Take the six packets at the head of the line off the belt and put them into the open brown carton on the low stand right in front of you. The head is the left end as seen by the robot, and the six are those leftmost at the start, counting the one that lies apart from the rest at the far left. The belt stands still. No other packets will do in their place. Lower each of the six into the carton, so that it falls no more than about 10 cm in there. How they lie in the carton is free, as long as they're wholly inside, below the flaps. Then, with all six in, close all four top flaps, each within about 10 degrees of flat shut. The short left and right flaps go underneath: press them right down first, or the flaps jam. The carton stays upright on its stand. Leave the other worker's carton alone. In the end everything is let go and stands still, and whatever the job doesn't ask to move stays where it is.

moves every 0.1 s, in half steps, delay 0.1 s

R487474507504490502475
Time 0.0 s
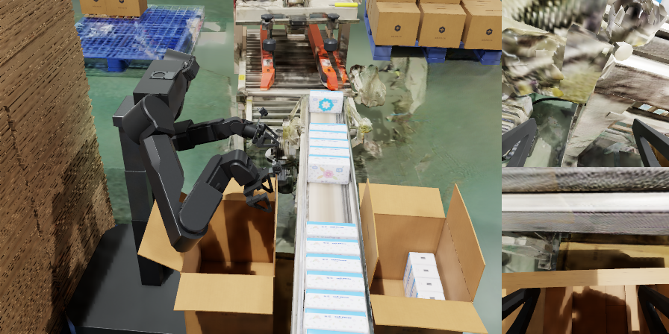C535 R513762581558581495492500400099e456731520 L525775694593535491501473404099e411784721

R473450513507482505475
R468412518511474505486e489434471
R471390525511468505500e493418469
R497372526510468499500
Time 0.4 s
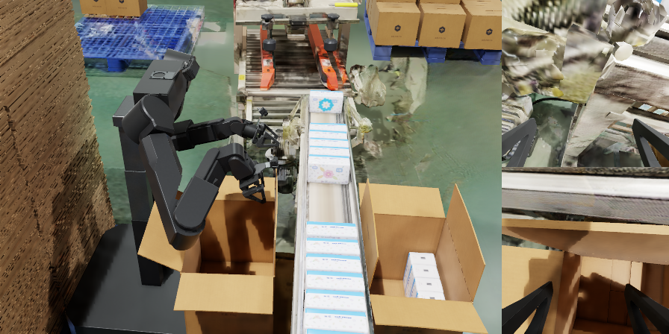C535 R507751585550586510509507401073e456724517 L525775694593535491501473404099e411784721

R506388534511466507500
R544404531507480505500e549440511
R574418534505492508500e579418526
R586448533497504510500
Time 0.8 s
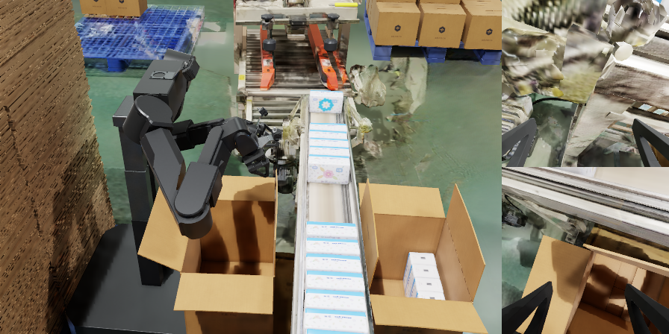C535 R513731593540589523525514404073e464710519 L525775694593535491501473404099e411784721

R583476523493516511500
R577494526491518511500
R552494514493512509500
R552490514495512509500
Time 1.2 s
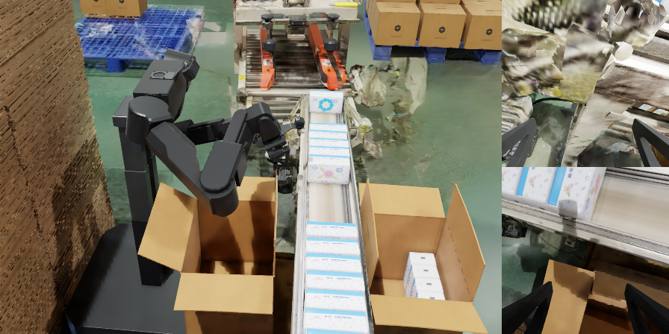C535 R526729598537591516516511402073e478698527 L525775694593535491501473404099e411784721

R560494516493516511500e547442543
R575490524491518509500e557434558
R556488518492512505500
R554494514495512509500
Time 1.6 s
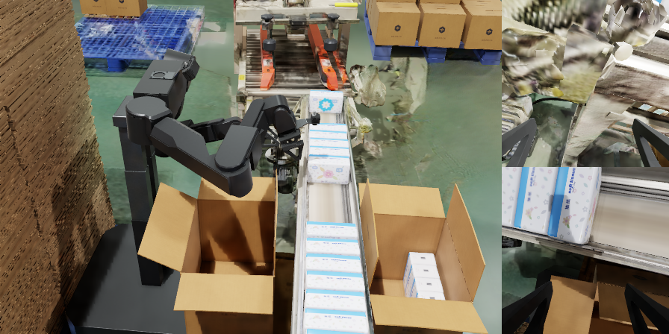C535 R536727602534593510508507401073e486691535 L525775694593535491501473404099e411784721

R562496515495516511500
R577488522493518509500e544438568
R555488520495512507500e530438553
R555486504492516503500
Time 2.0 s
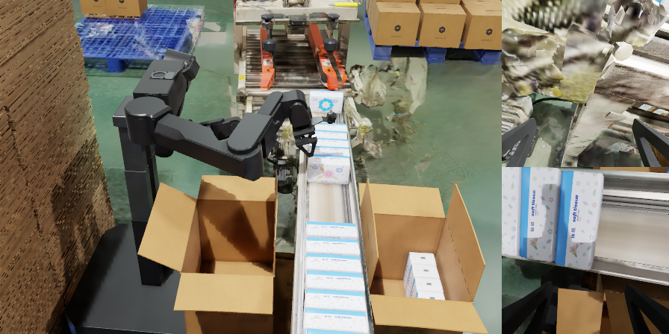C535 R548727606529596503498503400073e493684546 L525775694593535491501473404099e411784721

R551498507495516507500
R551502511495514507500
R542496516495510507500e520458552
R526492503496508504500e506454534
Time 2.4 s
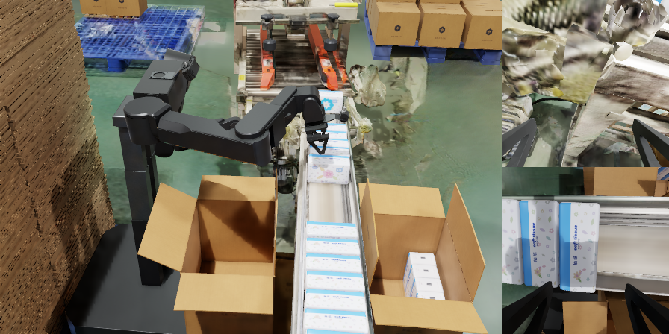C535 R555729609523597500491502400073e497679552 L525775694593535491501473404099e411784721

R523494491496506496500
R512510497
R506518499e501490508
R506520501e501486512
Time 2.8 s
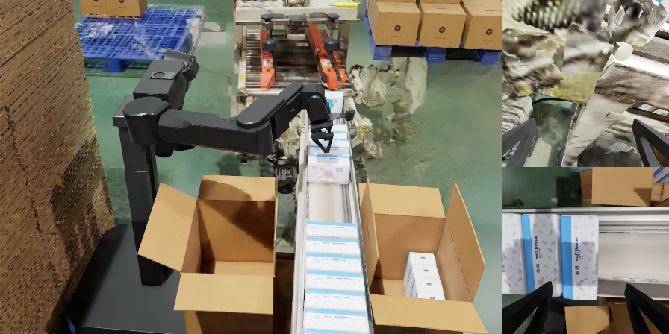C535 R558730608525597498489501401073e498676556 L525775694593535491501473404099e411784721

R508514495
R510502501
R508504503
R504506504
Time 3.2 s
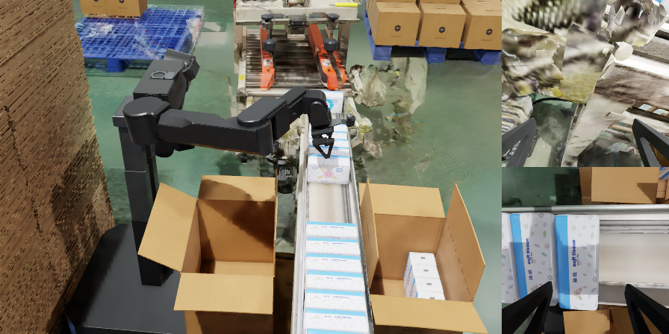C535 R559732607525597497489500401073e498675556 L525775694593535491501473404099e411784721

R502502504e501488510
Re501486508
hold
R506488501
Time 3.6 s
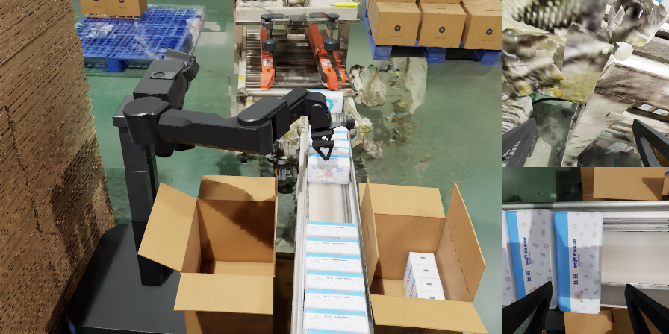C535 R559734608524597498489501401073e498675557 L525775694593535491501473404099e411784721

R506490499
R502494502
hold
hold
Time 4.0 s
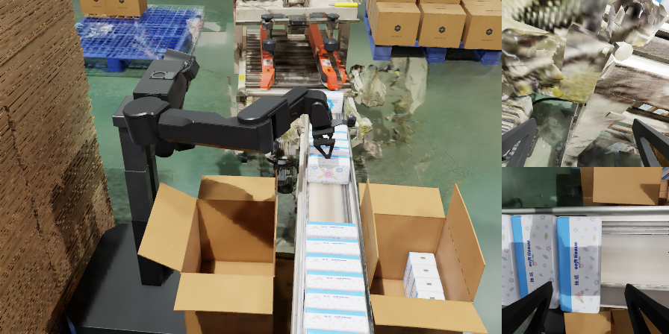C535 R560733608525597497489500401073e498674557 L525775694593535491501473404099e411784721

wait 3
R502512504
R507524507500498502500
R505534508
R502540504
R498546500
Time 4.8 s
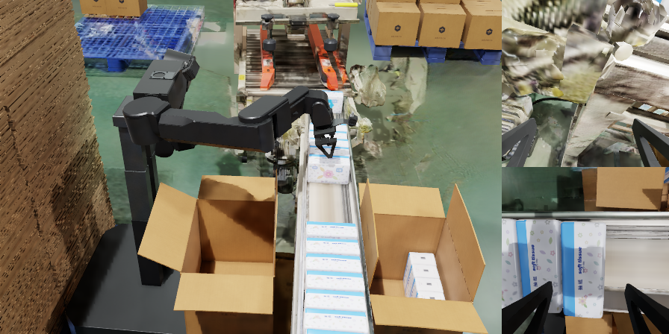C535 R561735609526597497489500401073e499676558 L525775694593535491501473404099e411784721

R498542500
R498536502
R498534502
R498534500
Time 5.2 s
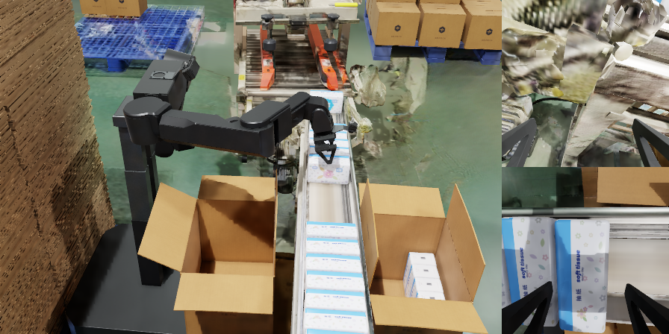C535 R561740609525597497489500401073e500679559 L525775694593535491501473404099e411784721

R496534500
R498534496
R497534492
R495536489
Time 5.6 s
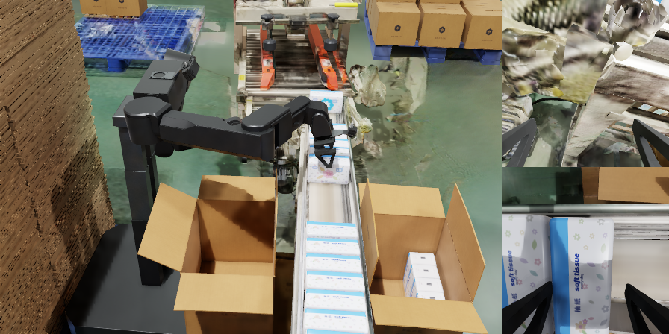C535 R562744609525597497490500401073e501682558 L525775694593535491501473404099e411784721

R495538487
R495538489
R495536487
R495526489500500500468
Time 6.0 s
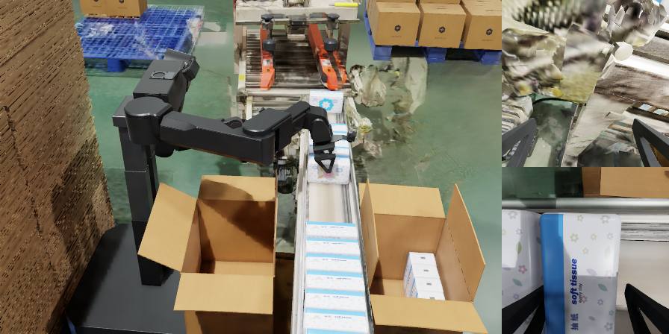C535 R562749608525597497490500400067e501685558 L525775694593535491501473404099e411784721

R495518490500500500468
R495512490500500502481
R493512491500500502495
R495512492500500502495
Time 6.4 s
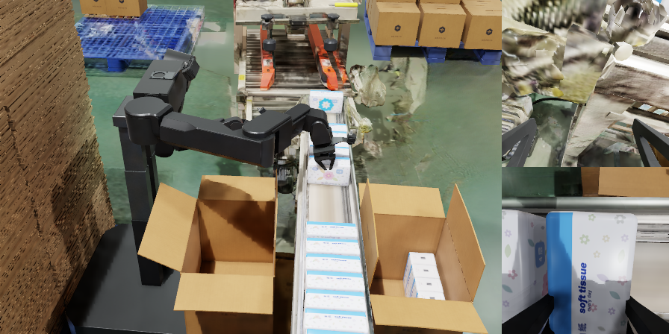C535 R562749608526597497490500400047e501685558 L525775694593535491501473404099e411784721

R495510494500500502495
R494488497500500502505
R494466499
R498426498
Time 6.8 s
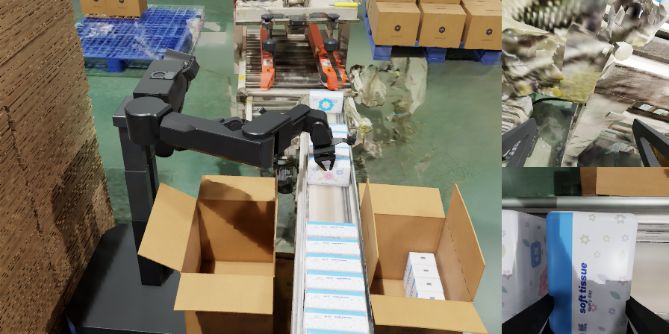C535 R561748607523597497490500401047e500682557 L525775694593535491501473404099e411784721

R500396502
R505384506
R507402505499500494500
R503446506
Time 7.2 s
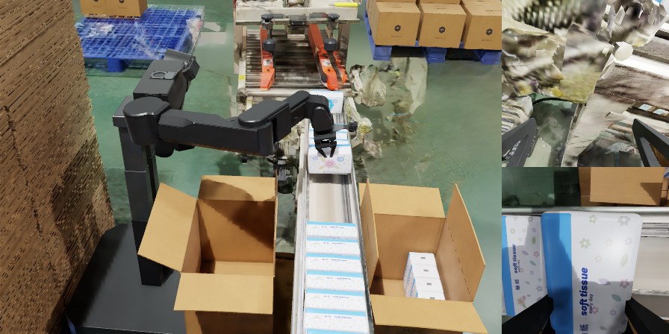C535 R561732606524597497489499401047e498675557 L525775694593535491501473404099e411784721

R505472506
R503486506
R503486506
R503486506
R503486506
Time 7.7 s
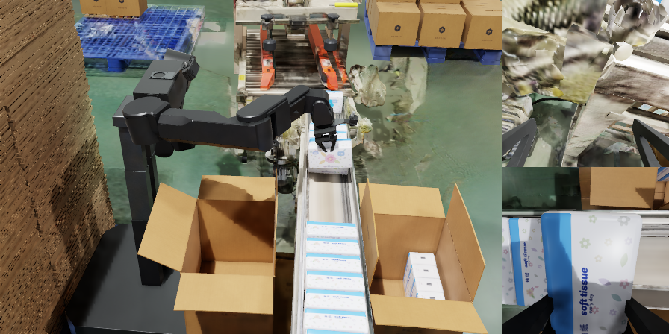C535 R560731606524597497489499401047e497673557 L525775694593535491501473404099e411784721

R504486502
R504488502
R502494502
hold
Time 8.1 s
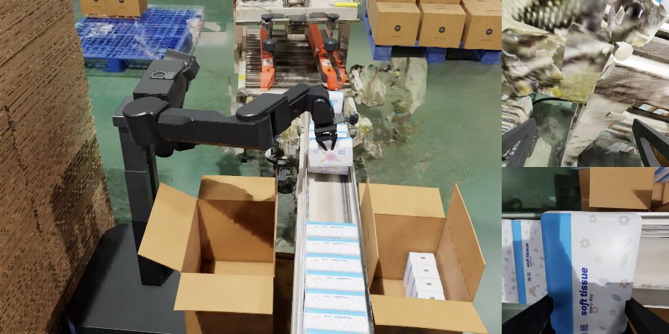C535 R561729606525597497489500401047e497672557 L525775694593535491501473404099e411784721

R498500504
hold
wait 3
R479486496504492500490
R461472490506486499490
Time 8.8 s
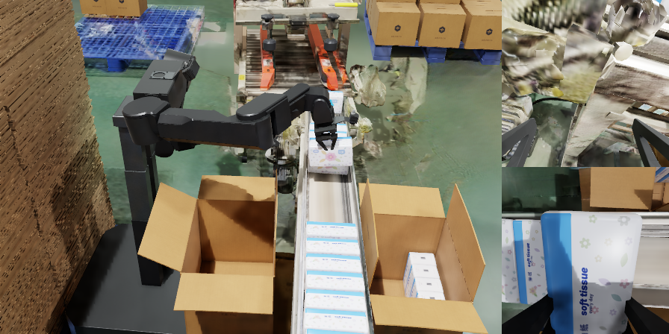C535 R559729607524597498492500400046e495671554 L525775694593535491501473404099e411784721

R440464480506482499490
R435462473508484497490
R434468481508482497490
R426482486508480499490e449484441
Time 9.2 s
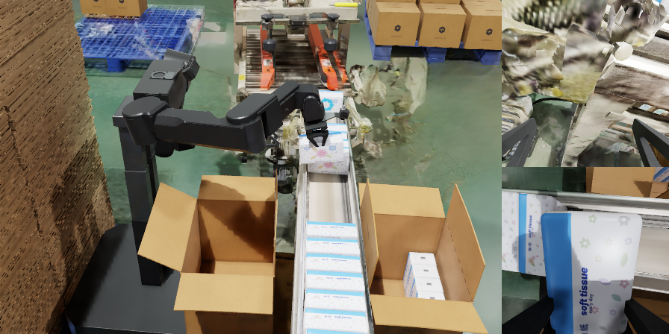C535 R547723603524597506503505400046e488668545 L525775694593535491501473404099e411784721

R424492482508482499490e447488441
R423494472504484496490
R444504480502488500490
R440506486504486502490
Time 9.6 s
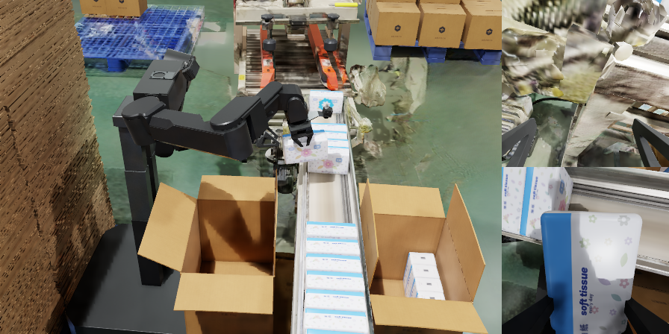C535 R536722599524597511512508401046e479668535 L525775694593535491501473404099e411784721

R432500485506486499490
R417498479506484497490
R444498480504490498490
R442496488504488498490
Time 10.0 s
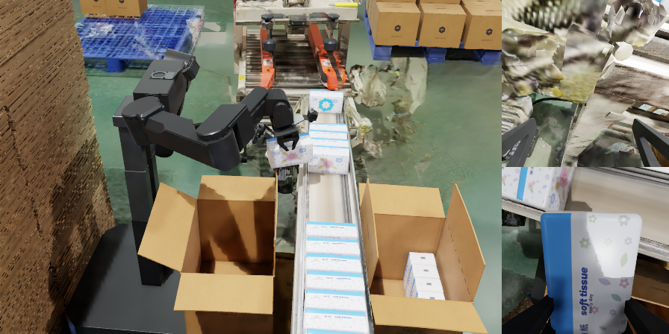C535 R525722595522596515518511402046e471669528 L525775694593535491501473404099e411784721

R434496485506486497490
R419496479508484497490
R444496480506492497490
R444496486504490498490
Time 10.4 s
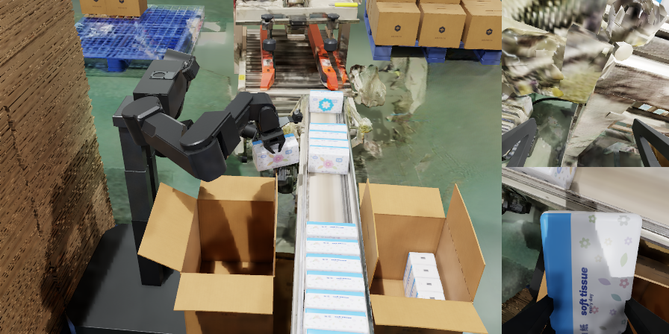C535 R514722592522595520525515404046e462672520 L525775694593535491501473404099e411784721

R432496487504484498490
R419498477506484497490
R444500480506492497490
R448512484504492498490
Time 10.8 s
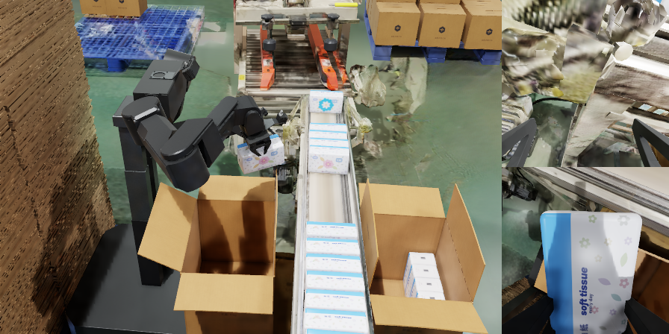C535 R501722589520595526534518408046e449675514 L525775694593535491501473404099e411784721

R440524482502490498490
R427536472502492500490
R451528479
R470548485498502502490
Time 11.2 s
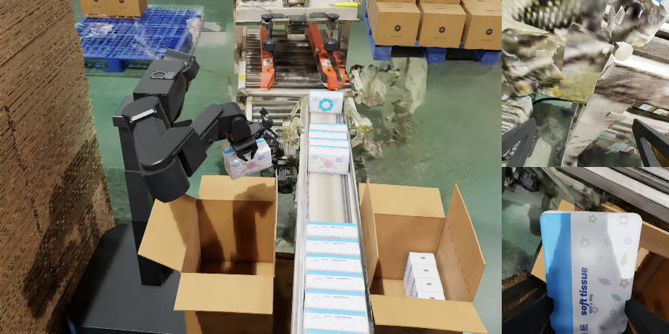C535 R492725585520594528538519409046e441678510 L525775694593535491501473404099e411784721

R478568486494506503490
R464586484495508509490
R468560487497506506490
R474558487497506506490
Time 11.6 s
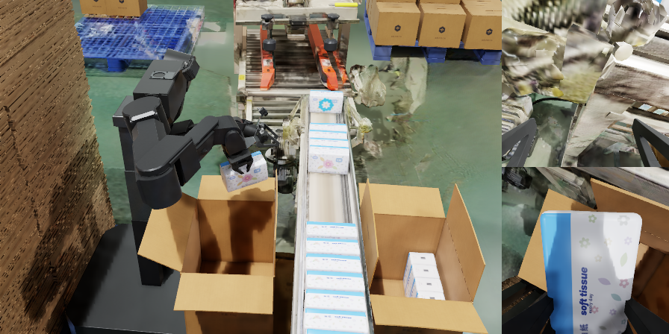C535 R490736583520595524534516407046e439682509 L525775694593535491501473404099e411784721

R483568488494508503490
R472586483495510509490
R471560491497504508490
R475558489497506506490
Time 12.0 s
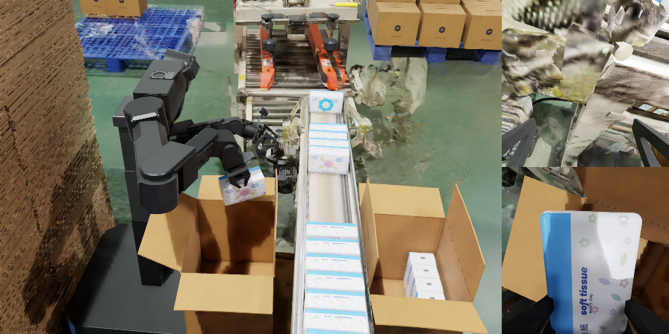C535 R489749580522596519528513405046e441685509 L525775694593535491501473404099e411784721

R482566486494508503490
R470584485495508511490
R477560492497504506490
R483558492496508504490
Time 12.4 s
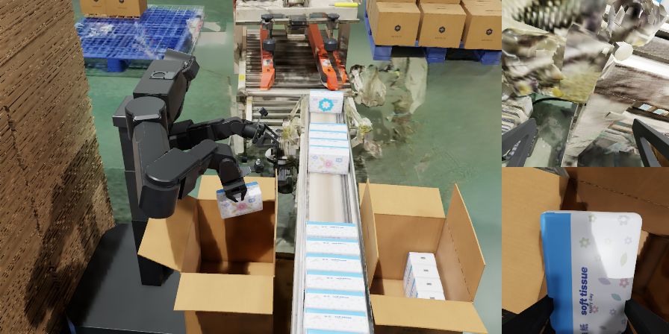C535 R487760578522596515522510403046e444690509 L525775694593535491501473404099e411784721

R489566491494510503490
R481584494495510509490
R489560493496508504490
R491560493496510504490
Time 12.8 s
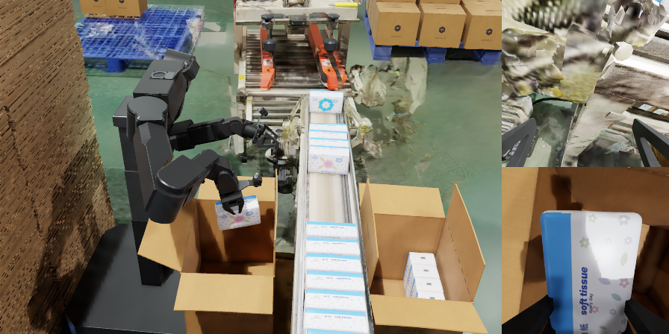C535 R485771577521597511517508402046e449695510 L525775694593535491501473404099e411784721

R497568492494512501490
R492586497495512507490
R490562499497508506490
R491560495496510504490
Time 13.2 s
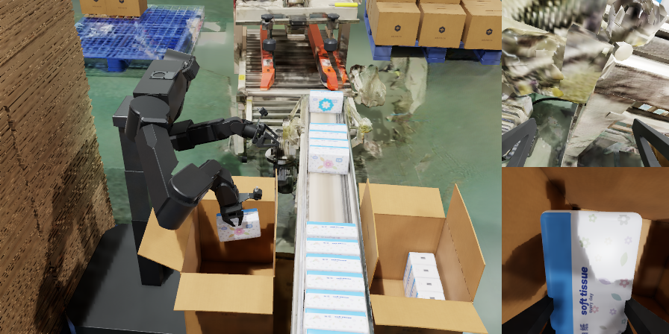C535 R486784576523597506508504400046e455705513 L525775694593535491501473404099e411784721

R497568494496514500490e511562511
R492586497494516505490e514576515
R496558500496510502490
R502554498498508500490
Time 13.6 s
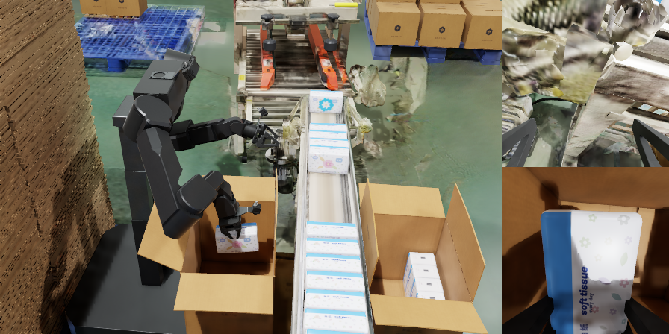C535 R486797575522597501501501400046e457714515 L525775694593535491501473404099e411784721

R501564494498510500490
R493584493496512504490
R492562497496508504490
R497552494
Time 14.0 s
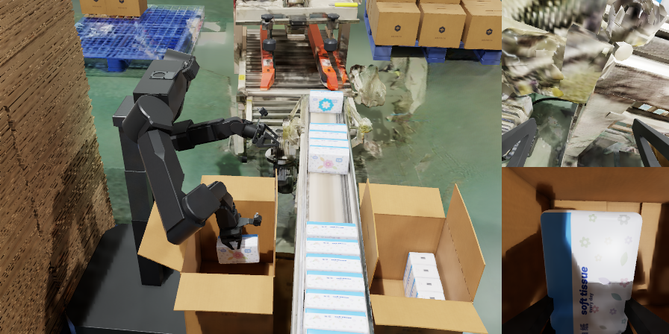C535 R485808574521598498496499400046e459721517 L525775694593535491501473404099e411784721

R499552494
R495556490
R493548495
R497534494
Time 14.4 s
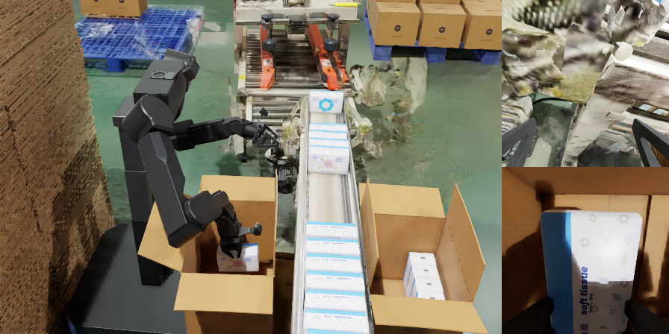C535 R486816574522598498495499400046e459726519 L525775694593535491501473404099e411784721

R496530496e488522503
R493528495e486522502
R492526499
R496520498
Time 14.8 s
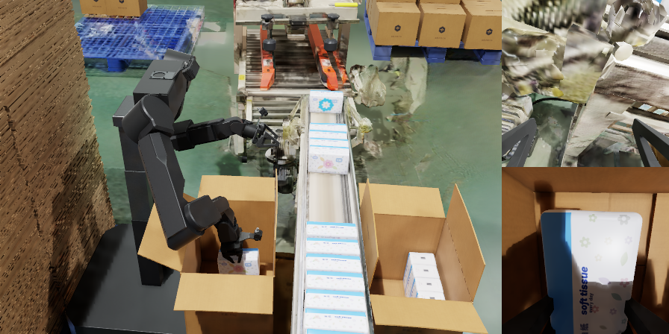C535 R486821573521598498495499400046e458729520 L525775694593535491501473404099e411784721

R500518500
R498520498
R496518496
R496512496500500500529
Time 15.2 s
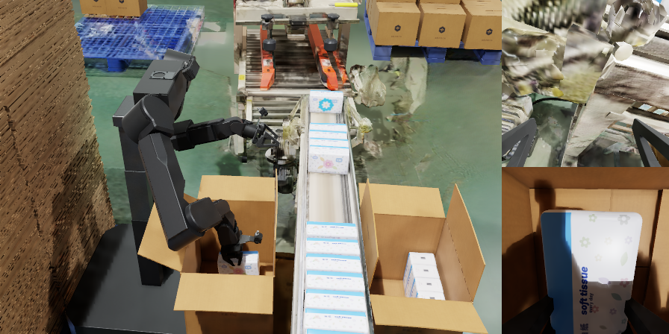C535 R486824573521598498495499400050e458731521 L525775694593535491501473404099e411784721

R496506498500500498529
R494506499500502500520
R492506501
R492506501
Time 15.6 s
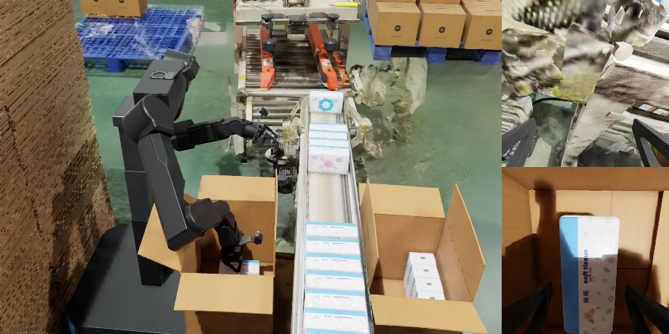C535 R486824573522598498495499400073e458731521 L525775694593535491501473404099e411784721

R494504499
hold
hold
hold
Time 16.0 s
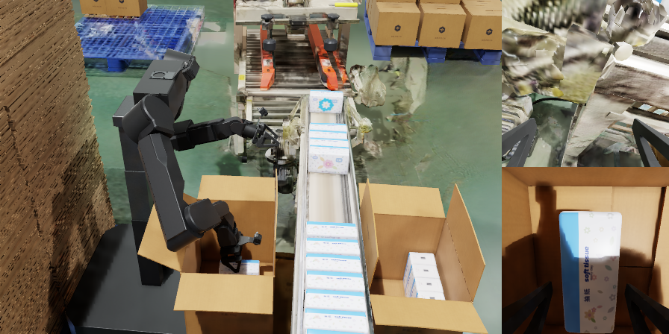C535 R485824573521598498494499400073e458730520 L525775694593535491501473404099e411784721

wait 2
R500472498
R500442500
R501404512504494498500
R509380511506492495500
R503370514506480495500
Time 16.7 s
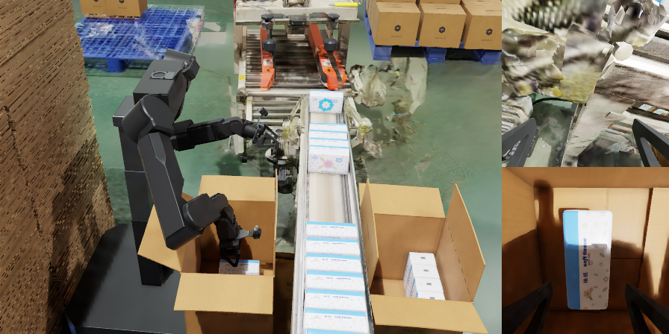C535 R486811573521598498495499400073e457723518 L525775694593535491501473404099e411784721

R492374517506468497500
R486374516506466499500
R485374514506468499500e461412472
R489376525506468497500e464426480
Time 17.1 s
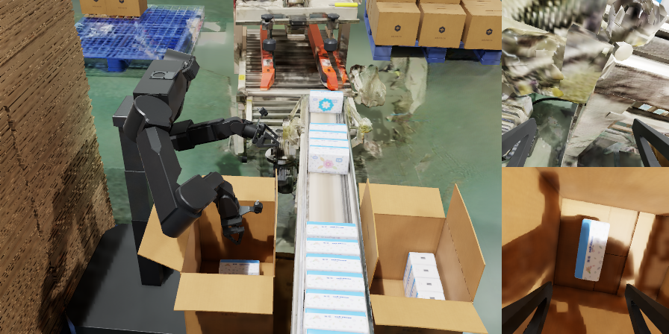C535 R485785575519598505518502402073e455705513 L525775694593535491501473404099e411784721

R492380537506470497500
R507388564506468497500
R515398581506472499500
R519412605506470501500
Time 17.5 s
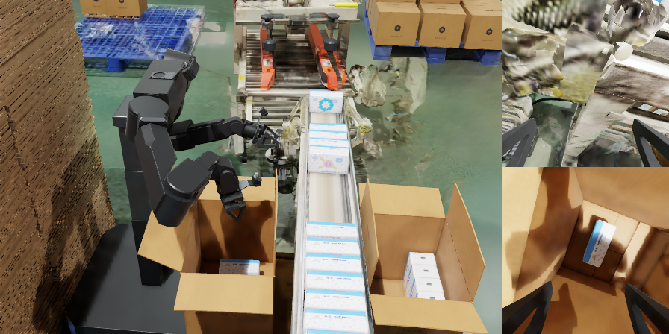C535 R486766586514598511534505406073e459696515 L525775694593535491501473404099e411784721

R524420610506472499500
R524426608504472502500
R527426604504472502500
R546424590504480498500e578466568
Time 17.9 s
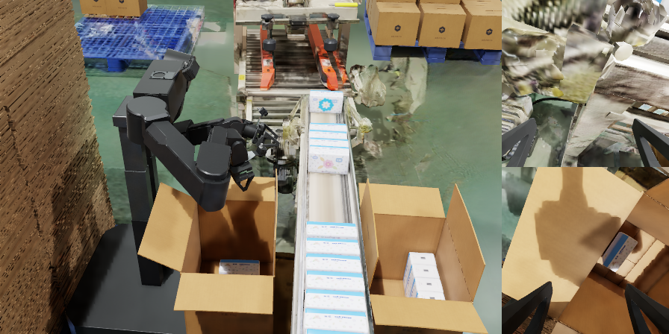C535 R489754604508599515549509413073e475692525 L525775694593535491501473404099e411784721

R565424575502490498500
R583424557501510494500
R598422546500526486500
R600426529500530486500
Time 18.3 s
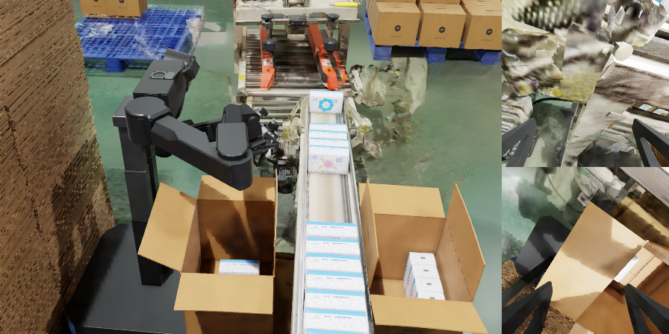C535 R503741616512598515545508411073e487685537 L525775694593535491501473404099e411784721

R603428521499528488500
R594442512499528492500e510438537
R584454511499526492500e510444535
R575462506497522492500
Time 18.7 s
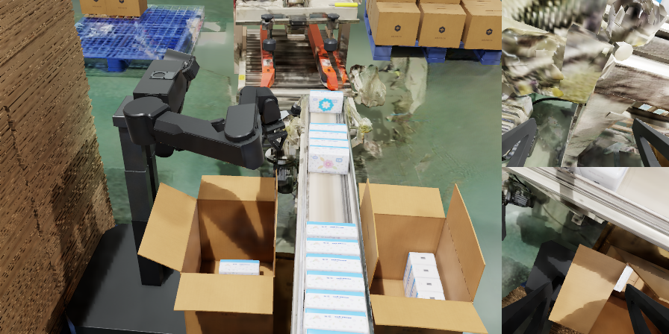C535 R521729620520597513529507404073e491677544 L525775694593535491501473404099e411784721

R547480503498514496500
R551488503496516498500
R563492505494520499500
R579492509494522497500
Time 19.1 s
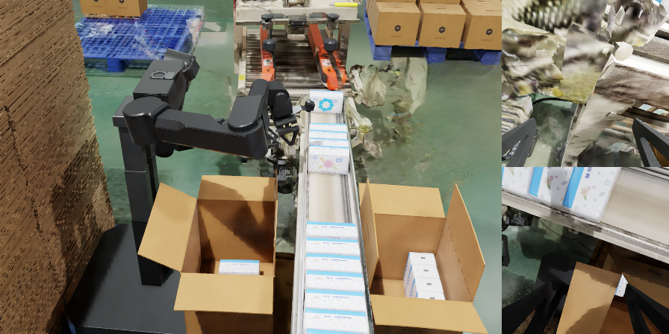C535 R534727621523597508516505401073e494673551 L525775694593535491501473404099e411784721

R553492506496514498500
R555492502496518498500e510474535
R565492503496520498500e513472547
R577490508494522499500
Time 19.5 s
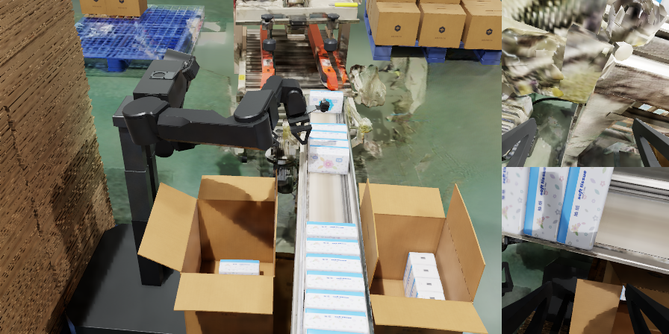C535 R545727623524597503503503400073e497671559 L525775694593535491501473404099e411784721

R553492504496516498500
R548498501496516498500
R546500501496516498500
R547504503496516498500
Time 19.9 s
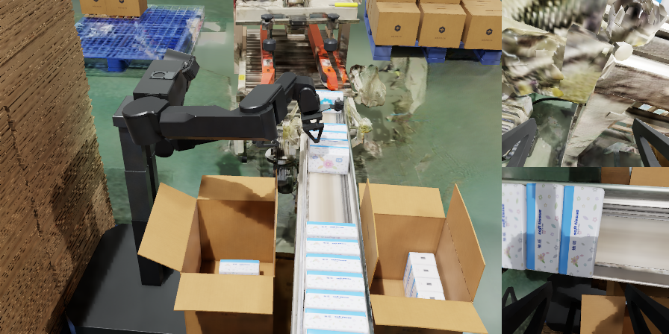C535 R555727624525597500493501400073e500669566 L525775694593535491501473404099e411784721

R538506502496512498500
R524502497498506500500
R512512497
R506518497e503500508
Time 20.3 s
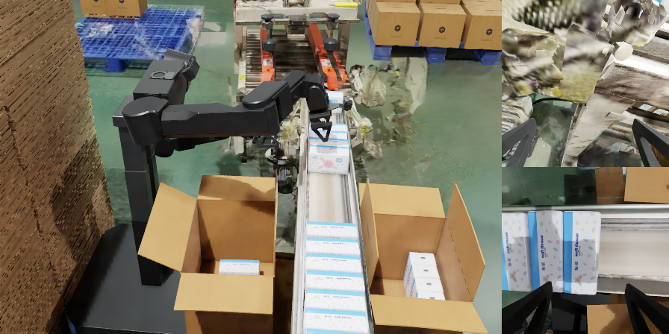C535 R559727624526597498489501401073e502669570 L525775694593535491501473404099e411784721

R504524500e503504510
R504520500
R504518502
R504520502
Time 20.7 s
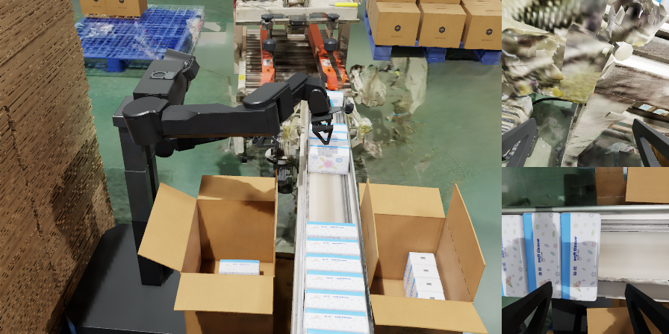C535 R560730624525597498488501401073e502671570 L525775694593535491501473404099e411784721

R504522500
R502514500
R500508500
R500504500
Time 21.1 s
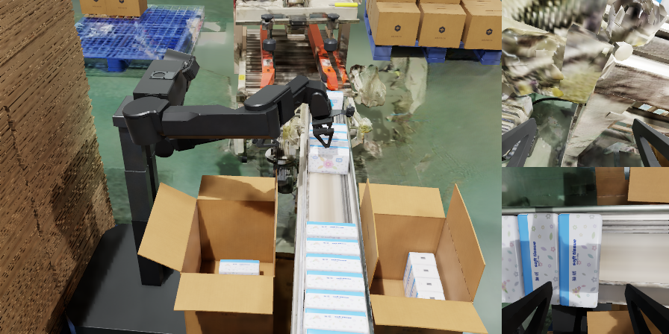C535 R561732623525597498488501401073e503672571 L525775694593535491501473404099e411784721

hold
hold
hold
hold
hold
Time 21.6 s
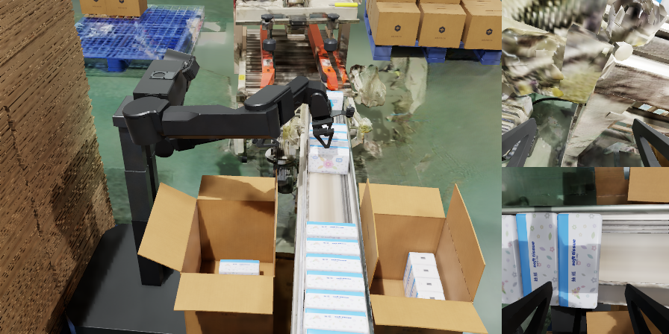C535 R561733624524597498489500401073e503672571 L525775694593535491501473404099e411784721

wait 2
R506512503500502498500
R511524505
R507536507
R505538506
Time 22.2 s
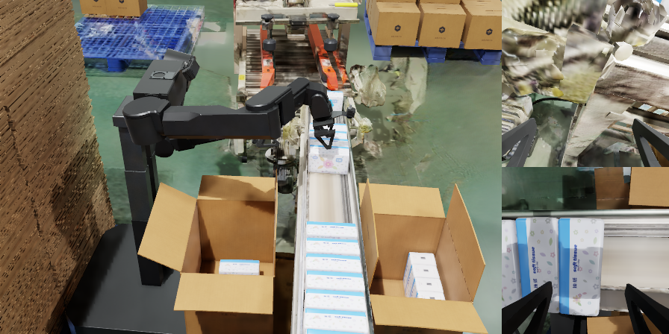C535 R563737624526597497488500401073e504675572 L525775694593535491501473404099e411784721

R504530502
R502526502
R500526500
R498526502
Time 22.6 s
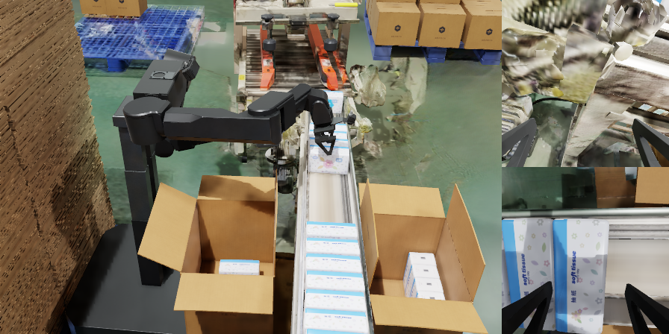C535 R564741624526597497488500401073e505678573 L525775694593535491501473404099e411784721

R496524502
R498524502
R496528498
R495528494
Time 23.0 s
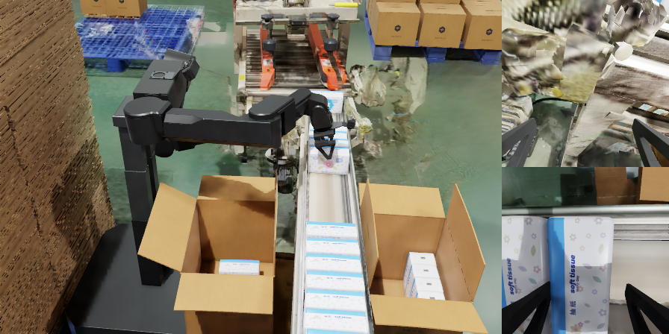C535 R564746624526597496488499401073e506681573 L525775694593535491501473404099e411784721

R495526490
R495528489
R495528490
R495528489
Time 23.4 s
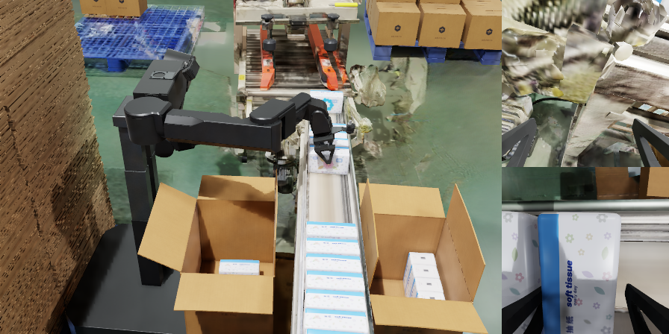C535 R564750624526596496488499401073e506684572 L525775694593535491501473404099e411784721

R495520490500502504468
R495512492500502504468
R497504494502502502481
R497502494502502500494
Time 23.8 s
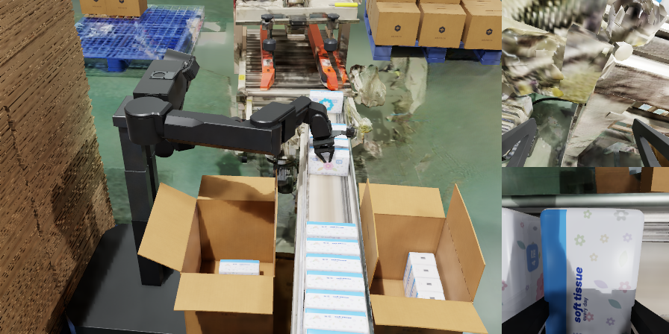C535 R563752623526597496488499401047e506685572 L525775694593535491501473404099e411784721

R495502494502502502495
R495504494500500502495
R498482496500500500505
R498460498
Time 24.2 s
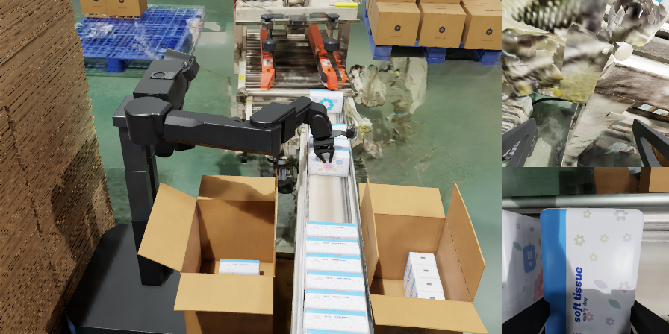C535 R563752623525597496488499401047e506684572 L525775694593535491501473404099e411784721

R498420500
R502390502
R503386506
R503408506e486444503
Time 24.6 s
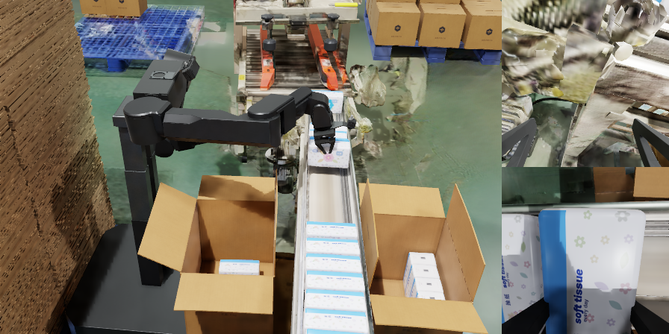C535 R563735622524597497487500401047e504676571 L525775694593535491501473404099e411784721

R498452504e492474503
R502476504
R501484506
R501484506
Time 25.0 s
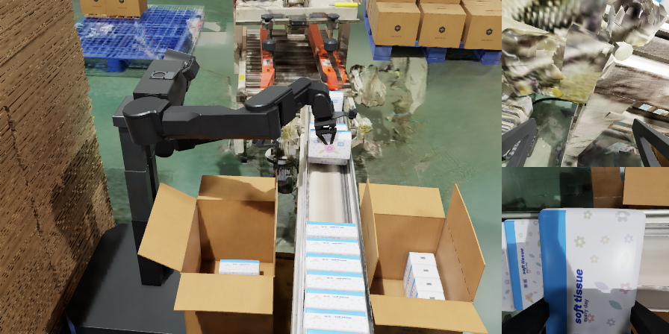C535 R563733622524597496487499401047e503673571 L525775694593535491501473404099e411784721

R501484506
R501484506
R501484506
R501486506
R498494504
hold
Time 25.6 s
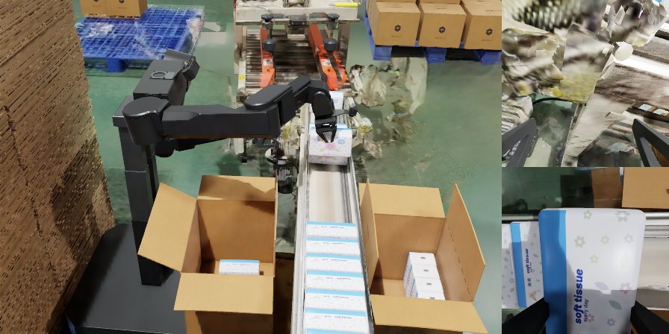C535 R563731622525597496488499401047e503672571 L525775694593535491501473404099e411784721

hold
hold
hold
R475500497502492502490
R451500495504484502490
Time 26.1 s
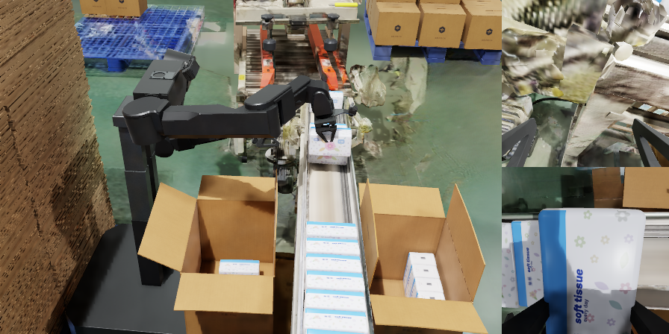C535 R560731623525597498492500400047e501672567 L525775694593535491501473404099e411784721

R430500487506478501490
R424498484506476501490
R420500489506474501490
R421500493504472502490
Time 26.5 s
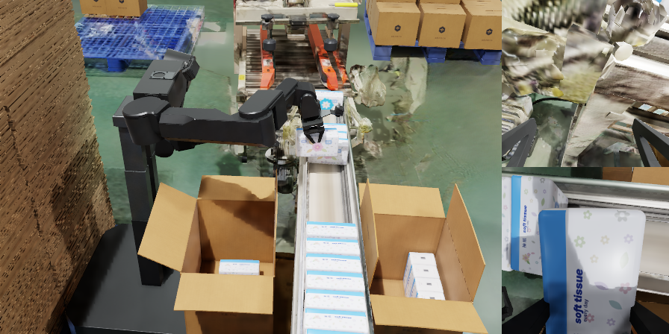C535 R548731620524597505505504400046e498672558 L525775694593535491501473404099e411784721

R421502493504474502490
R420500489506476501490
R443500492504482502490
R443502490504482502490
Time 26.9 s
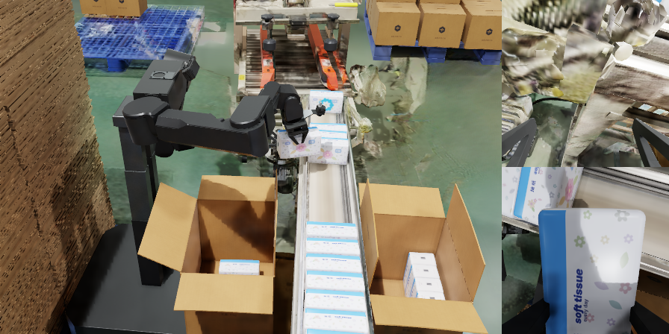C535 R534730619522597512521507402046e492673548 L525775694593535491501473404099e411784721

R435504491506476501490
R420504487506474501490
R450508487504486502490
R447510494502486502490
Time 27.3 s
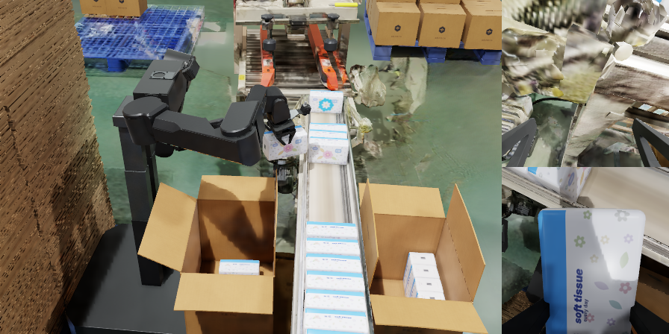C535 R522729617520596518536510407046e486674540 L525775694593535491501473404099e411784721

R437512493502486504490
R418516487504484504490
R447514490502490502490
R446520488502492504490
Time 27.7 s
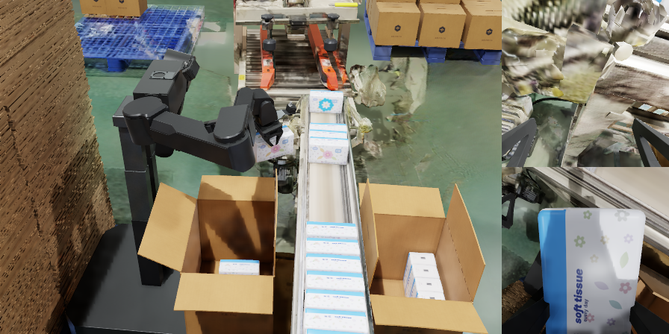C535 R511730616519596521543511411046e483675535 L525775694593535491501473404099e411784721

R438524485503492506490
R421530478503488506490
R442526484500492504490
R455532473
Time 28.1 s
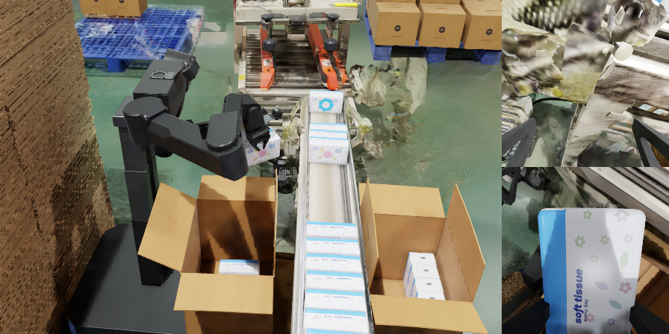C535 R500733613516596523549513414046e478678530 L525775694593535491501473404099e411784721

R459542460500502504490e466536461
R454552443498508504490e453540453
R459544460499504506490
R471542459496504504490
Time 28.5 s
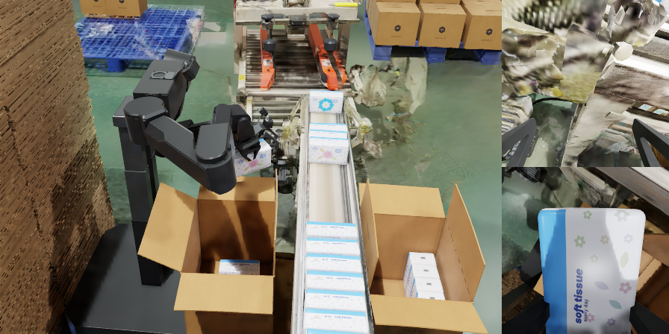C535 R494739606517596523547513413046e471683523 L525775694593535491501473404099e411784721

R480548448496510502490
R473560435495514507490
R475548452495510507490
R479546454497508506490
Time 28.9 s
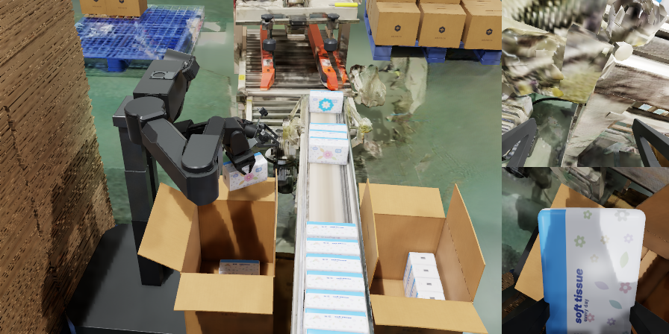C535 R491746596519596520540510409046e462686517 L525775694593535491501473404099e411784721

R480550448496508504490
R474560430495516509490
R480548450497512506490
R485548453497512506490
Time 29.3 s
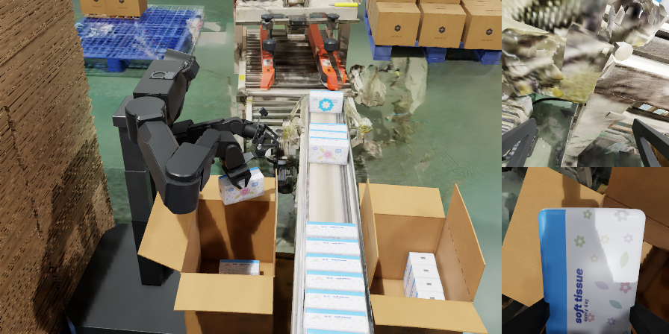C535 R488754586520596517537508407046e451688512 L525775694593535491501473404099e411784721

R486556447496512504490
R483566433495518507490
R486554445495516507490
R489556455497514506490
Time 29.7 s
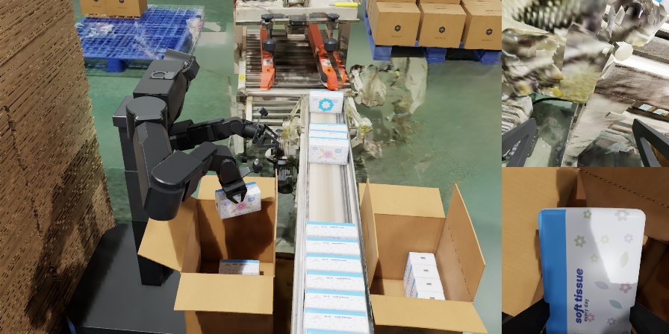C535 R486762578521597514531507405046e444691509 L525775694593535491501473404099e411784721

R493566452496516504490
R485580439495520507490
R487562453495516507490
R488564459495516507490
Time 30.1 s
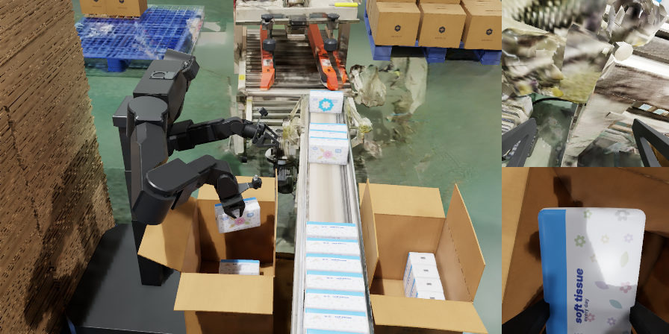C535 R486773571523597511522506403046e441694508 L525775694593535491501473404099e411784721

R494572462494518505490
R487588455493520509490
R488570465495514509490
R491570471495514509490
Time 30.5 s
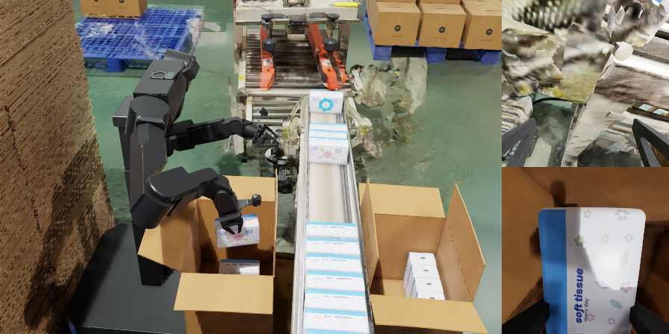C535 R485783565523597507513504401046e441698508 L525775694593535491501473404099e411784721

R495576470496516504490
R491588469495518507490e517548506
R491568469495514507490
R495566476496512504490
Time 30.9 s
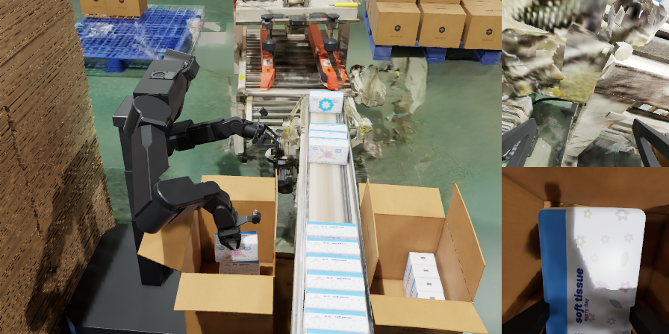C535 R484796561522598502503502400046e444704509 L525775694593535491501473404099e411784721

R501572476496514502490
R495588476494514505490
R489570477494510505490
R494564481496506504490
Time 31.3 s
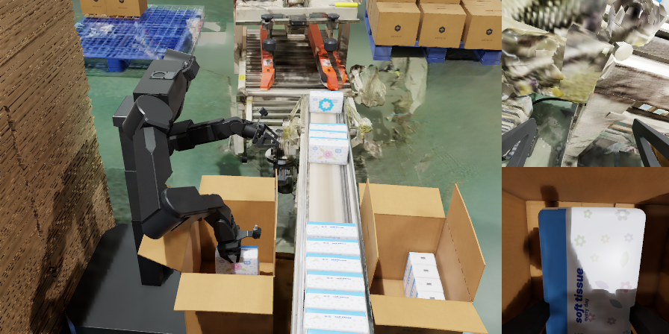C535 R485808558523597499496500400046e448711511 L525775694593535491501473404099e411784721

R496564484
R493568489
R491556489
R493544487
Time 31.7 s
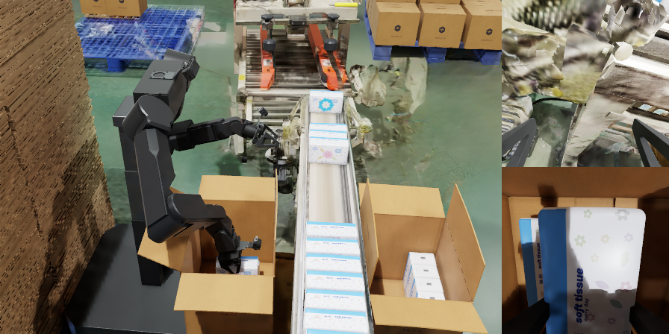C535 R486817557523597499495500400046e450716512 L525775694593535491501473404099e411784721

R491540487
R489536491
R489532491
R489530493
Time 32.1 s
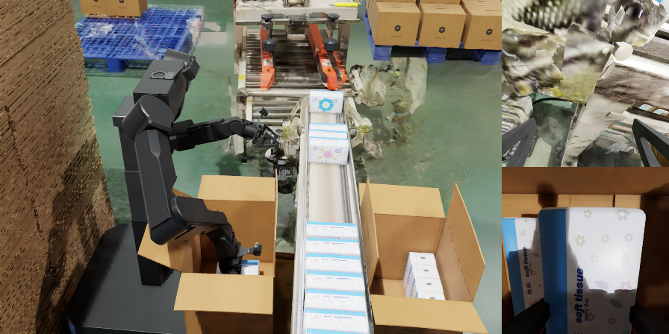C535 R486821556523597499495500400046e451718513 L525775694593535491501473404099e411784721

R489530493
R489530495
R489528495
R489522493498500504529
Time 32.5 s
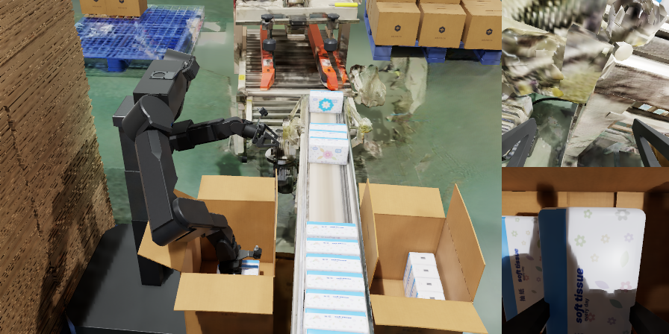C535 R486824556523597499495500400050e452720514 L525775694593535491501473404099e411784721

R489516493498502504529
R491514493498502502520
R489514495
R489514493
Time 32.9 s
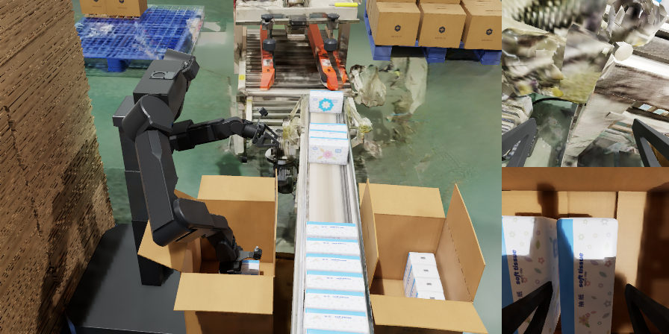C535 R486824556524597499495500400073e452720514 L525775694593535491501473404099e411784721

R489514493
R491510495
R496506498
R496504500
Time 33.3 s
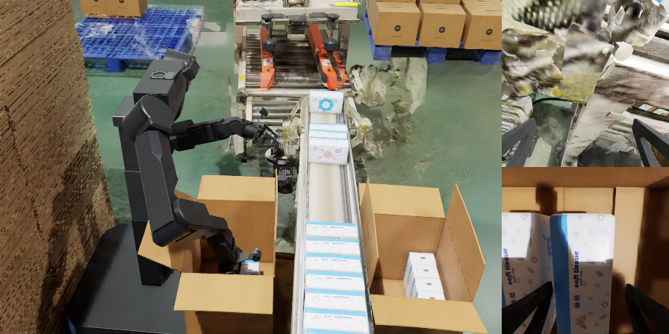C535 R485826555522597498494499400073e452721514 L525775694593535491501473404099e411784721

R496502500
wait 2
R498472500
R500442500
R502404514502496498500
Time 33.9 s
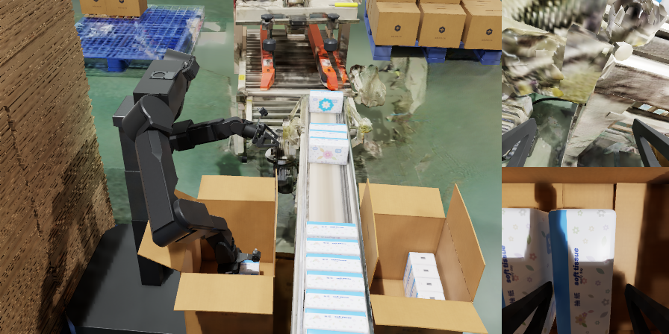C535 R484821556520598498494499400073e450717513 L525775694593535491501473404099e411784721

R510378515502494496500
R506374540506480495500
R500378554508470495500
R492380559508470497500
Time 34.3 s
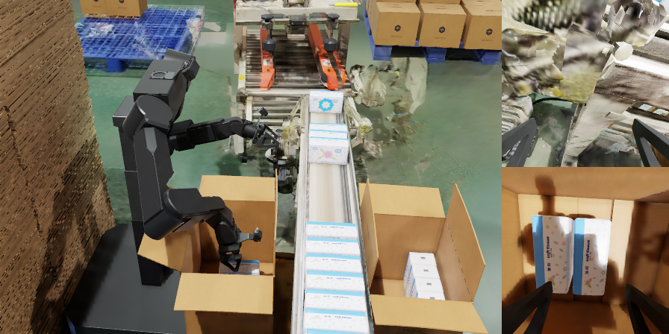C535 R485799561520598501507500400073e447706510 L525775694593535491501473404099e411784721

R494378555506470495500
R499380561506470495500
R499384564506470495500
R506392576506470495500e515478504
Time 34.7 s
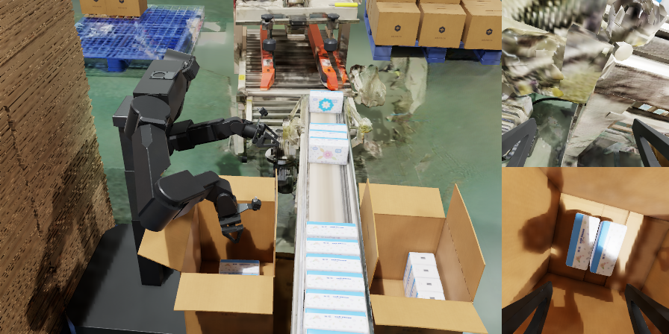C535 R484781570517598507523502403073e447699510 L525775694593535491501473404099e411784721

R511398587506472497500e542488514
R525406604508474495500
R526414610506474497500
R526420610506474497500
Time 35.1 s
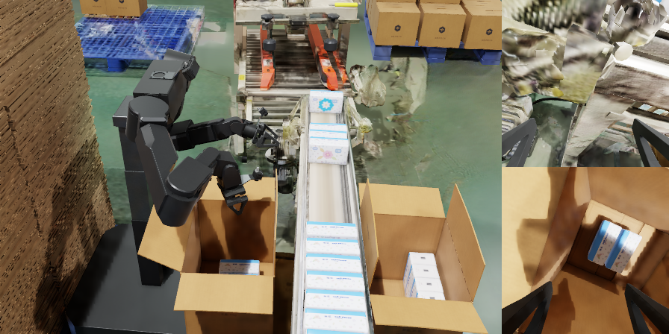C535 R487763590511599512538507408073e461696517 L525775694593535491501473404099e411784721

R526422608506474497500
R531422601504474498500
R539422596504474498500
R563422584503492494500
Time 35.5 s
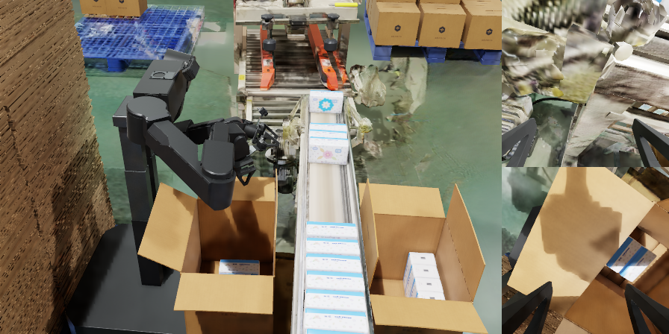C535 R491750610506599516552510415073e481691530 L525775694593535491501473404099e411784721

R578422574501508490500
R591422561500520486500
R598422550502526486500e537430560
R590434532503526488500e519434544
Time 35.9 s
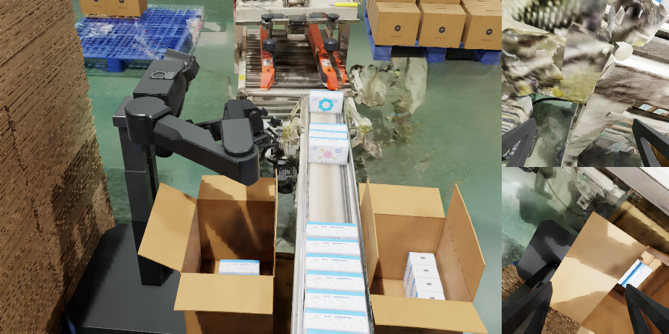C535 R504739620510598515544509411073e490685541 L525775694593535491501473404099e411784721

R587440523500522484500
R573454520499520490500
R548468513499514492500
R554474514499514492500
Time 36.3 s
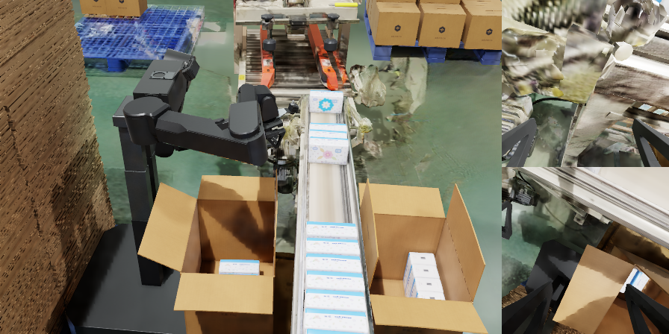C535 R518731625519597514532507405073e495677550 L525775694593535491501473404099e411784721

R564480517497518494500
R579478524497522494500e518464552
R556482514497516494500e510466537
R557484508496518496500
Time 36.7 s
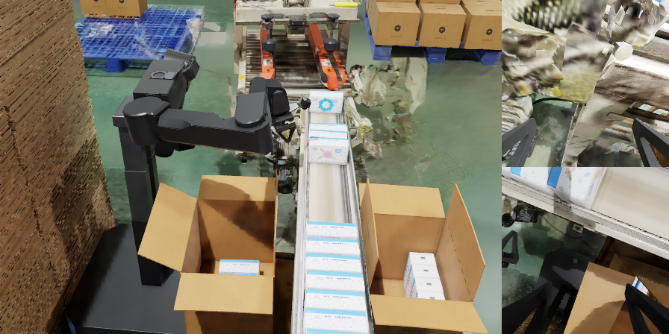C535 R529729629522597511521506402073e498674558 L525775694593535491501473404099e411784721

R568490515496520496500
R581492523496522496500
R558488514496516496500
R559488508495518494500
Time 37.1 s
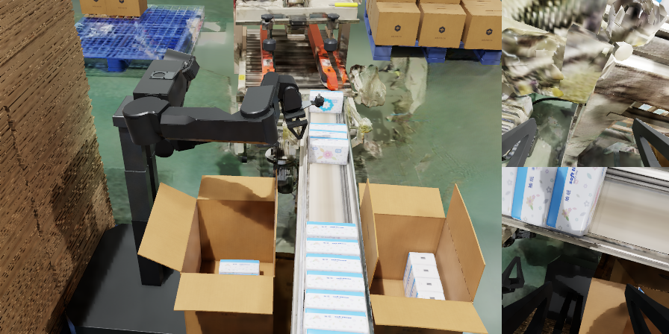C535 R539729634522597507511504401073e501672566 L525775694593535491501473404099e411784721

R568486513495520494500
R579488522496522496500
R558488512498516496500
R555490504497516494500
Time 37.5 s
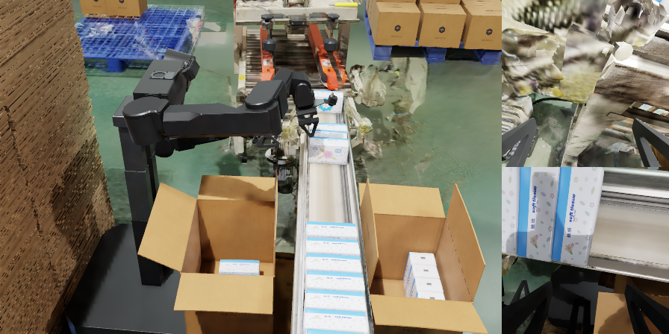C535 R550729638523597502500502400073e504672576 L525775694593535491501473404099e411784721

R553494504495516494500e505486544
R553498506496516496500e505486550
R541494510496512496500
R530488501498510496500
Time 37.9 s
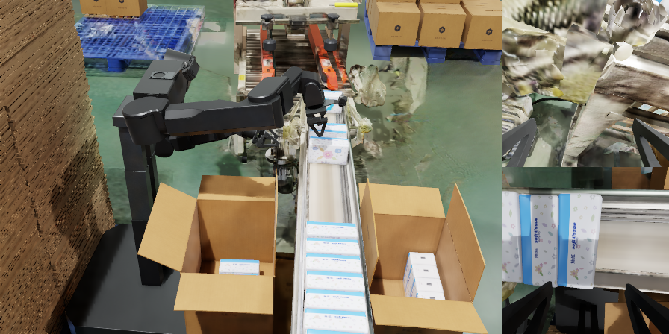C535 R558731640523597498491501400073e505671583 L525775694593535491501473404099e411784721

R519496494498506496500
R513504493
R511508495
R510510497
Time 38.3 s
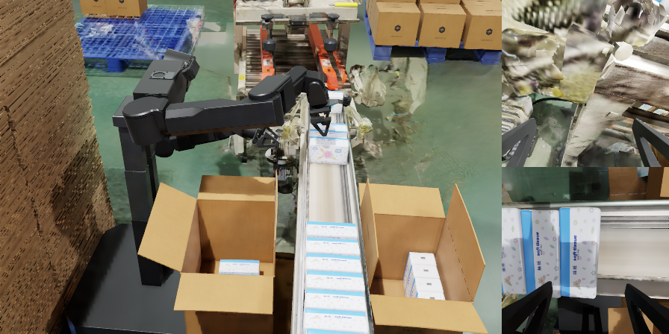C535 R561731639525597498488500401073e506672585 L525775694593535491501473404099e411784721

R508516497
R508518497
R510516497
R508508497
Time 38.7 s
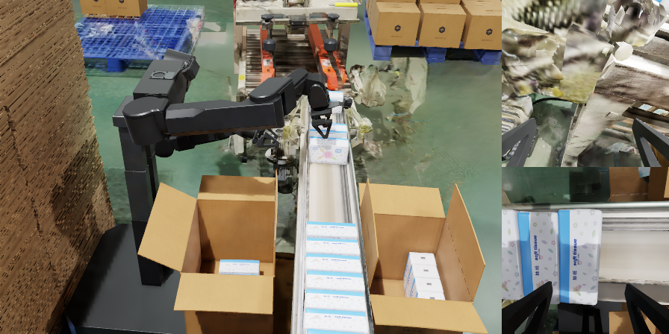C535 R562734639524597498488500401073e506673585 L525775694593535491501473404099e411784721

R504504496
R504500496
R504500496
R504500496
R504500496
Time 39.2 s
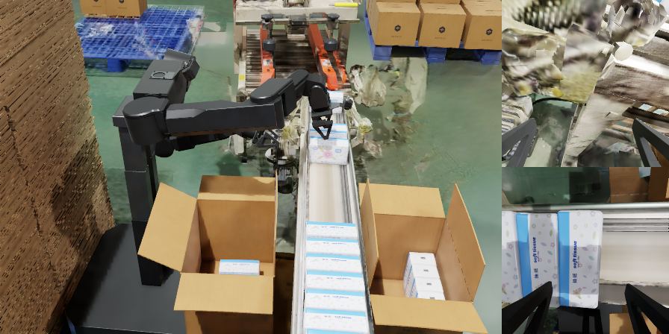C535 R562734639525597497488500401073e506674586 L525775694593535491501473404099e411784721

R502500496
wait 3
R506510503
R513522507
R511534507500502502500
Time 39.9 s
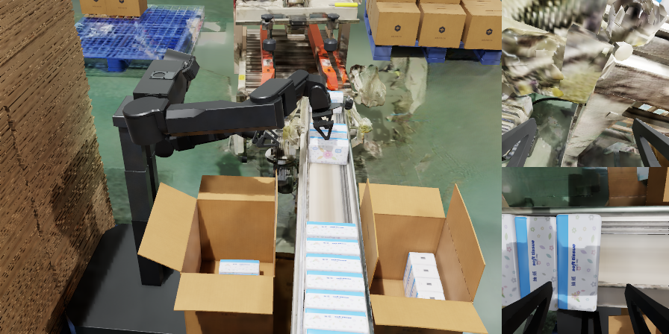C535 R564735639526597497488500401073e507675586 L525775694593535491501473404099e411784721

R507536505
R504530504
R504524502
R500524502
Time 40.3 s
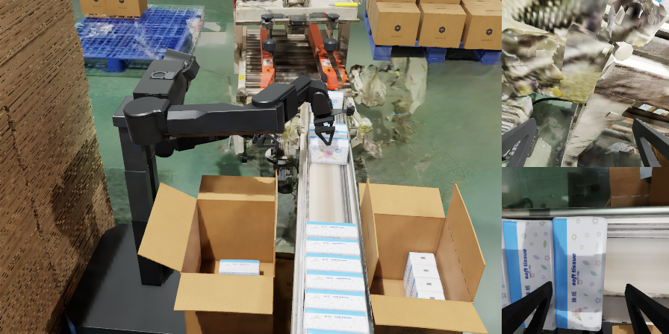C535 R565742640525597496487499401073e508679588 L525775694593535491501473404099e411784721

R500522504
R498522504
R498524504
R498528500
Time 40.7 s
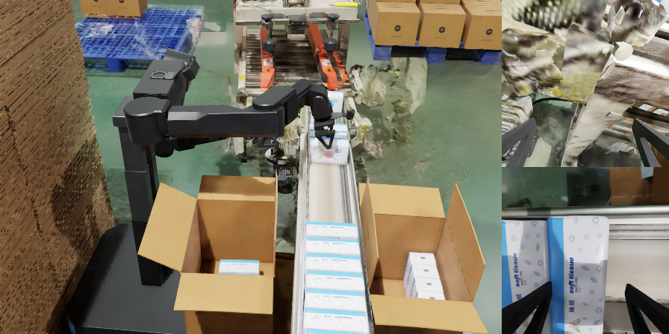C535 R565746640525597496487499401073e509682588 L525775694593535491501473404099e411784721

R496528496
R497524492
R497526490
R495526492
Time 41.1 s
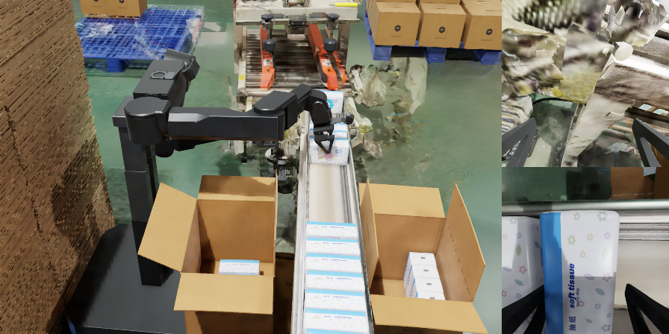C535 R565750639525597496488499401073e509685587 L525775694593535491501473404099e411784721

R495526490
R495516494502500502468
R496508498502500502468
R496502498502500500481
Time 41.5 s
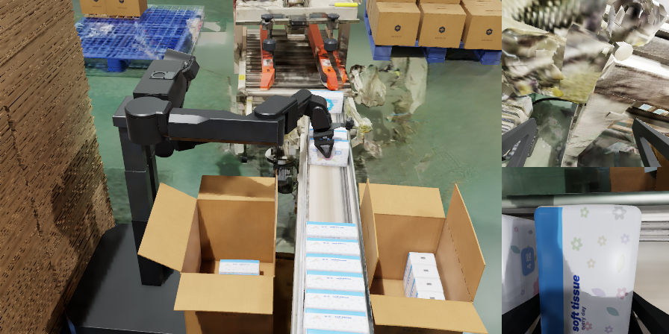C535 R565753638525597496487499401048e509687587 L525775694593535491501473404099e411784721

R496502498502500500494
R496502498502498502495
R496500498502498502495
R498478498500500500505
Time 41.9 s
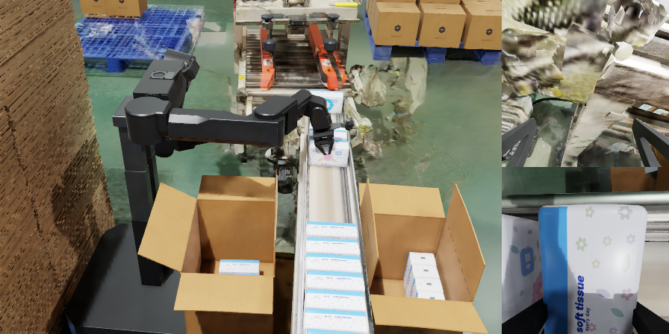C535 R565753638525597496488499401047e509687586 L525775694593535491501473404099e411784721

R498456500
R498422502
R502390502
R502392504
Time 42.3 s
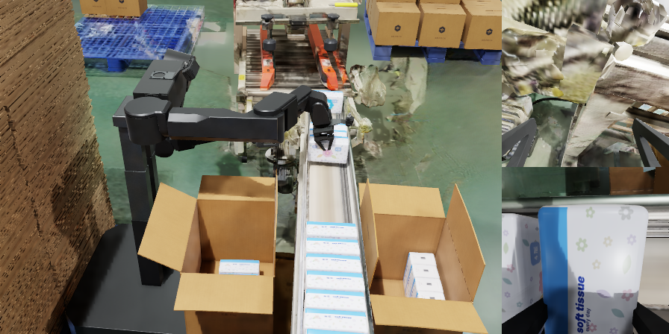C535 R564740638524597497488500401047e508681586 L525775694593535491501473404099e411784721

R504410504e486442502
R500454502
R504478502
R502486502
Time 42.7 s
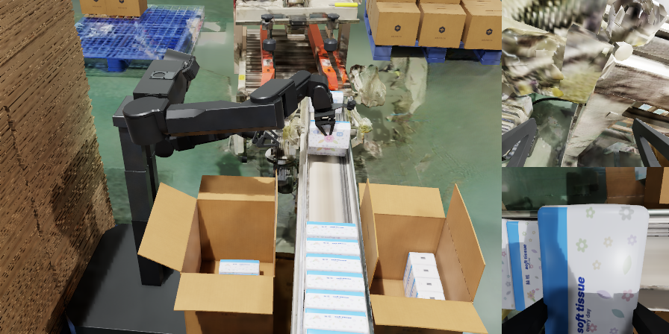C535 R564734638524597496488499401047e507674586 L525775694593535491501473404099e411784721

R502486502
R502486504
R502486502
R502490502
R500496502
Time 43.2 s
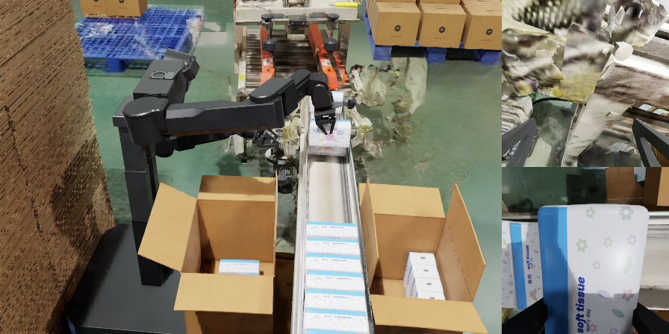C535 R565732638525597496488499401047e506673586 L525775694593535491501473404099e411784721

hold
hold
R477498492502492502490
R452498485504484502490
R433496475506478499490
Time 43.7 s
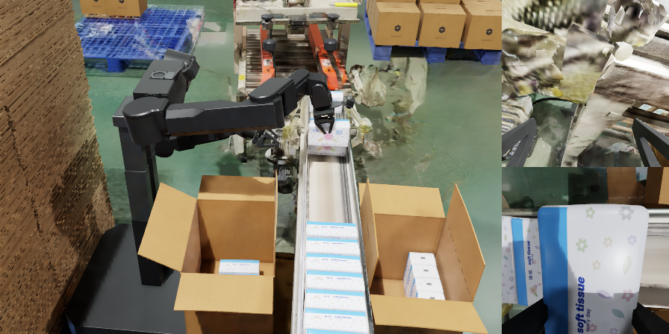C535 R559732636524597499494501400047e505673580 L525775694593535491501473404099e411784721

R427498474506476499490
R423500478504474502490
R421502480504474502490
R421500478506474501490
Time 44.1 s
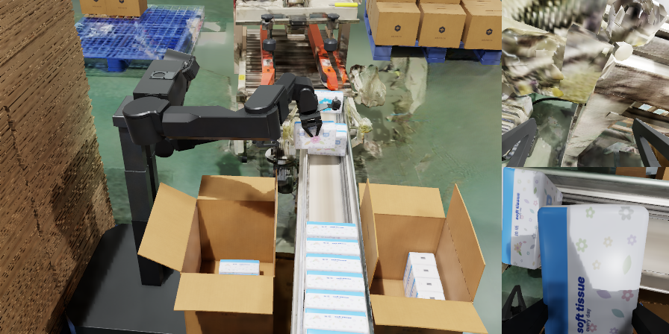C535 R546731631523597506509504400047e501673565 L525775694593535491501473404099e411784721

R421500478506474501490
R442504484504482500490
R440506486504480500490
R432504483504476502490
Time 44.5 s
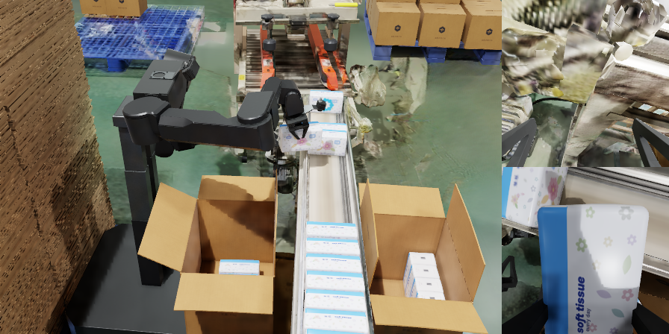C535 R536730628523597512521507402047e497674556 L525775694593535491501473404099e411784721

R423504472504476504490
R444506480504484502490
R442508484504484502490
R432510481504480502490
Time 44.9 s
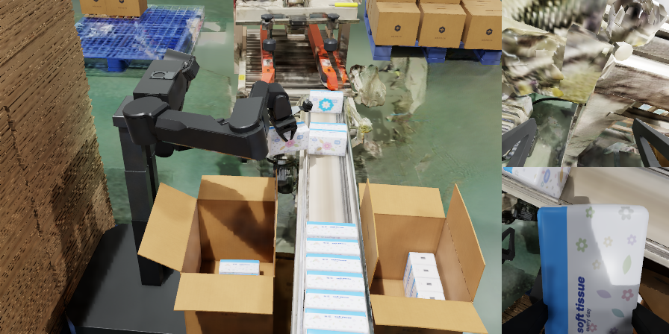C535 R523730624521596518534510407047e491675545 L525775694593535491501473404099e411784721

R423512472504480504490
R421518472502484504490
R421520476502486504490
R417520477502484504490
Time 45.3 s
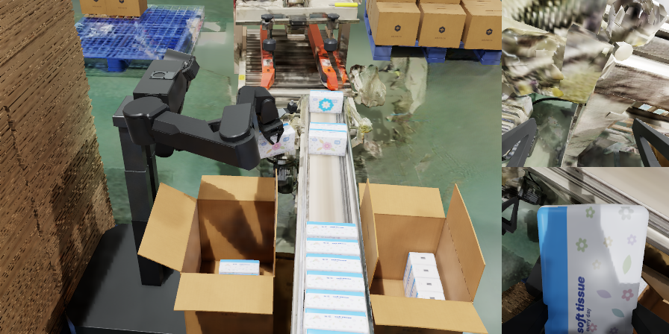C535 R511731620518596522543512411047e486676538 L525775694593535491501473404099e411784721

R442516480502490502490
R449522473502492502490
R448530463502490502490
R438536448502490504490
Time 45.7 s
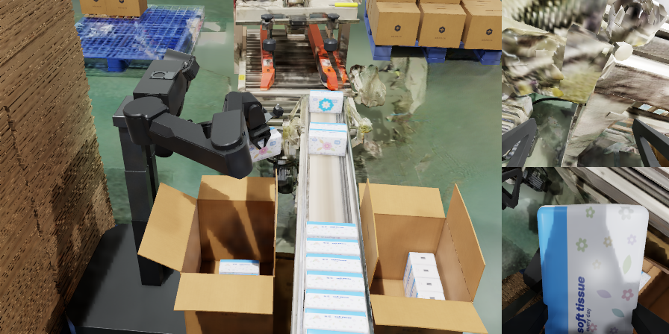C535 R500733613516596525549514414047e479679530 L525775694593535491501473404099e411784721

R456528463500494504490
R465534458498502504490
R472538447496508502490
R464548431494512505490
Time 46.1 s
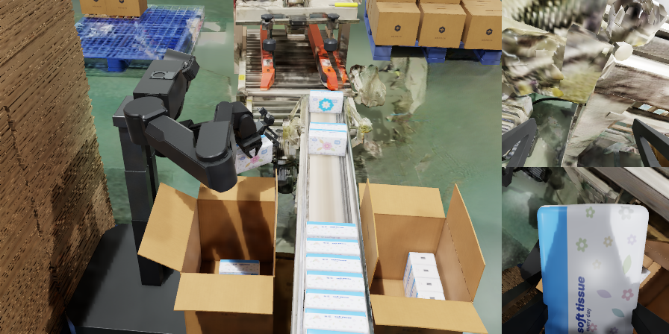C535 R495737605516596524548514413047e470682523 L525775694593535491501473404099e411784721

R473536453496508502490
R475536456496504504490
R480540446496504502490
R476550426496512504490
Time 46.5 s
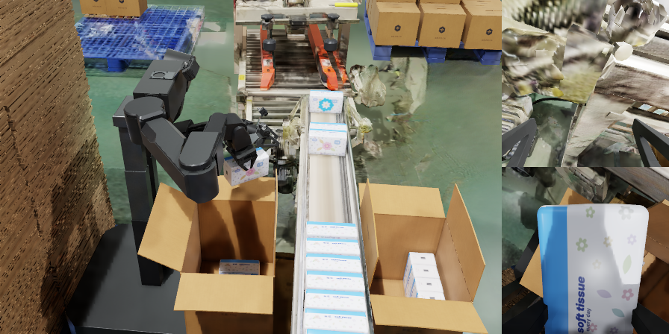C535 R493742595519596521545511411047e460684516 L525775694593535491501473404099e411784721

R478540448499510506490
R479538454499508506490
R484540447498506502490
R480548428496512504490
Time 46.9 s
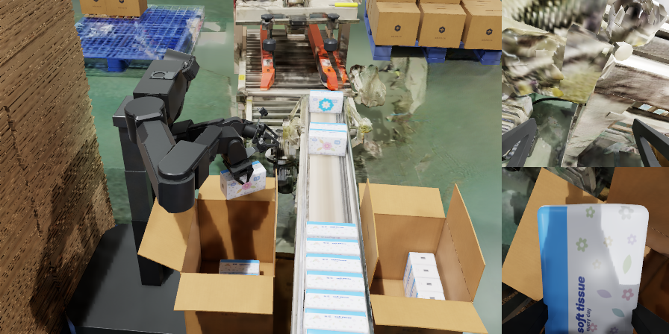C535 R489749584519596519541510409047e446686510 L525775694593535491501473404099e411784721

R488538441497512506490
R490536447496510504490
R490542441496510502490
R482550424497516506490
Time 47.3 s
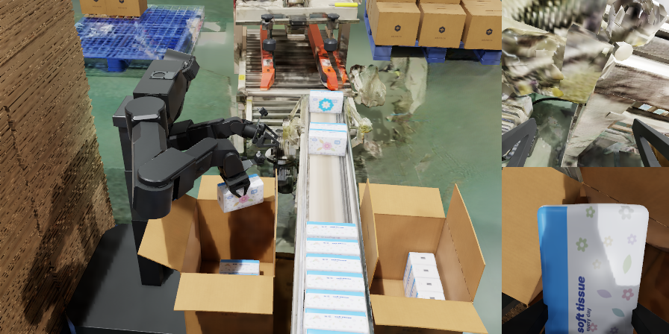C535 R487755573520596517537508407046e434688507 L525775694593535491501473404099e411784721

R486540441497512506490
R490542447496512504490
R490550443496510502490
R482560428497514506490
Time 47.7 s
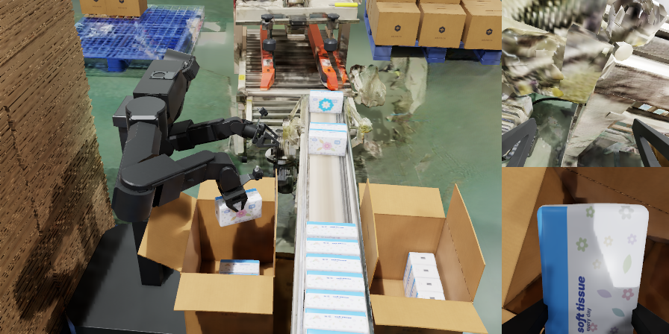C535 R487760566521597515533507406046e426689506 L525775694593535491501473404099e411784721

R484546441497514506490
R489550451494514505490
R491562455496514502490
R482576446497518506490
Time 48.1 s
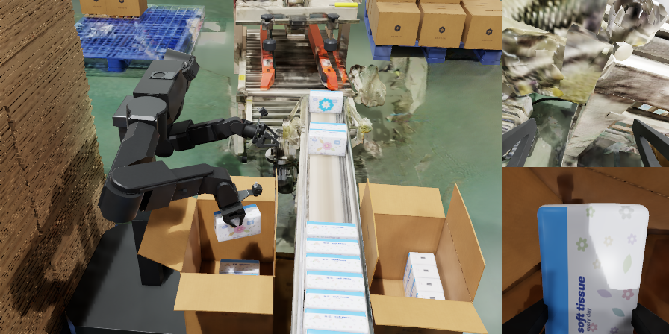C535 R486768557523597512526506403046e422689506 L525775694593535491501473404099e411784721

R481558454495514507490
R486558461495514507490
R490568467496514502490
R486586461495516507490
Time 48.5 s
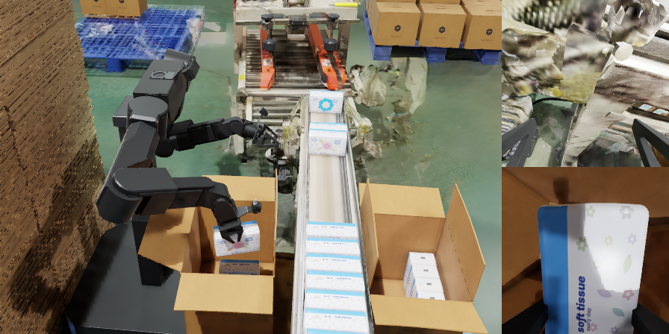C535 R486778549525597508516504401046e423691506 L525775694593535491501473404099e411784721

R485566475497512508490
R488564479497512508490
R493570475496514504490
R485588471495514507490
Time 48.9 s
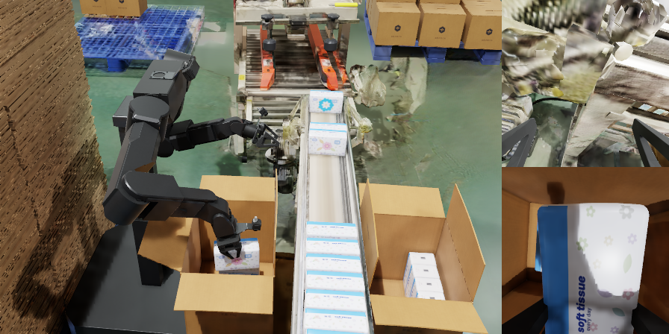C535 R486792544525597504505503400046e429695506 L525775694593535491501473404099e411784721

R483566478495512507490e525530503
R484564480497510508490e523534504
R496570480498510502490
R500582478496510502490
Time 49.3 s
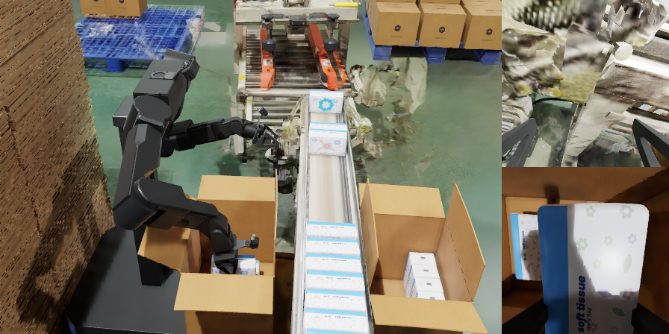C535 R484802541524597501498501400046e434699506 L525775694593535491501473404099e411784721

R492564485496506504490
R486560485497504506490
R489560489
R487564491
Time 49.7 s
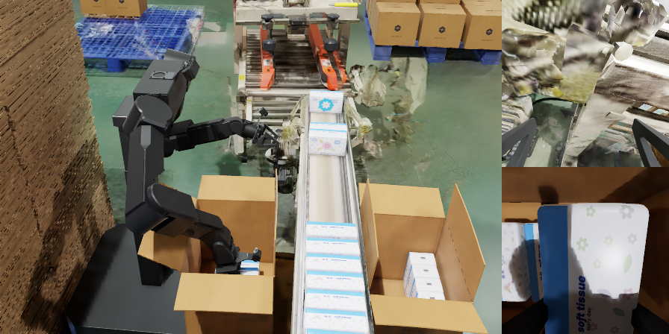C535 R486812538524597498494500400046e440705508 L525775694593535491501473404099e411784721

R485554494
R485544490
R483540492
R483536496
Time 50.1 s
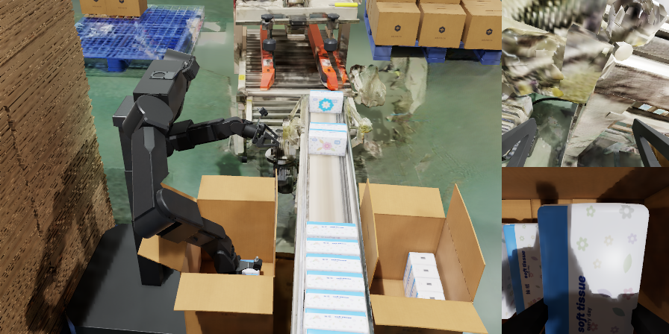C535 R486819538524597498494500400046e444709509 L525775694593535491501473404099e411784721

R484532498
R484530498
R484530498
R482530498
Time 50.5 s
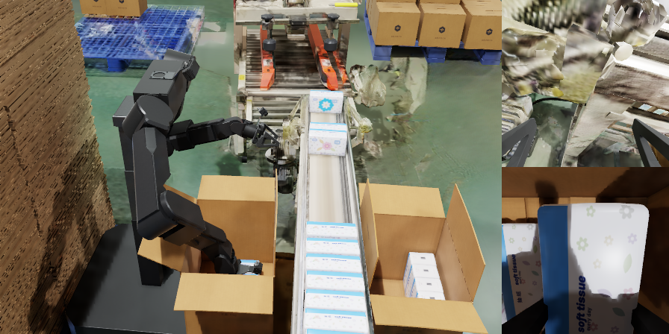C535 R486822538524597498494500400046e445711510 L525775694593535491501473404099e411784721

R482528498
R484522498498498504529
R484516500500498504529
R484514500500500504520
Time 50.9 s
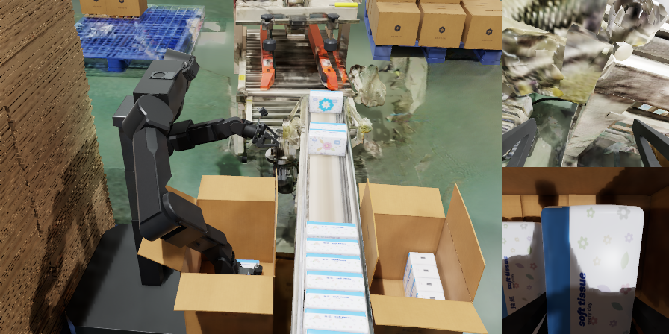C535 R486824538524597499494500400070e446712510 L525775694593535491501473404099e411784721

R483514496
R483514496
R484512498
R486510500
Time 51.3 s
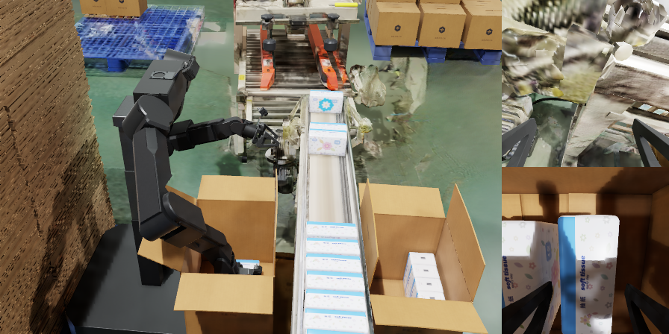C535 R485825537523597499494500400073e446713510 L525775694593535491501473404099e411784721

R492506501
R496504500
hold
hold
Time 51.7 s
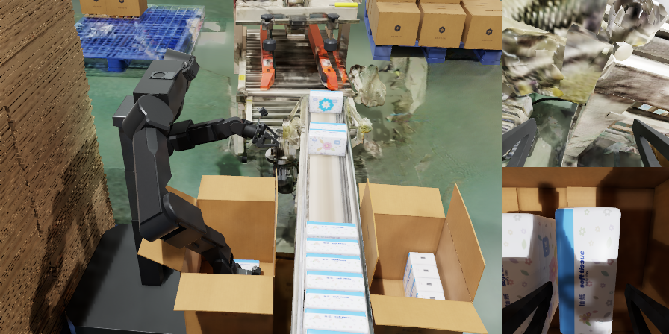C535 R484826537521598498494500400073e445712510 L525775694593535491501473404099e411784721

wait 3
R500470500
R500440500
R505444508
R513434509501496494500
R506428517502492496500
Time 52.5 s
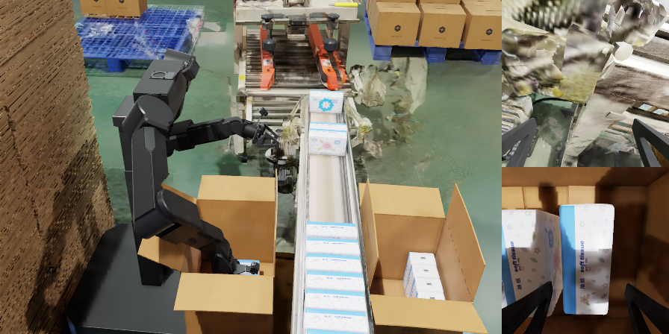C535 R482819537519598498495499400073e442708509 L525775694593535491501473404099e411784721

R511410525503490494500
R505412530504486496500
R509416543505480493500
R507418549505476493500
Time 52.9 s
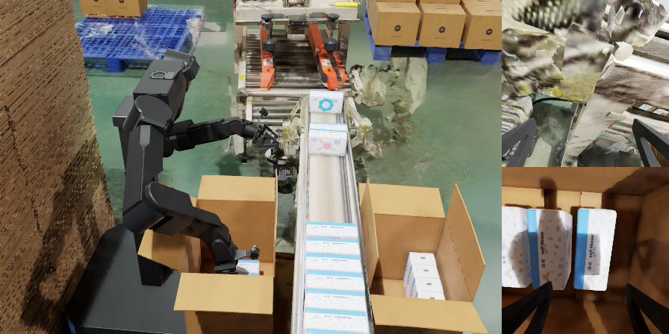C535 R483803543520598501506500400073e436701507 L525775694593535491501473404099e411784721

R504438538506482495500
R506438536506484495500
R506432538502482496500
R509420547503480494500
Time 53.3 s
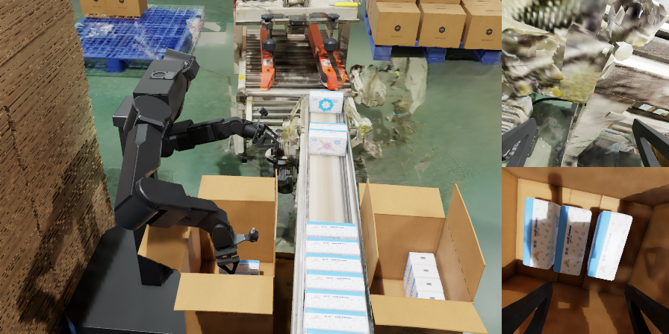C535 R481794549517598505518502402073e432697506 L525775694593535491501473404099e411784721

R510434541505484491500
R515436543503484492500
R509436547502484496500
R517426563505482491500
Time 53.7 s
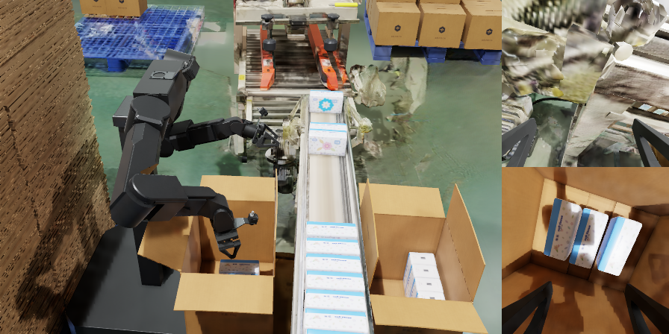C535 R481784557516598509527504404073e431695506 L525775694593535491501473404099e411784721

R515442549503486492500
R518448552503488494500
R519446564502486496500
R523438578504484496500
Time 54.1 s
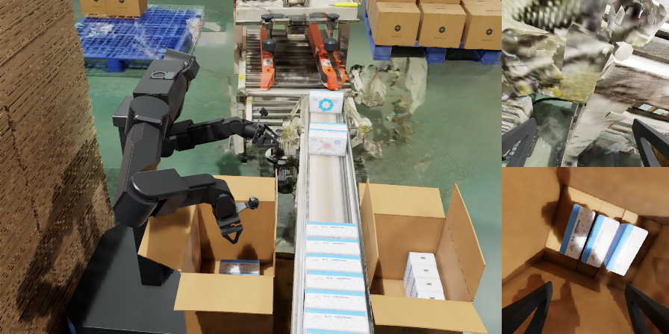C535 R483778564515598509531504405073e433694506 L525775694593535491501473404099e411784721

R515450563506486495500
R514452559504488496500e533508506
R513450561502490498500e545510511
R515448583506484495500
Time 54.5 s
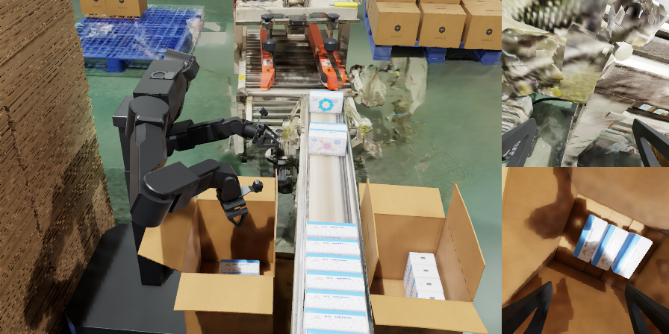C535 R486769576514598511537505407073e444695509 L525775694593535491501473404099e411784721

R505460564504486498500
R514444573504486496500 L488472499500500502474
R520428592504486498500 L476444501502502504474
R527416622505476493500 L466392500502502498486
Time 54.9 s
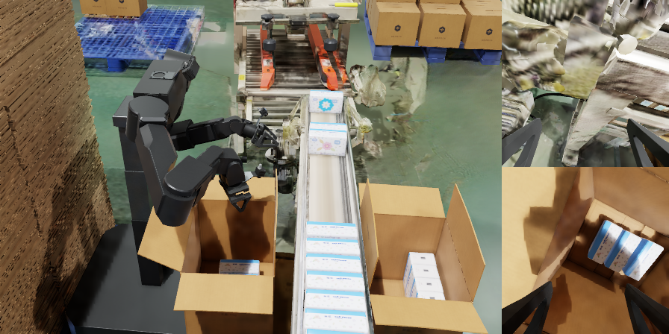C535 R488762588509599512541508409073e458696515 L523773694591540491502473404072e413784721

R523416618506476495500 L462368500504502498500
R526416608506478495500 L481348512506506497500
R537416603504480496500 L494346523506508499500
R560416592503498490500 L526354554513506505500
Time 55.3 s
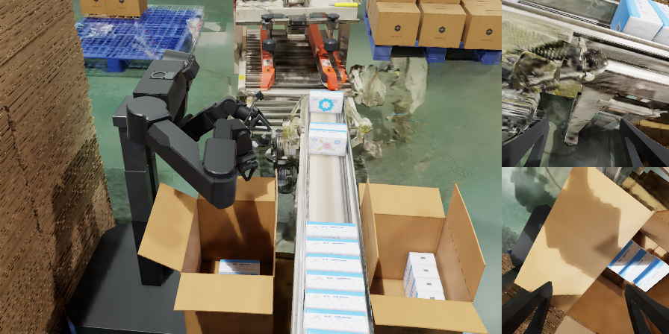C535 R493747612505599516553510416073e482690532 L517750697584552487500476403073e433777734

R579416582504516483500e568430587 L542372568516506514500
R573428562504518485500e543430566 L549406563517504506500
R575436540502518482500 L526464552526508519500e597254723
R566448531503518488500 L524478554524502516500e539334620
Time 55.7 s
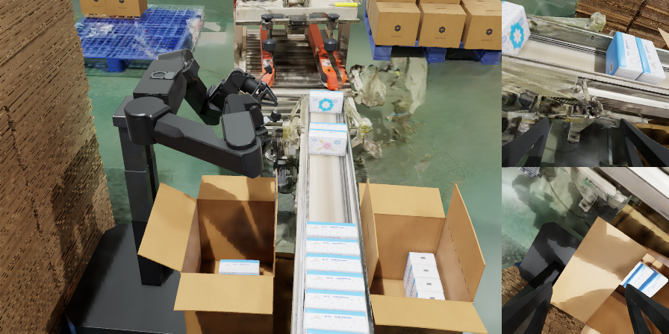C535 R504737622513598516545508411073e492682544 L523736705580558487498481402073e457758758

R549460523503512492500 L523482528510500503500
R547464529501510492500 L527492523503502510500
R551472527501514494500e512464537 L534484537505502513500e504434534
R562474535499518494500e517462548 L558466568511494507500e499416542
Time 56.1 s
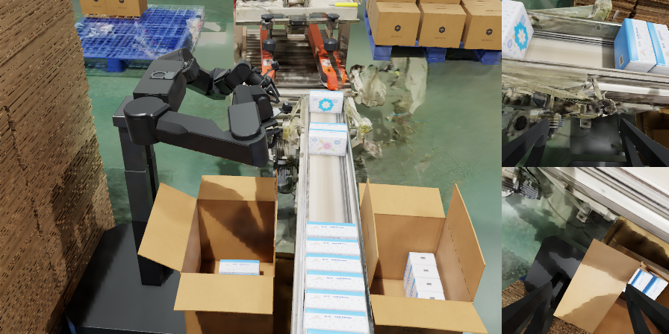C535 R513732628517597516537509408073e495678551 L527734708575565485495484401073e461739771

R572476532497520492500 L562474574513498511500
R574480536497520492500 L564492568508498515500
R555484524497516494500 L552488557505494510500e498450520
R557482526497514494500 L551492561505494508500e496438523
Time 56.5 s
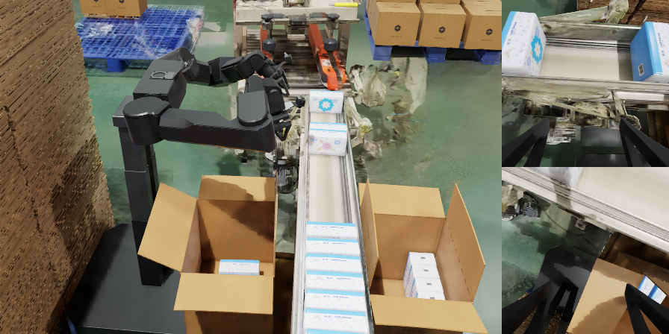C535 R524731635520597511526506404073e500675561 L538731718569571487494489401073e461729776

R565486527497518494500 L551502563511498511500
R576486536497520494500 L560512568507496513500
R557486526498516496500 L548508551503496510500
R559484524498516496500 L548508555503496510500e509458507
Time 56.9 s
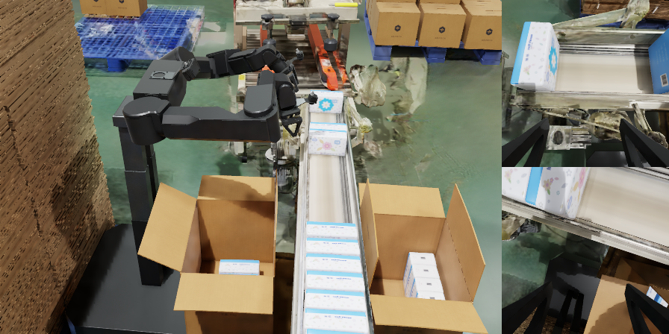C535 R535731641522597508516504401073e503674571 L547733728564576491493493400073e461721778

R565484527497518494500 L552508553505500513500e515452506
R574484536497520494500 L561506578511494513500
R555484526497516494500 L547504559505494510500
R561486522497518494500 L539512548501496510500
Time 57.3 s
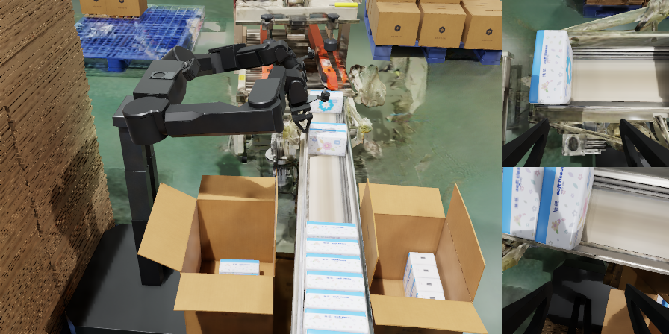C535 R545731648523597503505502400073e506673582 L556734737558581493492497400073e464716778

R567486525497518494500 L543510540503500510500e522478496
R572488530497520494500e500480576 L547508541501498510500e527474493
R546486519498514496500e498480553 L531506529503498506500
R535482504498510496500 L525506523498496504500
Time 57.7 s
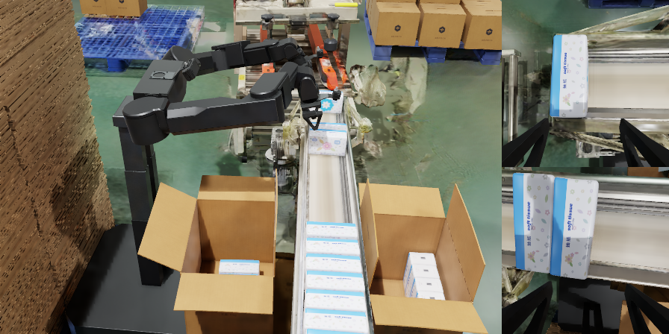C535 R555732653523597499495500400073e507673593 L562736744553585495491499400073e467713778

R531484505500508496500 L524508514500500504500
R532488503500510496500 L526504513500500504500e519482494
R527490511498508496500 L523504512e517478494
R521500508 L518502516500500504500
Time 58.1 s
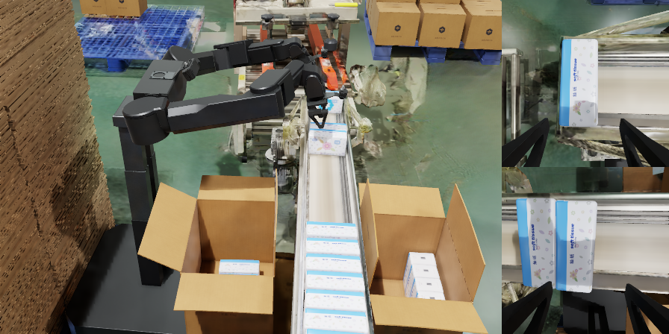C535 R560731655523597497489500401073e507672599 L566737746551586494489500401073e469711777

R518506500 L516502518500498504500
R514508497 L514500515
R508508497 L513500505
R504510500 L512500499500502502500e512482497
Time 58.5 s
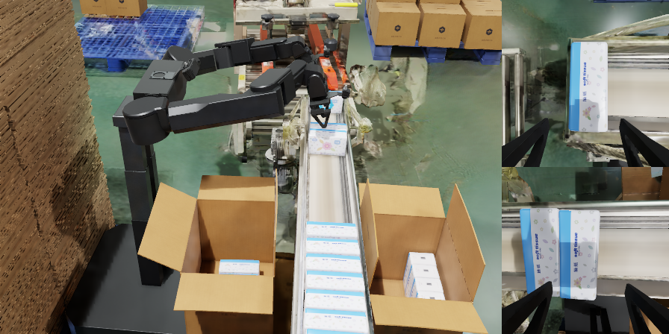C535 R562733654524597497488500401073e507673601 L568738749549587495490500401073e471709777

R506508501 L514502498e512478497
R508512501 L513498507
R508514499 L509500513500498502500
R506510499 L507500509
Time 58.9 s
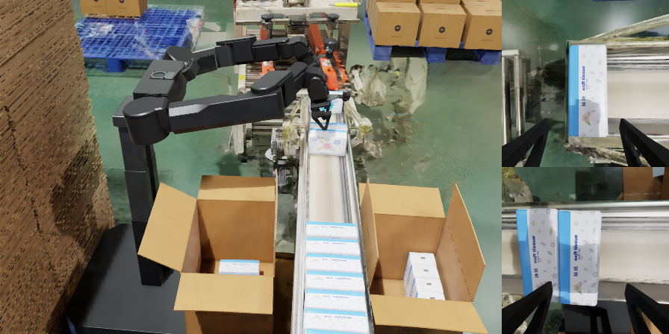C535 R563735655524597497488500401073e507675601 L569738749548587495489501401073e472707776

R506502499 L507496505
R504496500 L504496502e504488500
R502496500 L504496500
R502496500 L502496504
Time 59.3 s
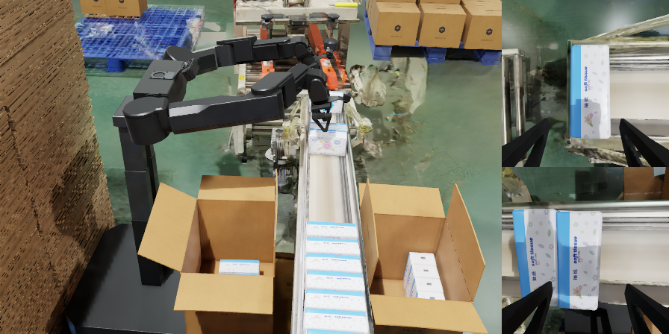C535 R563735655524597497488500401073e507675601 L570738749548588495488501401073e472707776

R502496500 L503496506
L503496506
L502496504
hold
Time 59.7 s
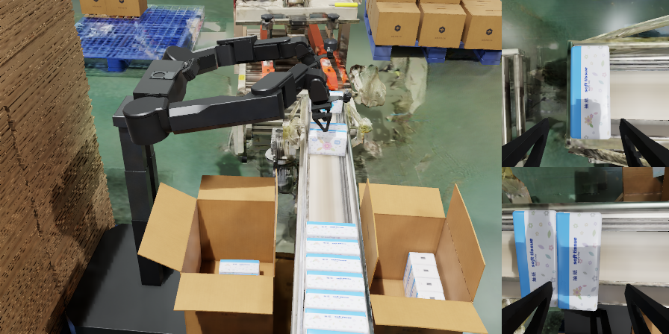C535 R564735655524597497488500401073e507675601 L570738749548588495489501401073e473706776

hold
hold
hold
hold
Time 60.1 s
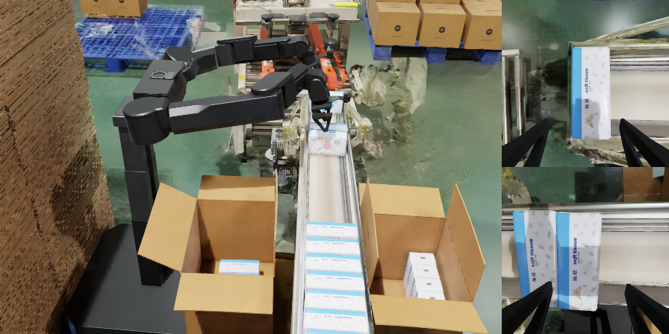C535 R564735655525597497488500401073e508676602 L570738750548588495489501401073e474706775

hold
R506512503 L513510495
R513522507502502500500 L529522489
R511532505 L538536484
R506538501 L541546471
R506532499 L528550477
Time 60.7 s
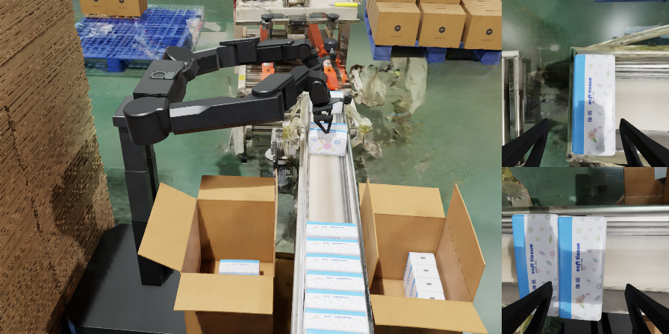C535 R565740655525597497488500401073e508679603 L576743748549587495490500401073e477708773

R506526501 L517552486
R502524502 L505550491
R500526502 L499560490501502506500
R500526500 L498556486501502506500
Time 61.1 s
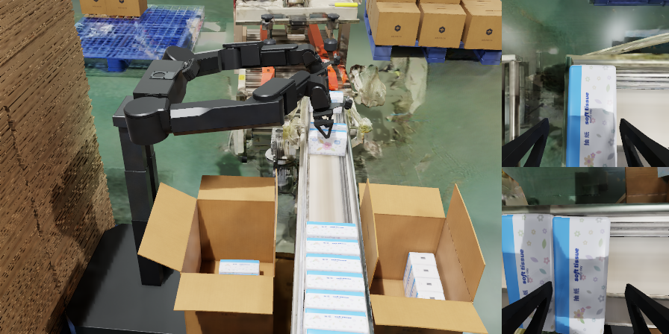C535 R566744656525597497488500401073e509682603 L578747749550586495490500400073e479709772

R500526500 L498548486501502506500
R500530496 L498536486
R499532492 L497530488
R499530488 L497526488
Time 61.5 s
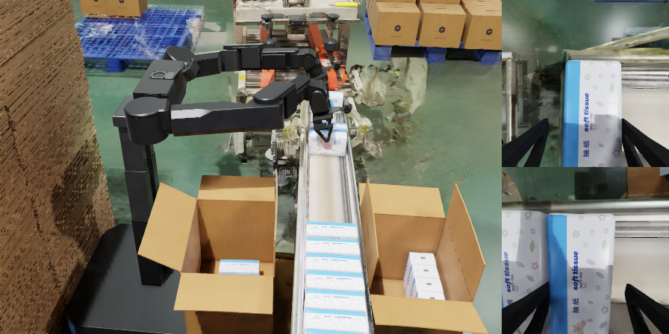C535 R566748656526597496488500401073e509685603 L579750748549587495491500400073e479711771

R498532486 L497524486
R497530488 L497524486
R497528486 L497524486
R497518490502500502468 L499518488500502504468
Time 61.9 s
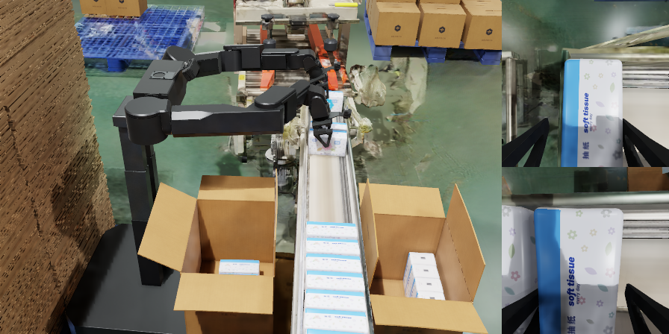C535 R566753655526597496488499401073e510688602 L578752748548587495490500401073e479711771

R499510492502500502468 L499508494500502502468
R499504494502500502481 L500502498500500500481
R499504494502502502494 L500502500500500500495
R500504496502502502495 L498502500500500500494
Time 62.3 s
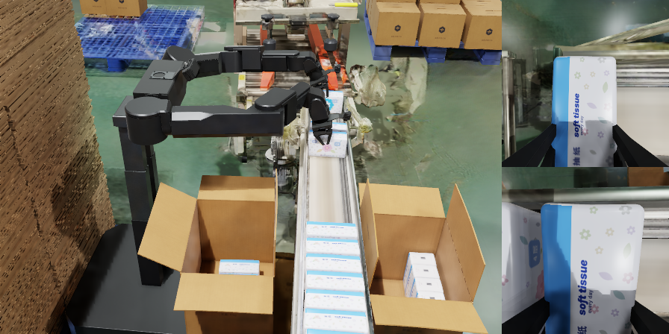C535 R566753654526597496488499401047e510689602 L578753747548588495489500401047e480712771

R500504496502500502495 L498502500500500500494
R499482494500500502505 L498498500500500500504
R500460496 L498494500
R500436498 L500488500
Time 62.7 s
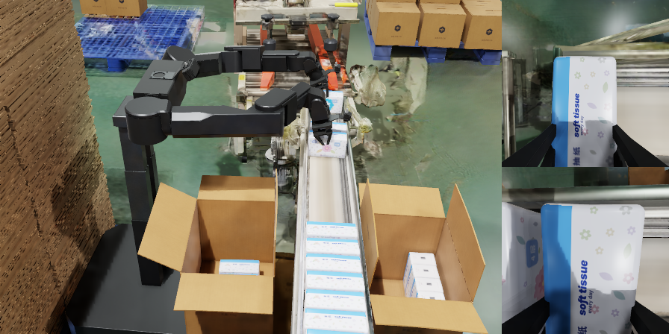C535 R565753654523597497488500401047e510687601 L578753747548588495489500401047e480712771

R502424502e494456497 L500484500
R502430504e494460499 L500482500
R501450506 L502478502
R500464502 L502478502
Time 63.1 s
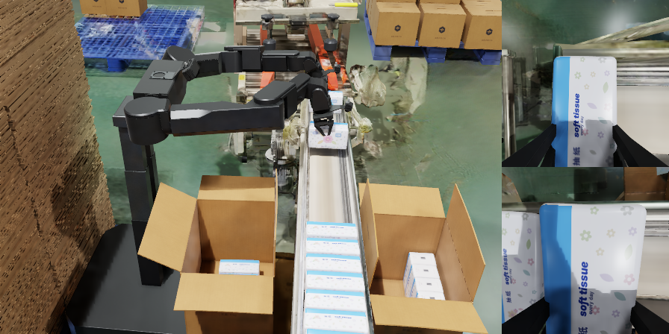C535 R565742654523597497488499401047e509682601 L578753747547588495489500401047e480712771

R502464502 L502480502
R500468502 L502478502e500482504
R502466502 L502476502e500480504
R502466502 L502476502
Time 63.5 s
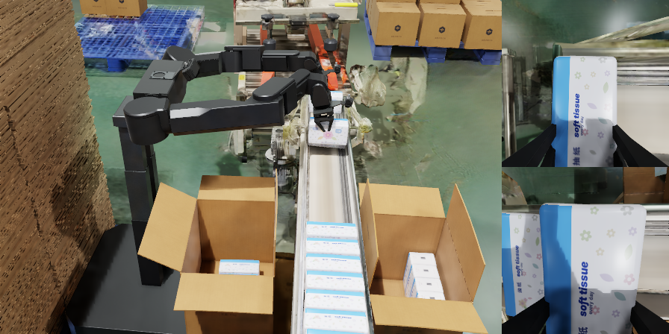C535 R565738654524597497488500401047e508679601 L578753746546588495489500401047e480711771

R502470500 L501476506
R502470500 L503476506
R502470500 L503474506
R504472500 L503474506
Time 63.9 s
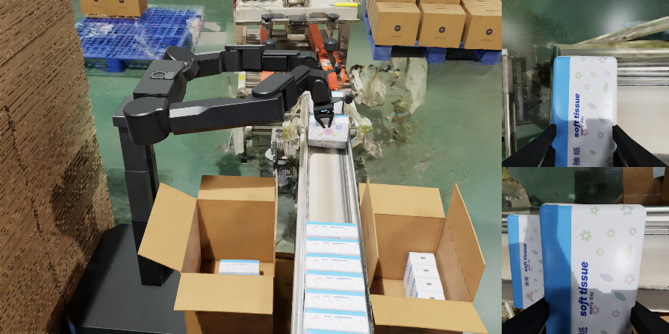C535 R565735654524597497488500401047e508677601 L578753746546588495489500401047e480710771

R504480500 L501476508
R502484500 L501482506
R502486502 L500490500
R502486502 L500492500
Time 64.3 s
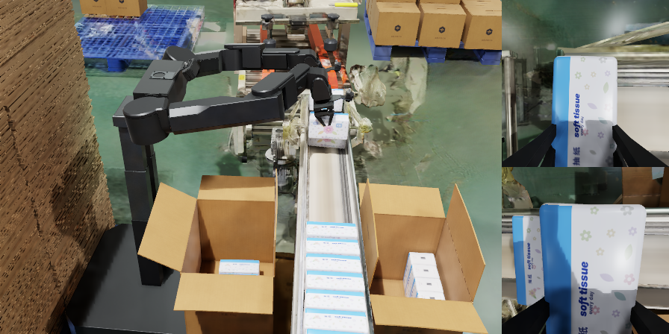C535 R565734654524597497488500401047e508676601 L578751747548588495489500401047e480710771

R502486500 L500494500
R502486502 L500496500
R502488500
R500496502
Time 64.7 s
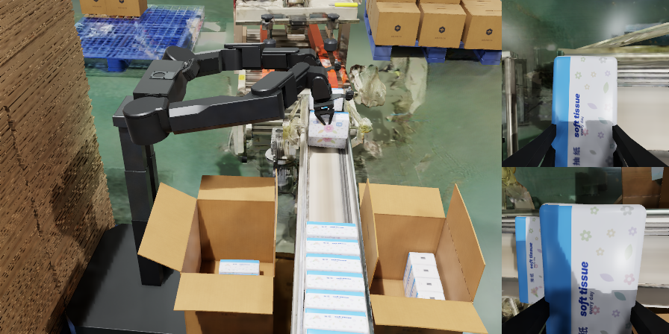C535 R565732654525597497488500401047e507675601 L578750747548588495489500401047e480709771

hold
hold
R480500486502494500490 L497496476496500500490
R459498474502486502490 L495494452494500501490
R444498468502480504490 L495494432492504501490
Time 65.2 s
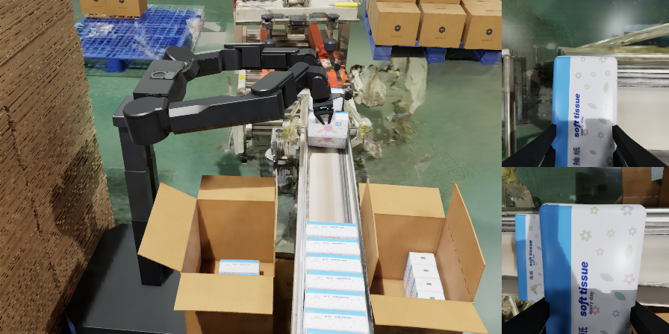C535 R562733652524597498492500400047e507675597 L577749745547588495492499400047e480709771

R445494472502480504490 L496496424492506501490
R442494482502478504490 L497496420490506501490
R442494482502478502490 L496498412490508501490
R441494478504478502490 L496498412490508501490
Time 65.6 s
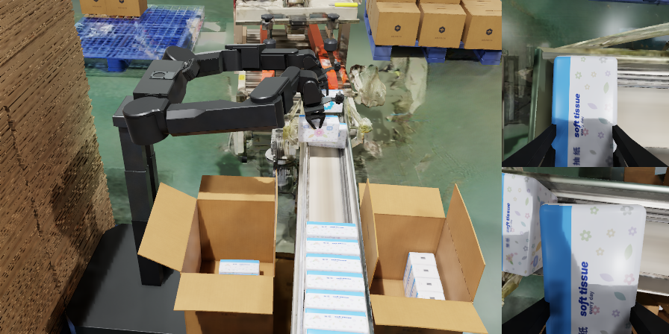C535 R553733645521598501503501400046e506674584 L576747736548588491493494400047e482710770

R441494476504478504490 L496500412490508501490
R441494474502478504490e482484444 L496498412490506501490
R439492476502478502490e480482446 L496498412490506501490
R443490472502478498490 L496496412492508501490
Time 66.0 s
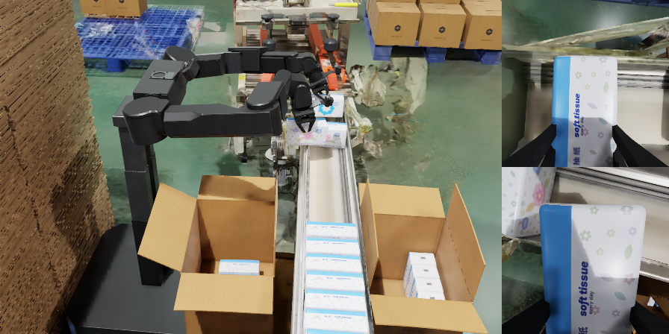C535 R542731640518598506516504401046e503673573 L575747724547587487492489401047e485712767

R440498470502478502490 L495496414494506501490
R438502470502480504490 L497494416496506498490
R439498474502480504490 L497494414498508498490e533498470
R439494476502478504490 L497496414498506498490e537496468
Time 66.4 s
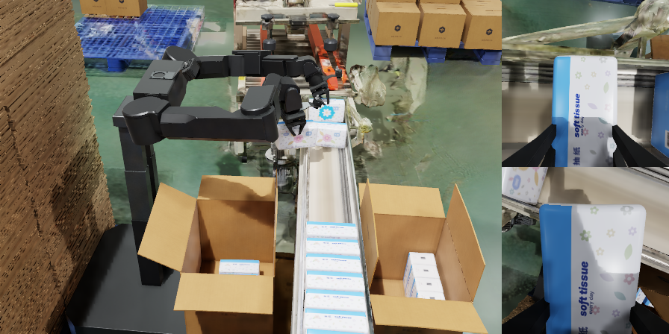C535 R532732634514599509528505404046e499671563 L574745712546587484492486401047e490713763

R443494474502478502490 L495498414500506498490
R445494474504478502490 L492502412500508500490
R443496474504478504490 L492502412500508500490
R443498472502484502490 L495496416500506498490
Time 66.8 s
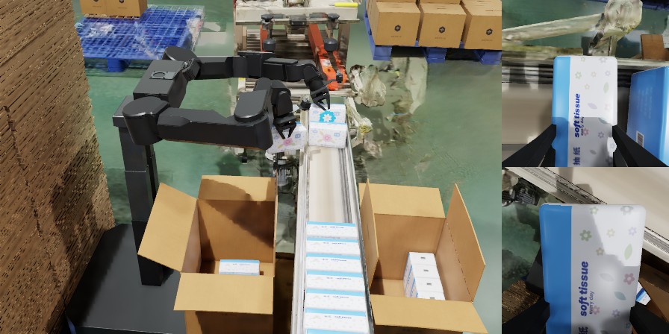C535 R521732628510599513541507409046e495672553 L573745698546587483492485401047e496713757

R441500472502488500490 L495496416500506498490
R437500475502488500490 L495498416500506498490
R439502472502488500490 L493498416500506498490e539488453
R440506470504488498490 L491498416500506500490e537482454
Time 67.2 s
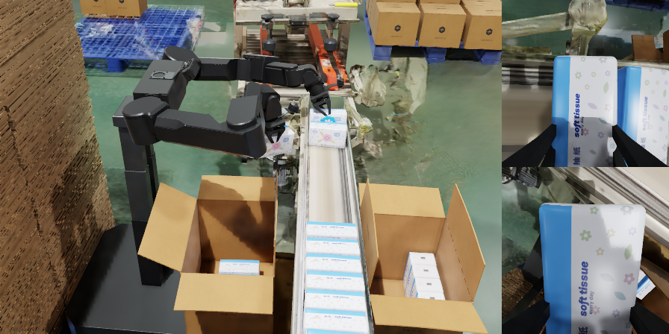C535 R512733623508599513546508412046e490672545 L572744688547587483493485401047e501713751

R442508468504490498490 L491494416502508500490
R440512468502490500490 L492496412500508498490
R440514470502488502490 L491500413500506498490
R448520463502492500490 L489498417500506500490
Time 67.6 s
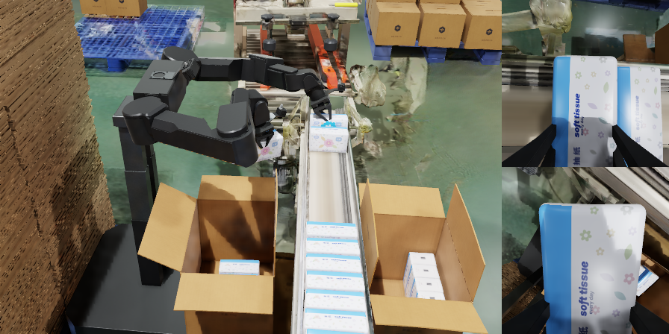C535 R502734616509599515551508414046e484673537 L571743676547587483493485401047e507711743

R455526457 L491496416502506500490
R455532455 L493494416502506498490
R455534455500500502490 L493498416500506498490e532484440
R463538454500504500490 L494500422e528482441
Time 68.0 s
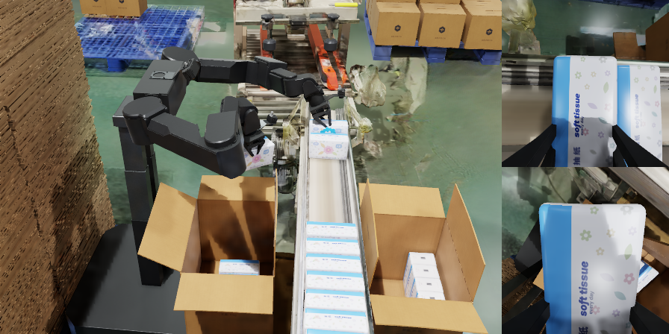C535 R495738607511598516550508414046e475676528 L569742661546587482490485402046e512709733

R469540451498508498490 L494498426
R469542451498508500490 L496498424
R471540451500508500490 L496500424
R472540449500510500490 L498500430
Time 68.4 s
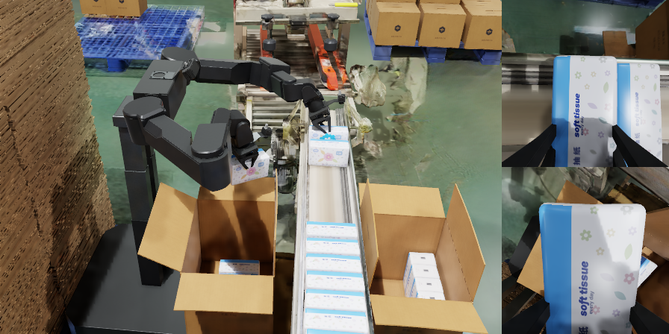C535 R492744597515598514544506410046e467680521 L567742650546587481489485402046e516707724

R473542451498510500490 L499500436
R473542453498508500490 L499500438
R471542455500506500490 L497500438
R473546455500510500490 L498498446
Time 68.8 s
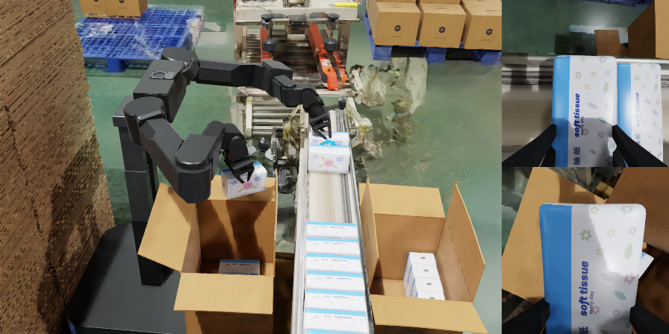C535 R490750588518598512539504408046e458683515 L566742641546587482490485402046e518706716

R473548457500512500490 L499498456
R474550461500510502490 L502500466
R476550460500512502490 L502500466
R480554468498516502490 L500500460
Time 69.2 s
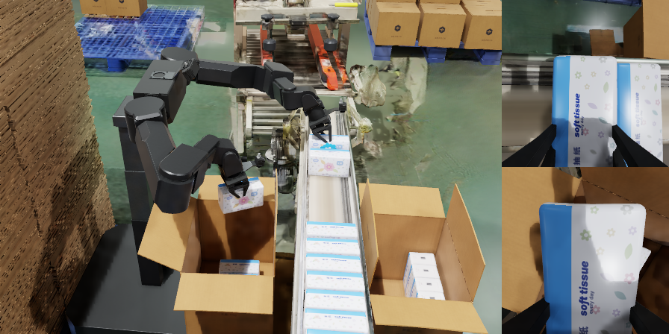C535 R488758580521597511531504405046e450687511 L566741636546587482490485402046e520706711

R485558475498518502490 L499500458
R488560481498518502490 L498500460
R490560479496520504490 L500500464e504488465
R491562489496518504490 L500498464
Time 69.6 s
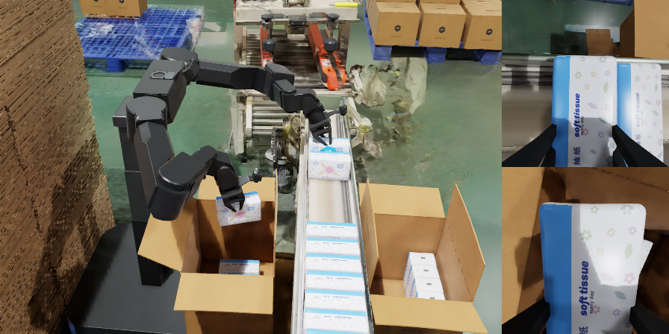C535 R486770574524597505515502401046e450694511 L566741631546587481490485402046e520705706

R494562499498518504490 L498496464
R495562509498516504490 L500502478506502499490
R503556506498516502490 L501506494510500499490
R503556506500514502490 L505504506510500497490
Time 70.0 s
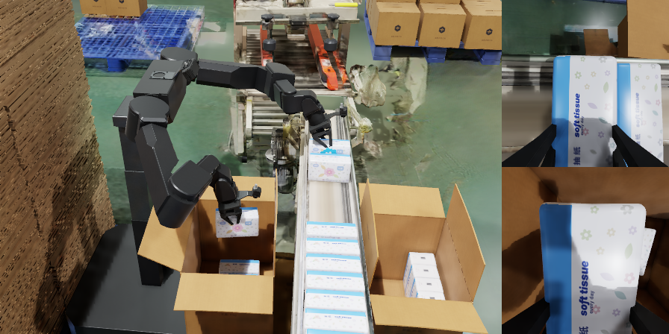C535 R485780574522598501504500400046e454701512 L565741629546588484489487401046e521703703

R502556504500512500490 L507502507510500497490
R500558502500512502490 L505504510512500497490
R500558504500512502490 L507506513514498497490
R500548502500508500490 L508506515514498497490
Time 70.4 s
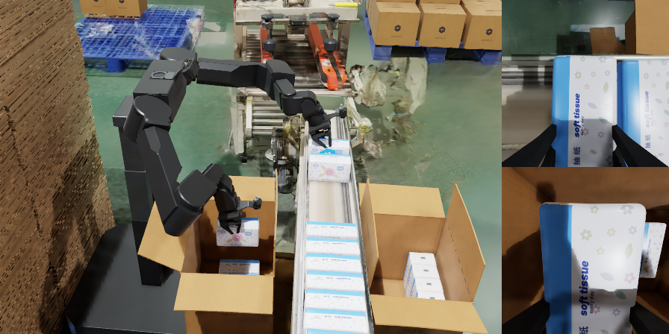C535 R486790574523597499496500400046e457710514 L565742631546588489488494401046e521700703

R500536502 L510506515513498495490
R500530500 L511506513508498495490
R502530502 L509510509
R498532504 L507510507
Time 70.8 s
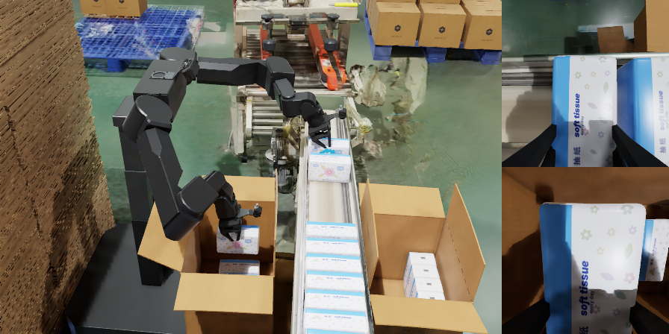C535 R486797573522597498494499400046e457715515 L565743633548588494488500401046e521697702

R500532504 L505510506
R498532502 L504510502e500496498
R498534502 L504510502e500496498
R498532502 L502506504
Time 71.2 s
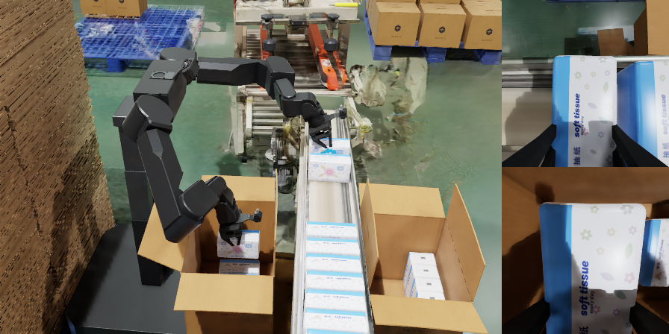C535 R486802573523597498494500400046e457717516 L565744634547588494488500401046e521697703

R498528502 L508498503
R498524500
R496518502
R496518502
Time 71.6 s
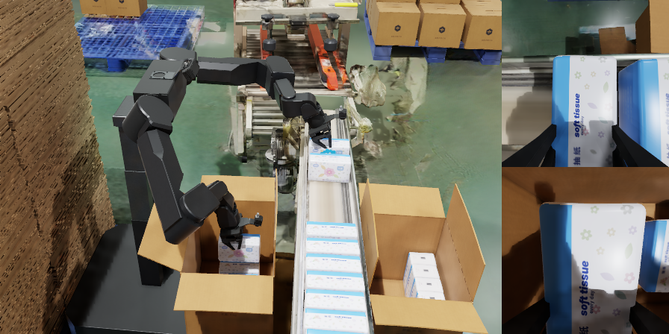C535 R487804573523597498493500400046e457719516 L566743634548587494489500401046e521697702

R497518506
R496522504
R496520504
R494516503498498502529 L498500498500500502528
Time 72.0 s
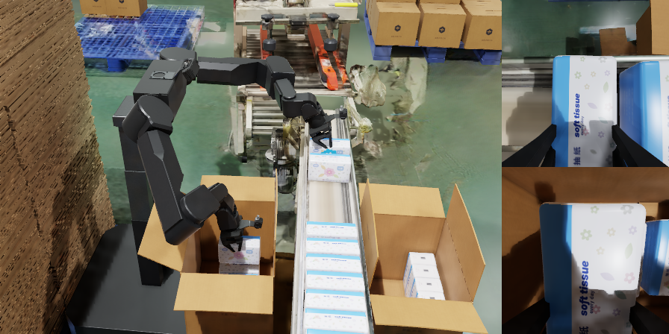C535 R487807573523597498493500400046e457720517 L566744634548587495489500401046e521697702

R494510505500498502529 L498500498500500502528
R495508507500498500520e496514502 L500498498500500500520
R496506502
R490508505
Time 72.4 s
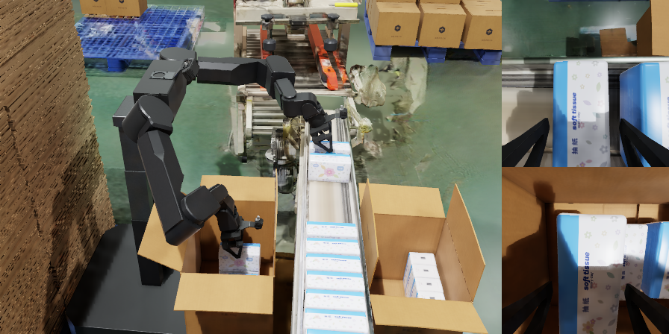C535 R487807573523597498495499400073e457721517 L566743634548588495489500401073e521697702

R496504504 L498502498
R496504504
R498502504
hold
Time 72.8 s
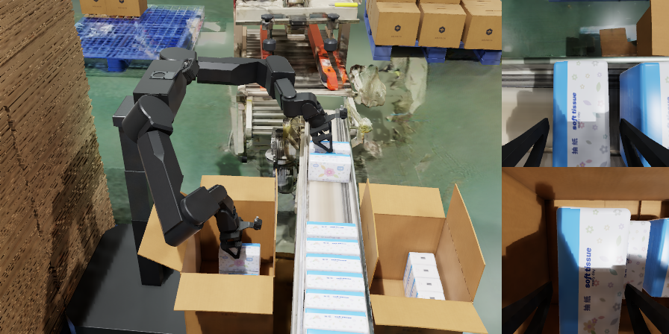C535 R486808573522597498495500400073e457722517 L566743634548588495489500401073e521697702

hold
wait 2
R500472500 L496472500
R500444500 L494444501500500498500
R503404508504496498500 L485402506499502492500
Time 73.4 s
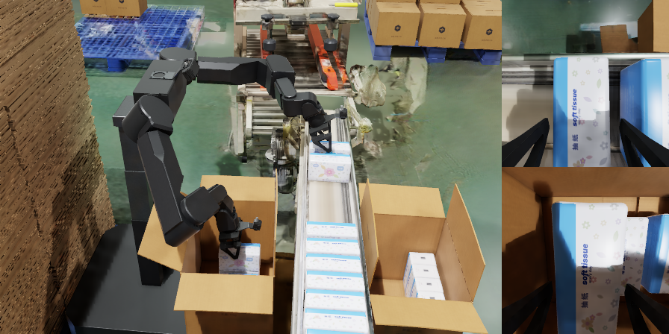C535 R485806574520598497494498400073e457719516 L566740635547588496491500400073e520693703

R507378505506494495500 L467388512499504492500
R500386504508486495500 L464422516499514490500
R495404507508480497500 L472462519497522488500
R492416501506480499500 L470492519495524492500
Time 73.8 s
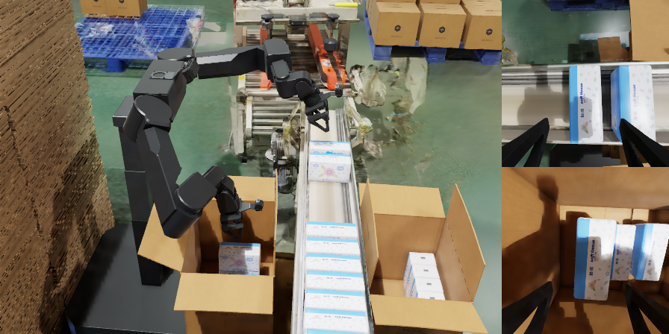C535 R486783575520598504504503400073e454707513 L561723637553585491482501402073e519682708

R494444501504488498500 L475500513496516496500e495504543
R498444500504490496500 L477504509496514496500e493502531
R493434511506484501500 L475498509498514496500
R503414506506484495500 L474496517498512496500
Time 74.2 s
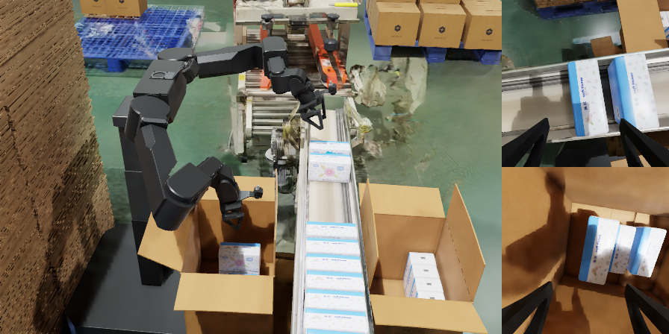C535 R485772576518598509513507401073e450698511 L557723639554583485474499403073e518682715

R504442502503488494500 L481498512498510496500
R505446511505490493500e475484493 L479496508498512496500
R508436521508488497500 L477494511496512496500
R517420528509486493500 L475494515495512494500
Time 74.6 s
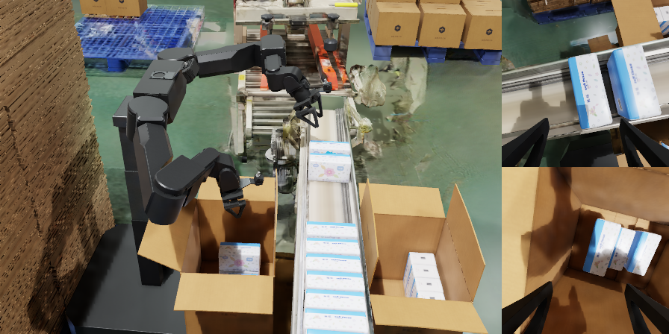C535 R487761579518597515522511403073e446693509 L554722641555581481468499405073e517682719

R512444517505492493500 L481498510496508496500
R517448522505490493500 L477504509498510498500
R512444535506488497500 L475504509498514496500
R530428539507488491500 L474502517496514496500
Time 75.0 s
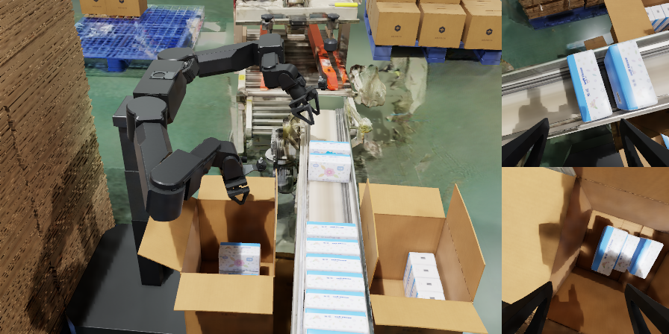C535 R489753582518597519526514404073e446690510 L552721642555580477462499407073e516683723

R521450530505488493500 L481502514496508498500
R523452524503492494500 L479502510496508496500
R527444527504492498500 L475500509498512496500
R539430540507488491500 L471502515498514496500
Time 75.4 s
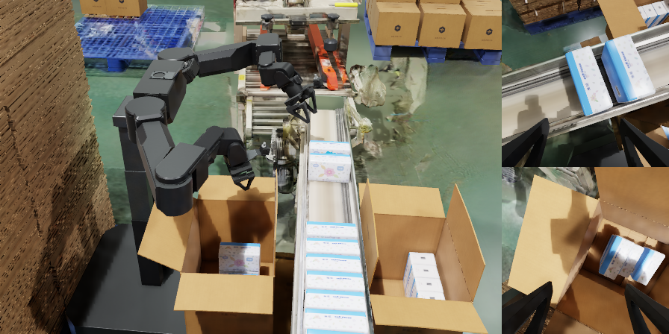C535 R493742590518595525535517408073e451687512 L548721645555578472456499410073e514684729

R531452523505494493500 L481502514496508496500
R534462518 L479504512496510496500
R545458525502500498500 L473504509496514496500
R562446537503498494500 L471502515495512494500
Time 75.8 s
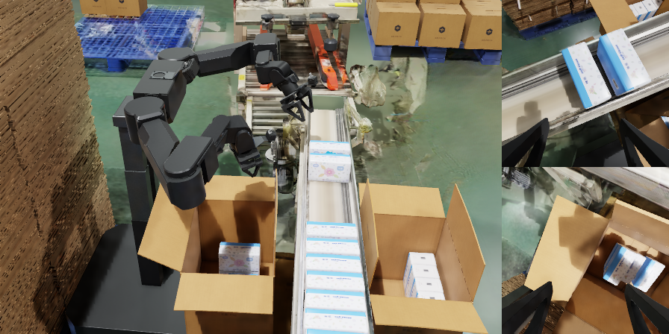C535 R499736595518595527538518409073e456684514 L545721646555577467450499413073e512686733

R540464520 L479502512498508496500
R541480510498510498500 L473502511498512496500
R547486509494516499500 L467502516495516494500
R567482521494516499500 L454506525493520493500
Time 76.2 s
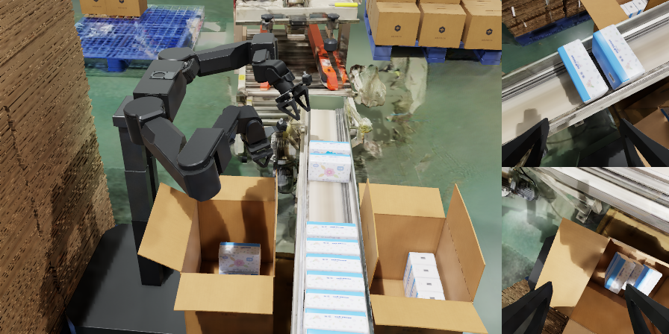C535 R508731598521595525533518407073e465681520 L542720648555574462443499418073e509688739

R573484522492516499500 L448510526495522492500
R578486516492520499500 L442510522495524490500
R553488508494514499500 L459506514495516492500e476532539
R553490506494514499500 L459510514494516497500e474540539
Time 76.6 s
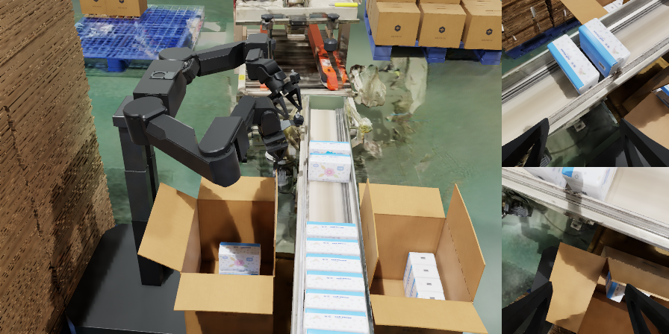C535 R521729603523596519523513403073e478677530 L533721652553570452432501427073e503693750

R563490507492518501500 L451514509492522497500
R578488516492520499500 L444516522489522495500
R556488512494512497500 L460514518494514499500
R553490504494514499500 L457518515494514499500
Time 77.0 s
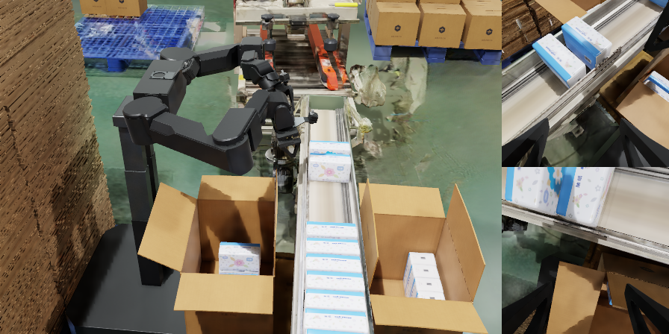C535 R531729607524596513514510402073e485675537 L527724654549566443424500435073e498698756

R565488505492518499500 L446518506492522497500
R580484513492520499500 L435530517492522499500
R554486512494512499500 L457520515494512499500
R550488501494514499500 L461518510496512498500
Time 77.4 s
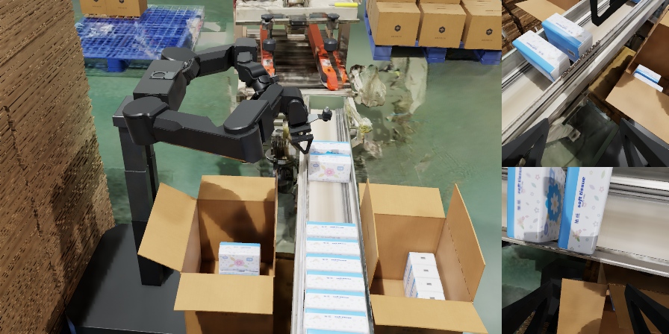C535 R543728610524597507505506400073e491673546 L519727656542562434417498445073e491702763

R554488498494516499500 L454518503494518497500
R571490504492520497500 L439534513492520497500e450534538
R570494515492520497500e530472571 L429540516489524495500e442534542
R561496505492518499500e521474560 L435536513492522499500
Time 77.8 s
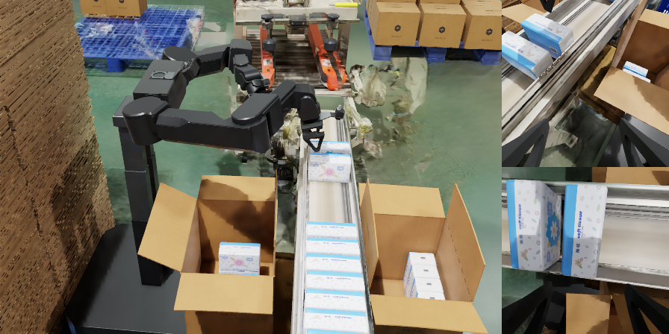C535 R554728613524597500493502400073e496671556 L508733656531555423408498461073e484705769

R546512493494510499500 L449526514496516496500
R535532488498506496500 L452524507494516497500
R517528488 L441534510494518501500
R501522494 L445534512496518498500
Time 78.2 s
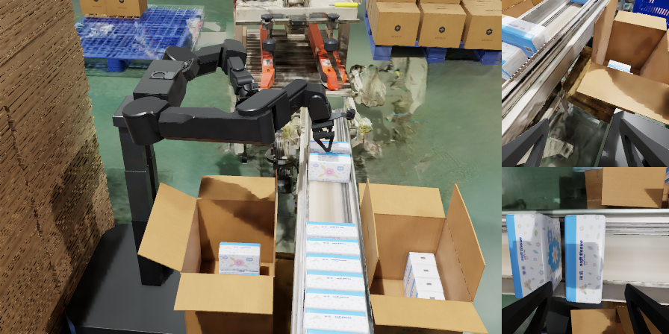C535 R560732612525597498488501401073e498671561 L501736657525550417404499471073e478707773

L457526511498512500500
R502498496 L465520508498510502500
R504496496 L464516504496510498500
L477516507e483512508
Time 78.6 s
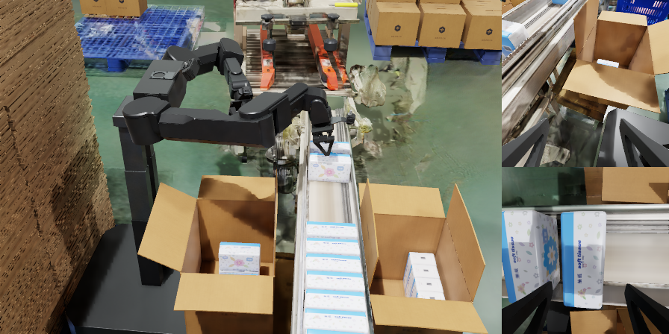C535 R560733612524597498489500401073e499672561 L495739657519547414402501479073e474708775

L475514507500506502500
L476506505498508498500
L483504506498506498500
L483510506500504500500
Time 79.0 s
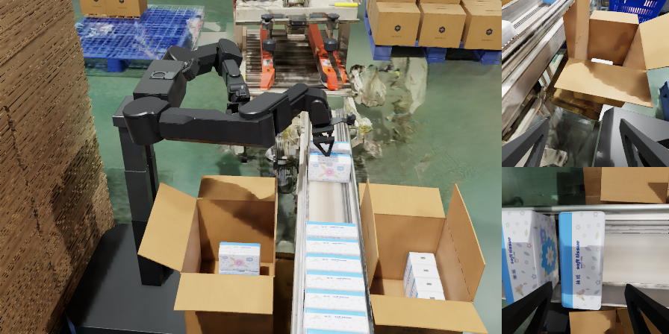C535 R560733611524597497488500401073e499672561 L491741658514547413401499484073e473709776

L483512506500504498500
L481510506498506498500
L485512508
L491510507
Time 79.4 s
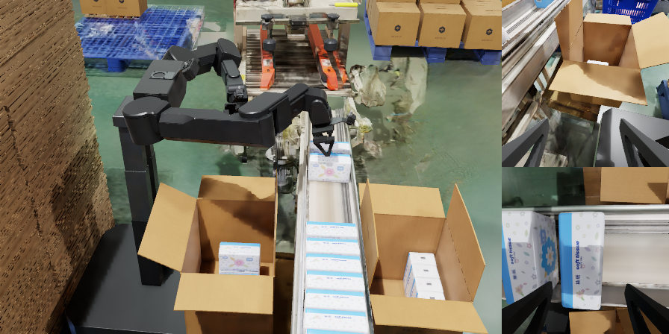C535 R560733611525597497488500401073e499672561 L489742658512545411401501487073e472709776

L492508505
L494506505
L494506505
L492506505
L494504503
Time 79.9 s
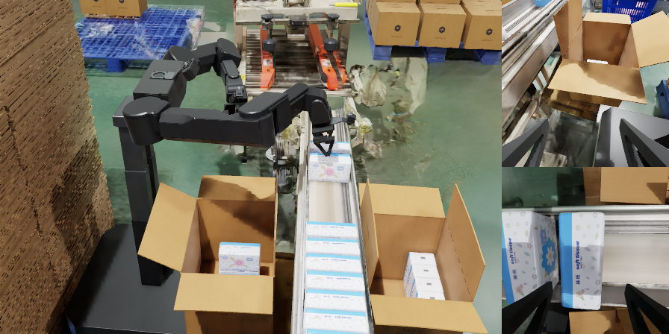C535 R560733611525597497488500401073e499672561 L489743658512545412401501487073e471709776

L496502502
hold
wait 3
R507518507
R512534515
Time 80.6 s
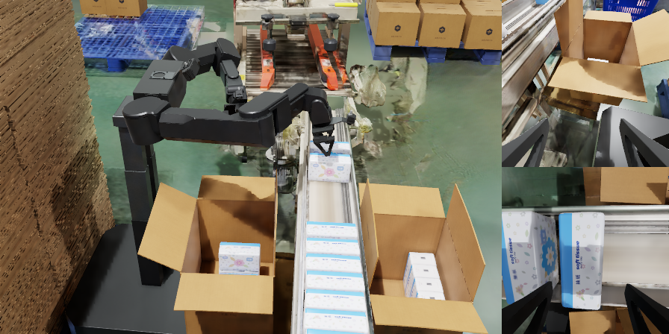C535 R561732612527596497488500401073e500674562 L489743659512546412401500486073e471709777

R510554517
R503570512
R500570504501500506500
R500558502
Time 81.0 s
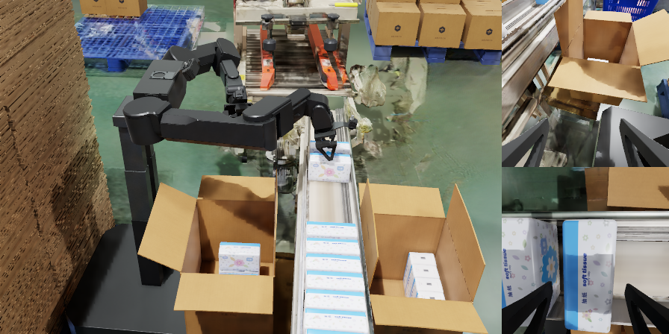C535 R563741613526596496489499401073e502678563 L489743659512546412401500486073e471709777

R498548502
R494548505
R496542502
R496536502
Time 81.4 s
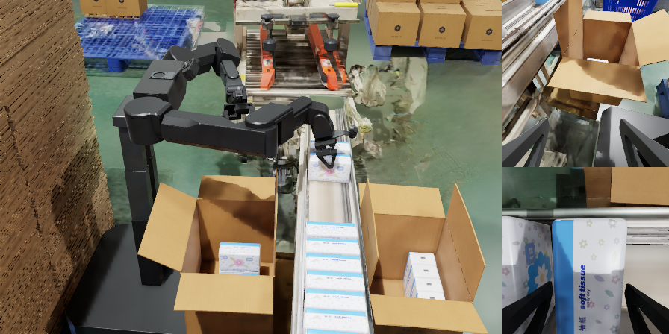C535 R564748613526596496489499401073e503682564 L488743659512546412401501487073e471709777

R496524502502500502469
R494516505502500502469
R494514503502500504481
R494514503500498504495
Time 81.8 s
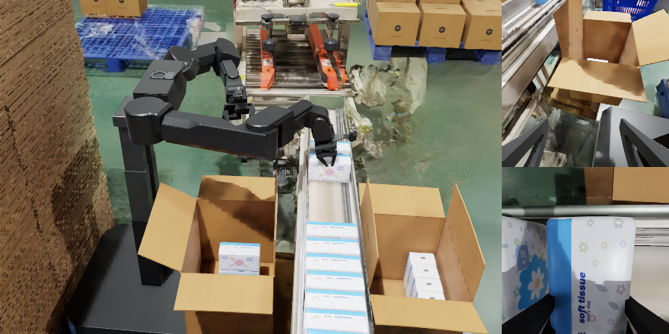C535 R564749613526596496489499401047e503684564 L488743659512546412401501487073e471709777

R494514503500500504495
R494512503502500502495
R494490503502500502505
R492468501
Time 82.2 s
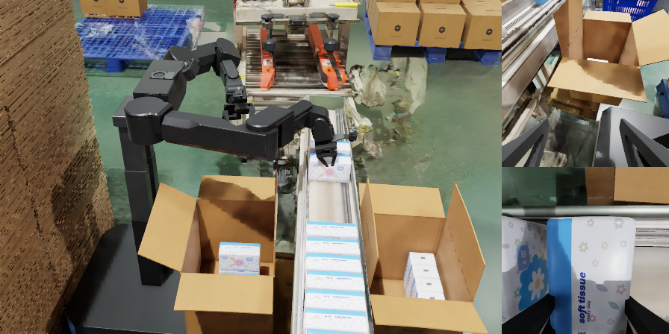C535 R564749613526596497489500401047e503683564 L488743659512546412401501487073e471709777

R496428500
R500398500
R504390500
R506406499
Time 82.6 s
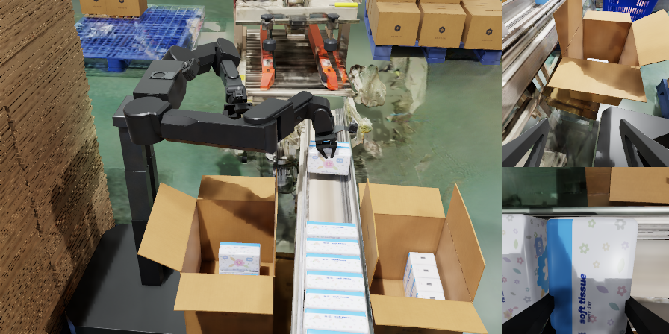C535 R563736614524597497489500401047e502677564 L488743659512546412401501487073e471709777

R500450502
R502476500
R502490500
R502492500
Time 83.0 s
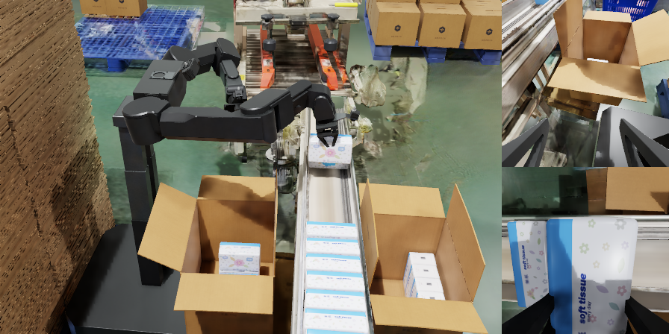C535 R563731614525597497489500401047e500671564 L488743659512546412401501487073e471709777

R502492500
R500490500
R502490500
R500494500
hold
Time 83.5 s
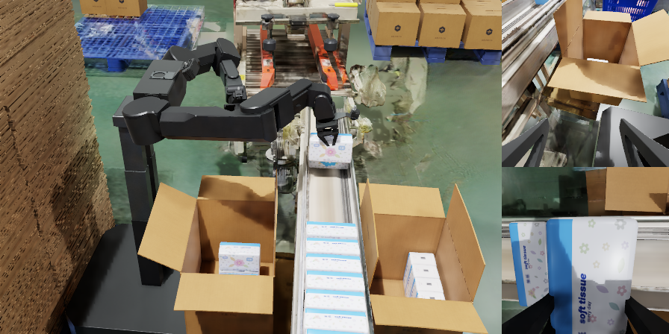C535 R563729614525597497489500401047e500670563 L488743659512546412401501487073e471709777

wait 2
R474500501502492502490
R450500499502482502490
R426498500504476500490
R421494494506476499490
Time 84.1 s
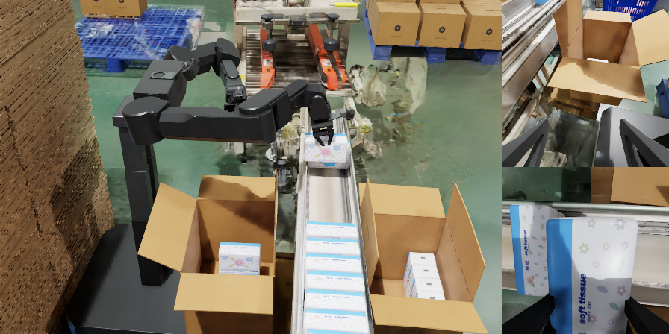C535 R554731614524597501499501400046e497671558 L488743659512546412401501487073e471709777

R418492503508472501490
R416494505508472499490
R416492501508472499490
R416494501506472499490
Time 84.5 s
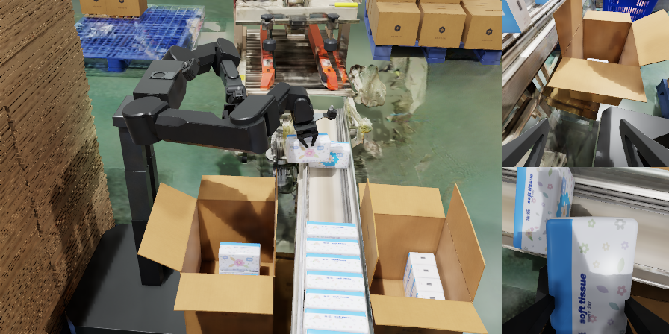C535 R541730614522597508514505401046e492671549 L488743659512546412401501487073e471709777

R440496501504482500490
R438494503506480499490
R430494502508476499490
R417496497508472499490
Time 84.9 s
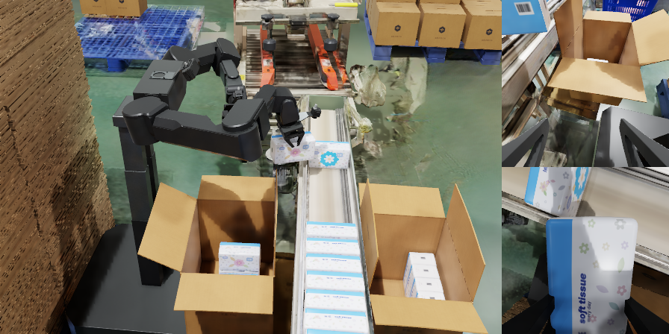C535 R527729614519597516530509405046e487672541 L488743659512546412401501487073e471709777

R443500498506482499490
R444504500504486500490
R432506501504486500490
R415508499504482502490
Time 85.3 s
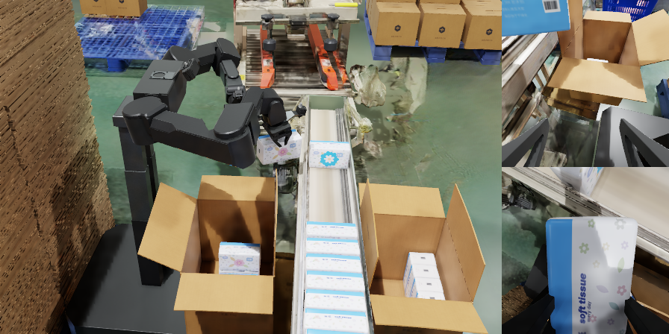C535 R516729614518596520540511409046e483673536 L488743659512546412401501487073e471709777

R444506500504488500490
R445516496504490502490
R433524491504490502490
R416528485502486504490
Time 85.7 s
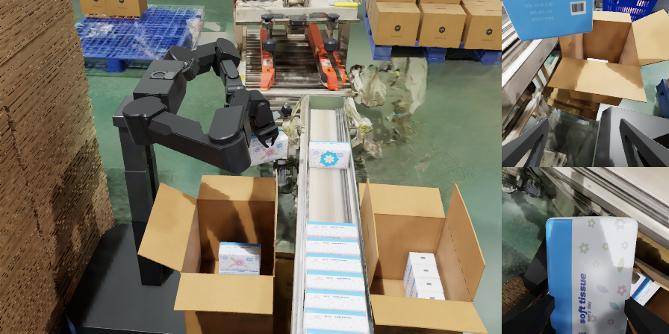C535 R505732613516596522546513412046e479676532 L488743659512546412401501487073e471709777

R437520491502488504490e483534474
R453526477502496500490e477538470
R460538462502502500490
R450548447498506502490
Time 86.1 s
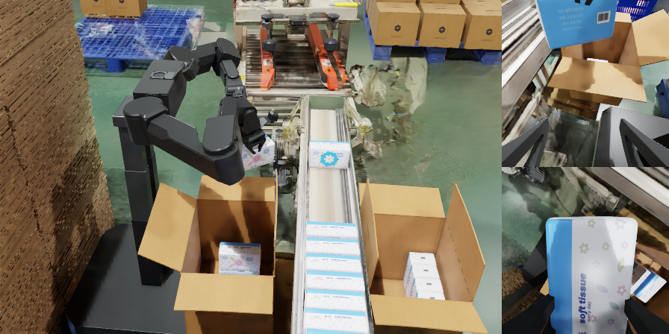C535 R497736608516596524547513413046e475680526 L488743659512546412401501487073e471709777

R462538462
R468540461496504502490
R478542450498508500490
R471554435496510504490
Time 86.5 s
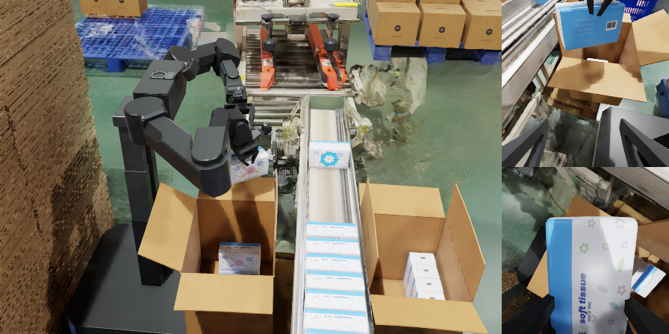C535 R494742601518596521544512411046e468683521 L488743659512546412401501487073e471709777

R475542452496508502490
R473540459498508504490
R477542452498506500490
R471554435496512504490
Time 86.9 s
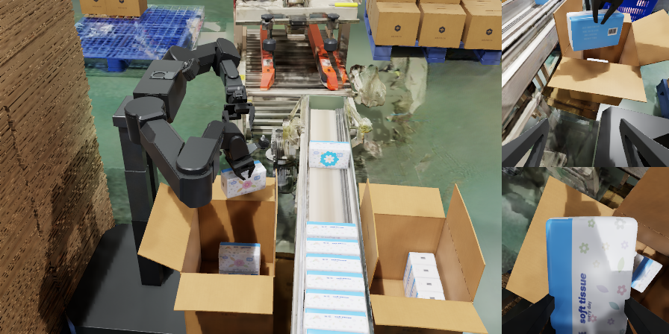C535 R491751589520596518538509408046e457686514 L488743659512546412401501487073e471709777

R475542452496510504490
R479540458498510504490
R485544451498510500490
R479556434494516505490
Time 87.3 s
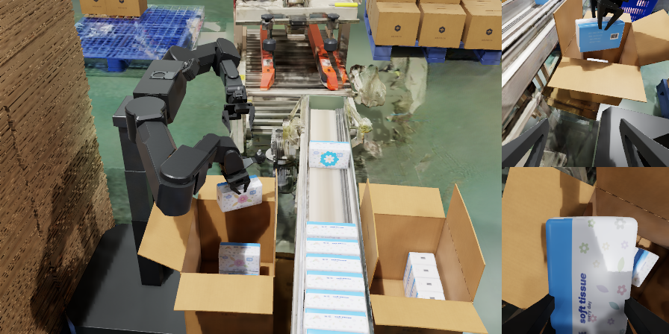C535 R488757583521597516535508407046e449689511 L488743659512546412401501487073e471709777

R484544447496514504490
R489544455496516502490
R492552449496520500490
R484566441494522505490
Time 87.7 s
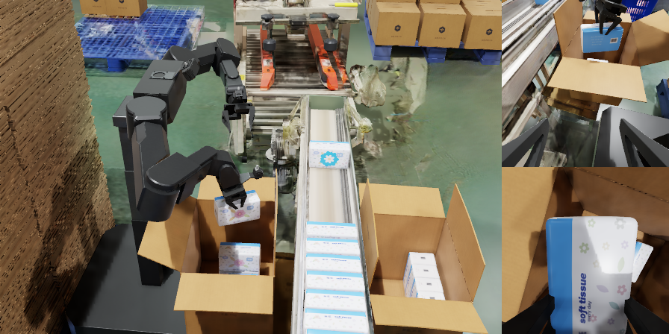C535 R486767572522597511524506403046e441691508 L488743659512546412401501487073e471709777

R487548451494518505490
R491550459496518502490
R497558456496524500490
R486574445493530507490
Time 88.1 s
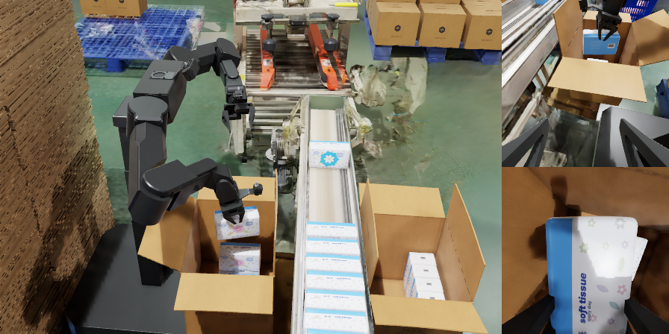C535 R486776565524597506510503401046e439694508 L488743659512546412401501487073e471709777

R488546463494518505490
R491548475496514504490
R495560474496516500490
R491576469494518505490
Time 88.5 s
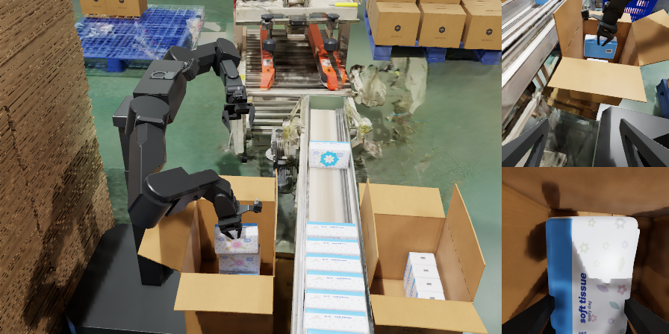C535 R486785559524597501499501400046e440697508 L488743659512546412401501487073e471709777

R494572481498510504490
R497566488
R495556489
R495546492
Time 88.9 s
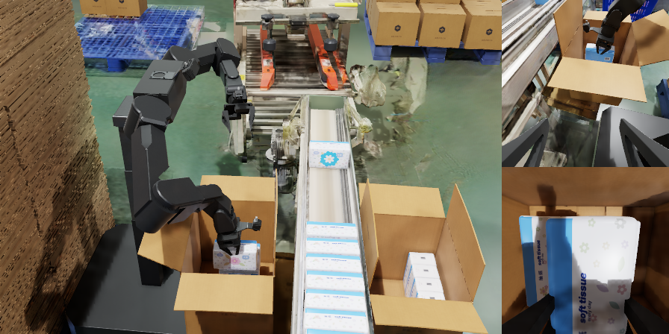C535 R486797556523597499495500400046e444703509 L488743659512546412401501487073e471709777

R493536495
R493532495e500524502
R494528497e498524502
R498524496
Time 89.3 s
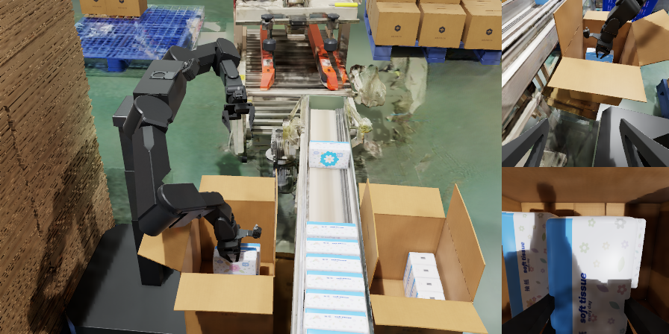C535 R484803555521598498494500400046e445706509 L488743659512546412401501487073e471709777

R504518500
R502518500
R500518500
R498518498
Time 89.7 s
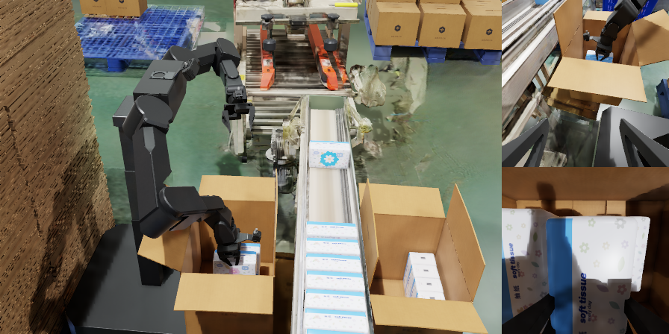C535 R485806555522598498494500400046e446708510 L488743659512546412401501487073e471709777

R498512500500500500529
R498506500500500500529
R498504500500500500520
hold
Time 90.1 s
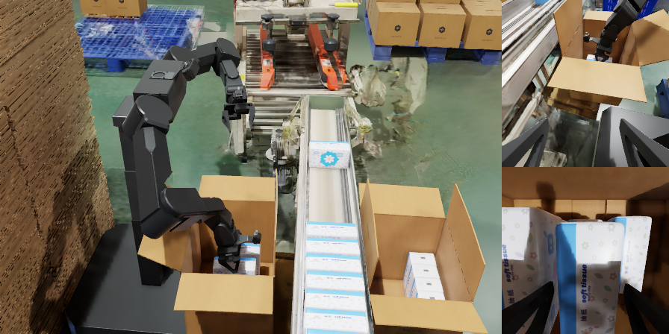C535 R485807555522598498494499400073e446709510 L488743659512546412401501487073e471709777

R498504500
R498504500
hold
hold
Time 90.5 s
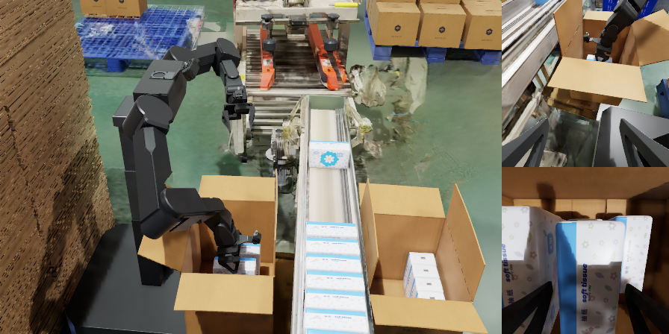C535 R485807555522598498494500400073e446709510 L488743659512546412401501487073e471709777

hold
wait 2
R500472500
R500442500
R502408516502496498500
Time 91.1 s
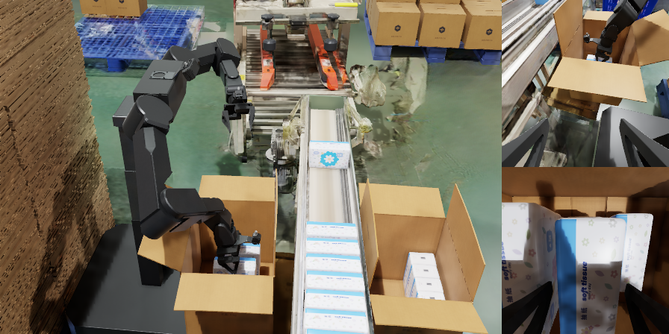C535 R484802556519598498495499400073e445706509 L488743659512546412401501487073e471709777

R506388521501492494500
R501396548506478495500
R495408563508466497500
R494412573508462497500
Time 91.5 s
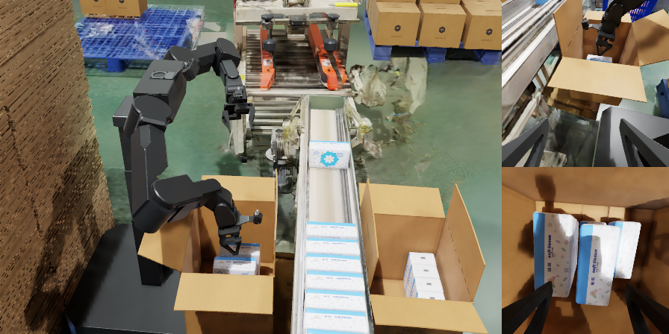C535 R486786562521598502508500400073e443700508 L488743659512546412401501487073e471709777

R488414576506462499500
R496416589506464499500
R503418600506466501500
R510420612506468501500
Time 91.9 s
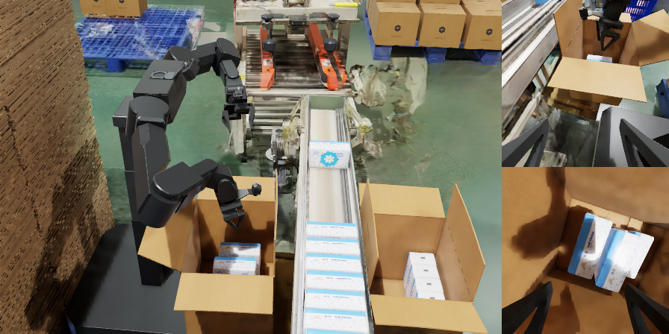C535 R485770579516598509531504405073e452696512 L488743659512546412401501487073e471709777

R520420608506472499500e599496544
R518424609506474501500e604496553
R518428607504476504500
R525426602502474502500
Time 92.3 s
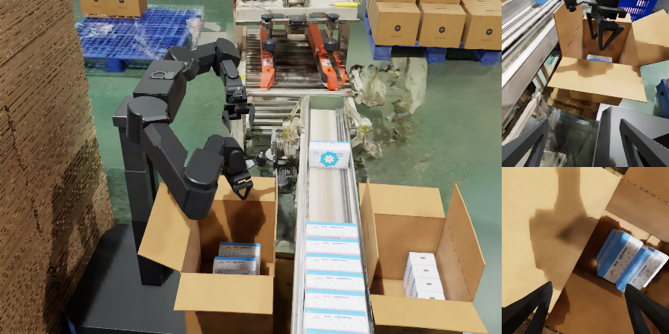C535 R489758597510599513543508410073e469694521 L488743659512546412401501487073e471709777

R535424597504476500500
R557426578504492496500
R572426569501506494500
R588424553501520490500
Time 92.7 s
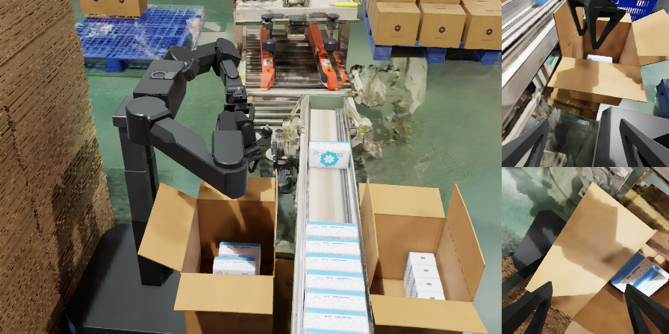C535 R499743616510598516550509414073e486687536 L488743659512546412401501487073e471709777

R595426542501526488500e534432557
R600430527501530488500e521428548
R609428522498530484500
R595452520497528492500
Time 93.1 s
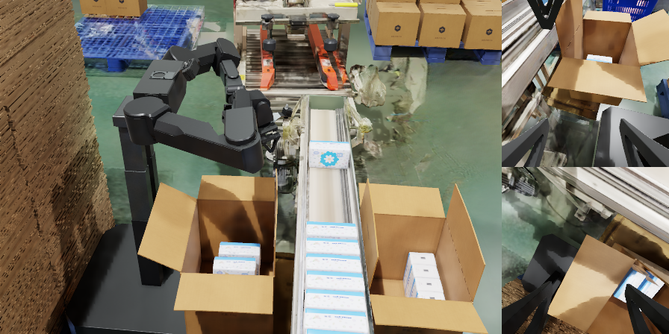C535 R516731622520597515536507407073e492679545 L488743659512546412401501487073e471709777

R580470515498526496500
R576480512496524498500
R551486505496516498500
R553490506496516498500
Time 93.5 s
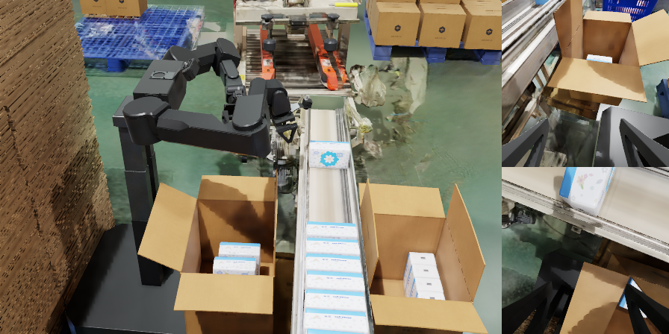C535 R529727626523597511522506403073e496674554 L488743659512546412401501487073e471709777

R563496507496520498500e513470543
R578494512494524499500e516468557
R555488504494516497500
R555492504496518498500
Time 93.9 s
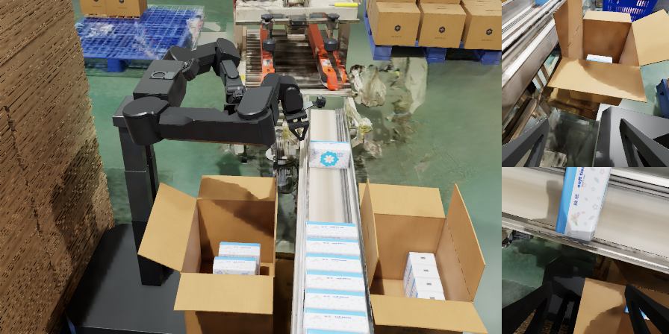C535 R541727629524597506510504401073e500671563 L488743659512546412401501487073e471709777

R563496505496520498500
R578496514496524498500
R553494506496518498500
R548500501496516498500
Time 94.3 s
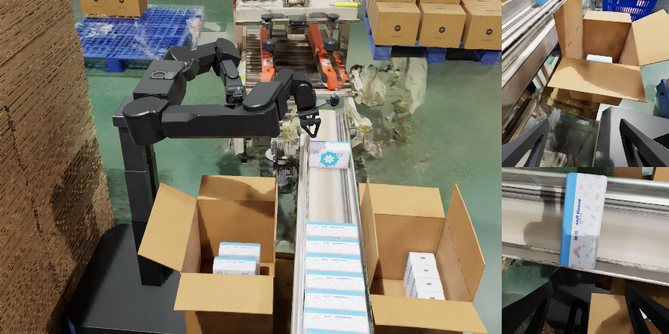C535 R552727632525597502499502400073e502671571 L488743659512546412401501487073e471709777

R546504499496516500500
R549504503496516500500e507488546
R539504504496512498500e505488542
R525500493496510498500
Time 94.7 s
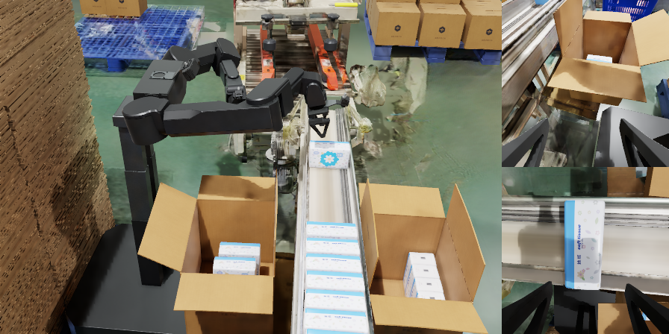C535 R560730634524597498490501401073e504670578 L488743659512546412401501487073e471709777

R517500492
R511506491
R508514495
R506514495
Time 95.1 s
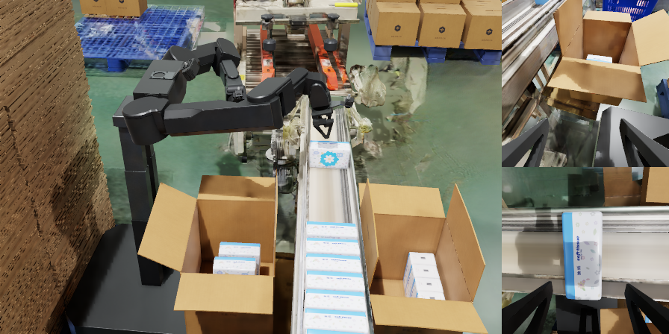C535 R562729633525597498488501401073e505671580 L488743659512546412401501487073e471709777

R504520496
R505520493
R506520495
R504514496
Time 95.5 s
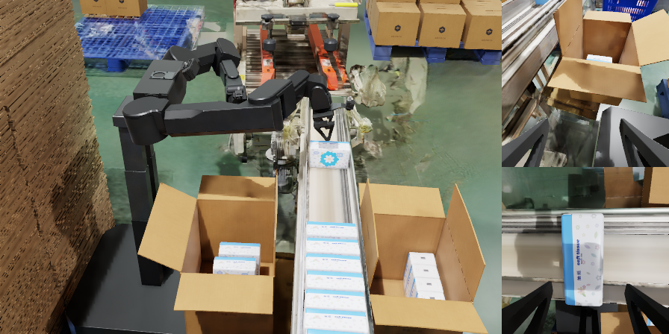C535 R563732633525597498488501401073e505672580 L488743659512546412401501487073e471709777

R500508496
R501504494
R501502494
R501502494
R501502494
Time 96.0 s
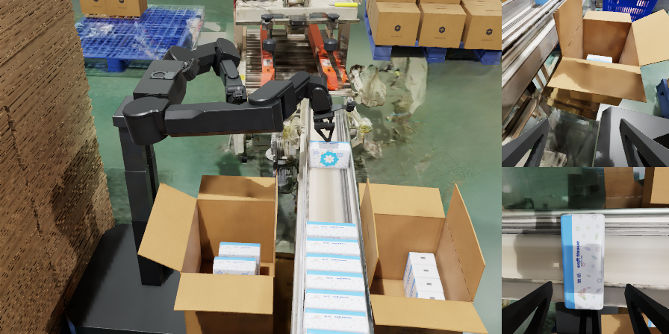C535 R563733633525597498488500401073e505673580 L488743659512546412401501487073e471709777

R500500496
hold
hold
R505516506500496500500
R509534513
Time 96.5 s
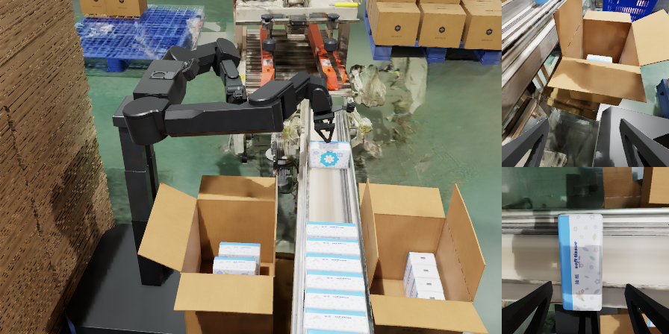C535 R564733633526597497489500401073e506674581 L488743659512546412401501487073e471709777

R507554513500498502500
R503564512
R500558504
R502548500
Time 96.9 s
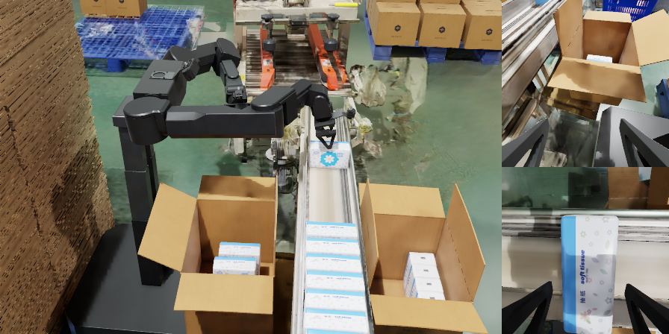C535 R565743635525597498491500400073e507680582 L488743659512546412401501487073e471709777

R500542500
R500538500
R500532502
R500526502
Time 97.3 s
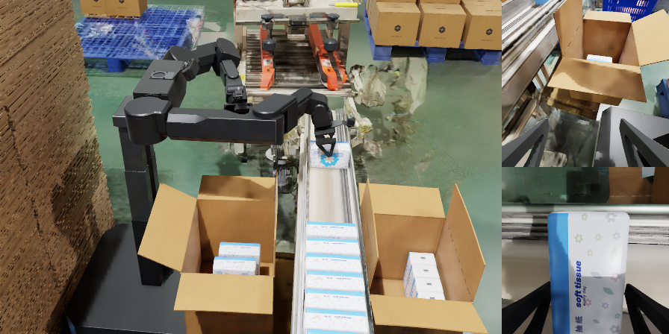C535 R566750635525597497490500400073e508685583 L488743659512546412401501487073e471709777

R498516502500500500468
R498510502500498500468
R498506502500498502481
R496504502500500502495
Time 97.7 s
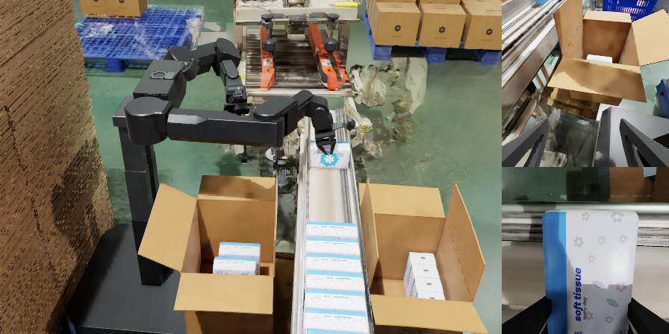C535 R566751635526597498491500400047e509686583 L488743659512546412401501487073e471709777

R498504500500500500495
R498504502500500500495
R496482502500500502505
R496460502
R500424502
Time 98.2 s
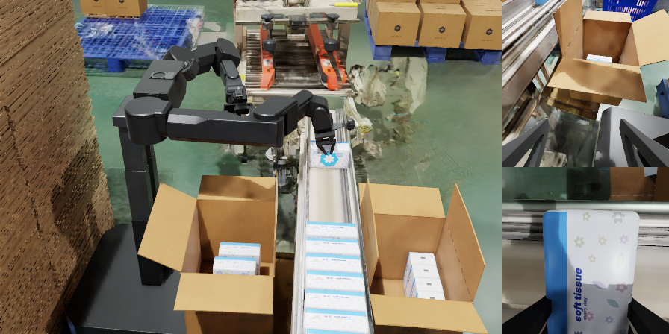C535 R565750635523597497491499400047e508682583 L488743659512546412401501487073e471709777

R504392502
R508388503501500494500e484432500
R506406503501500494500e486444500
R504450504
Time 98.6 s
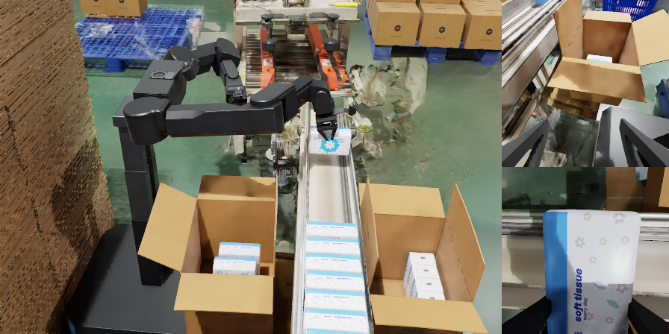C535 R565734635524597497491499400047e506675583 L488743659512546412401501487073e471709777

R502476504
R502482502
R502484502
R502484502
R502484502
R502484502
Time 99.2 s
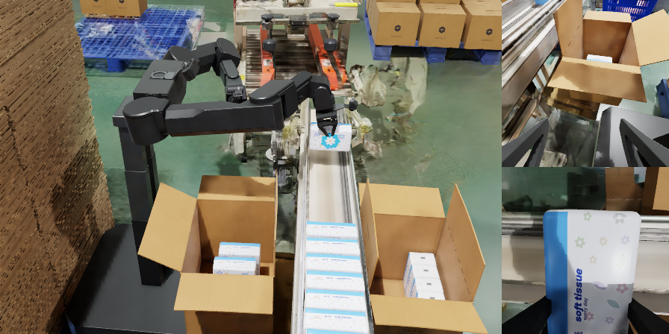C535 R565733635524597497491499400047e506673583 L488743659512546412401501487073e471709777

R502488502
R500496502
hold
hold
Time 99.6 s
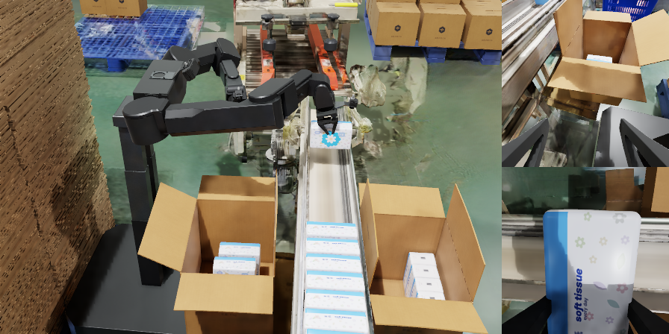C535 R566731635525597497491500400047e505672581 L488743659512546412401501487073e471709777

R475500495502492500490
R452500485502486500490
R429500478504478502490
R426500470504476502490
R423498476504476502490
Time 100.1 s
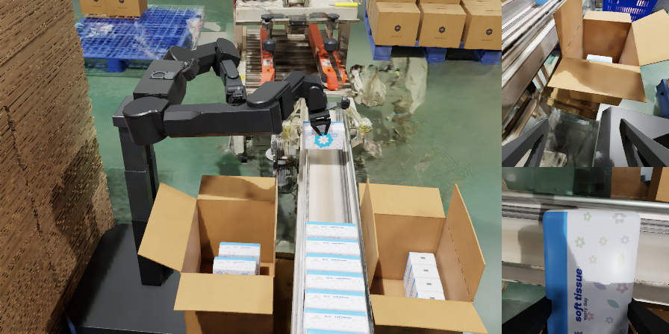C535 R554731631524597504503503400047e503672571 L488743659512546412401501487073e471709777

R419500481504476500490
R417500481504474500490
R415502477504474502490
R440502482504482502490
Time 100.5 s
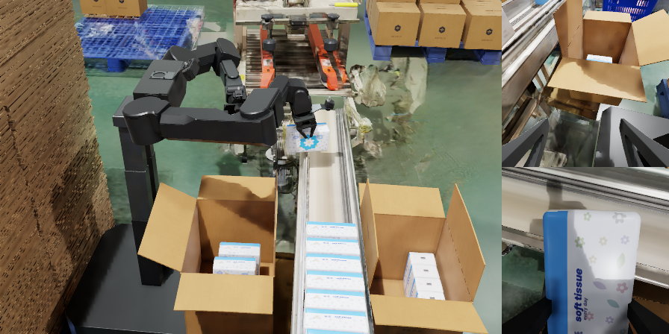C535 R541731628522597509516506401047e499673560 L488743659512546412401501487073e471709777

R440502484504482500490
R432504481504480500490
R415506475504476504490
R438508481502482502490
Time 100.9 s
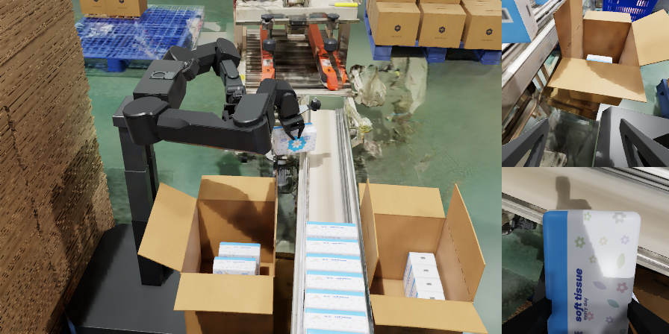C535 R529730624521597515529509405047e494673550 L488743659512546412401501487073e471709777

R440510482502484502490
R427512480504480502490
R417510473506478501490
R444512480502486502490
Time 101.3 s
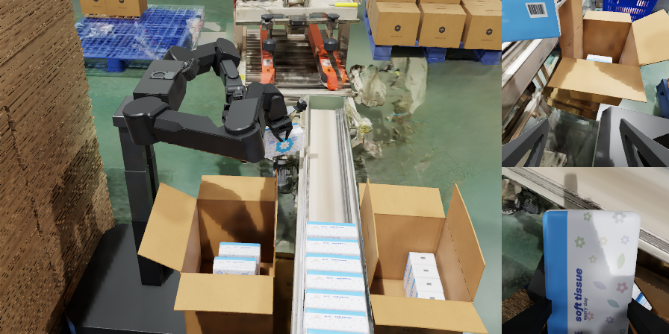C535 R518729620520596520539511409047e489674542 L488743659512546412401501487073e471709777

R442518484500490504490
R432520481502490504490
R413524475502486504490
R437520477500490502490
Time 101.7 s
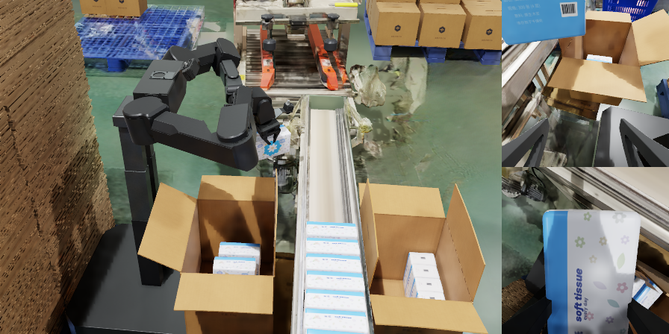C535 R507731617517596523545513412047e483677536 L488743659512546412401501487073e471709777

R443524472500490502490
R444530462502490502490e458534450
R434538445502490504490e439538436
R450530463500494504490
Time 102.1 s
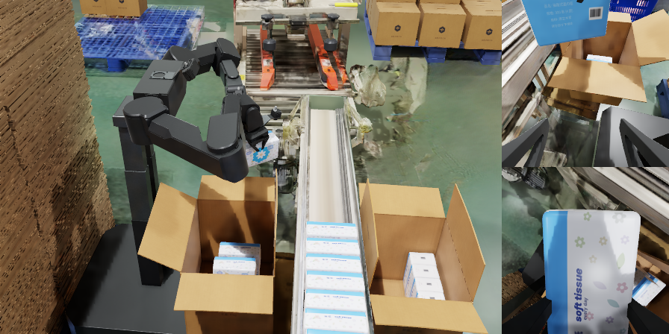C535 R499734612516595525549514414047e477679529 L488743659512546412401501487073e471709777

R461530458498500502490
R466538447496504502490
R460548428494512505490
R466538449496508504490
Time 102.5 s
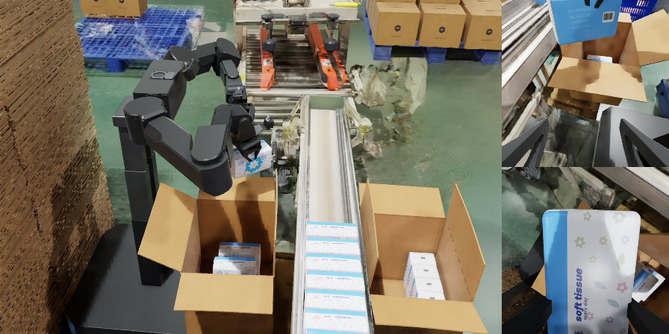C535 R495739602518596523545513412046e468682521 L488743659512546412401501487073e471709777

R471536457496504504490
R476542444496504502490
R470550427496510504490
R474540446497508506490
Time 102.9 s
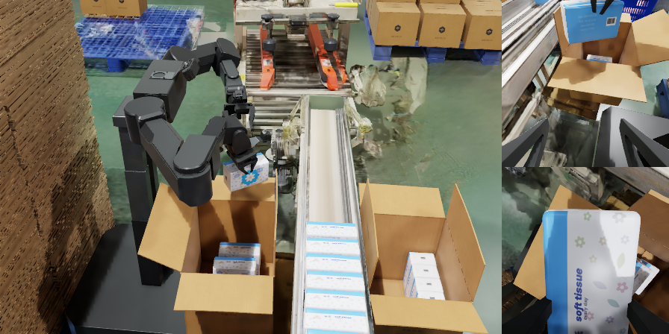C535 R493744591519596520542511410046e457685514 L488743659512546412401501487073e471709777

R475536454497506506490
R478540448498504502490
R474550426499512506490
R481540440497514506490
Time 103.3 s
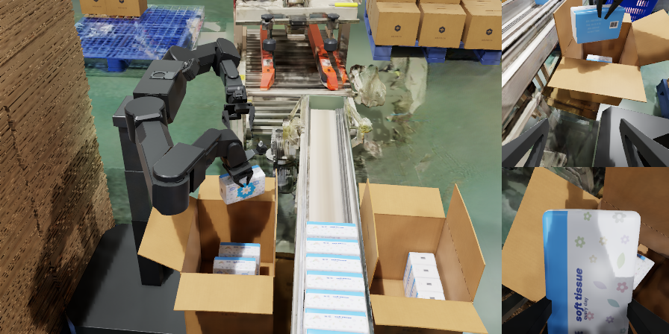C535 R489750582519596519540510409046e444687510 L488743659512546412401501487073e471709777

R486536447496510504490
R482540446496506502490
R478550424497516506490
R480538444499512506490
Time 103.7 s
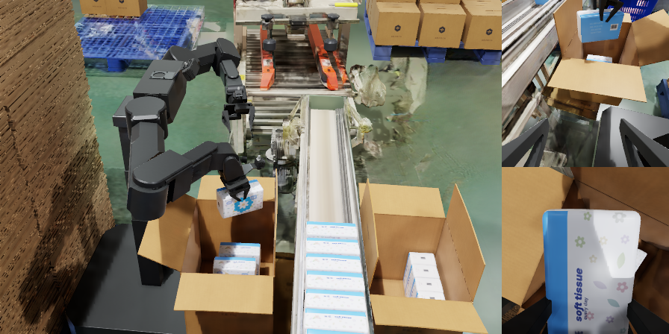C535 R488756572520597517536509407046e433688507 L488743659512546412401501487073e471709777

R484538447496510504490
R484544441496510502490
R476556426495516507490
R480542444497514506490
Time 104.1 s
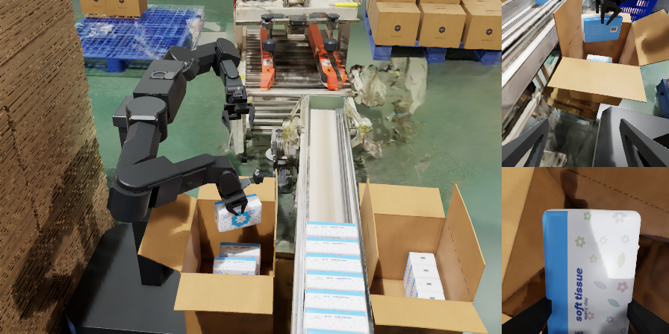C535 R486762560521597513529506405046e424689506 L488743659512546412401501487073e471709777

R483546452496514504490
R484554449496518502490
R475566436495522507490
R479548454497516506490
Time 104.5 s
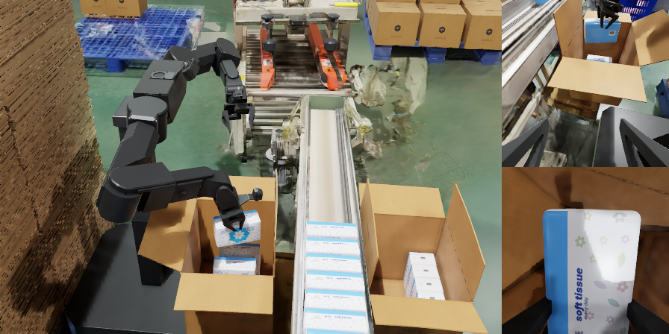C535 R486770553523597510521505402046e420689506 L488743659512546412401501487073e471709777

R483552458495518507490
R487562457494524505490
R481576456495526507490
R482580468497520506490
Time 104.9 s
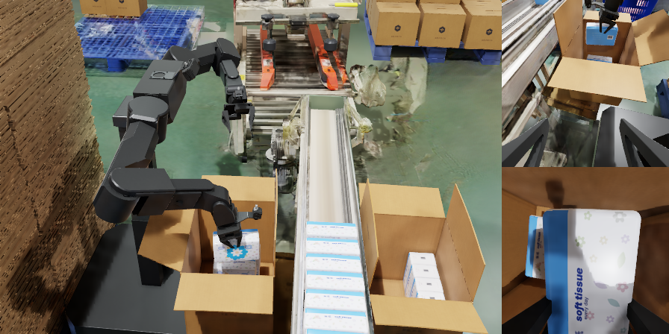C535 R486779543525597503504502400046e422691506 L488743659512546412401501487073e471709777

R483582476497516508490
R481578476497514508490
R484574482497508506490
R483570488497504506490
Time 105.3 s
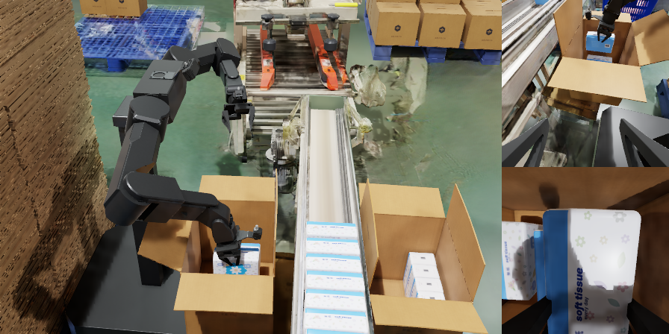C535 R486793539525597499494500400046e430695506 L488743659512546412401501487073e471709777

R481564494499500508490
R481552496501500508490
R483542492
R483536496
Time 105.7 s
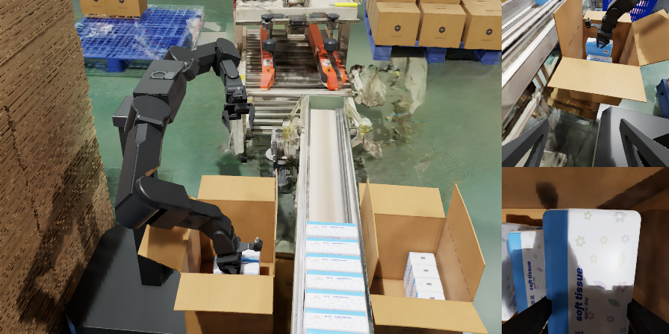C535 R487800537524597498494500400046e434698506 L488743659512546412401501487073e471709777

R482534500e506520501
R482530500e502520502
R488524499
R494520499
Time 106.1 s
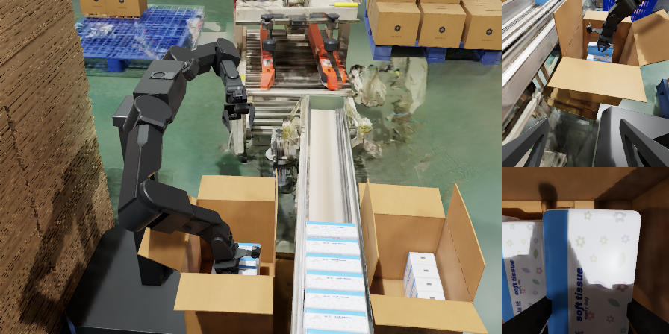C535 R484805537522598498493500400046e436700507 L488743659512546412401501487073e471709777

R496520500
R490522501
R488516501498498502529
R488510501498498502529
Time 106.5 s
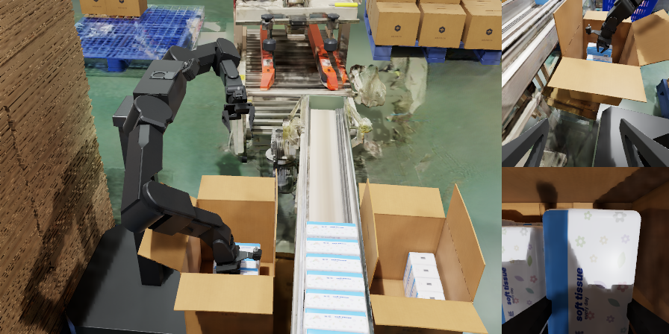C535 R485807537523597498494500400062e437701507 L488743659512546412401501487073e471709777

R486510503500498504520
R484510504
R486508502
R488508501
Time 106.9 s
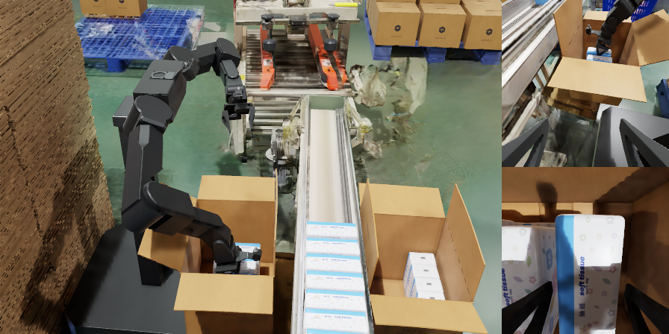C535 R485807537523597498494499400073e437702507 L488743659512546412401501487073e471709777

R494504503
R496502502
hold
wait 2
R498470502499504494500 L501522488500502500460
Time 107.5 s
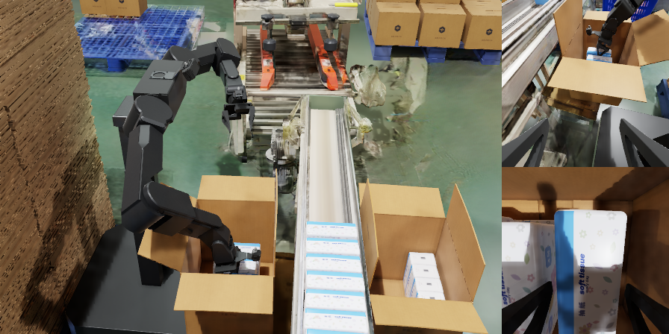C535 R484807537522597498494499400073e436701507 L488743659512546412401501487073e471710776

R498440502499510490500 L500542478498504500460
R499418506500512486500 L493550473496506504460
R506408503500512484500 L499544474498504504461
R507408509502512484500 L504538479500502502477
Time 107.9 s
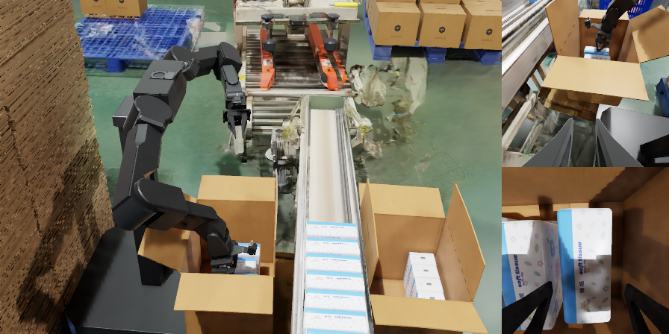C535 R483797537527596494487497401073e430698506 L487750656510545411401501490005e474714774

R505438511503508488500 L502526484500502502495
R502438504501508488460 L502528482
R502428496501510488460 L502532480498502502500
R503408494500514484460 L499538476496504502500
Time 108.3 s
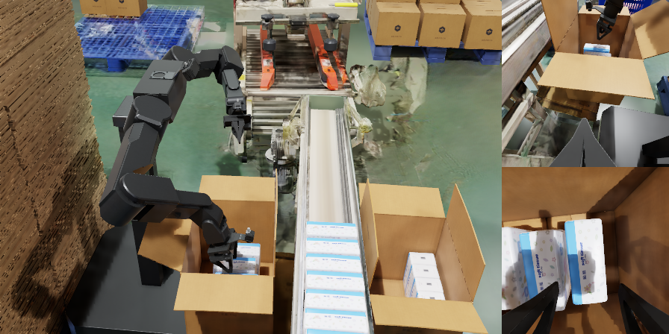C535 R483786537533594492481498402039e423693505 L487754653509544411400501490000e476718772

R502432496500510486461 L502530484
R499442492498508478477 L502538480500504502500
R495440470493514471495 L499550470498506502500
R487440455490516467500 L498562464498506504500e516564466
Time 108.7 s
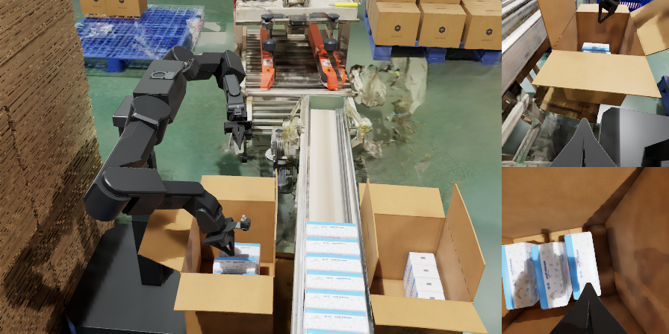C535 R483774533545588485473498404000e412688506 L488760650507543410400502493000e478723769

R487450451490516465500 L498564466500506504500e512562466
R486468459491512473500 L504558465498502502500
R480482468494510483500 L510552461496504498500
R485486473496508484500 L502556460496506502500
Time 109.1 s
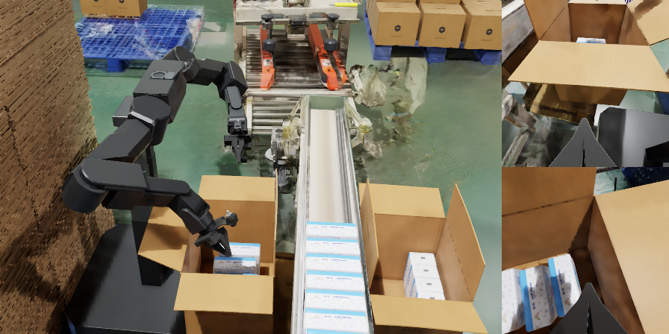C535 R482767524561575474464497407000e402684508 L487770644504541409400502496000e481733763

R487486469496508484500 L498564462
R484486466494510485500 L499558456
R482486460494512483500 L496550448
R479490458494512485500 L496542442
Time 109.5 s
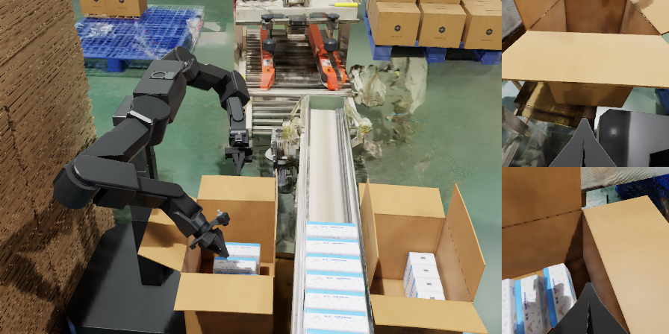C535 R480764519569565469461498408000e396683509 L487780636502541409400501498000e484742755

R477490454492514485500 L494544444
R475490456494512485500 L495526450
R471492459497508486500 L495504452502502502500
R467492451495510489500 L495486452
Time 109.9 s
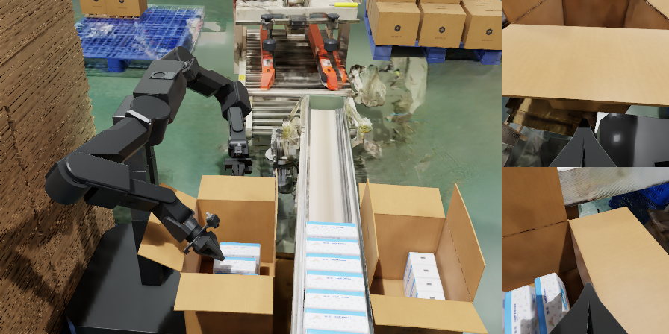C535 R476763513575557465457500410000e391681511 L486784628502543410400500498000e486748747

R466492449493510489500e473482513 L496478448e514526458
R467492455495506494500e473478515 L497452458500502500500e514516466
R457504458499502506500 L502426466500500498500
R461492454498502502500 L495404470496502496500
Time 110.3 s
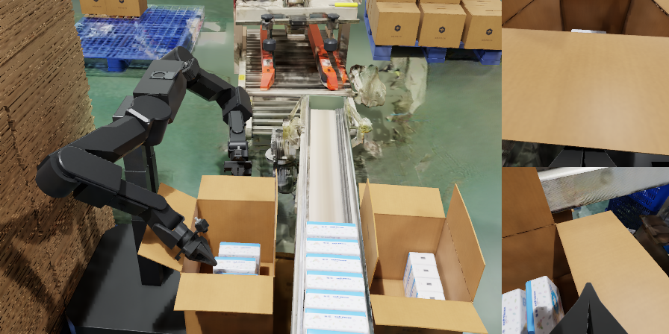C535 R472762509577554465458501409000e387679513 L486782624502548412400499496000e488750743

R472494461 L493416471492506497500
R470494463496502502500 L495418458491506495500
R470494469498498504500 L497426454
R459494456499502506500 L496406442493504495500
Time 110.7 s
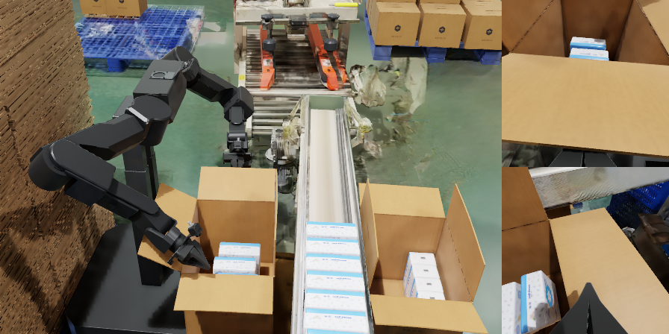C535 R467762505577556467460501408000e383676516 L486771620502549413400498496000e492749739

R470492461 L493424456493506495500
R470494465496502502500 L493440451494506497500
R467496471498498502500 L496450440
R455496461498500504500 L493438418496504496500e534514404
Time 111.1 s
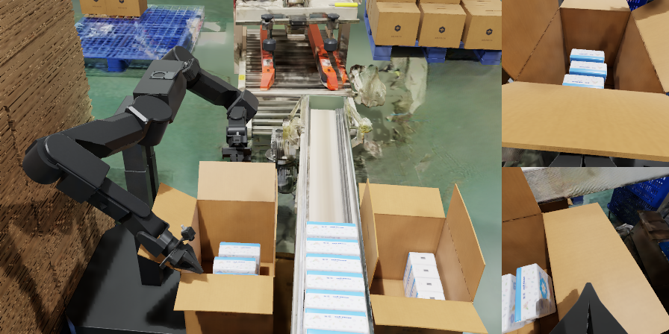C535 R463762502577557470463501407000e380673518 L485761612501549413400499498000e497750730

R464496464496504502500 L498452440496504496500e522510429
R457498460496502504500 L504474447494500497500
R450500465501496506500 L512494446
R432502447497500508500 L506494429
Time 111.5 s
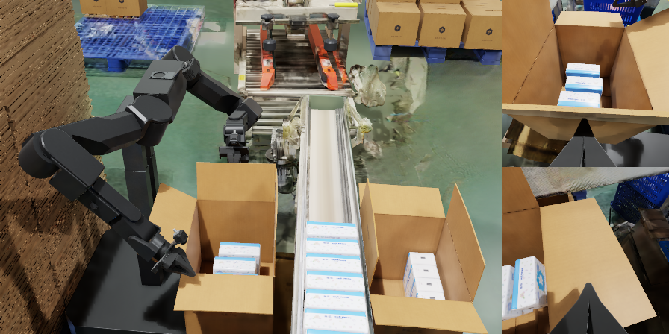C535 R456762498577559475468502405000e377670521 L484756600501547412400499498000e500752716

R429506441497500508500 L498490424
R432512449499498508500 L502502443
R432512449497500508500 L506510459
R443528458497504506500 L506514467
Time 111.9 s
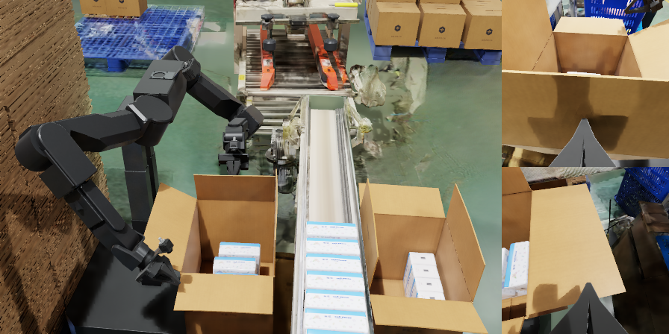C535 R447764492575562479472501404000e376669521 L484756593501547412400499498000e501754708

R454544467496506502500 L502514466
R466558482 L498512462
R481560488e543530467 L498514464
R503554490e554532464 L498514464
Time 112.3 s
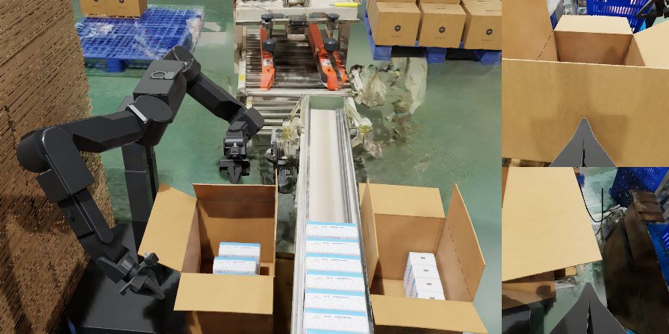C535 R440773488575562476470500404000e380672518 L484759588502547412400500498000e501754704

R511556493 L498516464
R513556495500502500500 L497522468
R513554493e571536466 L495528474
R527530491500500500500e564520475 L494534479
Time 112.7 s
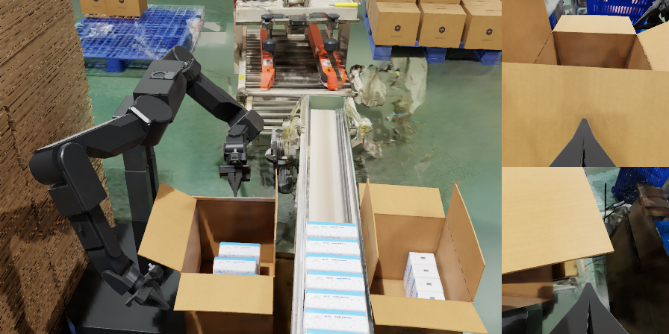C535 R443783488576561476469501405000e390678512 L485762584502546411400501498000e501755701

R534512498498496504500 L492536481
R543488491498498498500 L492534479
R542488495 L492532479
R528460497500496496500e501472506 L492528481e486518483
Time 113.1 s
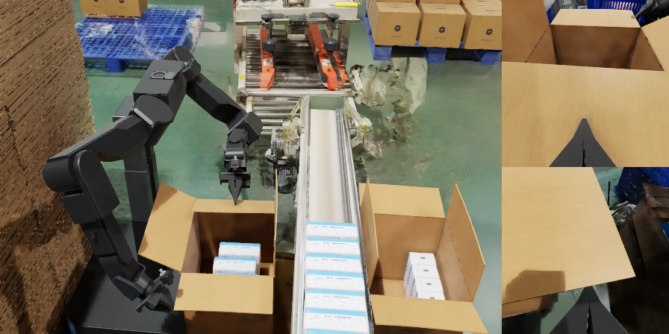C535 R449786487574564478473499404000e397678510 L485768582502547412400501498000e500757700

R515432504499494494500e482450518 L492522485e487516487
R501418508500492498500 L493516487
R499432506 L497506488
R505434510500496496500 L497506488
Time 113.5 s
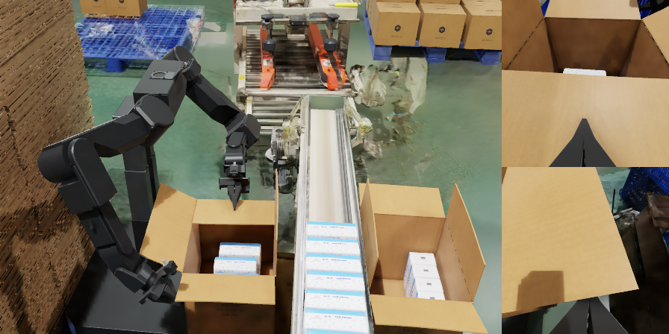C535 R450773487576562481477499403000e393671513 L484771582502547412400501498000e498759699

R503434526502490500500 L497510486
R508418533502488496500 L497516488
R504438520500494496500 L495514489
R505452532498492498500 L493508489
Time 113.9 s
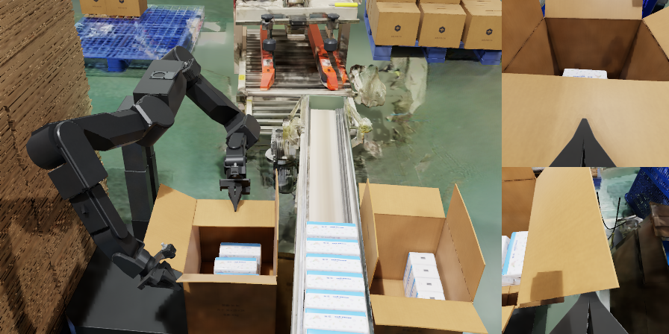C535 R450762491576563486483499401000e387663519 L485772581502546411400501498000e498759699

R506456556500488504500 L493508491
R510446573502488504500 L493508491
R510456555502490500500 L493508491
R514470555502492500500 L493508491
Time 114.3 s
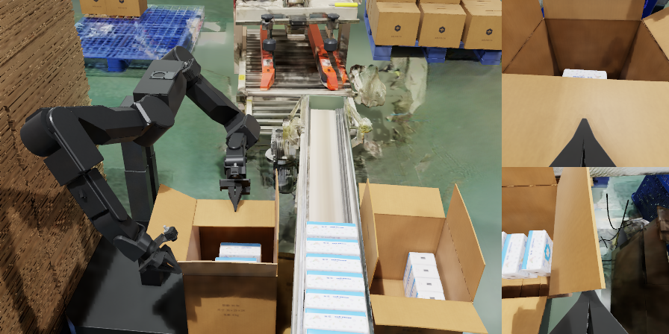C535 R451756501574567492490499400000e383656524 L485772581502546411400501498000e498759699

R514476555500494502500 L493508493
R516474571504492502500 L496508496
R516474571502494502500 L496508496
R519484568502496502500 L496508496
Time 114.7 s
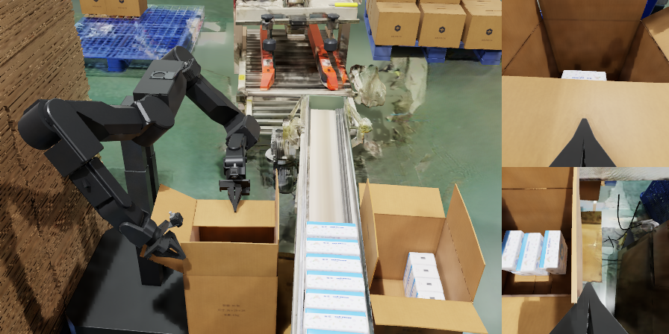C535 R453753510572569494493498400000e382653526 L484772580502546411400501498000e498759699

R522492574504498504500 L496508496
R522498574 L496508498
R525500578504496502500 L498506500
R521506564504496504500 L498506500
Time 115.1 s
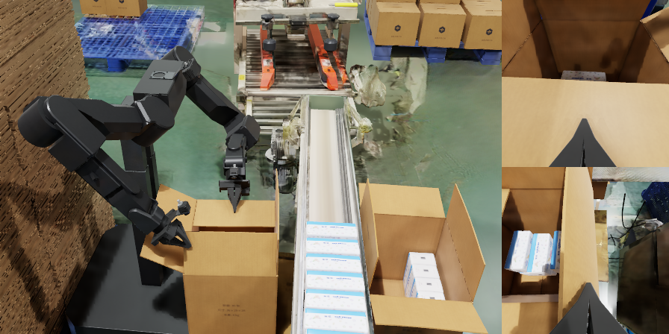C535 R456753522569572493493497400000e383653526 L484772580502546411400501498000e498759698

R522512552506496503500 L498506500
R518514536506498503500 L498506500
R518514532 L498506500
R518514532504498502500 L498506500
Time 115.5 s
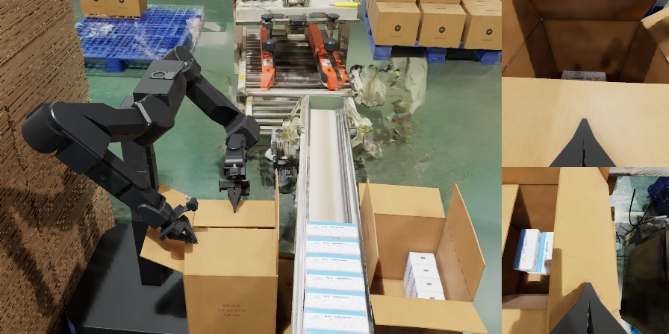C535 R459756526568573494494498400000e385656523 L484772580502546411400501498000e498759698

R518514536 L498506500
R518514536504498504500 L498506500
R516514536 L498506500
R515518531504498502500 L498506500
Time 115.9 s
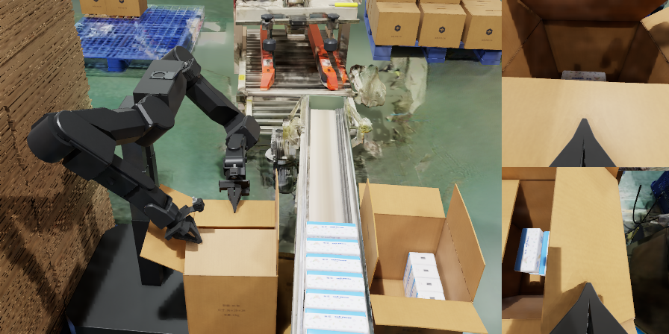C535 R463760531566575495494498400000e390661519 L484772580502546411400501498000e498759698

R511524525 L498506500
R508528521 L498506500
R506530519 L498506500
R504530518502500504500 L498506500
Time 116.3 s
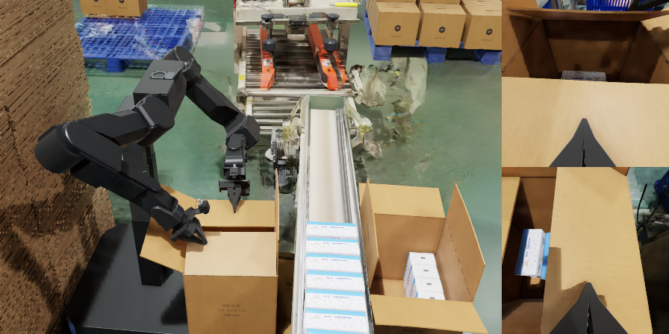C535 R465764533566575495494499400000e394665515 L484772580502546411400501498000e498759698

R504528516 L498506500
R502518514 L498506500
R499516508 L498506500
R496516504 L498506500
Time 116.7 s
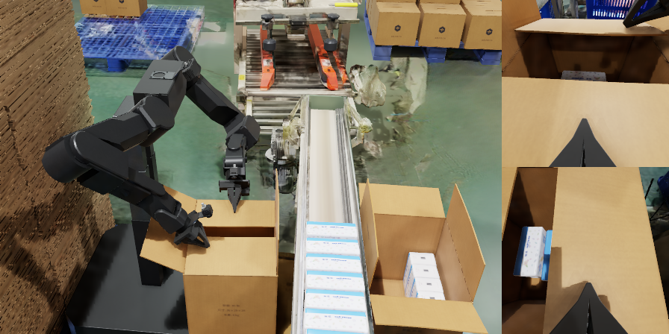C535 R466768535565576496494499400000e398670512 L484772580502546411400501498000e498759698

R496516502 L498506500
R496518500 L498506500
R497516494 L498506500
R497520494 L498506500
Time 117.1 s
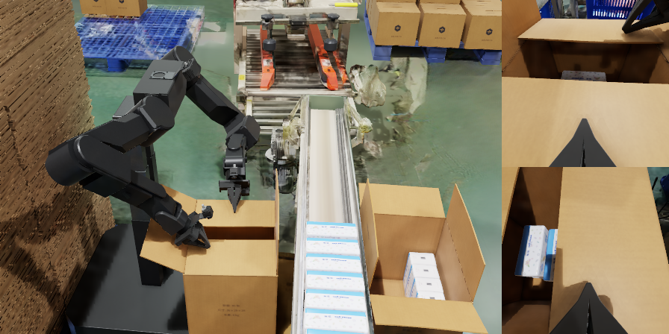C535 R466771536565576497495500400000e400671511 L484772580502546411400501498000e498759698

R497512492 L498506502
R497508494 L498506500
R497502492 L498506500
R497502494 L498506500
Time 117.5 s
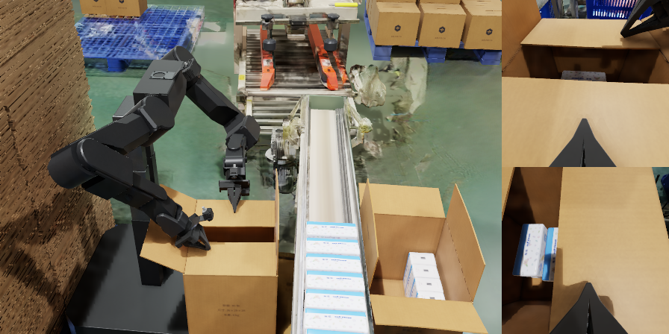C535 R466772536565576497495500400000e401673511 L484772580502546411400501498000e497759698

R497502492 L498506502
R497502494 L498506500
R497502494 L498506500
R498502496 L498506502
L498506502
L498506500
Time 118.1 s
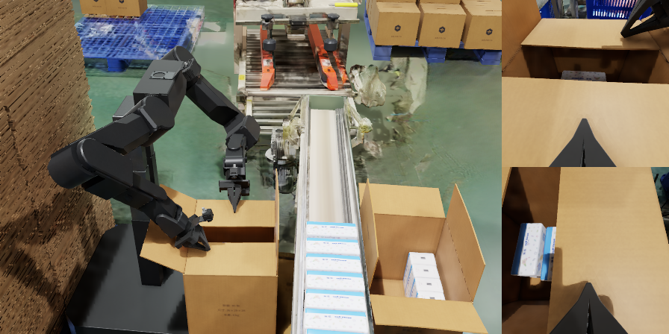C535 R466772535565576496494500400000e401673511 L484772580502546411400501498000e497759698

L498506500
L498506502
R500502500 L498506502
R500506500 L498506500
R500508500 L498506502
R500510502 L498506502
R500510502 L498506502
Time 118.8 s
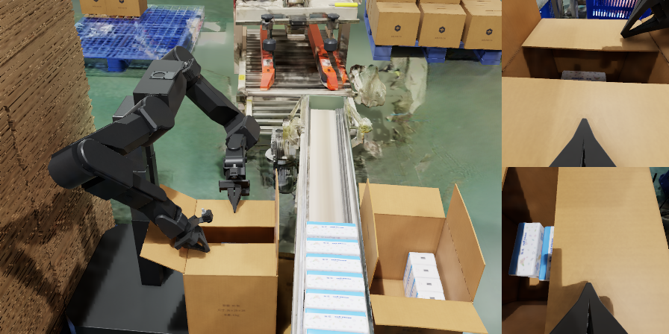C535 R466773535565576496494500400000e401673511 L484772580502546411400501498000e497759698

R500500500 L498506502
L498506502
R500498496 L498506502
R500496498 L498506502
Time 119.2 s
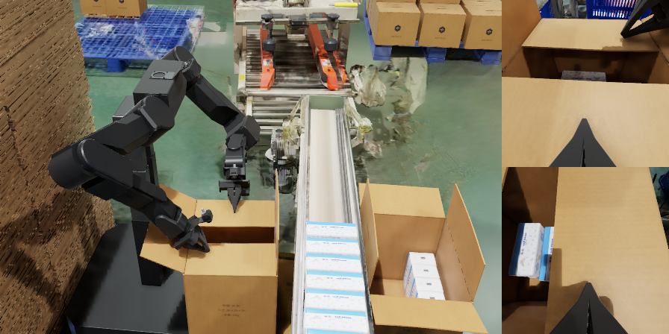C535 R466773535565576496494500400000e400672511 L484772580502546411400501498000e497759698

L498506500
R494482499500490498500 L498506502
R485468496500480498500 L498506502
R469450477496476500500 L498506502
R467438469494470499500 L498506500
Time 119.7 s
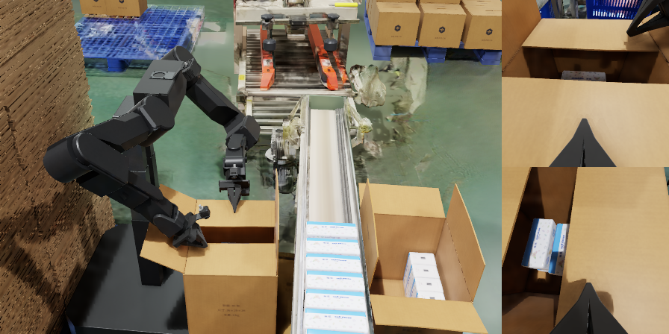C535 R461767537565576511513503401000e395664516 L484772580502546411400501498000e497759698

R456440469492474499500 L498506502
R450446469492482499500 L498506502
R455456477496486500500 L498506502
R456464481496494498500 L498506502
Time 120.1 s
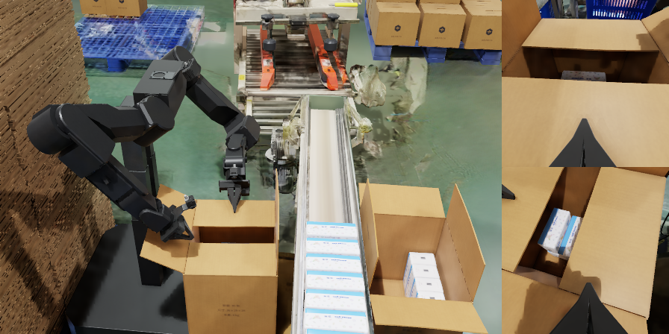C535 R452758535562576518526502404000e388653524 L484772580502546411400501498000e497759698

R454470483 L498506502
R443472490 L498506502
R441474490 L498506502
R441476490 L498506502
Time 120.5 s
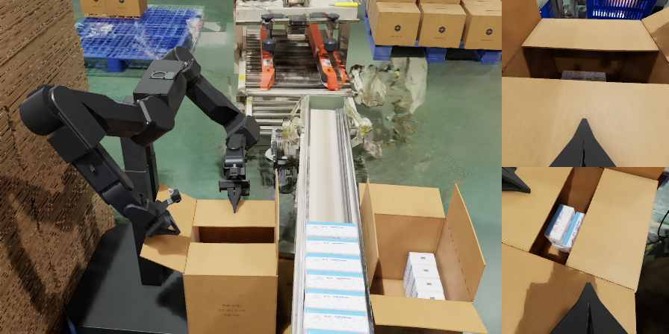C535 R443752533564575518528500404000e383646531 L484772580502546411400501498000e497759698

R441478492500504500500 L498506502
R439478493 L498506502
R441478490 L498506502
R441490490 L498506502
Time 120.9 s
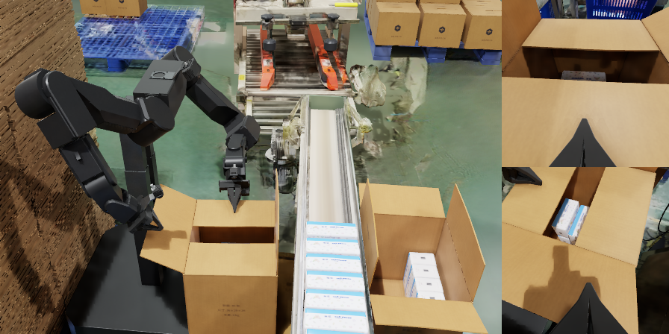C535 R429748532563575519528501404000e378641539 L484772580502546411400501498000e497759698

R441502490 L498506502
R447508494500502496500 L504482518506500501500
R453506493 L510458535508500501500
R465504494 L512448537
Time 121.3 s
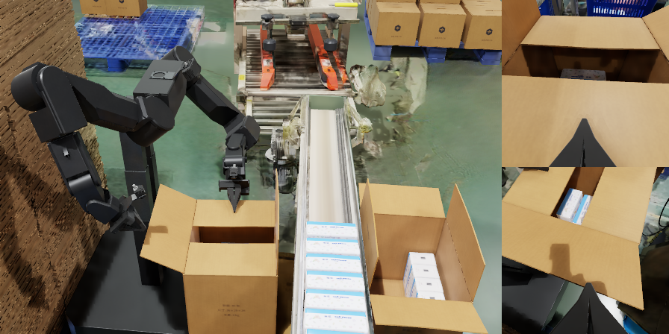C535 R419750532563575519528500404000e375640542 L482772581500551414400498499000e498759699

R479512494 L529432543500498496500
R488524497 L537416546500496496500
R490530501 L539396548497496492500
R496522500 L530416537495498494500
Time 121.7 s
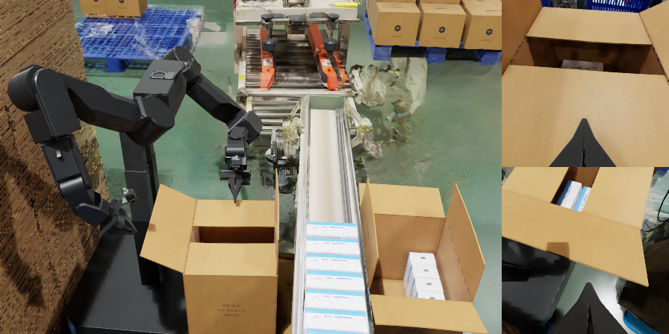C535 R414754532563576517526500404000e371643542 L486763589501556417400497497000e501754703

R498524502 L534420533495500494500
R494530501e475532493 L542422538
R492534503e473538491 L557406542495496490500e526454539
R500522498 L546422535495496490500e519466530
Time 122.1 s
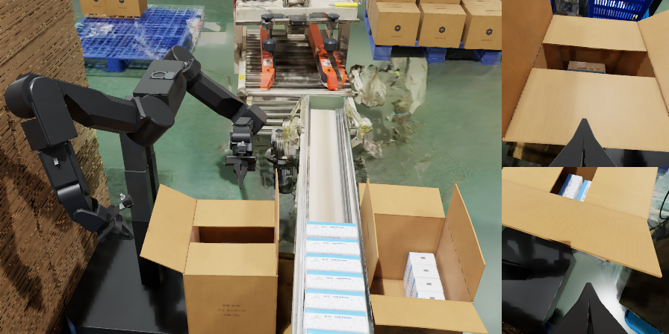C535 R412759532564575517526500404000e369647539 L493753595501557418400497496000e505749707

R512516501 L541428528493500495500
R526514499 L549428529495500494500
R536514502 L578418532495494490500
R533510505 L561436528495496492500
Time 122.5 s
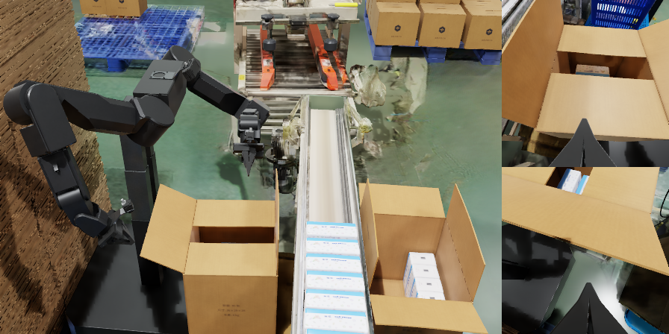C535 R413762531563576517526500403000e368650538 L497745598499556417400496499000e507744711

R533508506e491520493 L569444523497494492500
R537508504e491522491 L571444522498496496500
R545508505501500494500 L589430523495494492500
R535506510 L575442522495492492500
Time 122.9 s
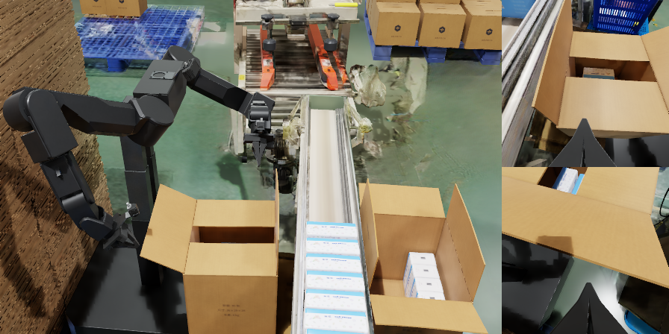C535 R417764530562577515525499403000e368653536 L507738600498556417400497500000e510738713

R550480513503496494500 L560462512497492494500
R568456511503498494500 L544474501
R578444512501496494500 L550474495497498494500
R554458516502494496500 L540470496495498494500
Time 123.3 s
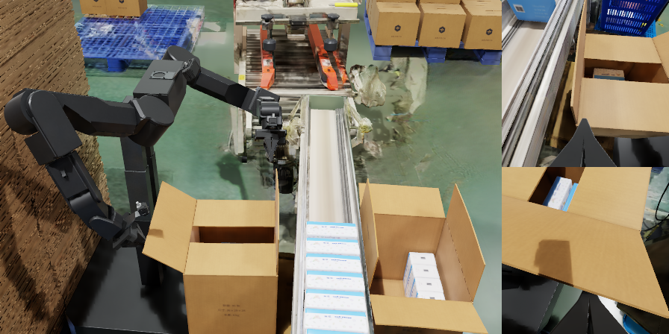C535 R426759529564576515524499403000e370652535 L516738601501557418400498497000e512735714

R556460516502494496500 L537468492496498496500e507486491
R568458515 L533468488496500496500
R578452518500494498500 L540464484494498497500
R558466518502494498500 L531466489494498497500
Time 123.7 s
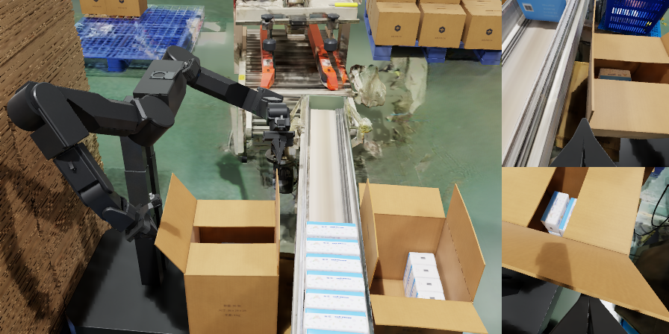C535 R436752528563576514523499403000e373648536 L522739599501558418400498497000e512734713

R556476520502492496500 L522480482493498495500
R562482513 L511498473493502495500
R572480518504494498500 L508516467
R570482519504494500500 L508528467
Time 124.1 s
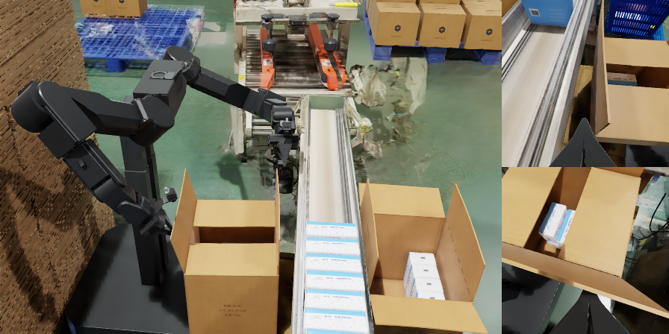C535 R448748528563577515524499403000e378648533 L525742594503556417400500497000e512735709

R568494517 L482522478
R570504519502494496500 L454510487
R569512521504496498500 L435494491
R566512519504496498500 L420484489494506497500
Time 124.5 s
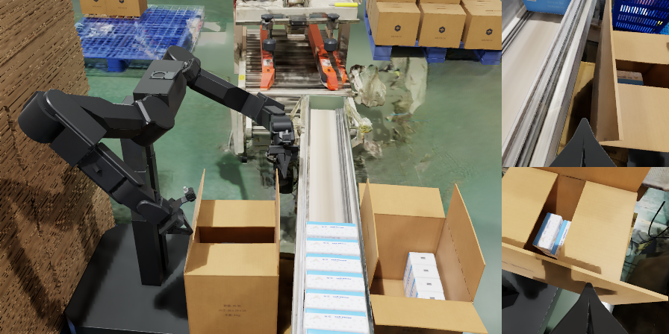C535 R459749527562577514524498403000e383651527 L522748592504557418400498493000e511739707

R560520518504494498500 L420486489494506497500e483536488
R556530512 L419492491494508497500e481538488
R553536504 L421492491492506499500
R553536502 L425492494494506497500
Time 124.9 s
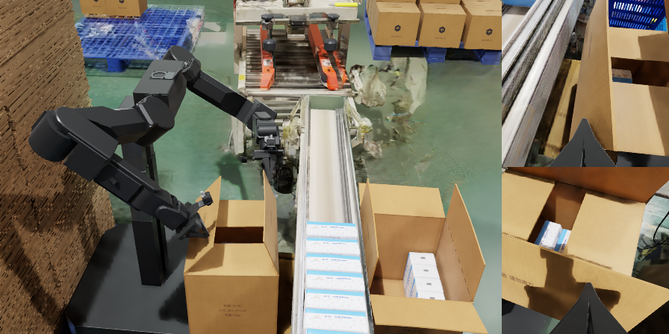C535 R469755529562576517526499404000e389658520 L510752591504558419400498493000e507745705

R536530502 L439492495494506497500
R523524504 L453494495492506497500
R512522501 L468496497494504497500
R512522501 L470500499494504497500
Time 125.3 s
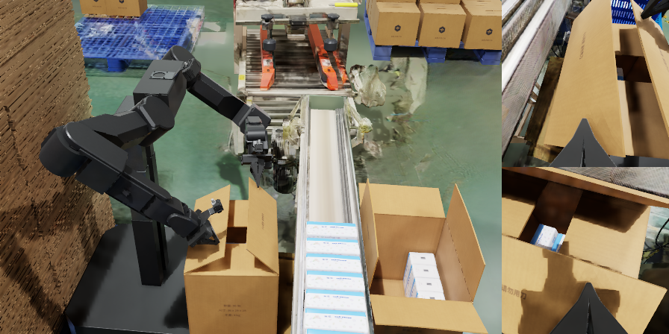C535 R474760529563576516526499403000e395665515 L502756590503558418400499495000e505750704

R509526505 L470500499494504497500
R506526503 L470502501
R508528503 L472500501
R508528503 L472500501
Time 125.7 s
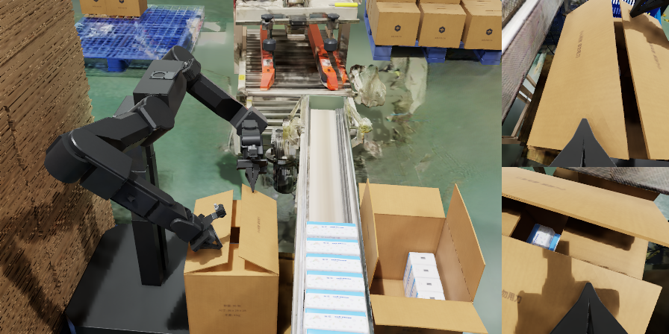C535 R476765529563576517526499404000e398668513 L498761590503557418400499496000e502753704

R506528503 L476504501
R502526502 L480506502
R502526502 L486510503
R502526502 L490512505
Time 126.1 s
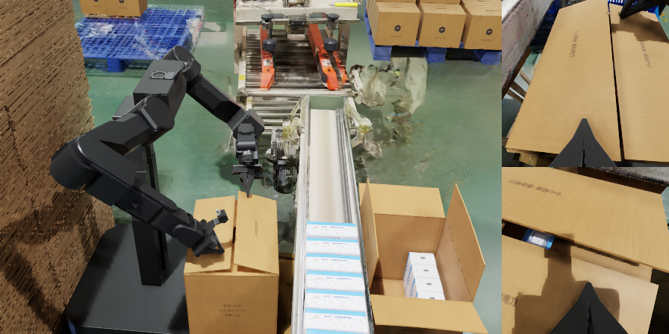C535 R477770529563576517526499404000e401671511 L494765589502556417400499496000e500756704

R502518504 L492514505
R500508504 L497516506
L503510508e489512509
L509510509e489510511
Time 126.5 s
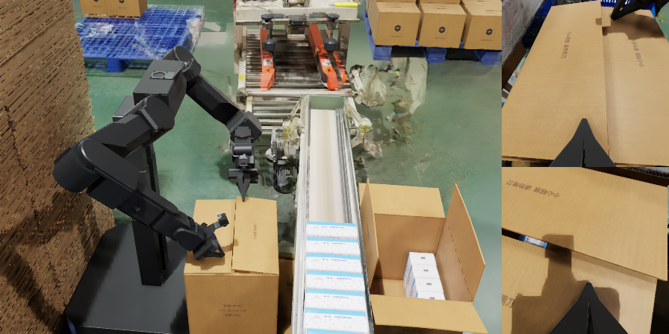C535 R477772529563576517526500404000e402673510 L490769588501556417400499498000e498759704

L511506509
L515502508
L515502508
L515506510
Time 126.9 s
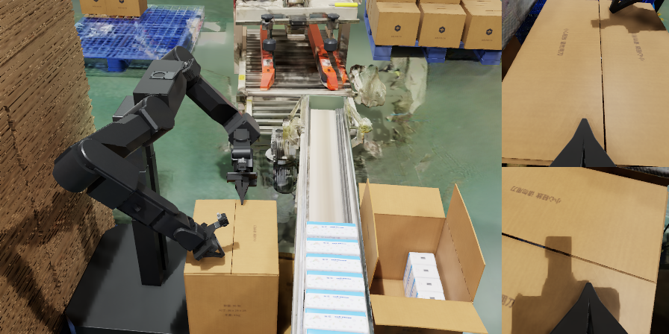C535 R477772529563576517526500404000e402673510 L490771588501555417400499498000e496760704

L515508510
L513506513
L513504513
L513504513
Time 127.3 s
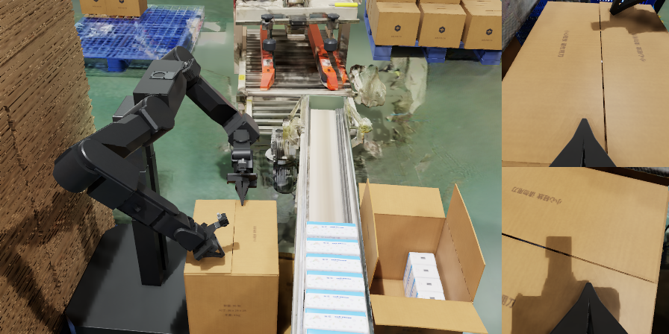C535 R477772529563576517527500404000e402673510 L490772588501554416400499498000e496761705

L513504513
L513504513
L513504513
L513504513
L513504511
L511504511
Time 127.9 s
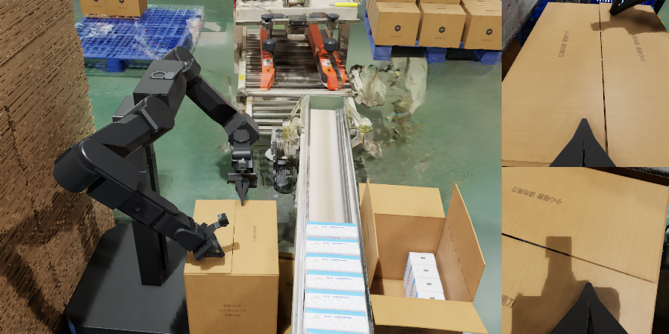C535 R477772529563576517527500404000e401671511 L490772588501554416400499498000e496760706

L511504511
R489472493 L511476527
R478446486 L511448543
R467414469496504498540 L510412557498498498540
R464394464496504496540 L506382558494500497540
R469388471497502494540 L500356552489504491540
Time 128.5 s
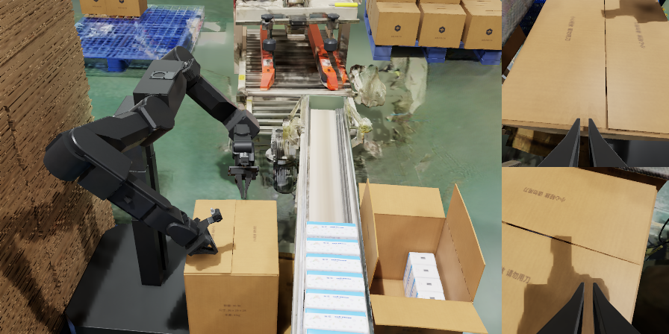C535 R470761526561577518527501404029e394663517 L492766599502560420400496495029e497758712

R471390471497502494540 L495354551487504491540
R473402471498502496540 L495372547489504493540e521466524
R476414466495504494540 L497386543489504491540e518470518
R491446469493506495528 L494422521489502493527
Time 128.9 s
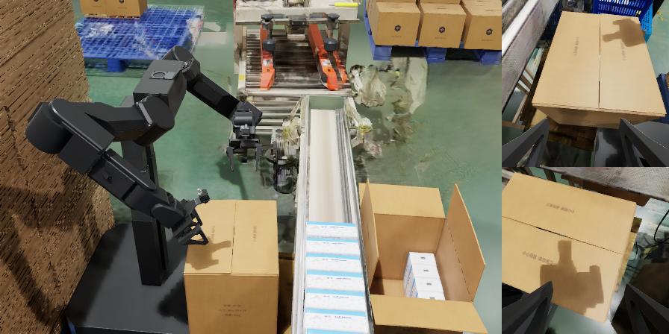C535 R463743523561577519528502404091e384651526 L492745609502558419400497495091e500752718

R500472478496506496514 L497450508491502491513
R505486491 L494470501493504495500
R505490491 L496472498493502495500
R505490491 L496472500493502495500
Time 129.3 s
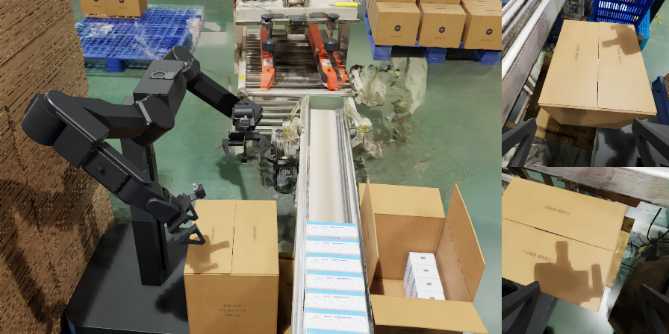C535 R462741522561577517527501404099e382649529 L492744610502557418400497495099e501751718

R505490491 L494472501493504495500
R505490493 L498476500495502494500
R504494496 L500486500
L498494498
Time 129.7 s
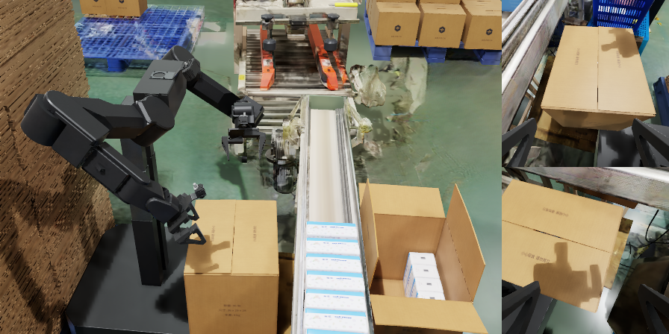C535 R463740521562577517526500403099e382649529 L492741610503556417400500496099e501751718

L498496498
L498496498
hold
hold
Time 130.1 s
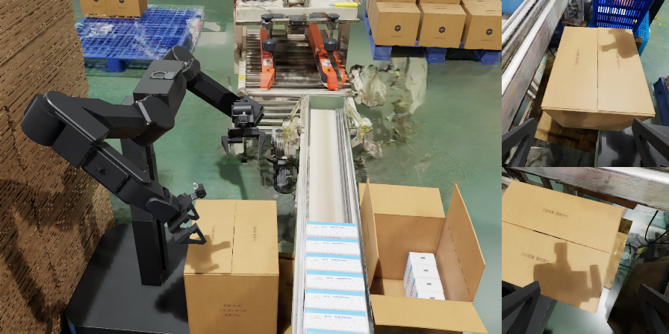C535 R463740521562576517526500403099e382649529 L492741610503556417400500496099e501750718

hold
hold
hold
hold
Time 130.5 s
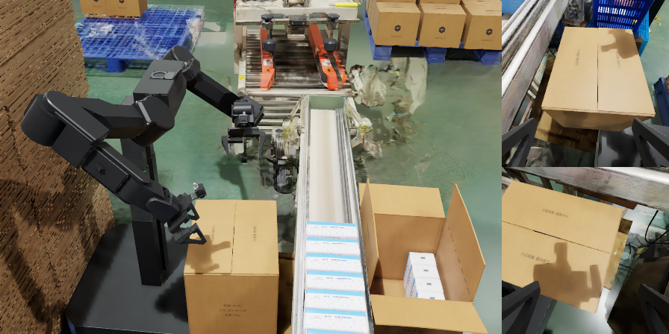C535 R463740521562576517526500403099e382649529 L492741610503556417400500496099e501750718

hold
hold
hold
hold
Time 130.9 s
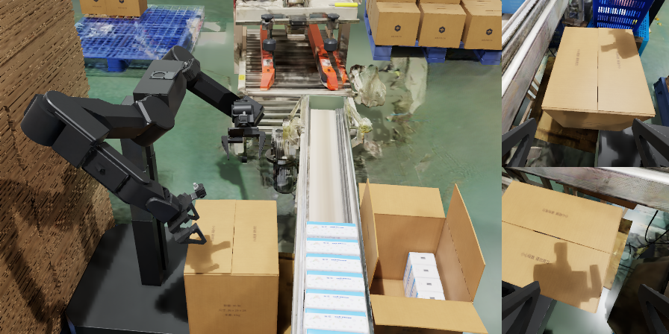C535 R463740521562576517526500403099e382649529 L492741610503556417400500496099e501750718

done
